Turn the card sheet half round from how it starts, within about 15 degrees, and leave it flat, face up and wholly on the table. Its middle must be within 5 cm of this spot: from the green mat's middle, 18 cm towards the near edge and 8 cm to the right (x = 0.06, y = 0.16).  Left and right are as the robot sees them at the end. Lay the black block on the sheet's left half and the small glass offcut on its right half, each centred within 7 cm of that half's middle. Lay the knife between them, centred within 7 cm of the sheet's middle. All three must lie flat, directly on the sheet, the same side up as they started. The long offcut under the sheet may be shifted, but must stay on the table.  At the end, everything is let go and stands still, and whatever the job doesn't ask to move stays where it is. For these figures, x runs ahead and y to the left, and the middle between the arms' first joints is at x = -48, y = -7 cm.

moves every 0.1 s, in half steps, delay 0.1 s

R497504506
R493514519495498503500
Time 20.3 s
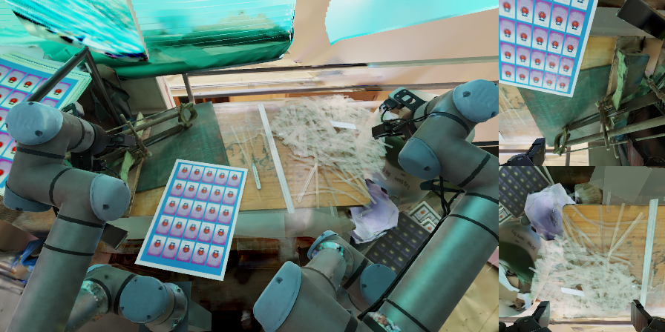C557 R595655379498588548400500495087 L398652371496586550400499495088

R481530542491496507500
R465554567484494512500
R442580594477494515500
R412606619473492516500
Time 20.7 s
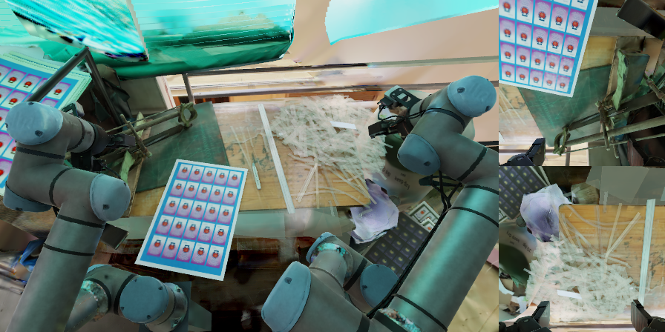C557 R593658383495589545400497494087 L398652371496586550400499495088

R377638636467490513500
R335668643462488510500
R360638611470492507500
R327660604469490503500
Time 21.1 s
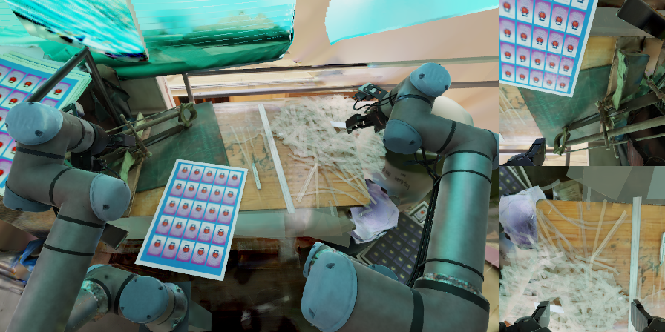C557 R581674398488594532401490491087 L398652371496586550400499495088

R293684590468490499500
R327650567474492498500
R293678553473492494500
R345632533481494493500
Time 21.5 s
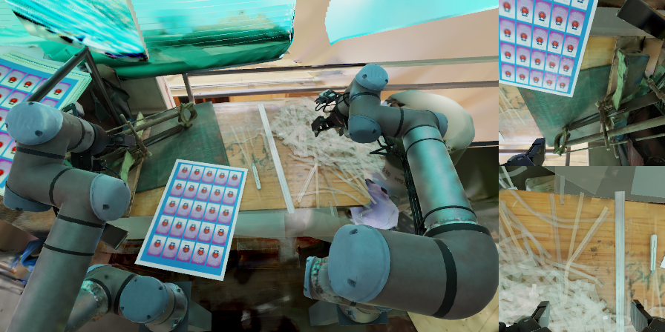C557 R559693410486597519401488489087 L398652371496586550400499495088

R310662520477492490500
R281686499478492486500
R321652493482492489500
R302670474482492485500
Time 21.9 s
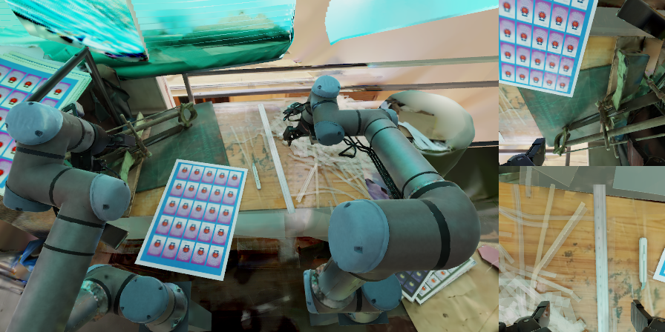C557 R537713413489599510401490487087 L398652371496586550400499495088

R305672456484492483500
R346636461490494486500
R352634450490494486500
R373618449494494489500
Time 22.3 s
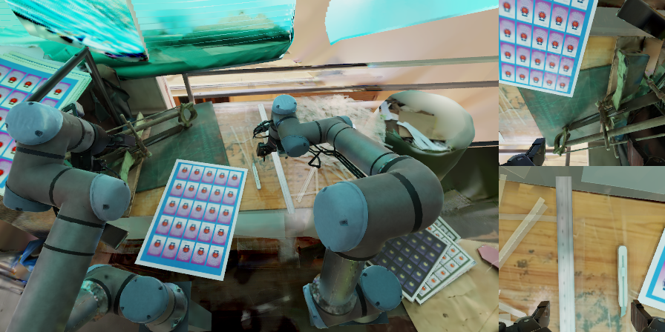C557 R515732409495600503401496484087 L398652371496586550400499495088

R398596455495496491500
R428568468497496493500
R457540481
R477522490
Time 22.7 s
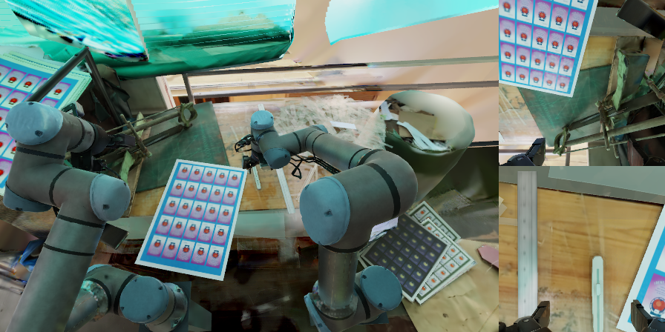C557 R502744404499600500402499482087 L398652371496586550400499495088

R488510496
R494504499
hold
hold
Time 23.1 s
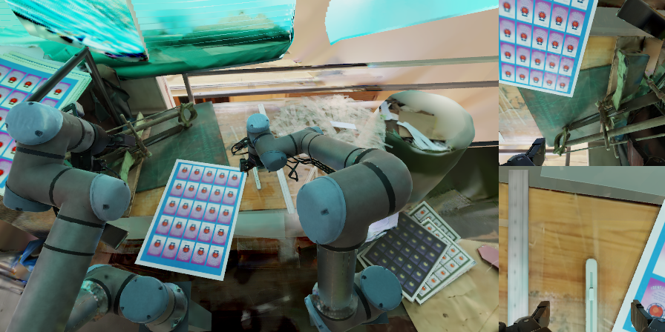C557 R500746403500600500402500481087 L398652371496586550400499495088

hold
hold
hold
R499506492500500500460
R498514486500500500460
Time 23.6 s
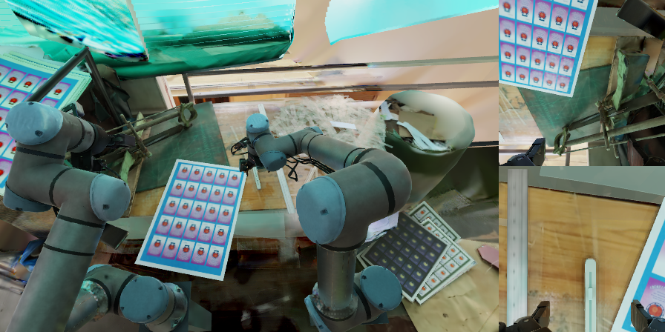C557 R500746403500600500402500481087 L398652371496586550400499495088

R497522479500498500460
R498530475
R499534480500498500460
R499538482498498500472
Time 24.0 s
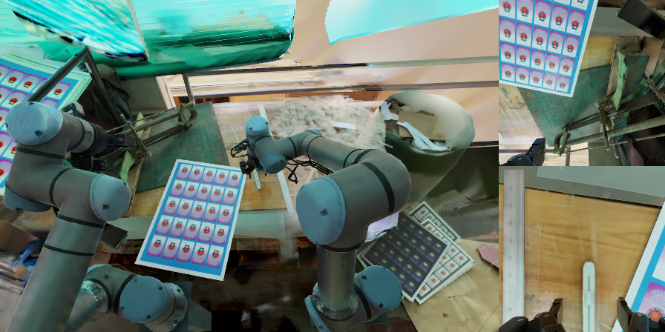C557 R499748401500600500402500481055 L398652371496586550400499495088

R500540488498500500486
R500542490498500500487
R501540494500500500495
R501536494
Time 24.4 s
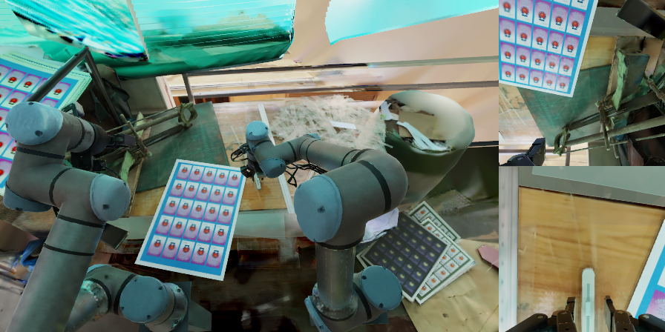C557 R499752400500600500402500481033 L398652371496586550400499495088

R501530496
R501524496
R501518496498500500466
R501512496498500500466
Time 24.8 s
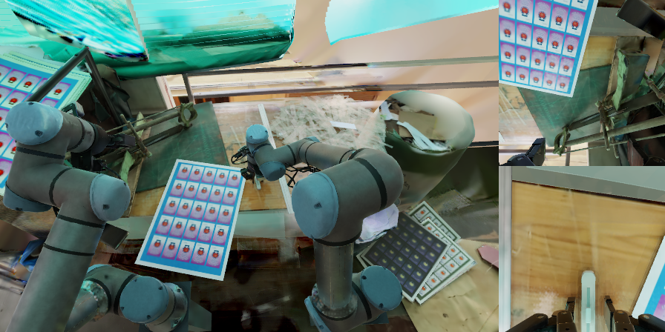C557 R499756400500600500402500481033 L398652371496586550400499495088

R501508496498500500466
R500504498
R500502498500500500478
R500502498500500500484
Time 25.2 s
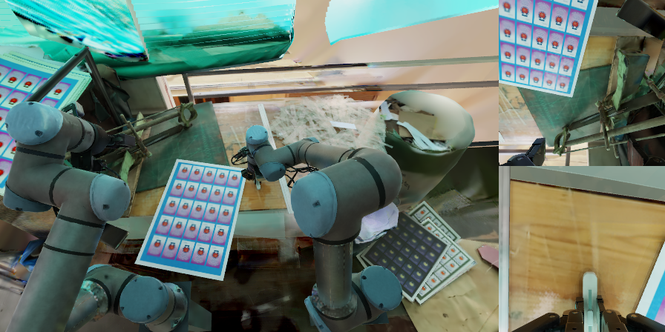C557 R499757399500600500402500481015 L398652371496586550400499495088

R500502498500500500484
R500502498500500500484
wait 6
R502490498
R502478498
R502468498
R500456500
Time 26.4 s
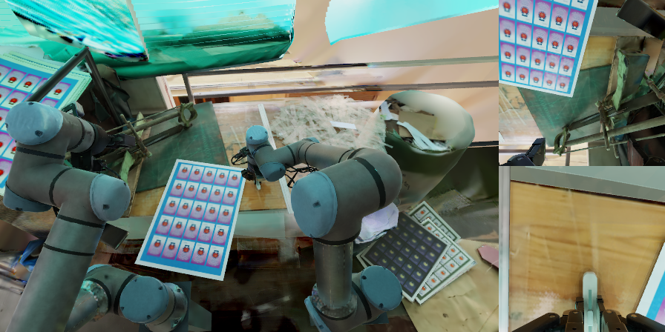C557 R499757399500600500402500481015 L398652371496586550400499495088

R499450504
R499448504
R500446502
R500446502
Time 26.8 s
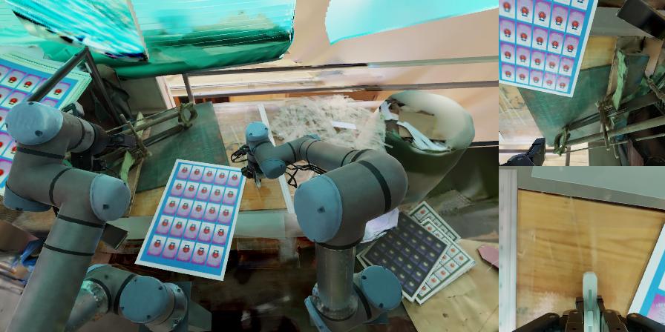C557 R499752399500600499402500481015 L398652371496586550400499495088

R500458502
R500470502
R499480504
R499488504
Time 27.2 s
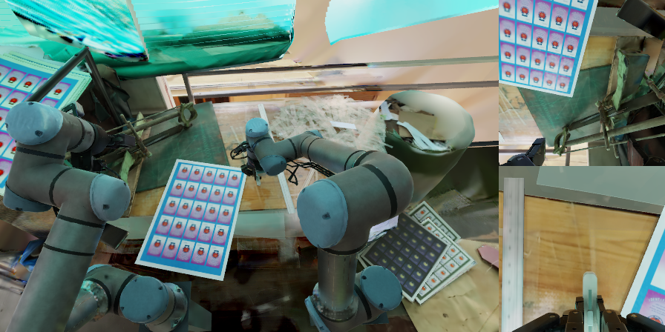C557 R499747399500600499402500481015 L398652371496586550400499495088

R499492504
R500496502
hold
hold
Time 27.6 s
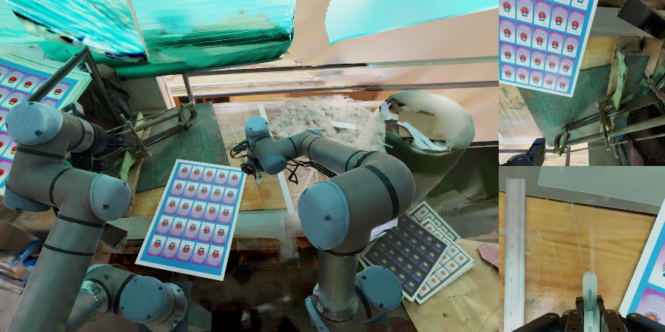C557 R499746399500600500402500481015 L398652371496586550400499495088

hold
R508502503
R530500515500506500490
R566494533500512500490
R609490550500522500490
R657482568500532500490
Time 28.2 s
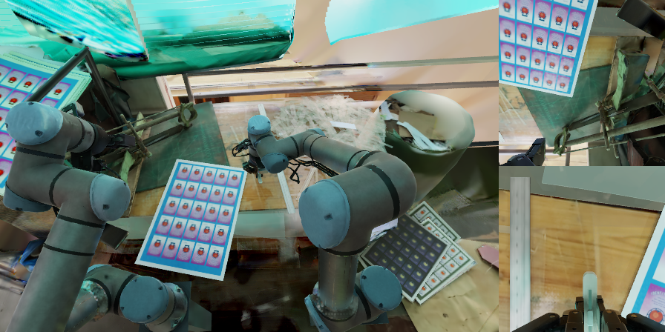C557 R502745401500600500402500483015 L398652371496586550400499495088

R704478576498540500490
R749472579498548500490
R703478559498540500490
R733476550498544500490
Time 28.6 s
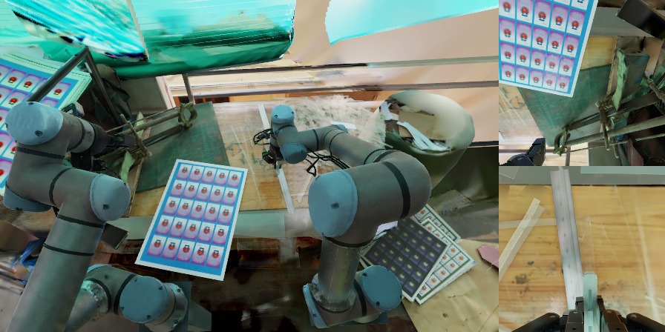C557 R524742410500600500400500498015 L398652371496586550400499495088

R765474537498550500490
R717480525500542500490
R756476511500548500490
R785472492500556500490
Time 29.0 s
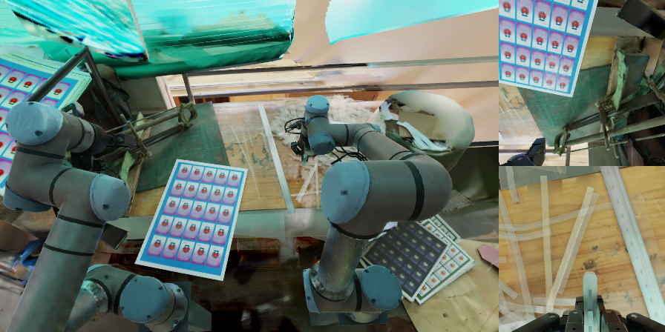C557 R553739416500600500401500517015 L398652371496586550400499495088

R733478487500546500490
R765476464498552500490
R788474437498558500490
R730480442498548500490
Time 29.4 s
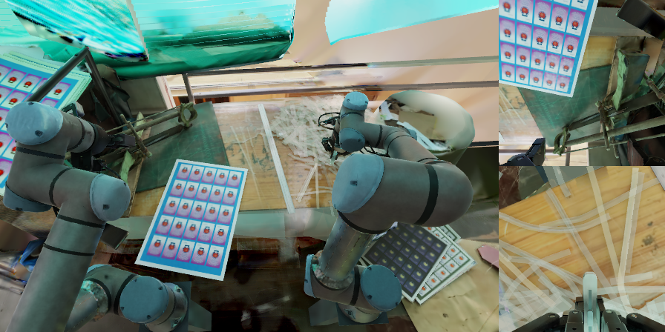C557 R584736415500600500407500537015 L398652371496586550400499495088

R755476414500554500490
R764476387500560500490
R708480402500548500490
R721480374500554502490
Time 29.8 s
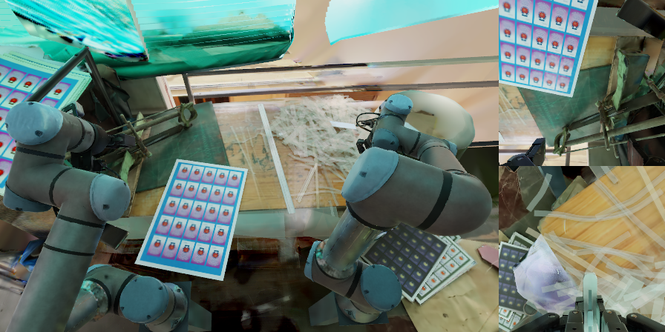C557 R615733407500600500418500557015 L398652371496586550400499495088

R721478352500556502490
R672484376500544502490
R676484354500548502490
R668484341500550500490
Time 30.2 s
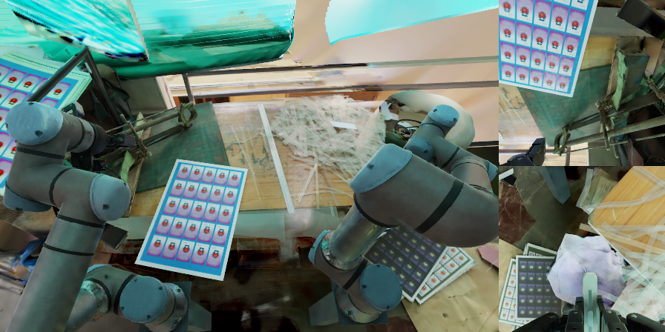C557 R641730391500600500432500573015 L398652371496586550400499495088

R665484322500554500490
R654484314500554500490
R632486321500550502490
R607488339498544502490
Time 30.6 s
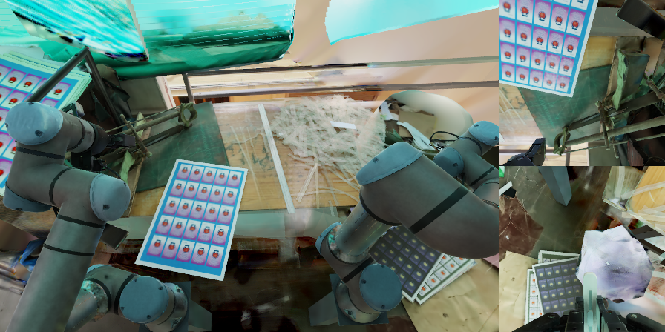C557 R661728372500600501449500586015 L398652371496586550400499495088

R580490367500536502490
R555494401500526502490
R531498436500516500490
R516500462500510500490
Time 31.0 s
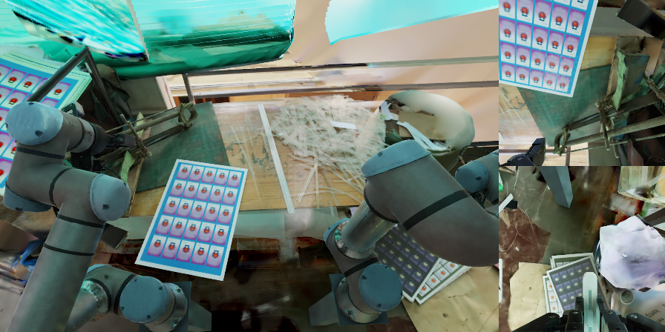C557 R672726355500600500463500593015 L398652371496586550400499495088

R505502481
R502502490
R501502496
hold
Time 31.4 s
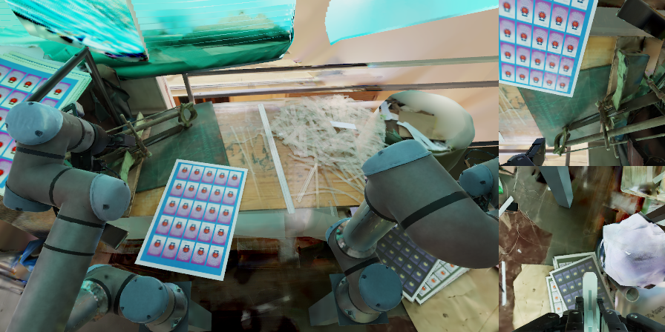C557 R674726352500600500466500594015 L398652371496586550400499495088

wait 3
L508508503496500499500
L531534511488502502500
L566570519475506504500
L610612522460508510500
L649650518446512520500
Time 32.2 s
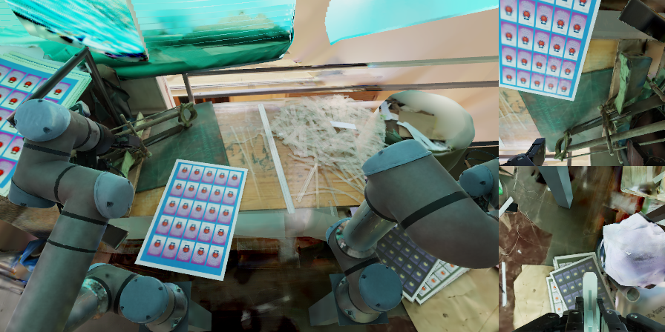C557 R674726352500600500467500594015 L401656372496589546400498496088

L680680503436514532500
L647646495449512528500
L656654475447514540500
L662656453451516553500
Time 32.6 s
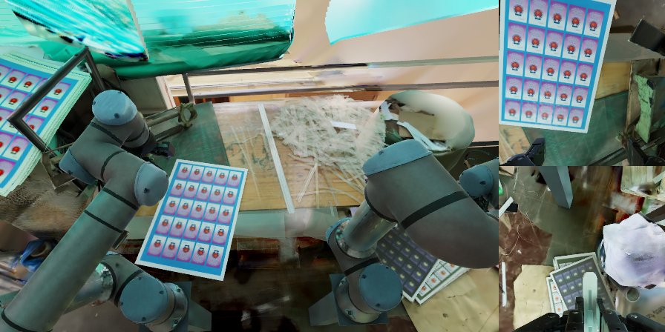C557 R674726352500600500467500594015 L420674373490596525401489503088

L669664430453520567500
L668660412459524578500
L654644399468526586500
L632620398480528586500
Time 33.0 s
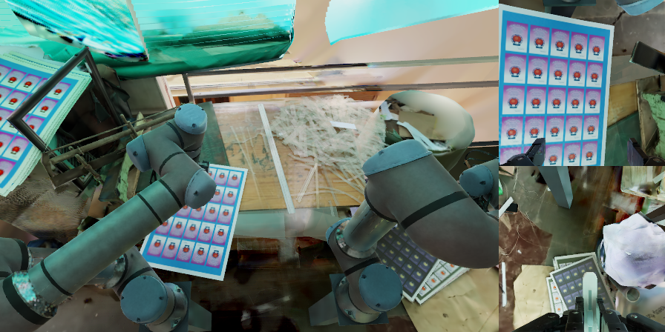C557 R674726352500600500467500594015 L440694367467594507407466515088

L609594404491528580500
L584570418499526567500
L559546439504522551500
L537528459503516533500
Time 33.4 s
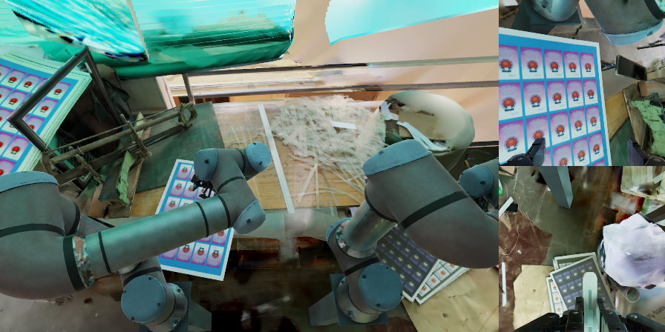C557 R674726352500600500467500594015 L454706355439579506425440527088

L520516477503510519500
L510508487500504510500
L505504495
hold
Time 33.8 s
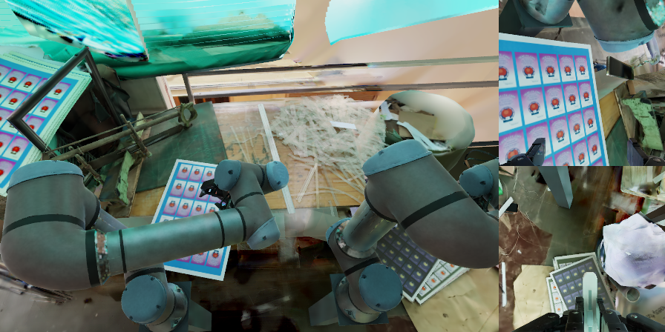C557 R674726352500600500467500594015 L458709351431572510433432530088

hold
hold
L509510495502502502500
L529536482504508511500
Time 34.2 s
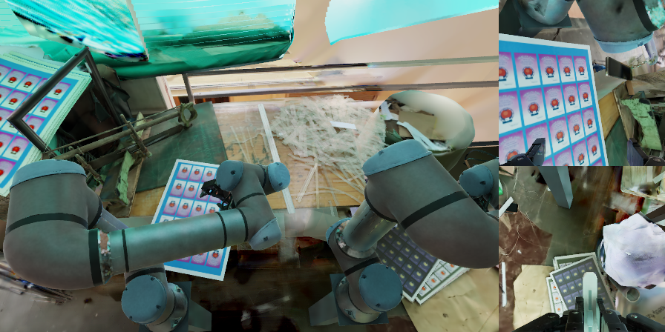C557 R674726352500600500467500594015 L458709351431571510434431530088

L555576462508516526500
L579620438516528541500
L591656412526538555500
L589682387536550563500
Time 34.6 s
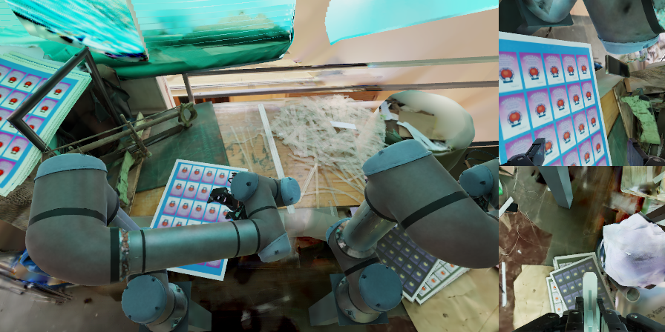C557 R674726352500600500467500594015 L464717347425564517443425532088

L573692372548558567500
L552686369558566564500
L526668379563570559500
L505640397563570549500
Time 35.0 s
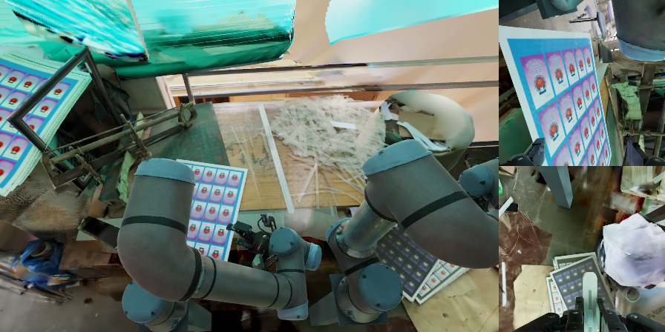C557 R674726352500600500467500594015 L474739333418537543472408526088

L492610422556564540500
L488576447542550527500
L489546470528534517500
L492526485517520509500
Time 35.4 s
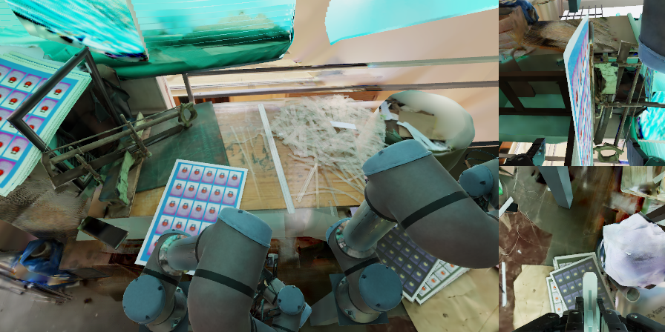C557 R674726352500600500467500594015 L474754322429509569495400508088

L495512493510510504500
L496506497504504501500
hold
hold
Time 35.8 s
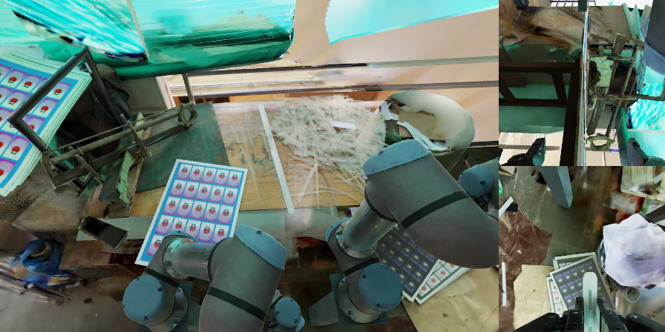C557 R674726352500600500467500594015 L474756320433504574498400503088

hold
hold
hold
hold
L495500507500500500460
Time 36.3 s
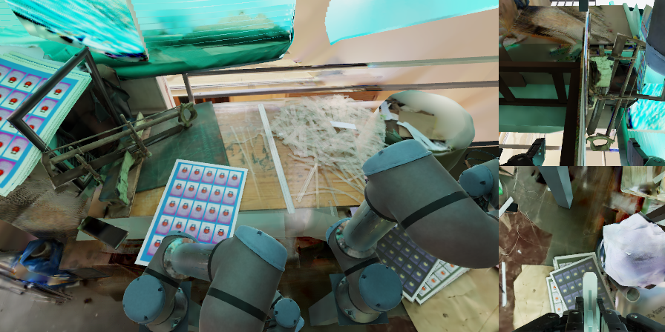C557 R674726352500600500467500594015 L473756320433504574497400503088

L490500513500500500460
L485498518500500500460
L482498523
L480498525500500500460
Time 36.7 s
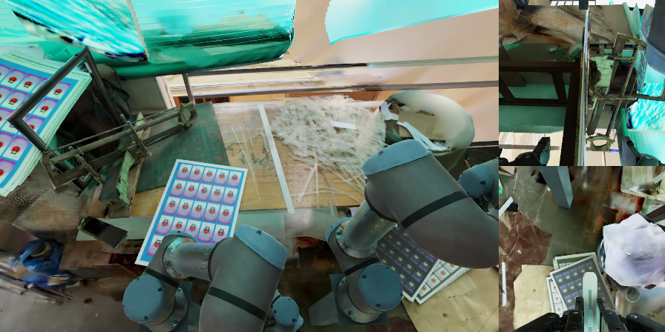C557 R674726352500600500467500594015 L472756322433504574497400503071

L478500525500500500471
L477500527500500500486
L475500528500500500486
L477500527500500500491
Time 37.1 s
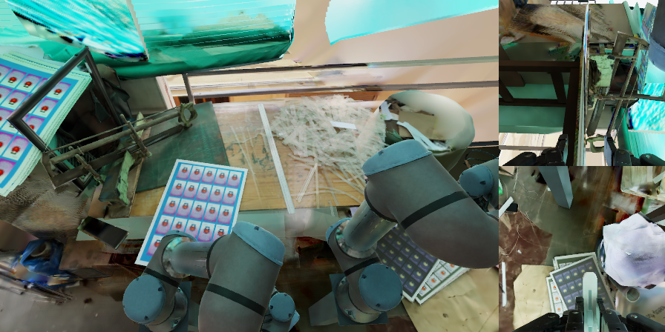C557 R674726352500600500467500594015 L470756325433503574498400502040

L478500525
L482500521
L485500518
L490500513500500500466
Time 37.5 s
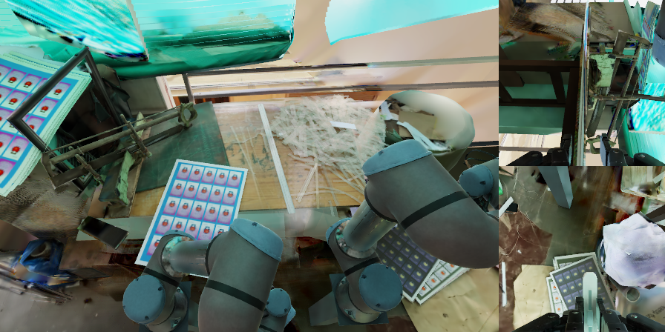C557 R674726352500600500467500594015 L467756328433503574498400502034

L495498507500500500466
L497498504500500500466
hold
L500500500500500500476
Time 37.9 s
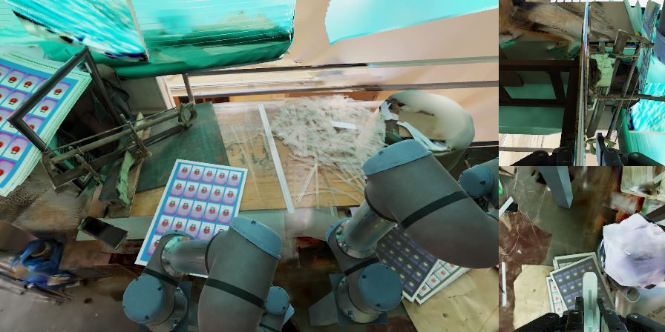C557 R674726352500600500467500594015 L466756329433503574498400502017

L500500500500500500492
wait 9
L500490500
L500480500
L500470500
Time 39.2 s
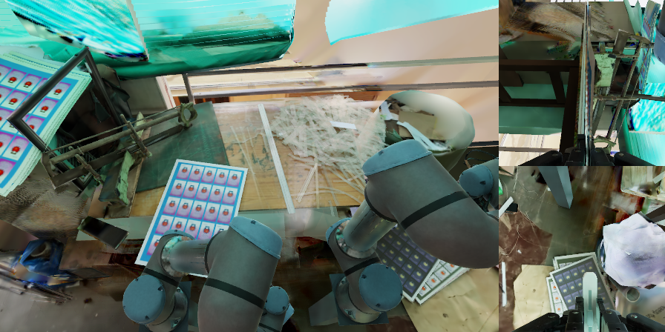C557 R674726352500600500467500594015 L466756329433503574498400502003

L500464500
L500460502
L498458502
L498458502
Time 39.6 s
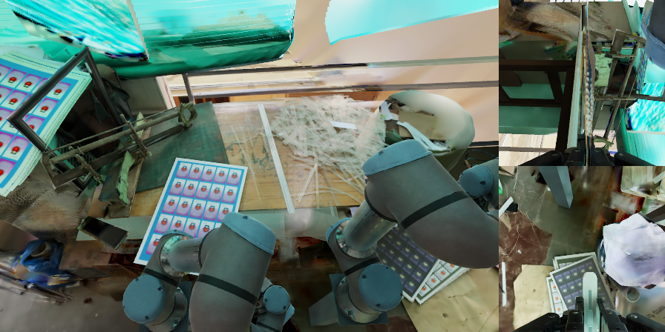C557 R674726352500600500467500594015 L466752329433503574498400502003

L498458502
L500468500
L500478500
L500486500
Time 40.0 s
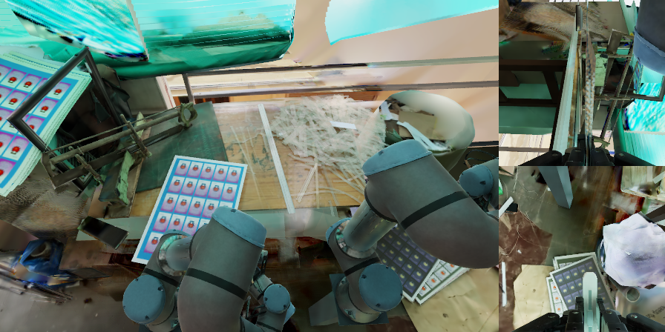C557 R674726352500600500467500594015 L466748329433503574498400502003

L500492500
L500496500
hold
hold
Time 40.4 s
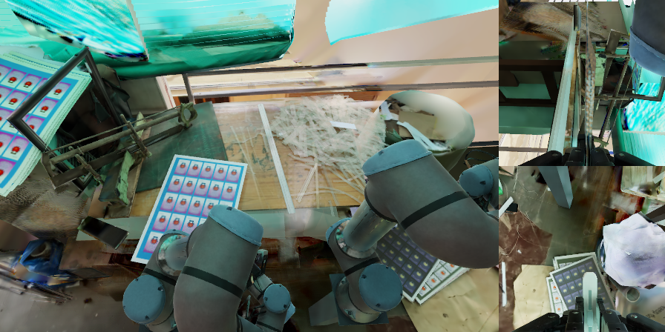C557 R674726352500600500467500594015 L466746329433503574498400502003

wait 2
L504496503500496498497
L519484509502488488497
L537460520506476477497
L558424542512460463497
L568382570518446450497
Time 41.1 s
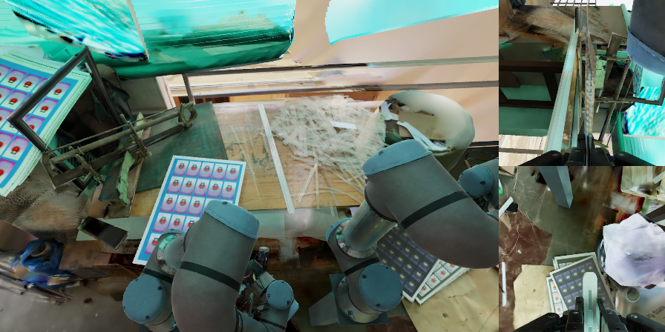C557 R674726352500600500467500594015 L468744330430505571494400501003

L562334603526434441497
L541290634535424437497
L522324615528440452497
L489300628532436453497
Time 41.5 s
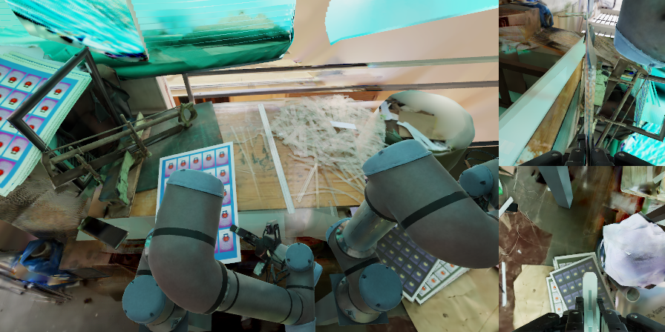C557 R674726352500600500467500594015 L476727340417517553473405488003

L456286633536436455497
L457328604528450466497
L435322603529450468497
L425336587529454472497
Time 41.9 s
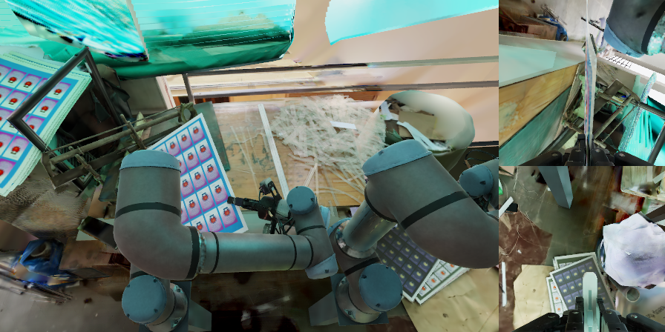C557 R674726352500600500467500594015 L473704355410527534462414467003

L430362570524462478497
L448400548517474484497
L465438529511484492497
L481468515507492495497
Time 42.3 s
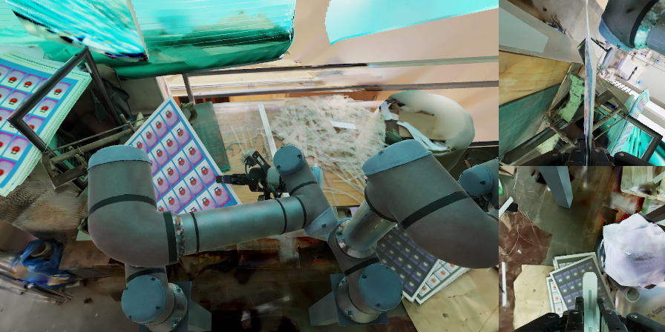C557 R674726352500600500467500594015 L466687363408533522460421453003

L490484509
L497492504
L500496502
hold
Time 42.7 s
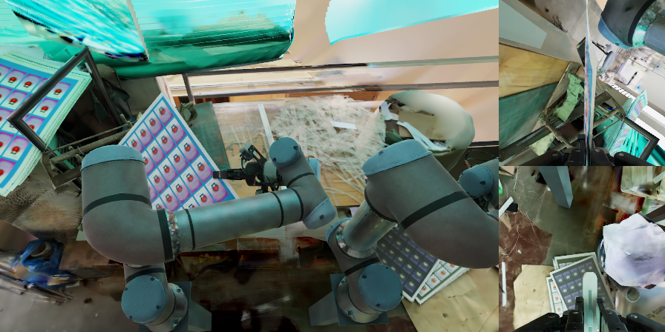C557 R674726352500600500467500594015 L464685365408534520460423450003

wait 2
L502502502498496502497
L509508508491488503497
L518516515483476505497
L530530527474462510497
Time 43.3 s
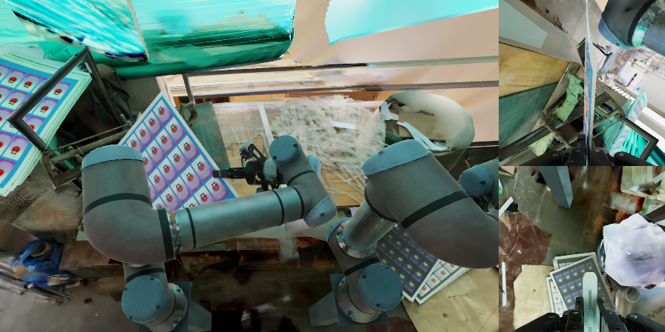C557 R674726352500600500467500594015 L464684365408534518461423450003

L540546541464446510497
L547568558456432511497
L549592575450420510497
L546618593444410507497
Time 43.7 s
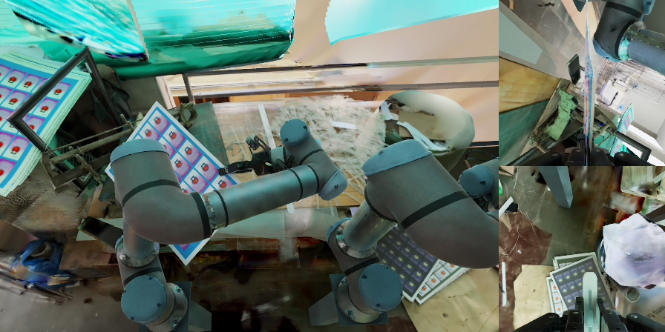C557 R674726352500600500467500594015 L469689370405531495474415454003

L536644605443404503497
L522666615443400499497
L505682616446400495497
L490690614449402492497
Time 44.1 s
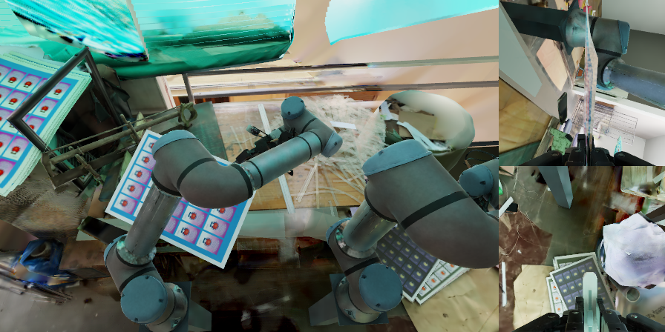C557 R674726352500600500467500594015 L474704382415524453491405468003

L475688603455408491497
L467674588461418490497
L464650571469432491497
L470614550479450493497
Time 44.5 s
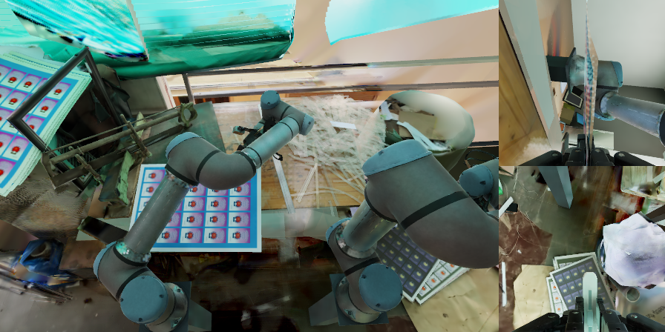C557 R674726352500600500467500594015 L472725395441514421497401485003

L479576531487468496497
L487546516492480497497
L495526507494490497497
L498516502496494499497
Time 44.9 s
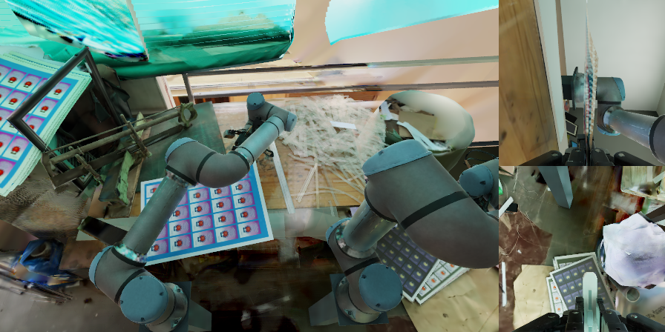C557 R674726352500600500467500594015 L469736400455509411496400491003

L500510500
L500506500
L500504498
hold
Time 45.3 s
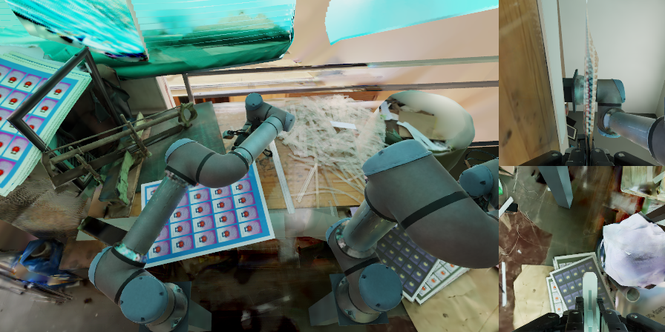C557 R674726352500600500467500594015 L468737400457509410496400492003

hold
hold
hold
hold
hold
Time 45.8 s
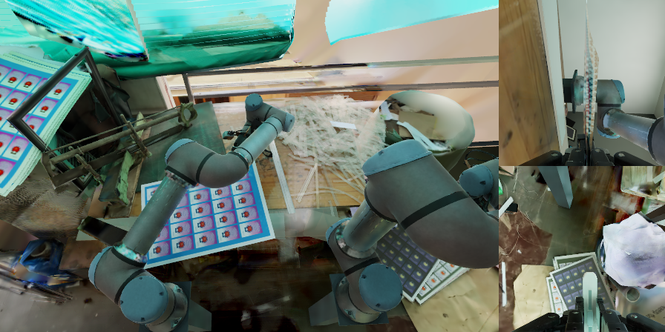C557 R674726352500600500467500594015 L468738400457508410497400493003

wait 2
L502510502513500494497
L502522502524500490497
L502534502537500482497
L500544502546500477497
L500536500537502482497
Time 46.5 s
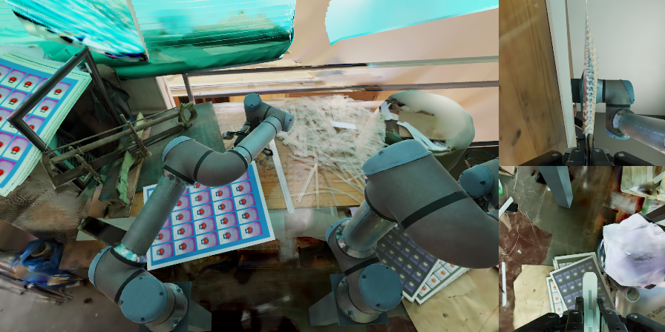C557 R674726352500600500467500594015 L468740400457517411493401485003

L500538502542502480497
L502542502544500477500
L501546504551500476494
L501548504555500472491
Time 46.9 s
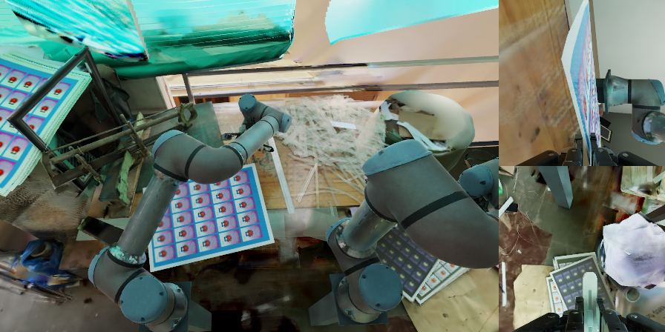C557 R674726352500600500467500594015 L468745400459536416484407468011

L501538504544500479488
L502526502531500485485
L502514502518500491509
L502508502509500495507
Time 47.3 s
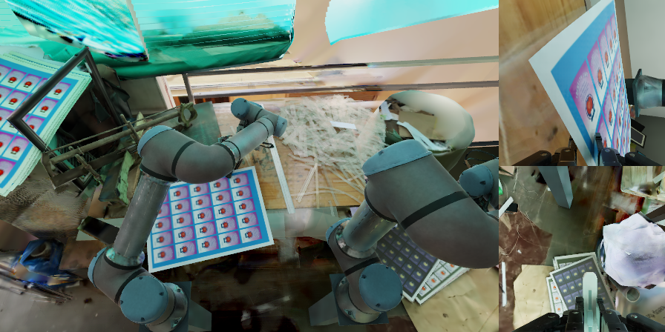C557 R674726352500600500467500594015 L468749400463554424476416451021

L502504502505500497506
L502502502502500498506
L502502502502500500505
hold
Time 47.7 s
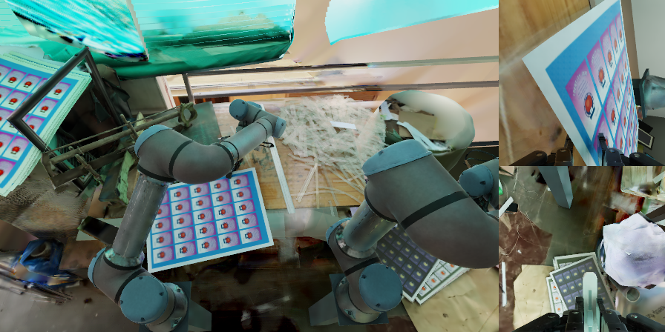C557 R674726352500600500467500594015 L469750400464557426475418448027

hold
hold
hold
hold
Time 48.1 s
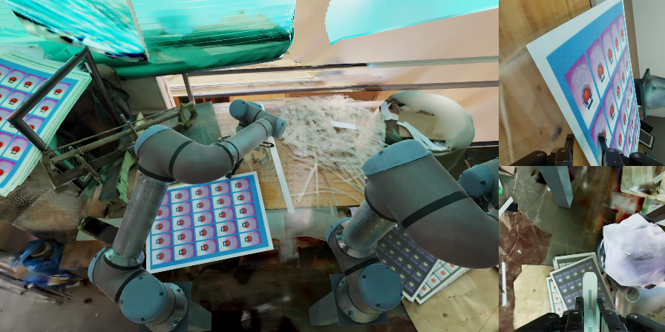C557 R674726352500600500467500594015 L469750400464557426475418448027

hold
hold
L505502509
L507502517
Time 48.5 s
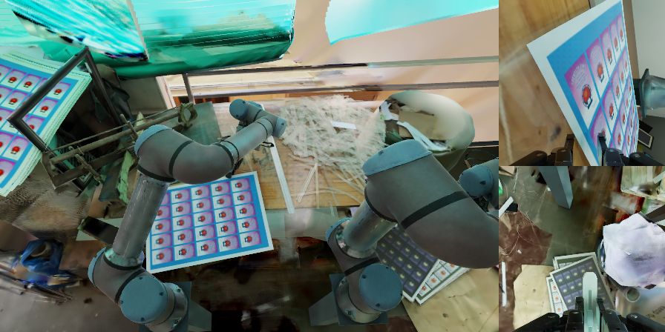C557 R674726352500600500467500594015 L469750400464557426475418448027

L512502526
L515502531
L515502535
L516502537
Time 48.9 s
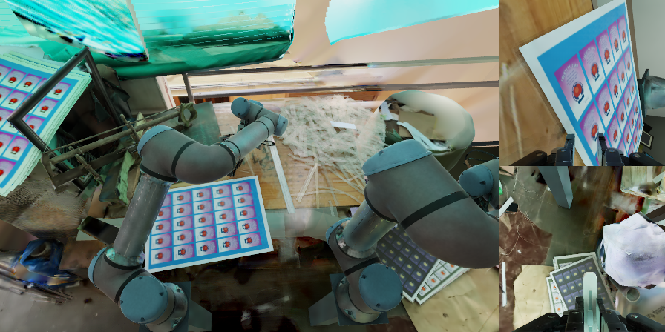C557 R674726352500600500467500594015 L470750403464557426475418448027

L511490530
L508478524
L505468517
L504460513
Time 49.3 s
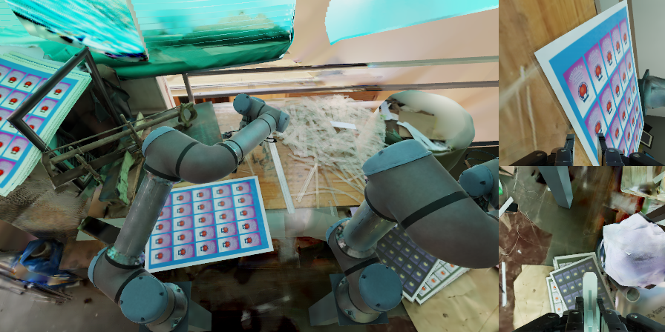C557 R674726352500600500467500594015 L472749407464557426475418448027

L504458513500500498507
L502456511500500498507
L502454511500500498507
L502452511500500498507
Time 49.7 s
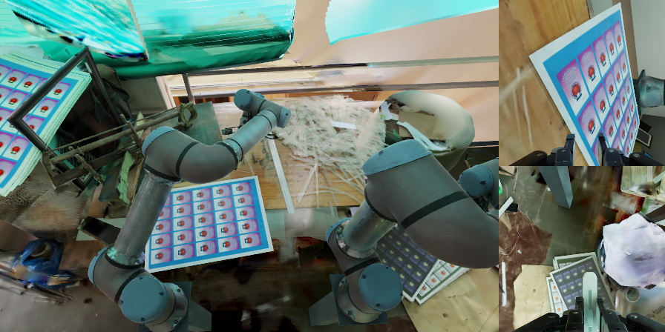C557 R674726352500600500467500594015 L473744408464557426475418449029

L503460509
L501470506
L499482504
L499490504
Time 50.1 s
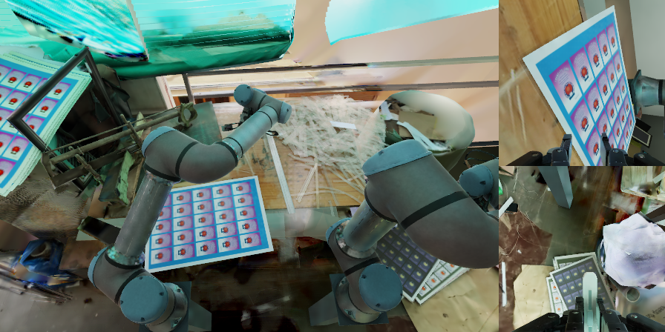C557 R674726352500600500467500594015 L473740409464557426475418449034

L498494502
L498494502
L498496502
hold
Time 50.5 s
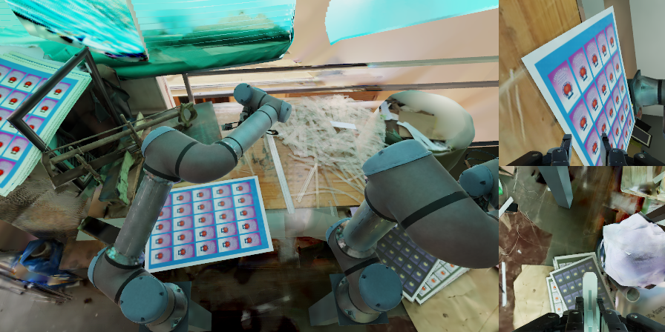C557 R674726352500600500467500594015 L473739409464557426475418449034

hold
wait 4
L508494491500504502500
L521472469502514502500
L543438436505530505500
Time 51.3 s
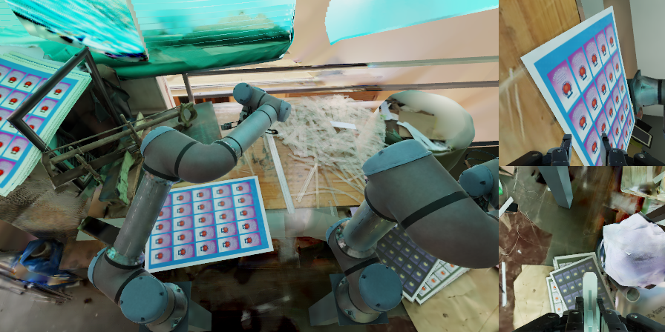C557 R674726352500600500467500594015 L473738409464558426474418448034

L562400395507550507500
L573366352513570508500
L573342313515588510500
L554372345513572508500
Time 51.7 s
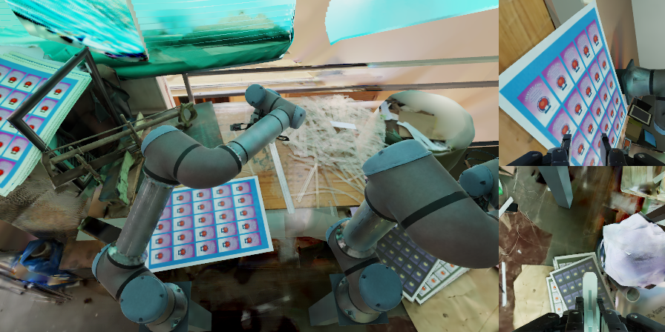C557 R674726352500600500467500594015 L480728398450558436468419451034

L538366326515582508500
L518366314517592509500
L497360297521606507500
L473366295523616508500
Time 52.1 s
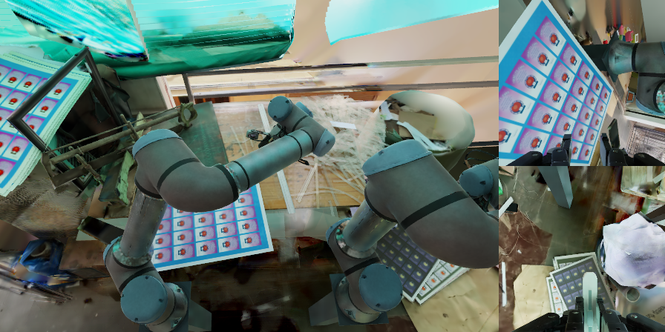C557 R674726352500600500467500594015 L485711376429559461455420460034

L448382309525618506500
L433406337526616504500
L426432370524608502500
L429456403522596500500
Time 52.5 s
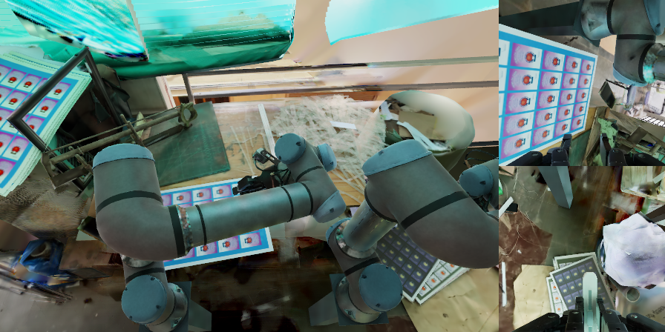C557 R674726352500600500467500594015 L481696352419559505442422478034

L440476433518578499500
L454488458512558498500
L471496477508538499500
L484498487504522501500
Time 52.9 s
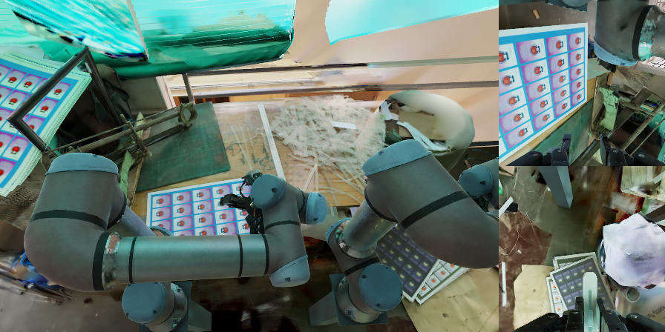C557 R674726352500600500467500594015 L473691343427558536436423493034

L493500495502512500500
hold
hold
hold
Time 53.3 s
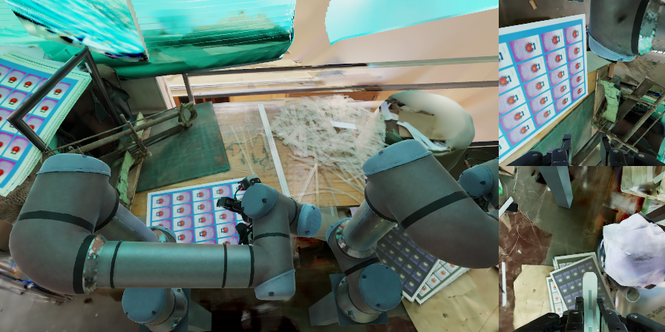C557 R674726352500600500467500594015 L471691342429557542436423496034

L509510493502504502500
L526540478501510508500
L548584451499520516500
L566636420498532526500
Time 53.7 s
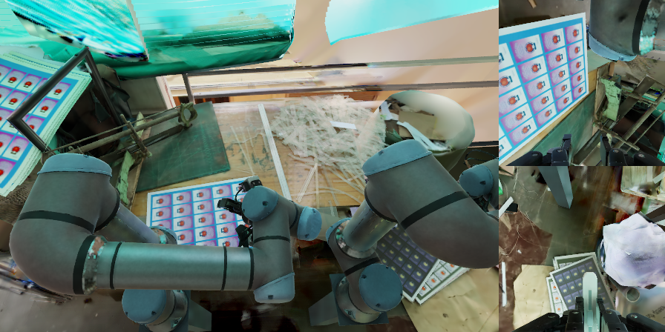C557 R674726352500600500467500594015 L472693341430556544437423498034

L571684388498544536500
L557722361501556545500
L537680386502546537500
L509690382507552542500
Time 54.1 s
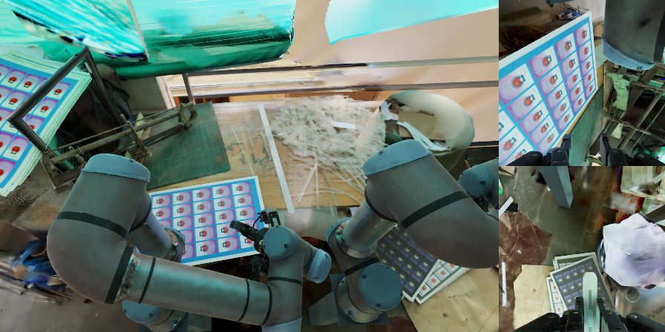C557 R674726352500600500467500594015 L481713329431547555448415508034

L478692387511558544500
L449698392516564549500
L423690413522570552500
L404664442526570551500
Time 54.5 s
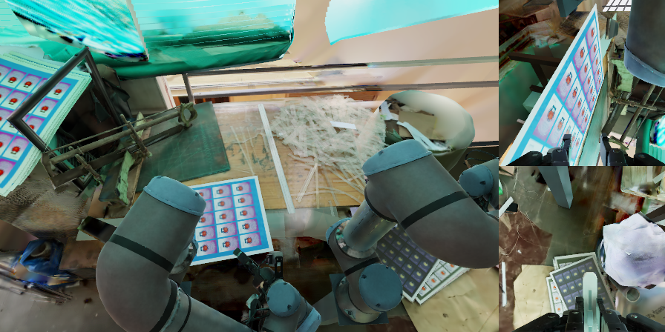C557 R674726352500600500467500594015 L480736315439533572467407515034

L401628474529566547500
L409590501530560539500
L424556518527550533500
L446530522521536522500
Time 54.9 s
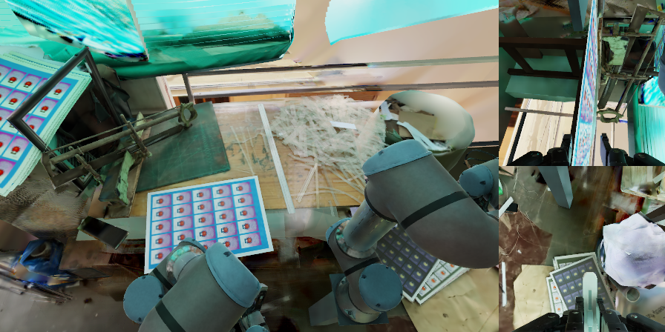C557 R674726352500600500467500594015 L469754309458513590490401510034

L465514519514524514500
L480506511509512508500
L489504506505506505500
L493502503
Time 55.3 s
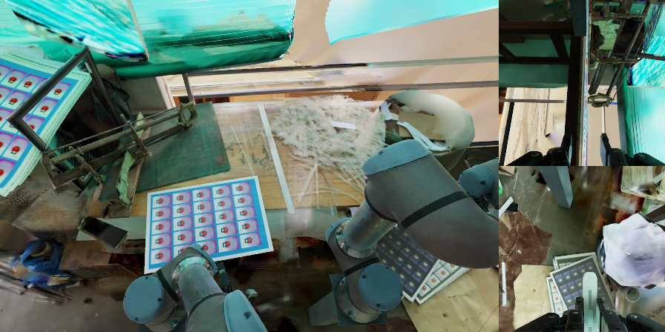C557 R674726352500600500467500594015 L464756311469504595498400504034

hold
hold
hold
hold
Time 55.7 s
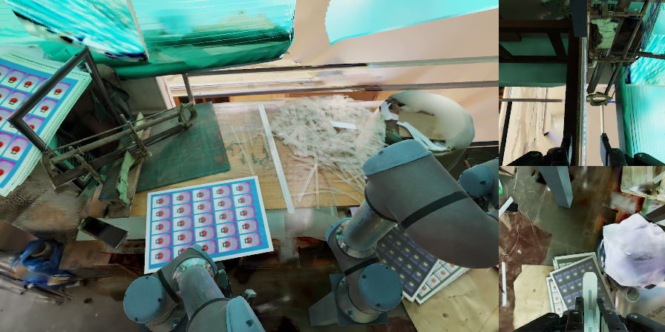C557 R674726352500600500467500594015 L464756312470503595499400503034

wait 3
L499500508
L497500516
L494500523
L493500529
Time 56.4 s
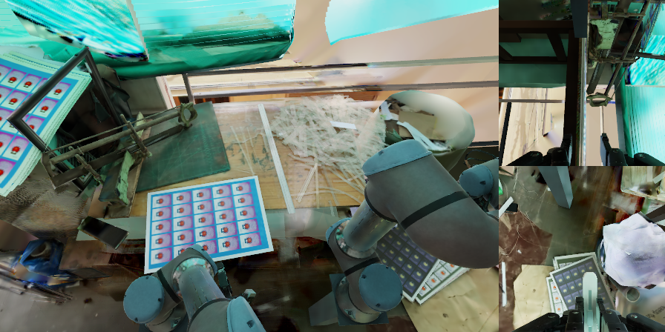C557 R674726352500600500467500594015 L463757312469503595499400503034

L491500531
L491500533
L488500535
L488500537
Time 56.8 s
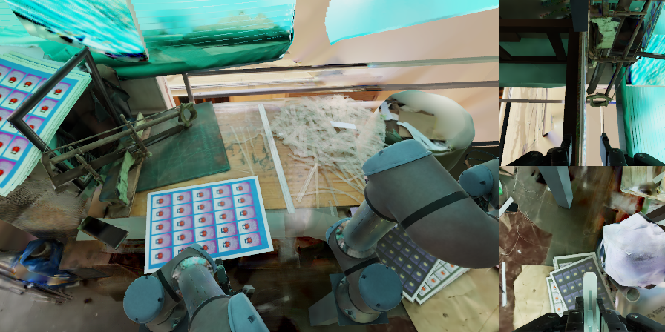C557 R674726352500600500467500594015 L462757316469503595499400503034

L488500537
L491500533
L491500529
L494498523
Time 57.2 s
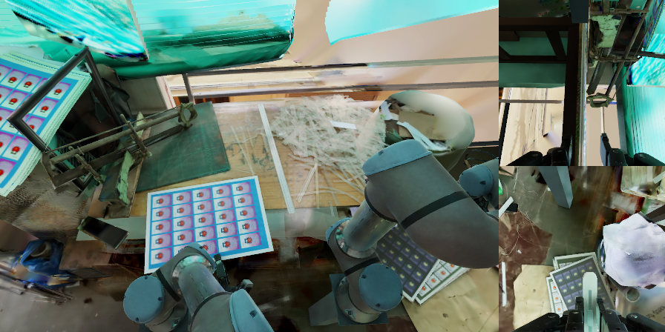C557 R674726352500600500467500594015 L461757320469503595499400503034

L495498517500500500466
L498498512500500500466
L499500506500500500466
hold
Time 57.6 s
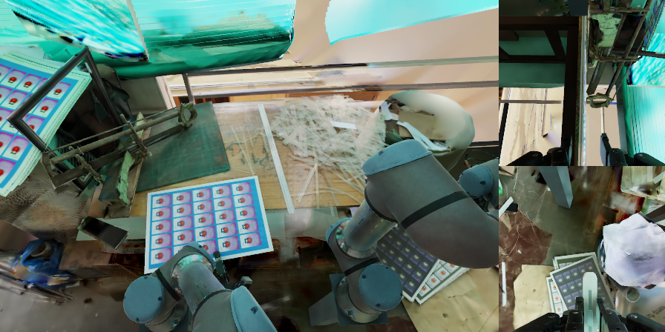C557 R674726352500600500467500594015 L460757322469503595499400503029

L500500502498500500476
L500500502500500500492
hold
hold
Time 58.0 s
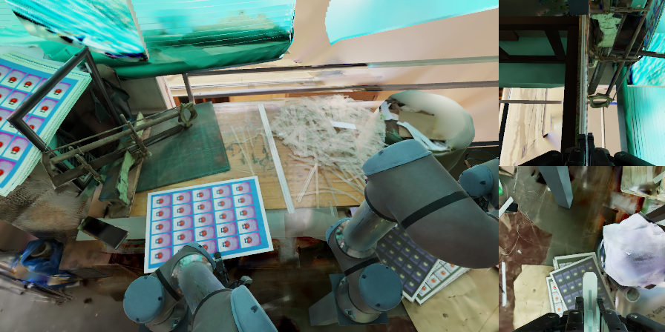C557 R674726352500600500467500594015 L460757322469503595499400503003

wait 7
L500490500
L500480500
L500470500
L500464500
L500460500
L500460500
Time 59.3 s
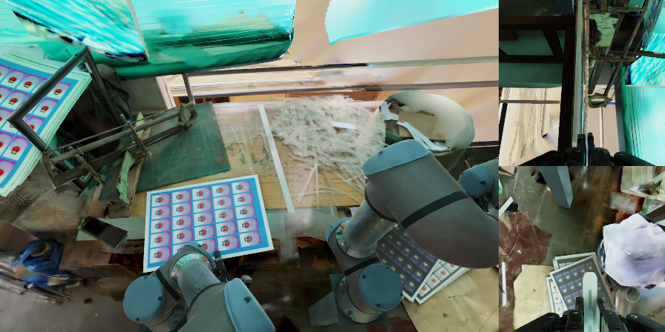C557 R674726352500600500467500594015 L460754322469503595499400503003

L500458500
L500458500
L500468500
L500478500
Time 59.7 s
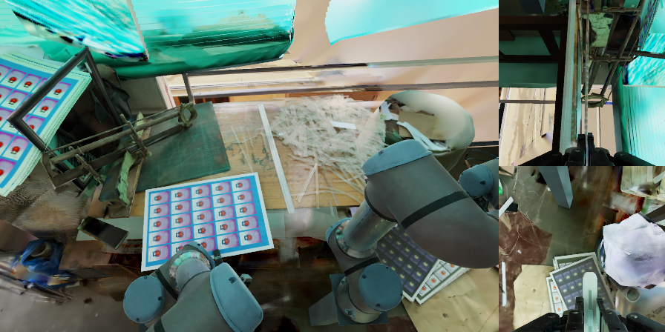C557 R674726352500600500467500594015 L460749322469503595499400503003

L500488500
L500494500
hold
hold
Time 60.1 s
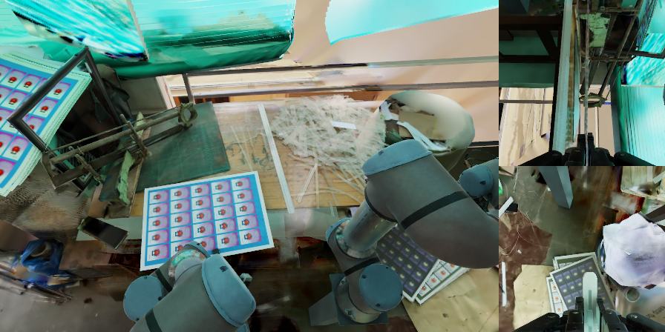C557 R674726352500600500467500594015 L460746322469503595499400503003

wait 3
L502502500
L510500500500496498497
L522498502499492496497
L538492504499486494497
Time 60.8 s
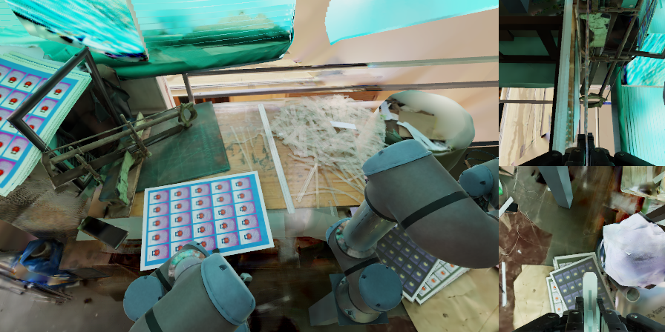C557 R674726352500600500467500594015 L461746322469503595499400503003

L555486511500480490497
L573476524502476488497
L588464545503470484497
L598450571505466483497
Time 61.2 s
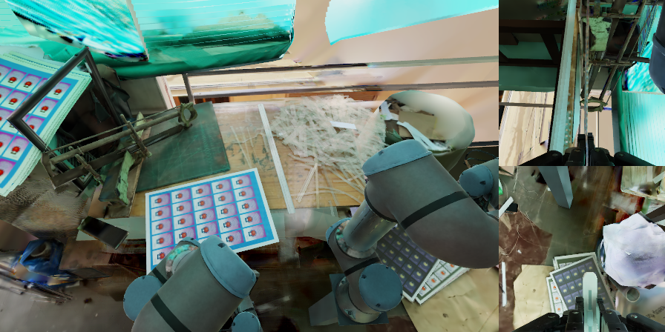C557 R674726352500600500467500594015 L466745324462504592495400503003

L603434602505462481497
L599414638507460481497
L589396673509458479497
L570378706511458480497
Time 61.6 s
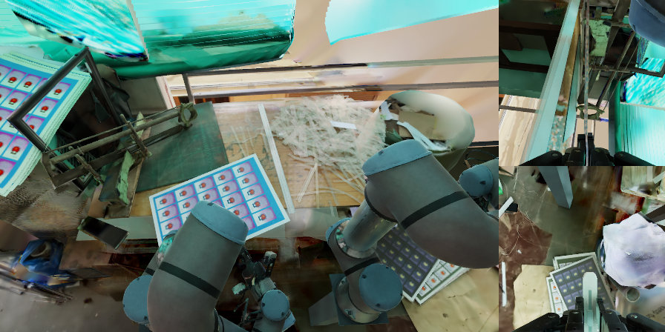C557 R674726352500600500467500594015 L479738334449506586488401499003

L545400669508468485497
L520388688508468485497
L496378702510466485497
L470362724513464484497
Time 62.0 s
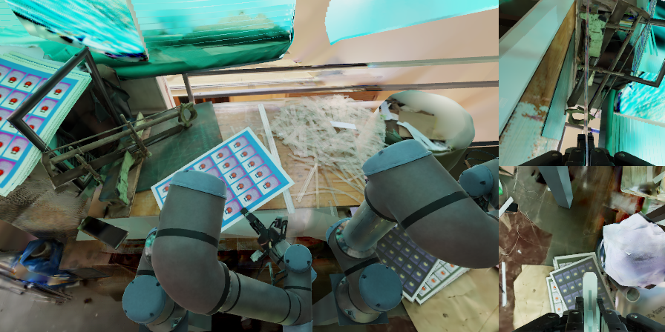C557 R674726352500600500467500594015 L485726356436507577482402493003

L467388679510472487497
L446382684512472488497
L426380678512474490497
L410376678512474490497
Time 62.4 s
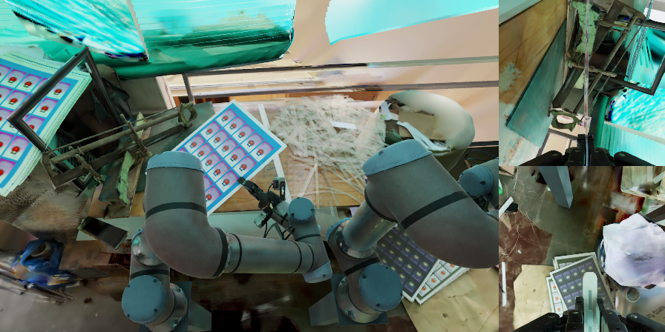C557 R674726352500600500467500594015 L482712380427507568478404486003

L402380666511474492497
L407394639509478493497
L424418603507484495497
L449446565505490497497
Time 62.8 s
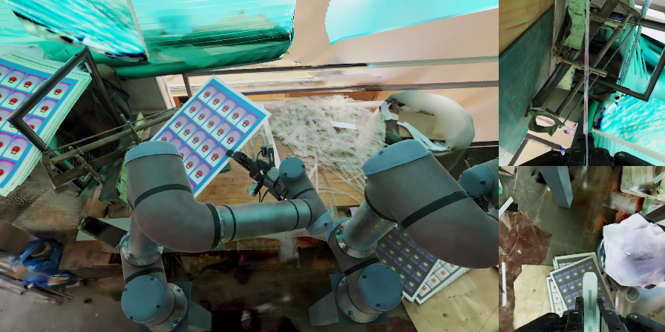C557 R674726352500600500467500594015 L471698400421507561476405479003

L470466538503494496497
L485480518
L492488509
L497492504
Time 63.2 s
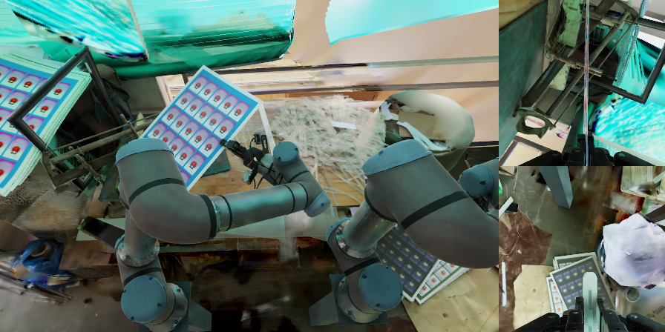C557 R674726352500600500467500594015 L467694406419507558476406477003

L498494502
L500496500
hold
hold
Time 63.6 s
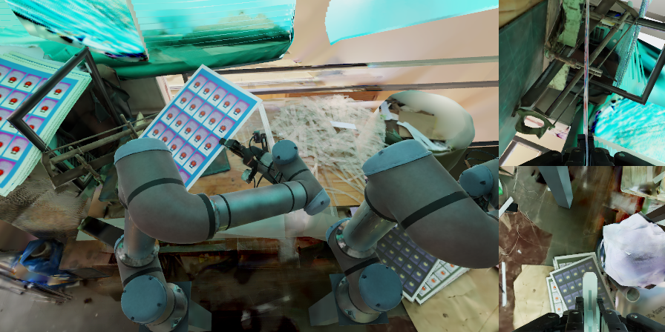C557 R674726352500600500467500594015 L466693406419507558475406477003

hold
L506510501498498502497
L524536504493490507497
L548576506482478511497
L572626508473466516497
L590674505463458518497
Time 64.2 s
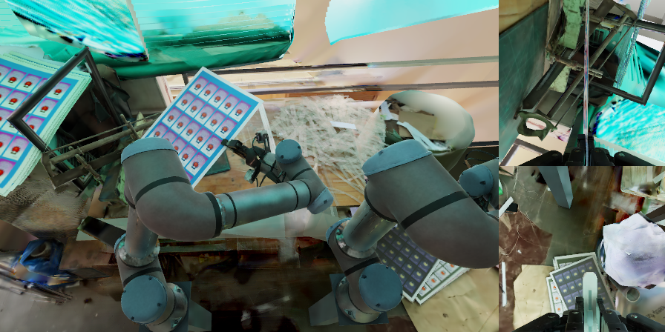C557 R674726352500600500467500594015 L469696407416507554478405479003

L597710500457452517497
L592730493455450515497
L579722489459454514497
L557684487468464509497
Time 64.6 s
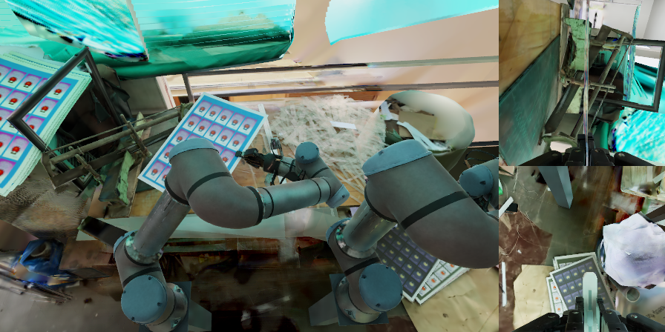C557 R674726352500600500467500594015 L480718407407509537488401492003

L536628488479476507497
L520580491487486504497
L509544495493492503497
L503524496496496501497
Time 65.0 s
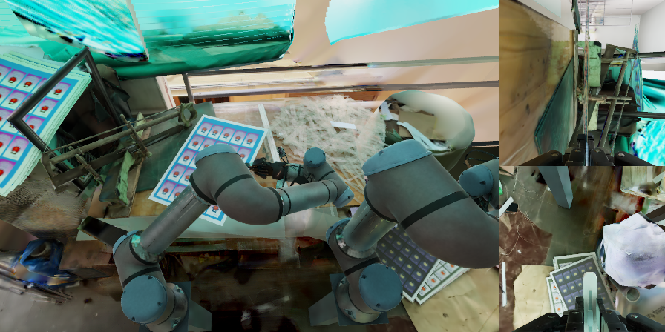C557 R674726352500600500467500594015 L486735406403509524491400501003

L500514498
L498508500
hold
hold
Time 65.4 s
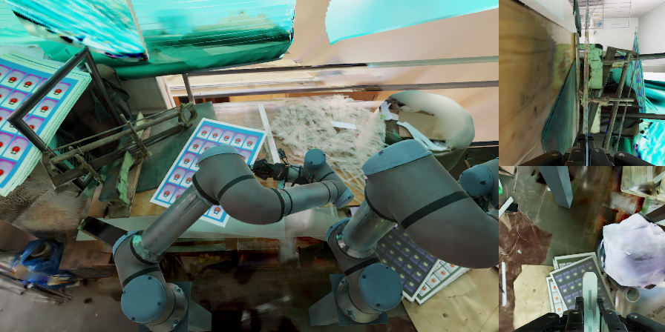C557 R674726352500600500467500594015 L486738405403509523491400502003

hold
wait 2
L494508501501500496497
L489518502499500492497
L487522504500500490497
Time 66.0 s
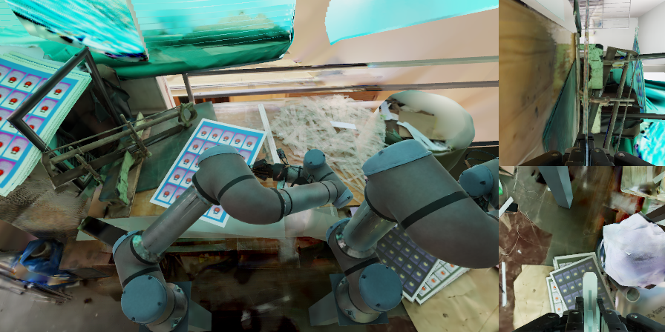C557 R674726352500600500467500594015 L486738405403509523491400503003

L477522506498500489497
L470518507498500489497
L464516510498500489497
L466512509497500491497
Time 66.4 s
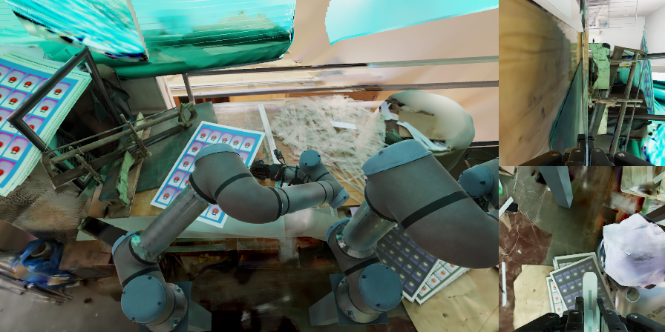C557 R674726352500600500467500594015 L483741406403513523487401503003

L472516508496500477497
L481520505492500464497
L488528502488500449497
L496534501487500441497
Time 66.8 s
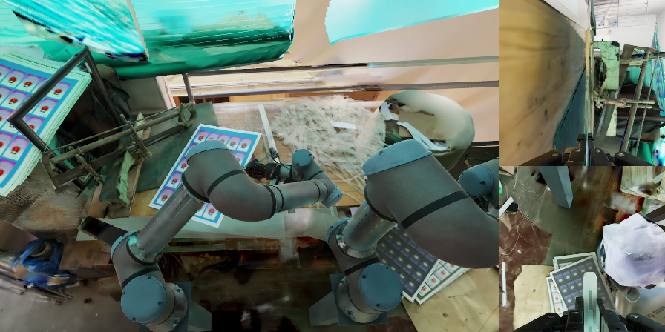C557 R674726352500600500467500594015 L479743407405522522479402505004

L500540500486500437496
L504544501484500435494
L504534501488500449491
L504522501492500464489
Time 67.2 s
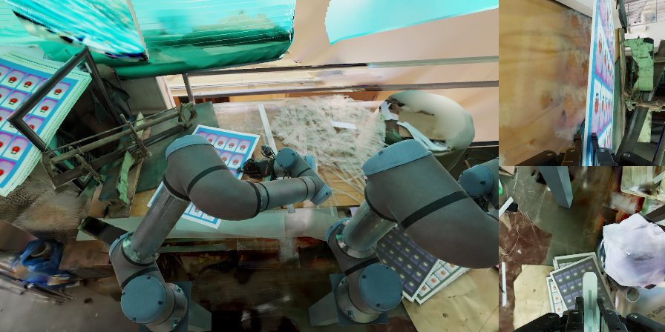C557 R674726352500600500467500594015 L479748407413546520456411511013

L504512501495500479513
L504506501498500489512
L502502500499500494511
L502500498501500496511
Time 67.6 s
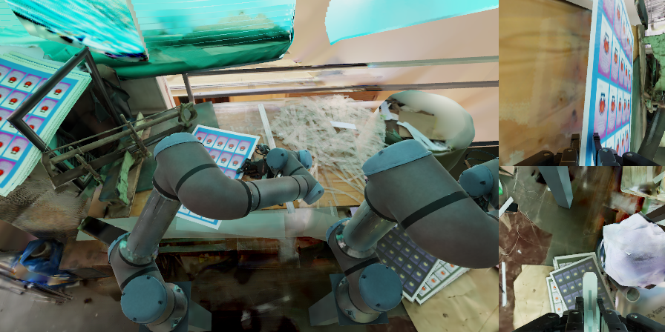C557 R674726352500600500467500594015 L479750407419556519446417513017

L502500498500500498511
hold
hold
hold
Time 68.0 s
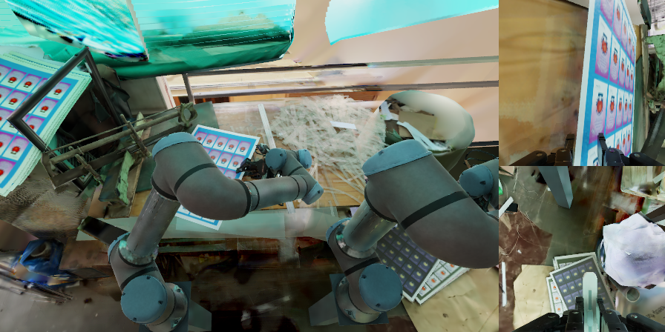C557 R674726352500600500467500594015 L479750407420557519445418513027

hold
hold
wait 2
L510500500
L521502497
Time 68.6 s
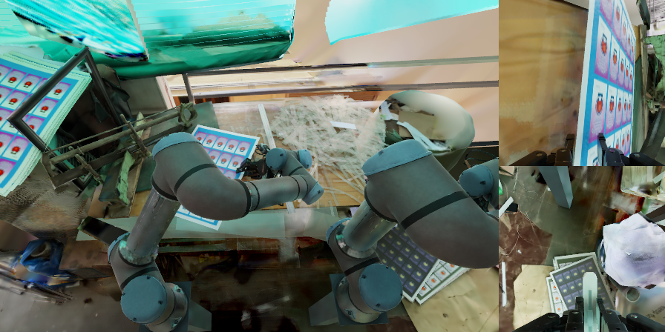C557 R674726352500600500467500594015 L479750407420556519445417513027

L529502495
L534504491
L536504490
L538502490
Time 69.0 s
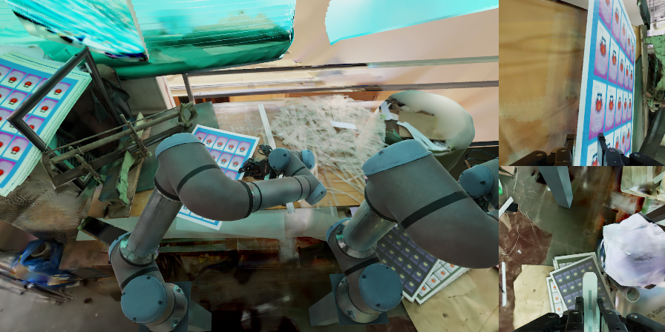C557 R674726352500600500467500594015 L482750406420556519445417513027

L532490491
L525480494
L519468495
L513462496
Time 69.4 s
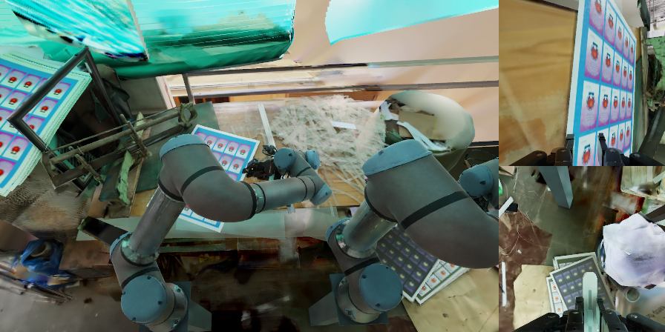C557 R674726352500600500467500594015 L486749406420556519445417513027

L511456496500500500540
L511452496500500498540
L511452496500500498540
L511452498500500498540
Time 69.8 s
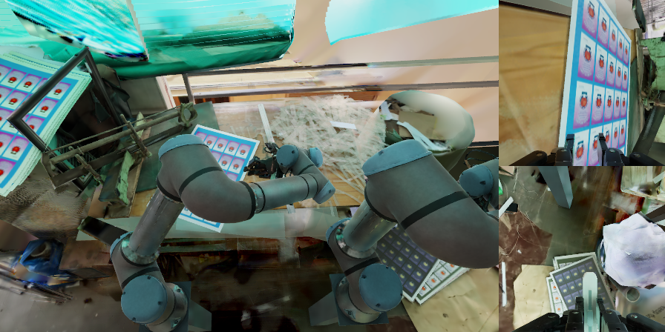C557 R674726352500600500467500594015 L488744405419556519446417513032

L509462497500500500540
L506474499500498500536
L502484498500498500521
L502492498500498500521
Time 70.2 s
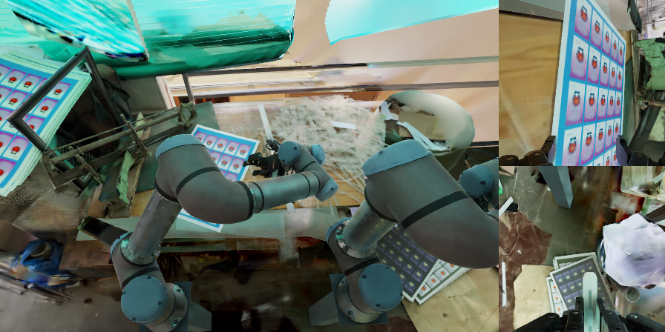C557 R674726352500600500467500594015 L489740405419556519445417513070

L500496500500500500516
L500498500500500498505
hold
hold
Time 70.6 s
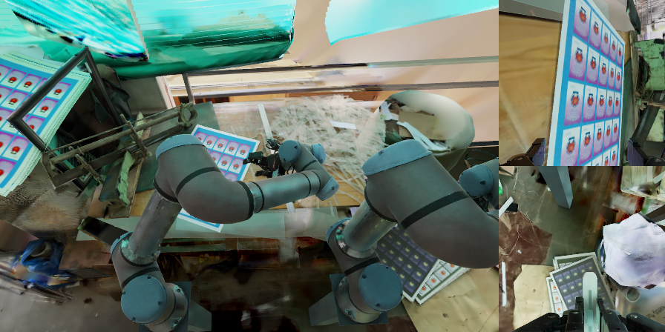C557 R674726352500600500467500594015 L489739405419556519445417513088

hold
hold
hold
hold
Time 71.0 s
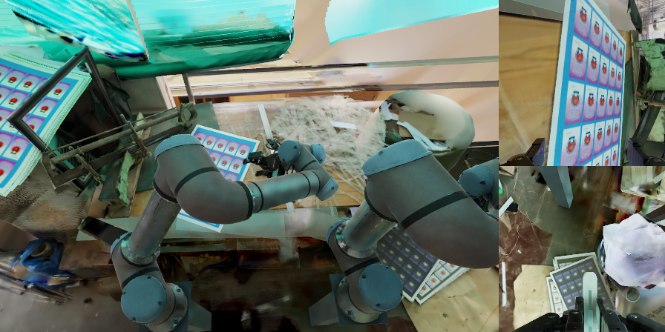C557 R674726352500600500467500594015 L489739405420557519445418513088

hold
L488498502500498500500
L455494505501490494500
L405490511502480486500
L344486511504466474500
L284482505508454465500
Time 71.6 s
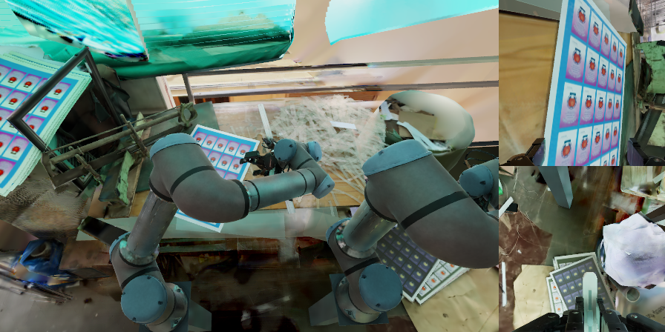C557 R674726352500600500467500594015 L484738405421559516442419511088

L230482491511442455500
L279486486510454463500
L252488466515448458500
L230494438520442453500
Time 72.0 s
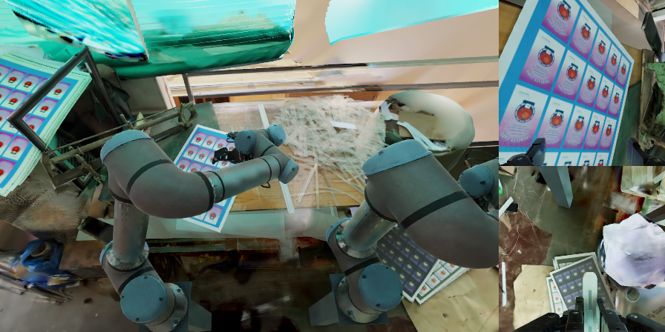C557 R674726352500600500467500594015 L457736405429570503430429495088

L282496444516452462500
L256500416523446457500
L245508386530442454500
L297508400524452463500
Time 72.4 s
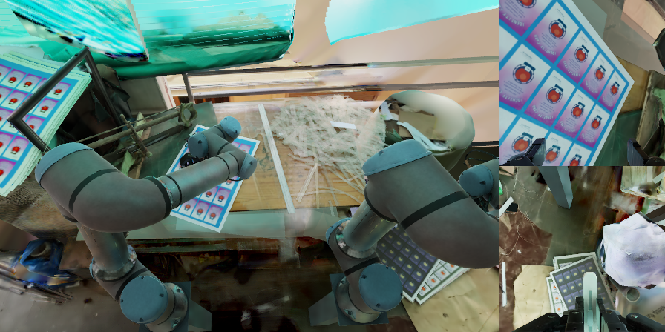C557 R674726352500600500467500594015 L427735398443582495422444473088

L288514372531448460500
L292520349535446459500
L338518374529458468500
L341524357534454467500
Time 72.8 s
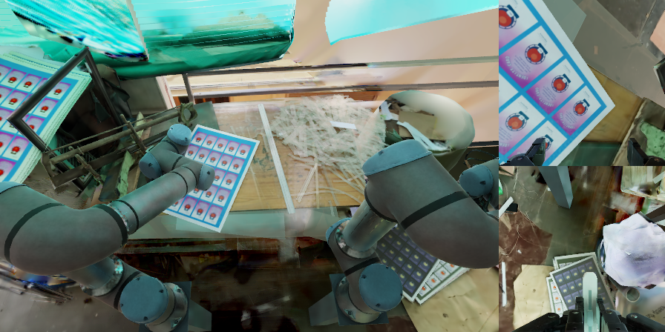C557 R674726352500600500467500594015 L401737384459591495422462450088

L355528347537456470500
L365532336539454470500
L380534339539458474500
L407530359534464479500
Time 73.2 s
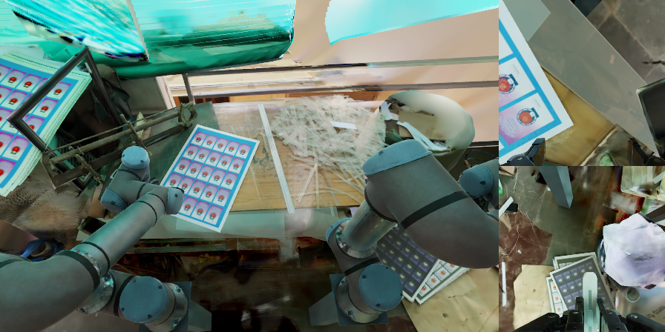C557 R674726352500600500467500594015 L382740366472596502430481432088

L434524392527474486500
L461516429518482491500
L478510460511490496500
L489506480505494497500
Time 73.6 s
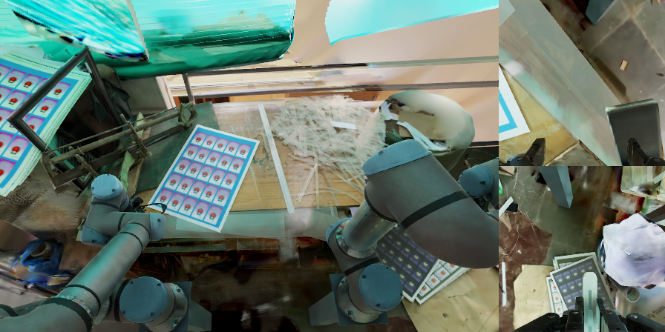C557 R674726352500600500467500594015 L373743352478597511438495422088

L495504491
L497502495
hold
hold
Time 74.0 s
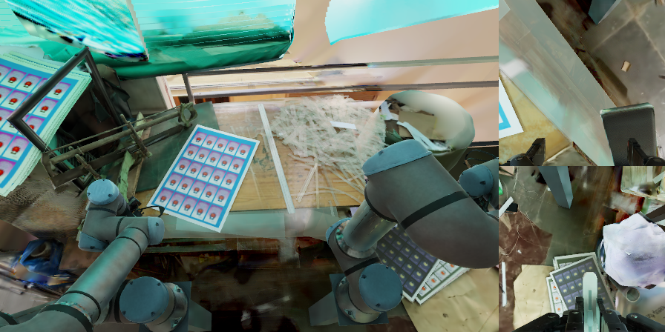C557 R674726352500600500467500594015 L372743350479597512439496421088

L470506495504490503500
L408518481511470508500
L345530459516448515500
L328532448517442517500
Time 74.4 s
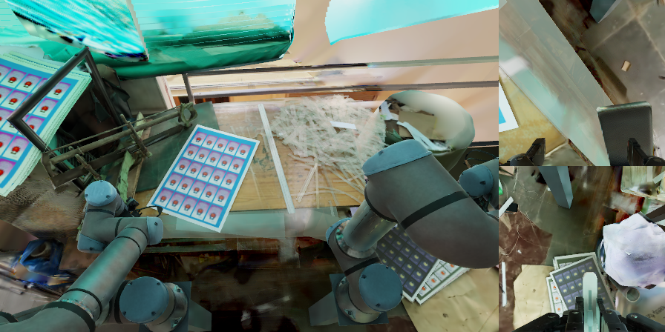C557 R674726352500600500467500594015 L368744349477597513443497418088

L362524453512452514500
L408516465509468510500
L449508478503482505500
L476504488502492502500
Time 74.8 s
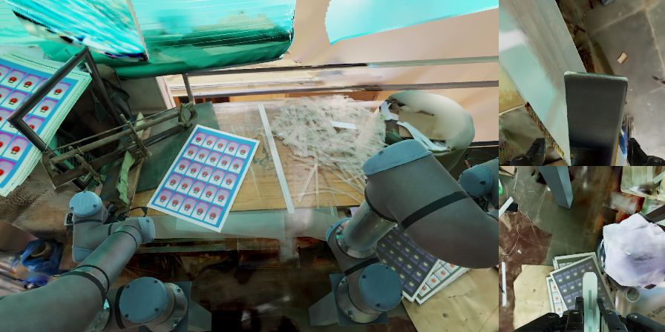C557 R674726352500600500467500594015 L351747344469594513461500408088

L489502494
L494500497
L498500500
hold
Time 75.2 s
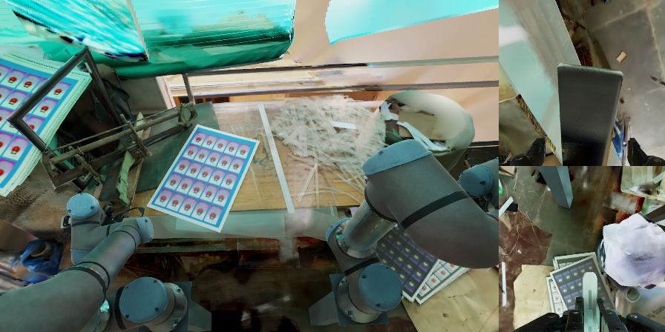C557 R674726352500600500467500594015 L349748343468594513463500407088

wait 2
R493500507500496502490
R471504530497488504490
R437508563497476506490
R395514598496462510490
R348518627494446513490
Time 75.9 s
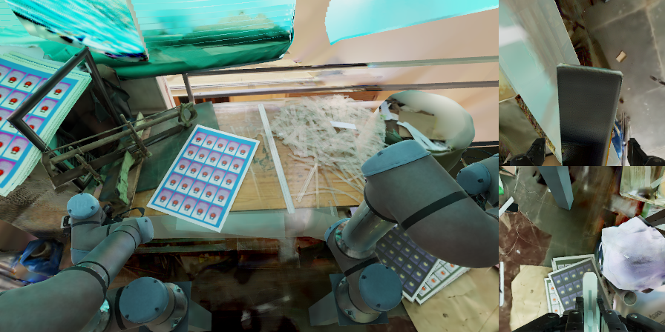C557 R671727355499600500462500593015 L349748343468594512463500407088

R300522648492434515490
R333518617492444513490
R301520618492438513490
R269522610490430515490
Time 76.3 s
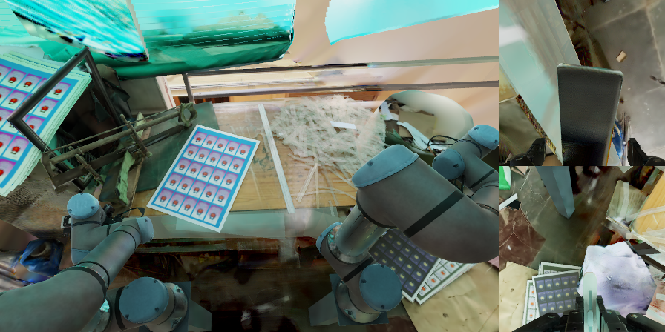C557 R651729371494600496442500581015 L349748343468594512463500407088

R310516585490444511490
R275518577488434512490
R251520563486428512490
R298516544489442508490
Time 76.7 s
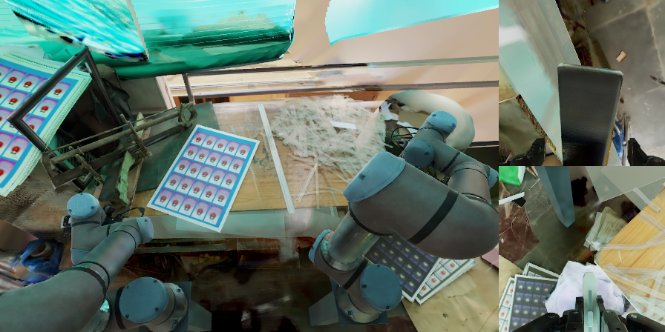C557 R626731382490599490423499564015 L349748343468594512463500407088

R278516531486436510490
R271516513487436508490
R263516498485432508490
R271516485485436508490
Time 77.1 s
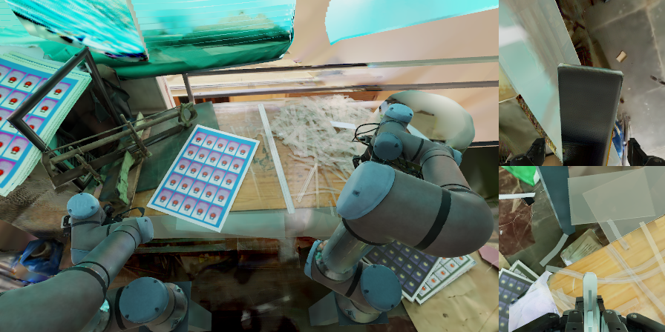C557 R598733387490598481409499541015 L349748343468594512463500407088

R303514476487444506490
R352510476489458504490
R404506482493472503490
R443502489496484501490
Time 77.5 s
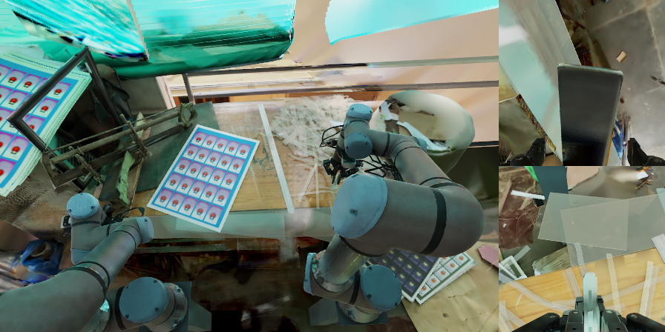C557 R574735385493596474402498518015 L349748343468594513463500407088

R471502493498490500490
R486500498
R494500499
hold
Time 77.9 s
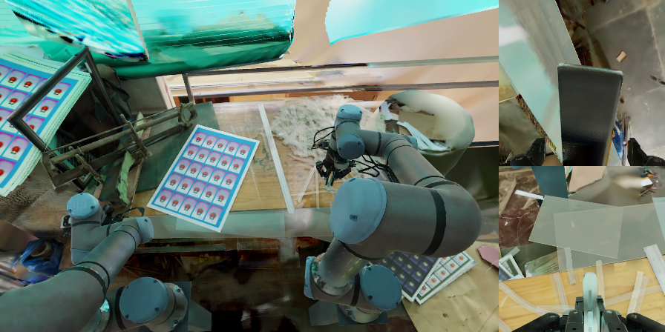C557 R569735384494596472401498513015 L349748343468594513463500407088

hold
hold
R492500511502496500490
R465498541504486501490
R420496582510468502490
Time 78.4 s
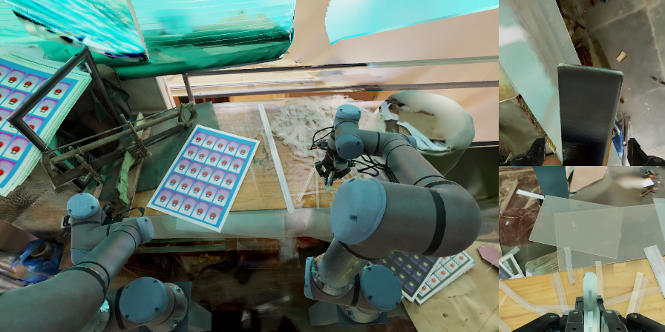C557 R569735384495596472401498511015 L349748343468594513463500407088

R358494627514446502490
R283498661520426503490
R310500633515438505490
R249508637519426505490
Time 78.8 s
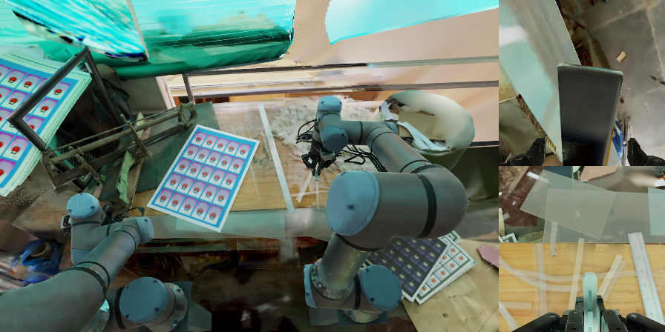C557 R554735397499597477400497492015 L349748343468594513463500407088

R306508596513446504490
R235516595517432507490
R293514566513448504490
R217524557517432507490
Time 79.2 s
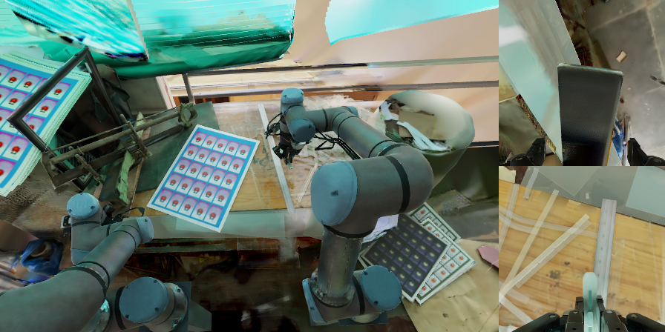C557 R527736411503599484406497465015 L349748343468594512463500407088

R279520537513448506490
R213530520515436507490
R280524507511452506490
R227534486513442508490
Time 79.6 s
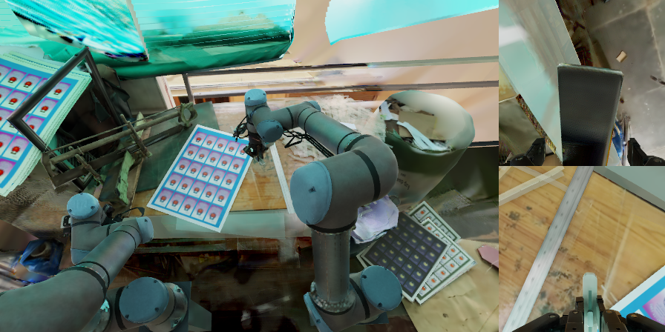C557 R497738417504599491418498443015 L349748343468594512463500407088

R292526482511456506490
R263532463511450508490
R267534450511450508490
R298530449509458506490
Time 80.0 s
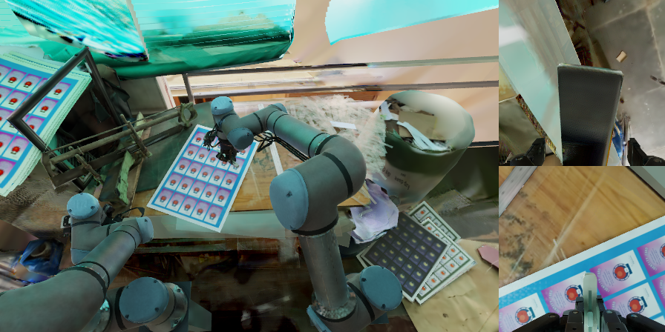C557 R469742415502600496432499427015 L349748343468594512463500407088

R353524460507470505490
R409514473504482503490
R452508486502490502490
R479504494
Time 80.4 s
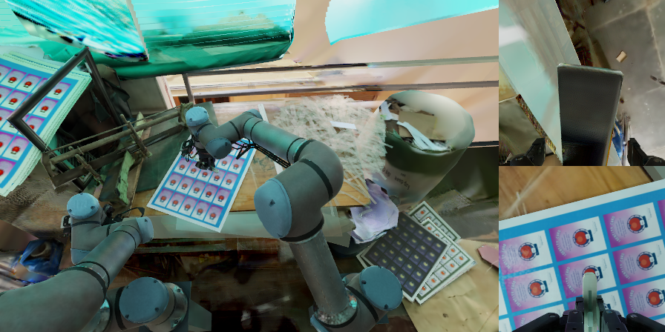C557 R449745410501600499443500418015 L349748343468594512463500407088

R490502498
R496502499
hold
hold
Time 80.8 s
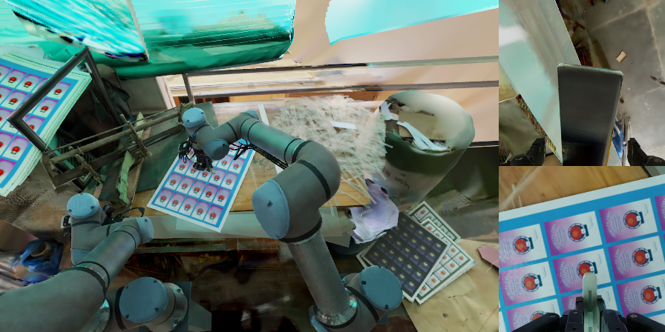C557 R447745409500600499445500417015 L349748343468594512463500407088

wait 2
R502510502 L495508503
R502520502 L489514506500504500500
R500530502 L485522508
R502538502 L482526509500506500500
R502540500 L482530509
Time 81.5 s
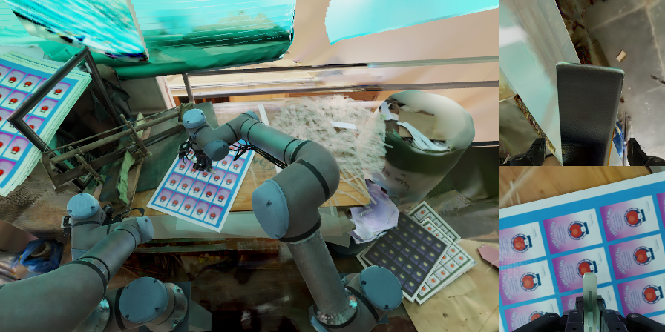C557 R446747410500600500445500417015 L348749343468594513462500407088

R502542500 L482532509
R502540500 L484534510
R502536500 L485536508
R502530500 L487534506
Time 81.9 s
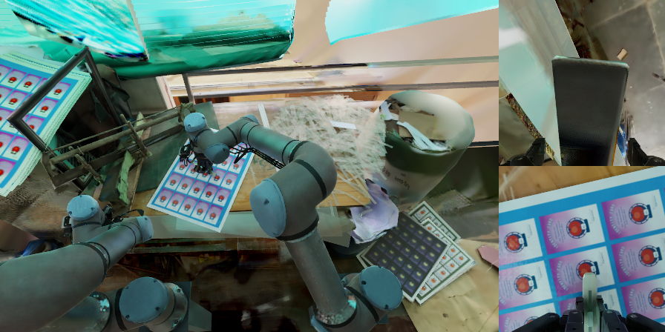C557 R446752410500600500445500417015 L346753344469594513461500408088

R502524498 L489532506
R502518498 L491526505
R502512498 L491522503
R502508498500500500514 L494514501500500500460
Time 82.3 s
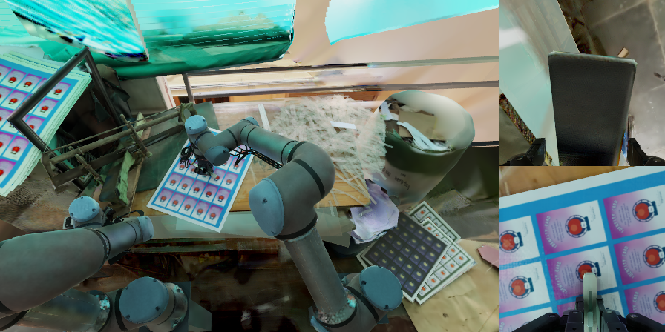C557 R446755410500600500445500417015 L344757345469594513461500408088

R502504498500500500514 L496510501500500500460
R502502500500500500514 L498504502500500500460
R502500500500500500514
R502488500500500500510 L502490498502500500460
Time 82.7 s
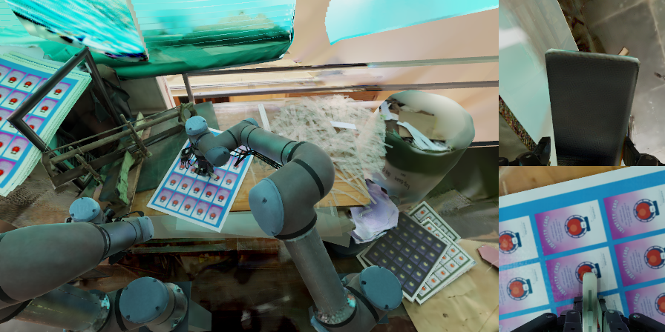C557 R446755410500600500445500417024 L344758345469594513461500408075

R502476500 L507478497502500500460
R500464500 L511468496502500500460
R500454502 L513460496500500500460
R497448504 L515456496
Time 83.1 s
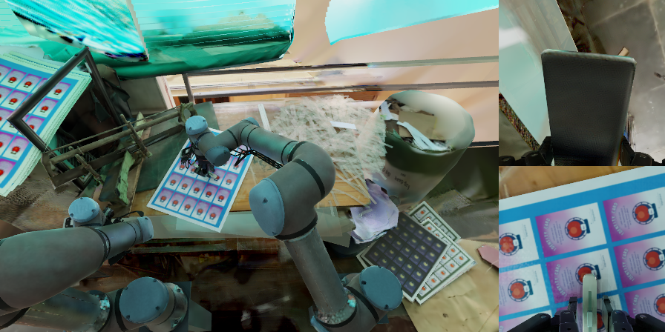C557 R447754409500600499445499417029 L344756345469594513461500408071

R497446504 L515454494
R498444502 L515452496
R498444502 L515452496
R498456502 L511464498
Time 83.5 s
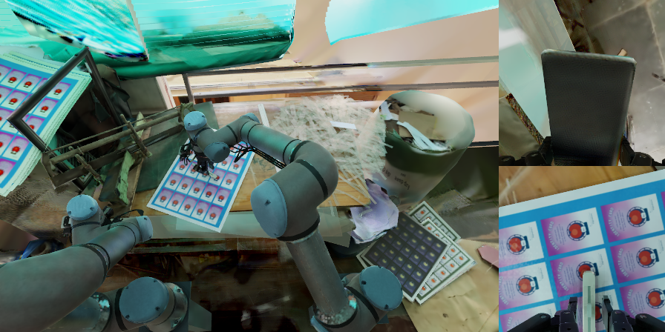C557 R447749409500600499445499417029 L346751344469594513461499408071

R498468502 L506474499
R498478502 L504484501
R498484502 L502490502
R498490502 L502494502
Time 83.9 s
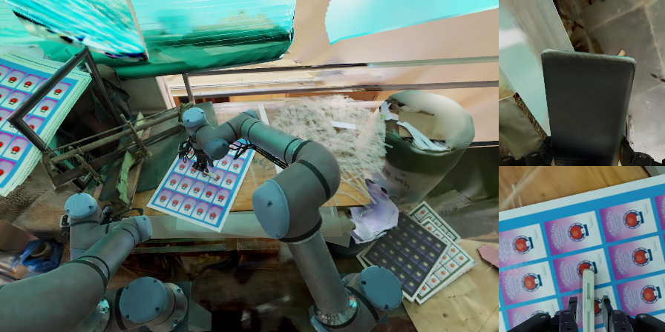C557 R447745409500600499445499417029 L347748343469594513461499408071

R500494502 L500496502
hold
hold
hold
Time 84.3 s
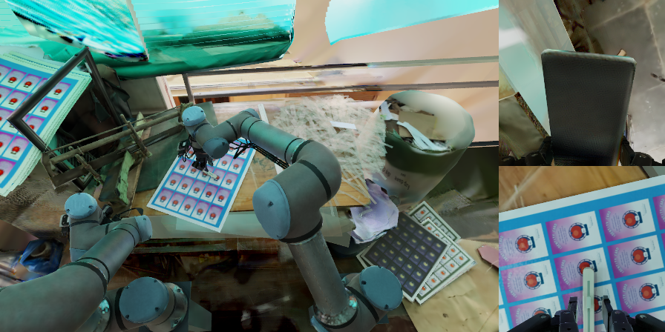C557 R447744410500600500445500417029 L348748344469594513461500408071

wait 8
R510502504498504498500
R542502517496516497500
R590502533490534496500
R652502551483556493500
R713496563477580492500
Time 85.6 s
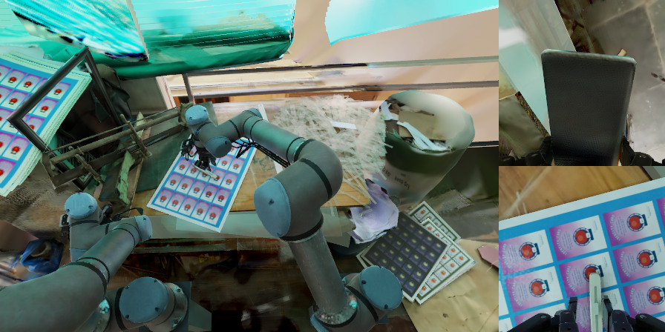C557 R451745412501600498440499420029 L347747344469594513461500408071

R771496566469602489500
R725494551475584492500
R759492538469600491500
R791488519463616488500
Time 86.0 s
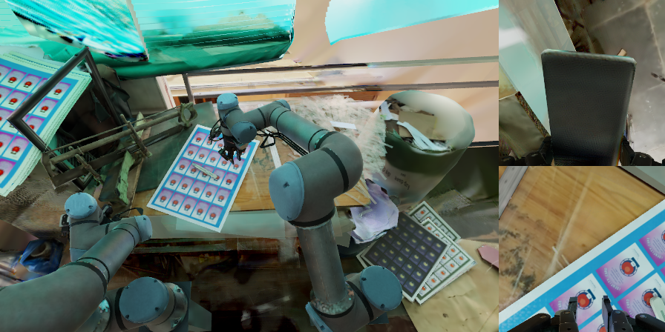C557 R479745419502599486416494447029 L347747344469594513461500408071

R735490510469594491500
R771486489463614488500
R794480463456628487500
R737482464463606488500
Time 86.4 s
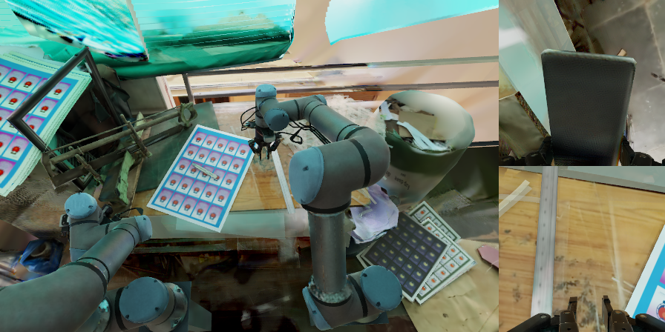C557 R511744421497596472401494489029 L347747344469594513461500408071

R760476437456622487500
R764470411448634485500
R709474423457610489500
R715468397449622488500
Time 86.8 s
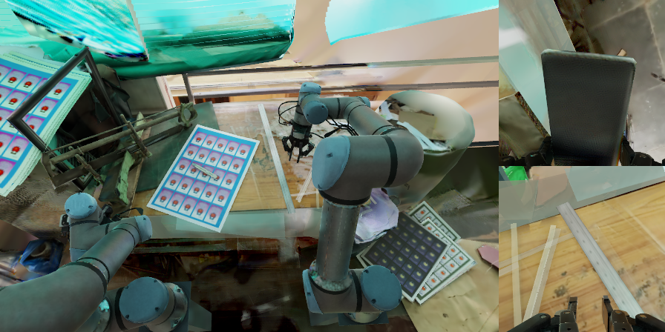C557 R543742414485590459408502540029 L347748344469594513461500408071

R708462378443630489500
R708456357435644489500
R657462382446614493500
R640460377444614495500
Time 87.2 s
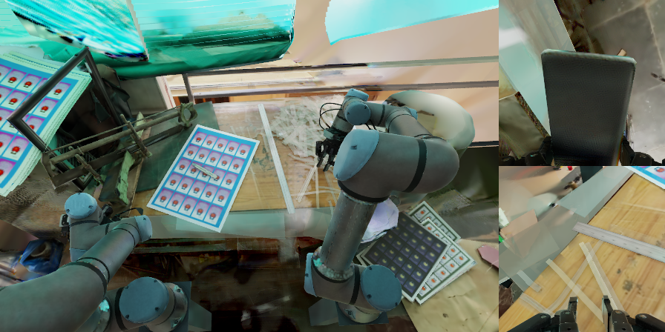C557 R569738401465581453442520579029 L347748344469594513461500408071

R619458378442612497500
R608454374439614500500
R593454379439610502500
R572458392445598503500
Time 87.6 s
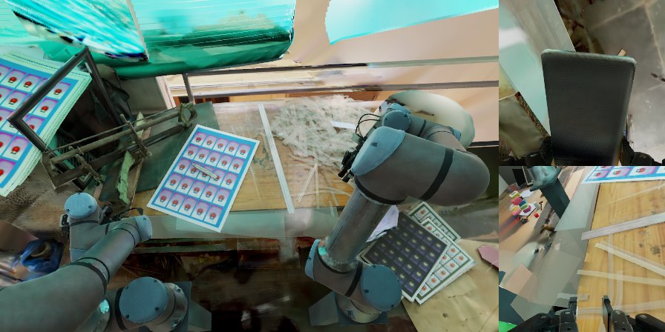C557 R585733386444571457483542589029 L347748344469594513461500408071

R553464413453580504500
R537472437465558504500
R521480461477536502500
R512488478488520502500
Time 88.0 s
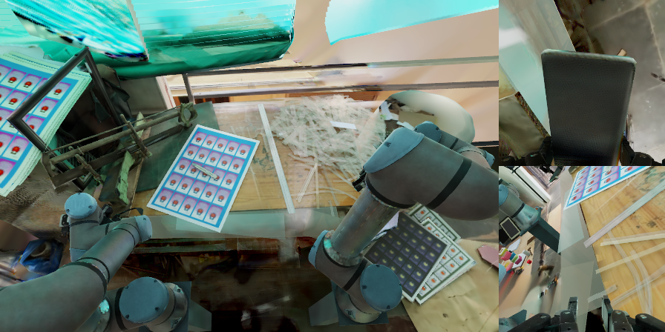C557 R592729375429561466513559580029 L347748344469594513461500408071

R506492489494510501500
R503496496498506500500
hold
hold
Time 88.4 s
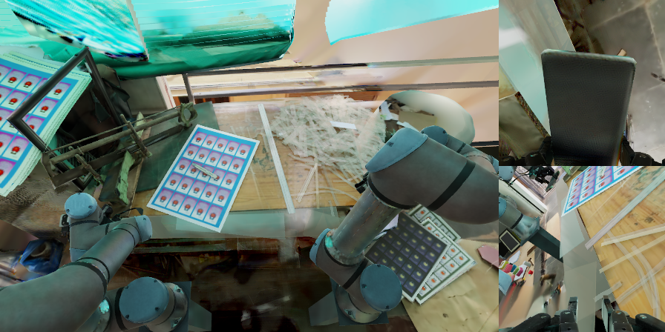C557 R593728373426560468517563576029 L347748344469594513461500408071

hold
R510518489489510502500
R529568456466532511500
R543626412433564526500
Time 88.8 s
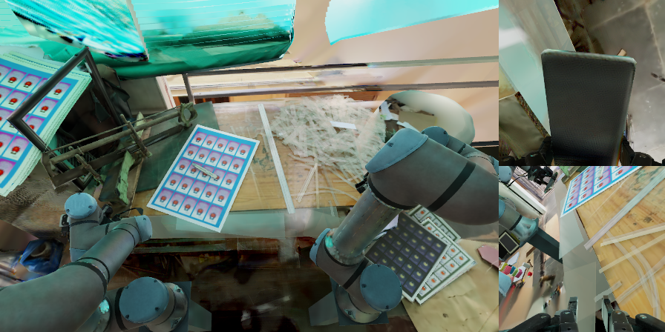C557 R593728372426559469519563575029 L347748344469594513461500408071

R538668366404590541500
R514678340384604554500
R483654341385600562500
R466610373404582557500
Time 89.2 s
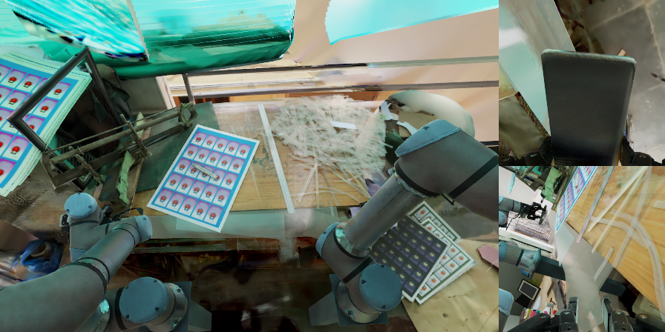C557 R599746359410538479528587540029 L347748344469594513461500408071

R465566415434556542500
R474534451461532528500
R484516475479516515500
R492508489490508509500
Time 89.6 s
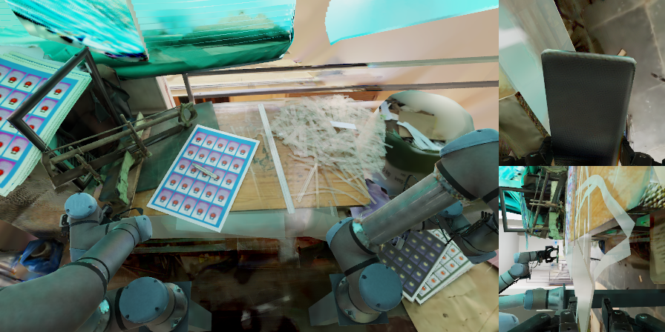C557 R595757346401516497516599503029 L347748344469594513461500408071

R495504493495502503500
R498502498
R498502498
hold
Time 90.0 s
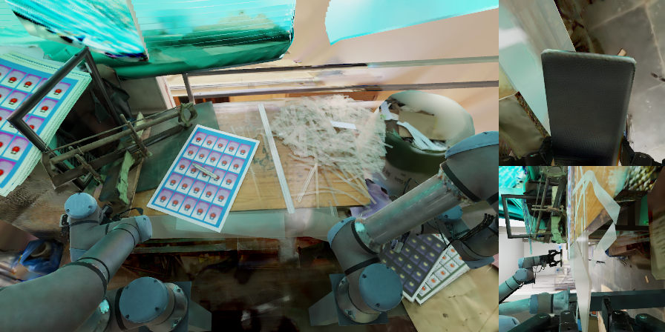C557 R594757345401514499514599500029 L347747344469594513461500408071

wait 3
L520496503503500496490
L572488506507496483490
L639478502510492465490
L704470489509486447490
L743464467505482434490
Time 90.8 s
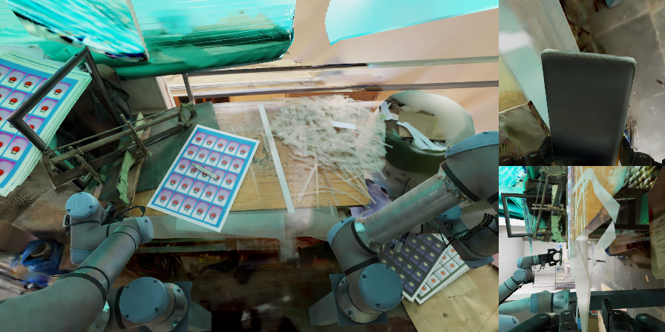C557 R594757345401514498514599500029 L355746344474595515462505408071

L744464446499480433490
L702470444495482444490
L639480454494488461490
L582488467496492477490
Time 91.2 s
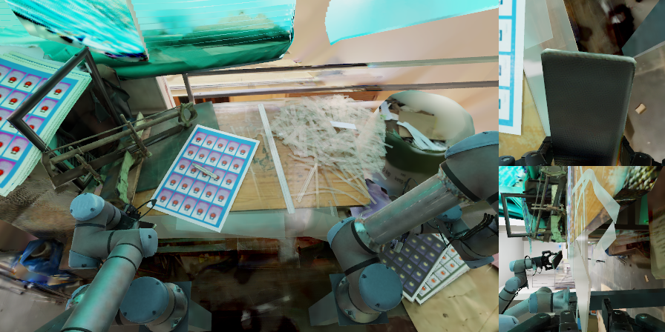C557 R594757345401514498514599500029 L383742340499599516472515405071

L544496481496496487490
L520498489497498493490
L509500495
L505500497
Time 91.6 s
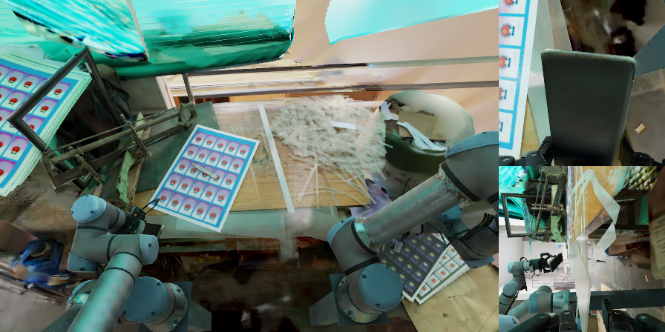C557 R594757345401514498514599500029 L390741337506599514475515404071

hold
hold
hold
hold
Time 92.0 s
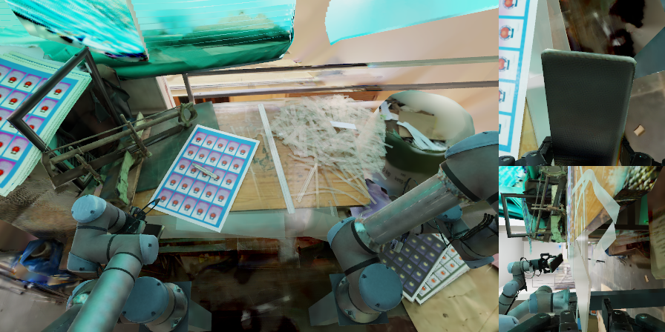C557 R594757345401514499514599500029 L391741337507599513475515404071

L500498510499502504490
L504496535499506508490
L510492573495510515490
L525490618494516523490
L549490662495522532490
L577498699496528538490
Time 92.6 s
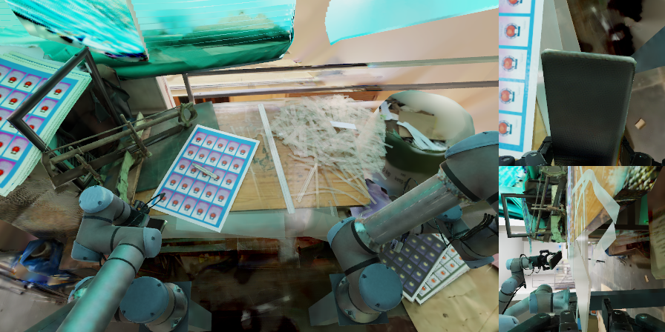C557 R594757345401514499514599500029 L392740344502599512471512405071

L609508724499532542490
L595512678500526535490
L619522679502526535490
L638534670507526534490
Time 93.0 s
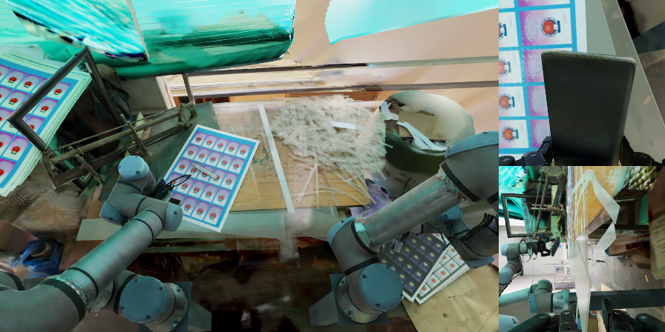C557 R594757345401514499514599500029 L402740368487599511459505409071

L654542665509526534490
L652544646509524530490
L628540612508520524490
L587528573506514515490
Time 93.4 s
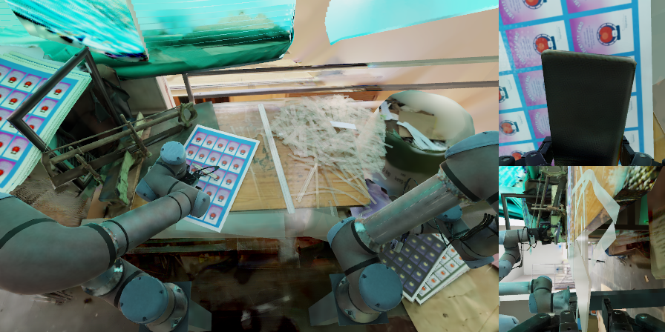C557 R594757345401514499514599500029 L419744388476596516449501414071

L554518543505508509490
L527510521501504504490
L513506510
L505504505
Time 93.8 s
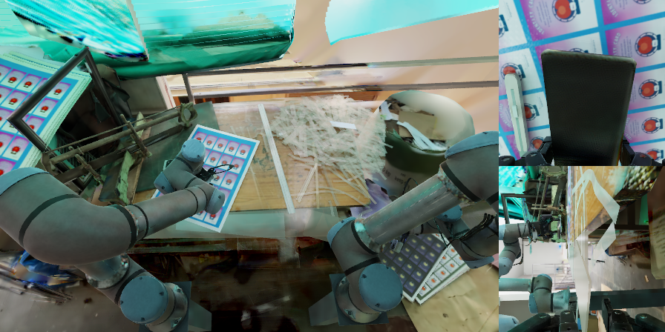C557 R594757345401514499514599500029 L427746395472594519445500416071

hold
hold
hold
hold
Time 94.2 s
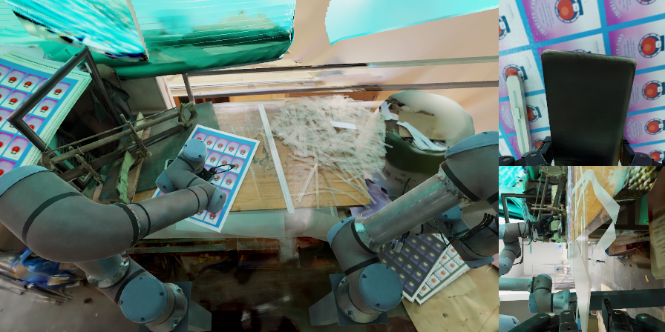C557 R594757345401514499514599500029 L428747395472594519445500417071

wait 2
R493500503 L494508501
R485500506 L491518505
R476500508 L487528506
R472500510500498500500 L485534508
R468500507 L485538508
R469500505 L485538508
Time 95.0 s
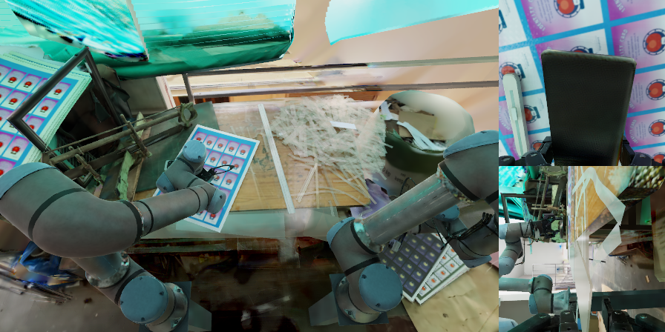C557 R592757346401513498513599500029 L427749396472594519445500417071

R465500502 L487536506
R463500502 L487534506
R465500500 L489528504
R467500501 L491524503
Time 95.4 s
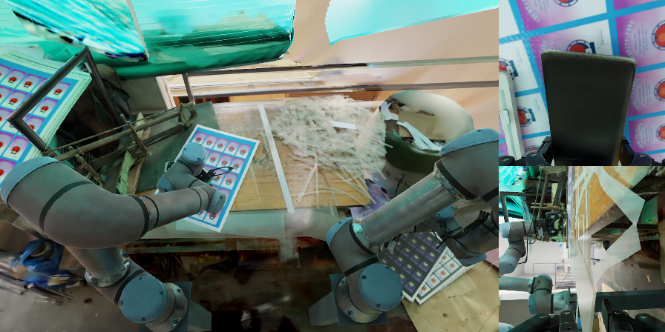C557 R588757346401513498513599500029 L425754397472594519445500417071

R474500500 L494516501
R478500500 L496510499
R484500501500500500470 L496506499500500500517
R490500500500500500470 L496504499500500500517
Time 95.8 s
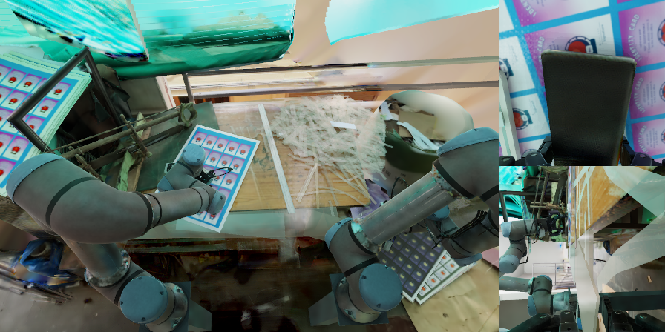C557 R584757346401513498513599500029 L425756397472594519445500417071

R494498501500500500470 L498502500500500500517
L498500498500500502517
R500490500500500500482 L503490496500500502517
R502480500502500498493 L505478493
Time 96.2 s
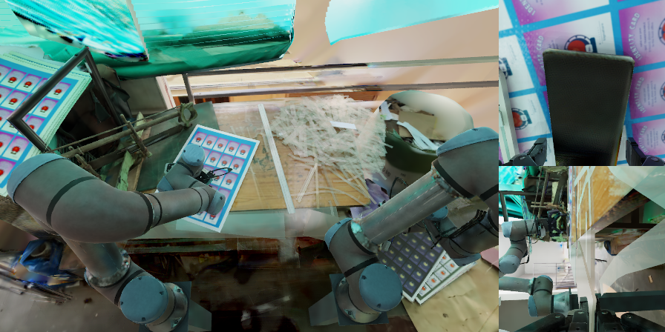C557 R583757346401513498513599500007 L424756397472594519445500417086

R502472500502500498493 L510468491
R502464500502500498493 L513460492
R502462500 L515456492
R502460500500500500495 L517454493
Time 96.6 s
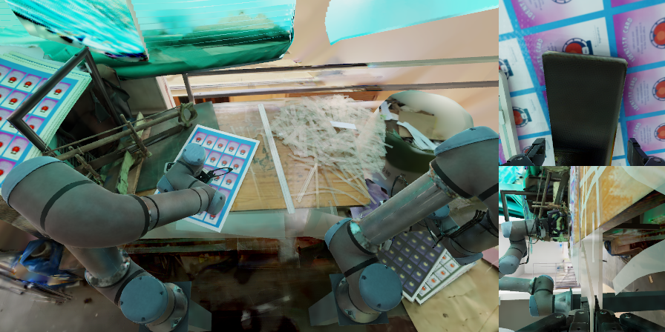C557 R583754346401514498514599500004 L425753396471594518445499417088

R500458500500500500495 L517452493
R500458500500500500495 L517452493
R500468500 L513462496
R500478500 L511472498
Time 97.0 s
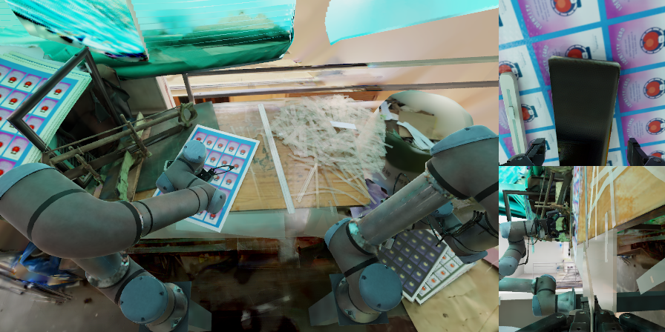C557 R583750346401514498514599501004 L426748395471594518445499417088

R500486500 L506482499
R500492500 L506490501
L504494501
L504496501
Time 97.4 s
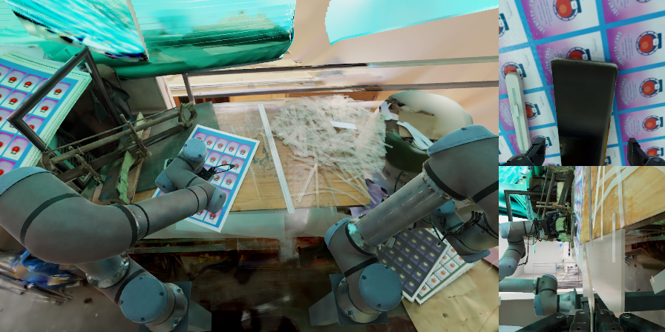C557 R583747346401514498514599501004 L427746395471594518445499417088

L504496501
hold
hold
hold
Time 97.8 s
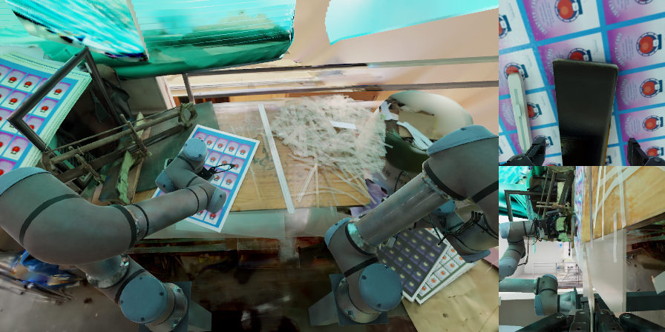C557 R583747346401514498514599501004 L427745395471594519445500417088

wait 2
L494492497
L477466490
L455426478
L424384459
L397346437
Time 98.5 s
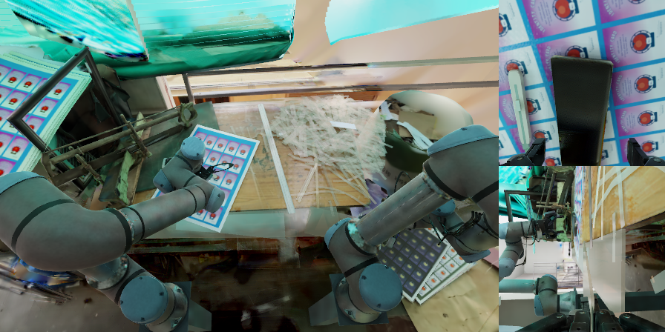C557 R583747346401514498514599501004 L425741394471594519445500417088

L373320408
L357308382
L385352400
L381358381
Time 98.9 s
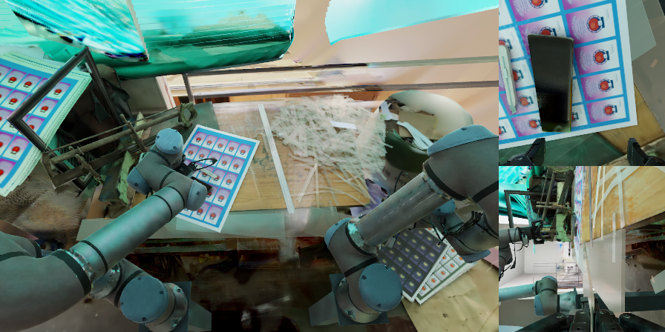C557 R583747346401514498514599501004 L412721385471594519445500417088

L383370370
L385378360
L397394364
L419422388
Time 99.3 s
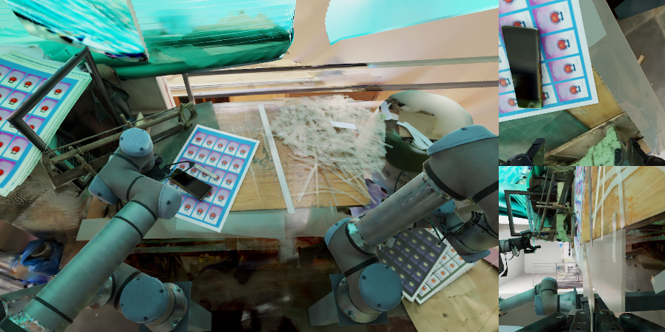C557 R583747346401514498514599501004 L398705370471594519445500417088

L446450422
L467472452
L484486475
L492494489
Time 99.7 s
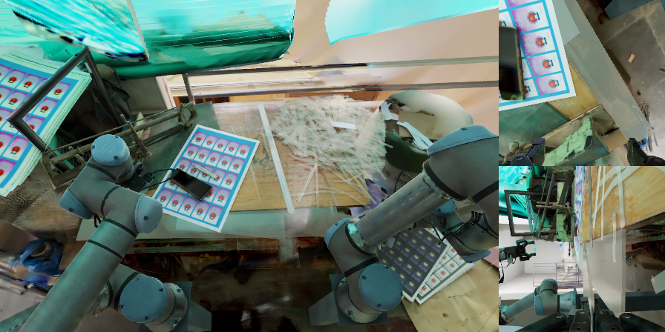C557 R583747346401514498514599501004 L390697359471594519445500417088

L497498495
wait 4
R492496511498502498495
R474486538494508489495
R443468578489516478495
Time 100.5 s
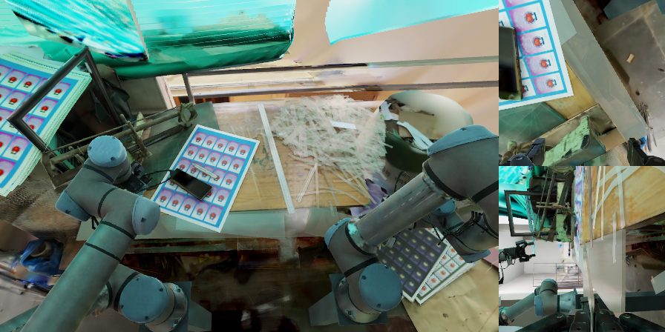C557 R583747347401514498514599500004 L389696358471594519445500417088

R404444614487524469495
R370420639488532464495
R341400644491538466495
R329386632498538473495
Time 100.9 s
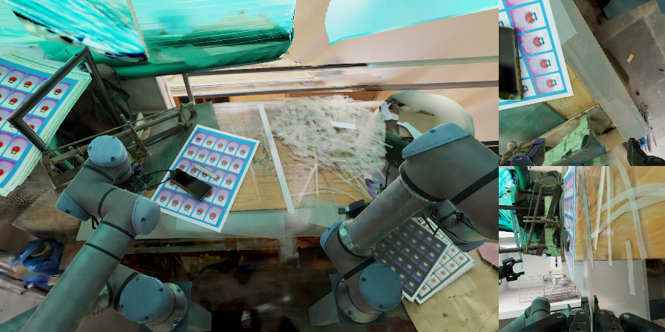C557 R574742359404526506526596494004 L389697358471594519445500417088

R333386607505534483495
R364404575508526491495
R405432545507518497495
R442460523504510499495
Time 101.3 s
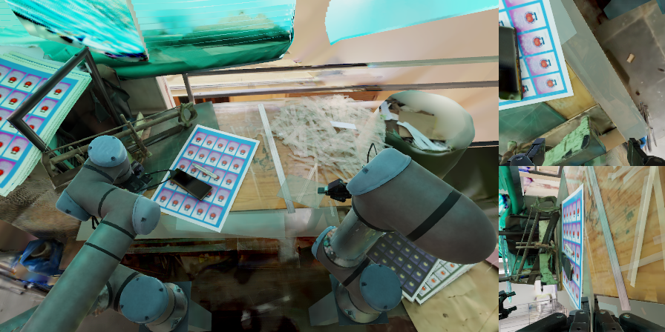C557 R555729373408535520533594490004 L389697358471594519445500417088

R468478511
R483490503
R492496501
R496500499
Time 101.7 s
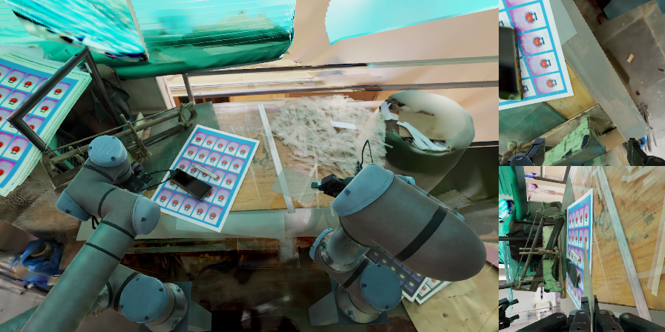C557 R550725375409535523533594490004 L389697358471594519445500417088

hold
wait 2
R501502506
R502504525498498498495
R501506555497494493495
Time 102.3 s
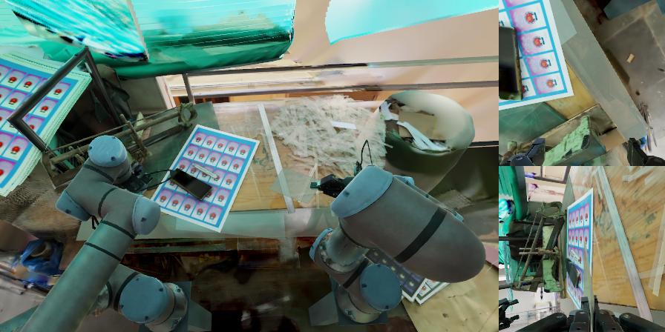C557 R549725376409535523533594490004 L390697358471594519445500417088

R497510593496492489495
R483514631496488487495
R457518667498486488495
R422522696500482488495
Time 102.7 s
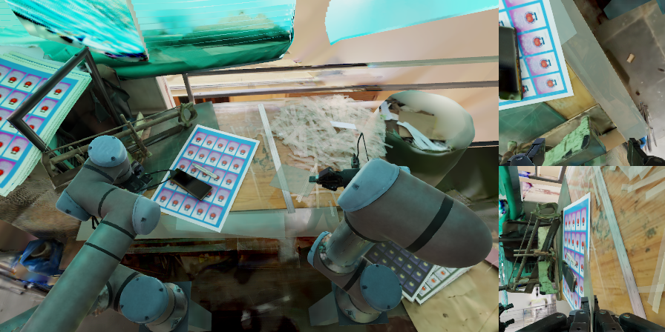C557 R549726385410539519537592489004 L390697358471594519445500417088

R376526715502480490495
R390522668501484494495
R349524666502482498495
R311528656504480503495
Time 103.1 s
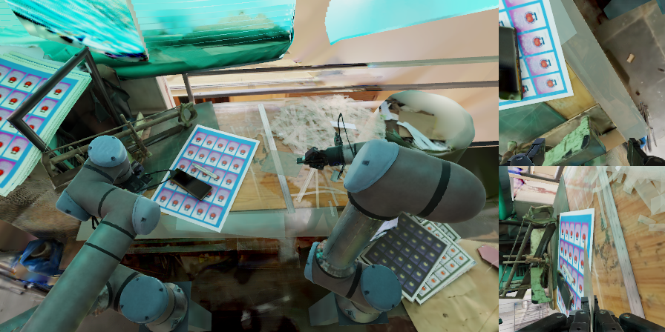C557 R538729408411543513542590492004 L390697358471594519445500417088

R267532647503478505495
R304526610503482505495
R283528588503480509495
R277530561502480511495
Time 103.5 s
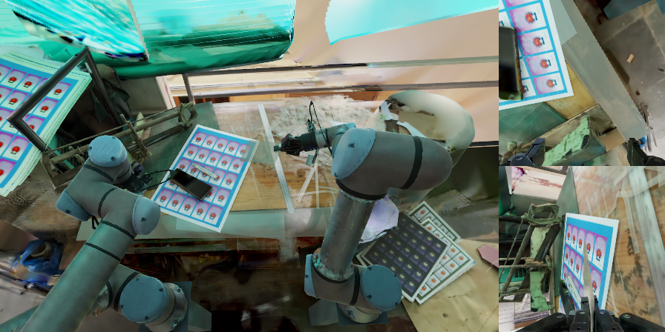C557 R515732425409542506542591496004 L390697358471594519445500417088

R272530542502478511496
R287528524500480510495
R332524509501484508495
R386516502499490506495
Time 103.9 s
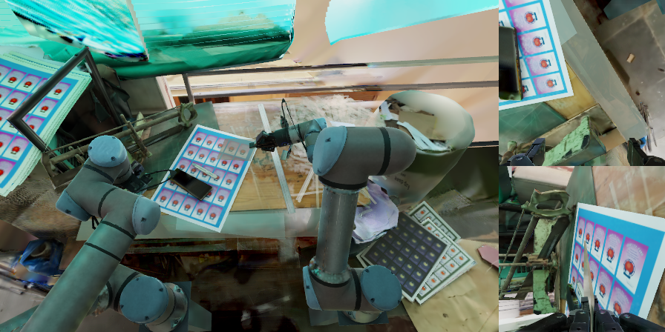C557 R489736431407538499538593500004 L390697358471594519445500417088

R433510499499494504496
R465504500
R486502502
R493502503
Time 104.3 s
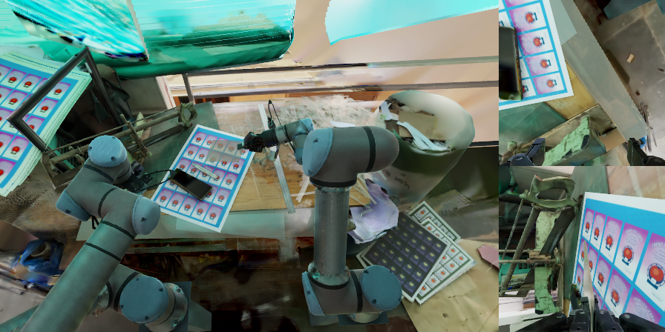C557 R478737431407536495536593501004 L390697358471594519445500417088

hold
hold
hold
hold
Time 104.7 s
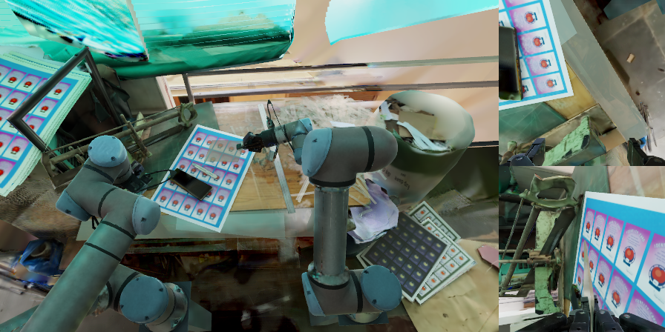C557 R477738431407536495536593501004 L390697358471594519445500417088

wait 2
R502512500501500492495
R502524500501500484496
R502536500502500476495
R500544500503500472495
R500534500502500476496
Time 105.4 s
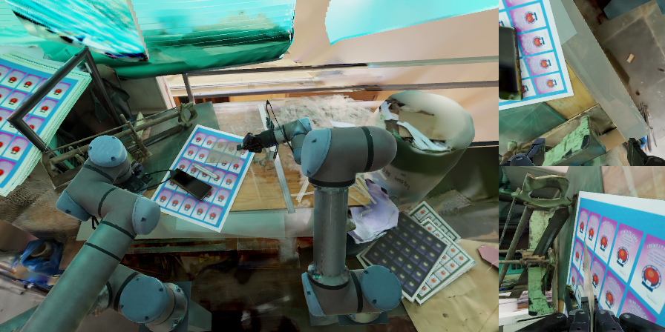C557 R478740432409541495541591502004 L390697358471594519445500417088

R500534500502500476495
R502542498500500474495
R502546498501500470493
R502548498501500468491
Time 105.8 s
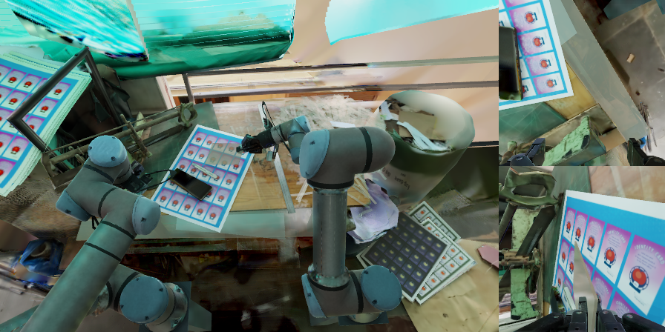C557 R477744432413550495550587502010 L390697358471594519445500417088

R502538498502500474489
R502526498501500482486
R502516498502500490510
R502508498501500494509
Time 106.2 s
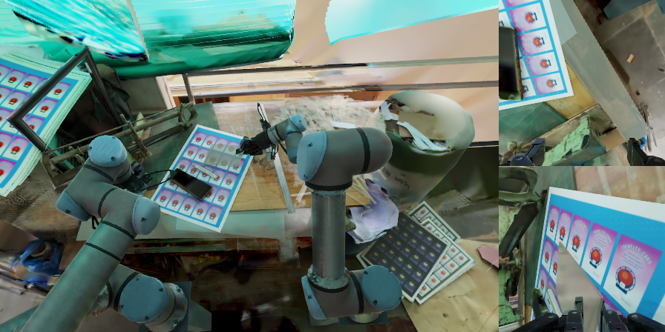C557 R478749432419559496558581503017 L390697358471594519445500417088

R502504498501500496508
R502504498500500498508
R500500498500500498506
hold
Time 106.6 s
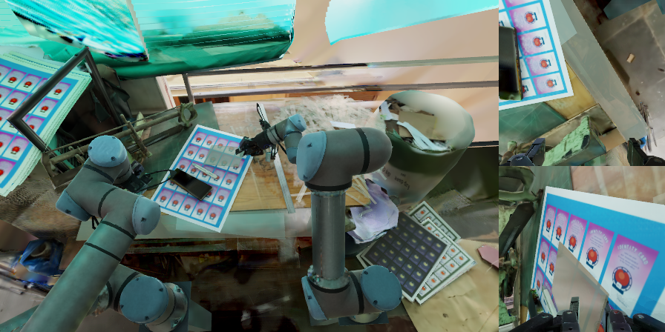C557 R478750432420560496560580503026 L390697358471594519445500417088

hold
hold
hold
hold
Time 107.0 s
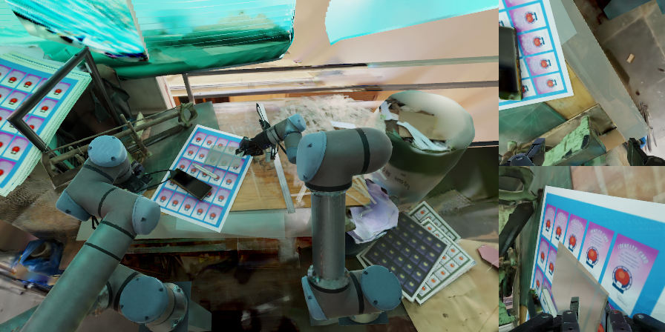C557 R478750431420561496560580503025 L390697358471594519445500417088

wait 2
R510502502
R520502501
R530502503
R538500504
R540500502
R542500503
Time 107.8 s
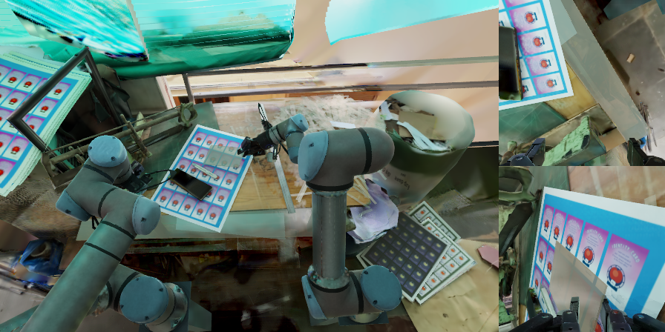C557 R481750432421561496560580503025 L390697358471594519445500417088

R534488502
R528478503
R522466502
R516460503
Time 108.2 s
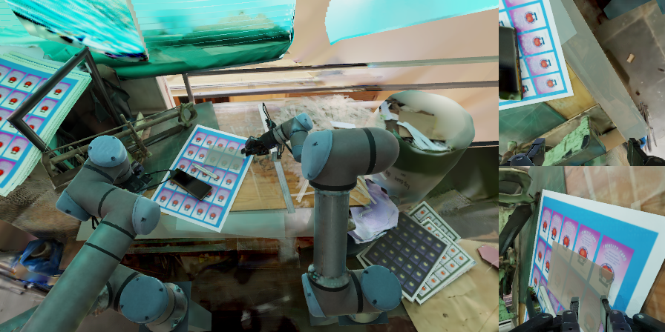C557 R485749432420561496560580503025 L390697358471594519445500417088

R514456502500500500540
R512454502500500500540
R512452502500500500540
R512452502500500500540
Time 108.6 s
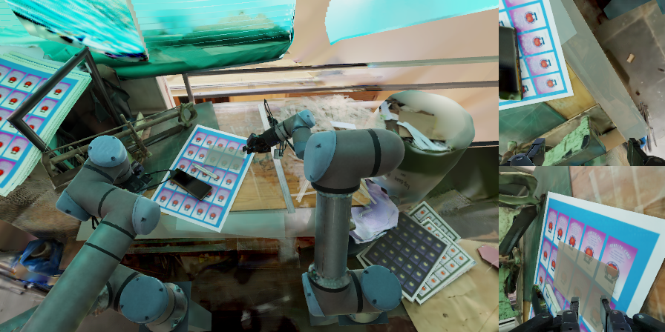C557 R486744432421561496560580503031 L390697358471594519445500417088

R510462504500500500540
R508474503500500500536
R506484503500500500522
R504492503500500500522
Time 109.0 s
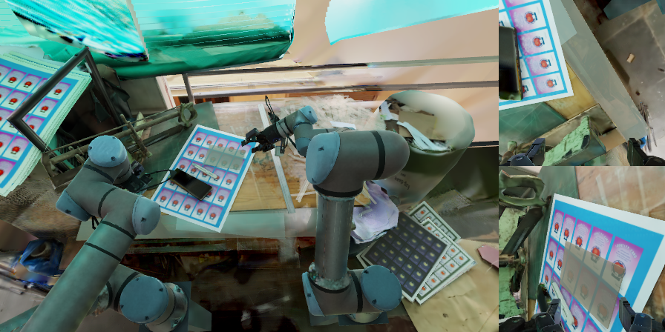C557 R487739432421561496560580503070 L390697358471594519445500417088

R504496503500500500512
R504498503
hold
hold
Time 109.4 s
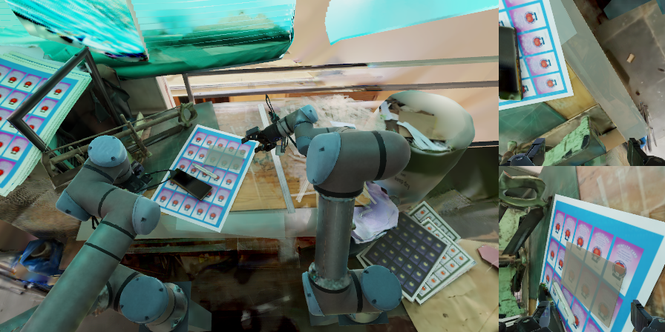C557 R488738432421561496560580503087 L390697358471594519445500417088

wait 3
R509490493
R540460476
R582422446
R623386406
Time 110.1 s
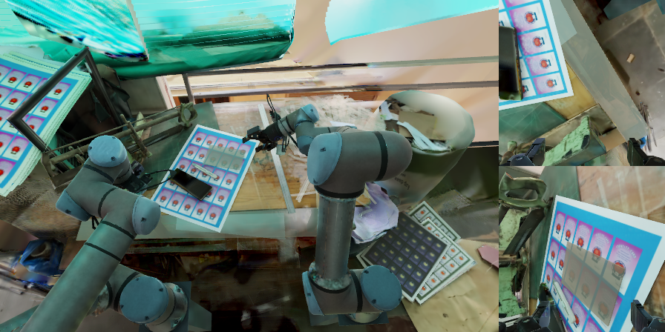C557 R490736431421561496560580503087 L390697358471594519445500417088

R649360366
R620388384
R618388359
R606400345
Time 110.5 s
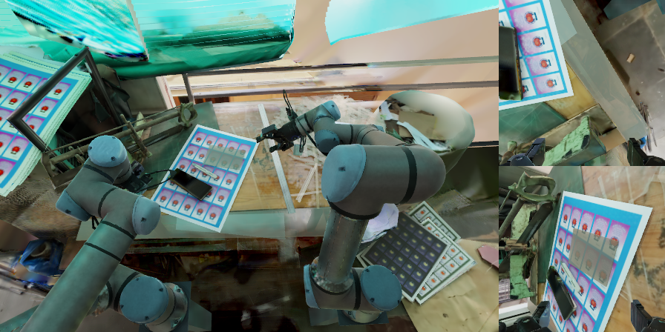C557 R505722419421561496561580503087 L390697358471594519445500417088

R593410341
R571430362
R547456400
R526476437
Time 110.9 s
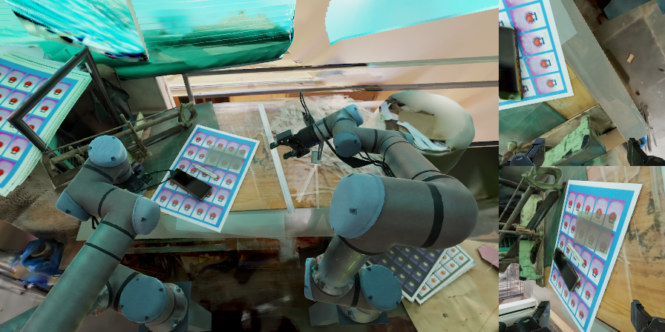C557 R517710402421561496560580504087 L390697358471594519445500417088

R514490466
R505496483
R502500490
R501502496
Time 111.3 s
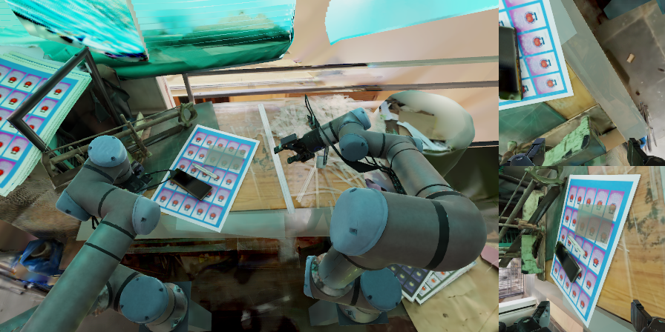C557 R519708396421561496560580503087 L390697358471594519445500417088

R500502498
hold
hold
hold
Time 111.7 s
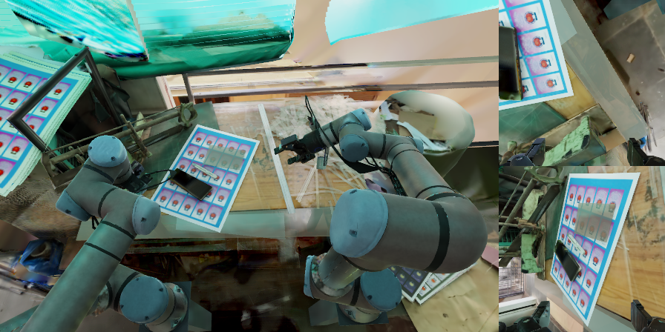C557 R519708396421561496560580503087 L390697358471594519445500417088

hold
hold
hold
hold
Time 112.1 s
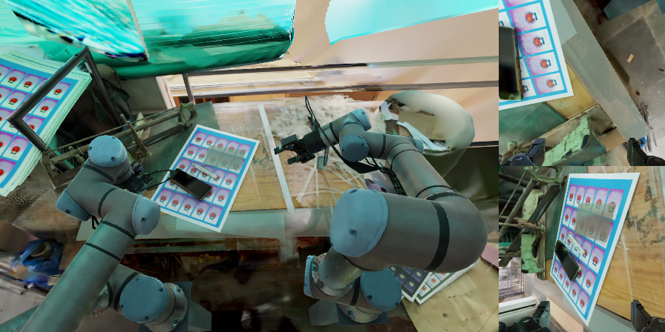C557 R519708396421561496560580503087 L390697358471594519445500417088

hold
hold
hold
hold
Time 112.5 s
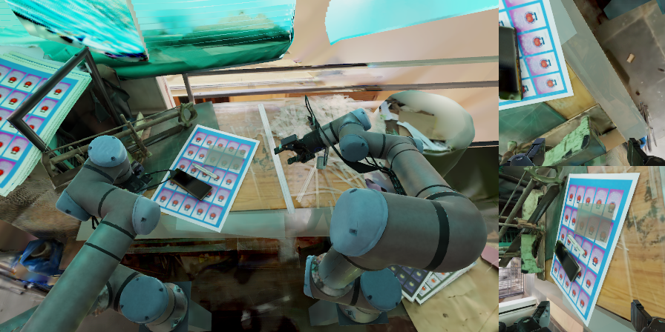C557 R519708396421561496560580503087 L390697358471594519445500417088

hold
hold
hold
hold
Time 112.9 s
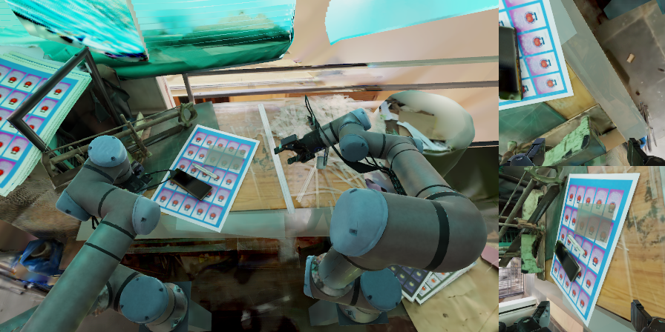C557 R519708396421561496560580503087 L390697358471594519445500417088

done
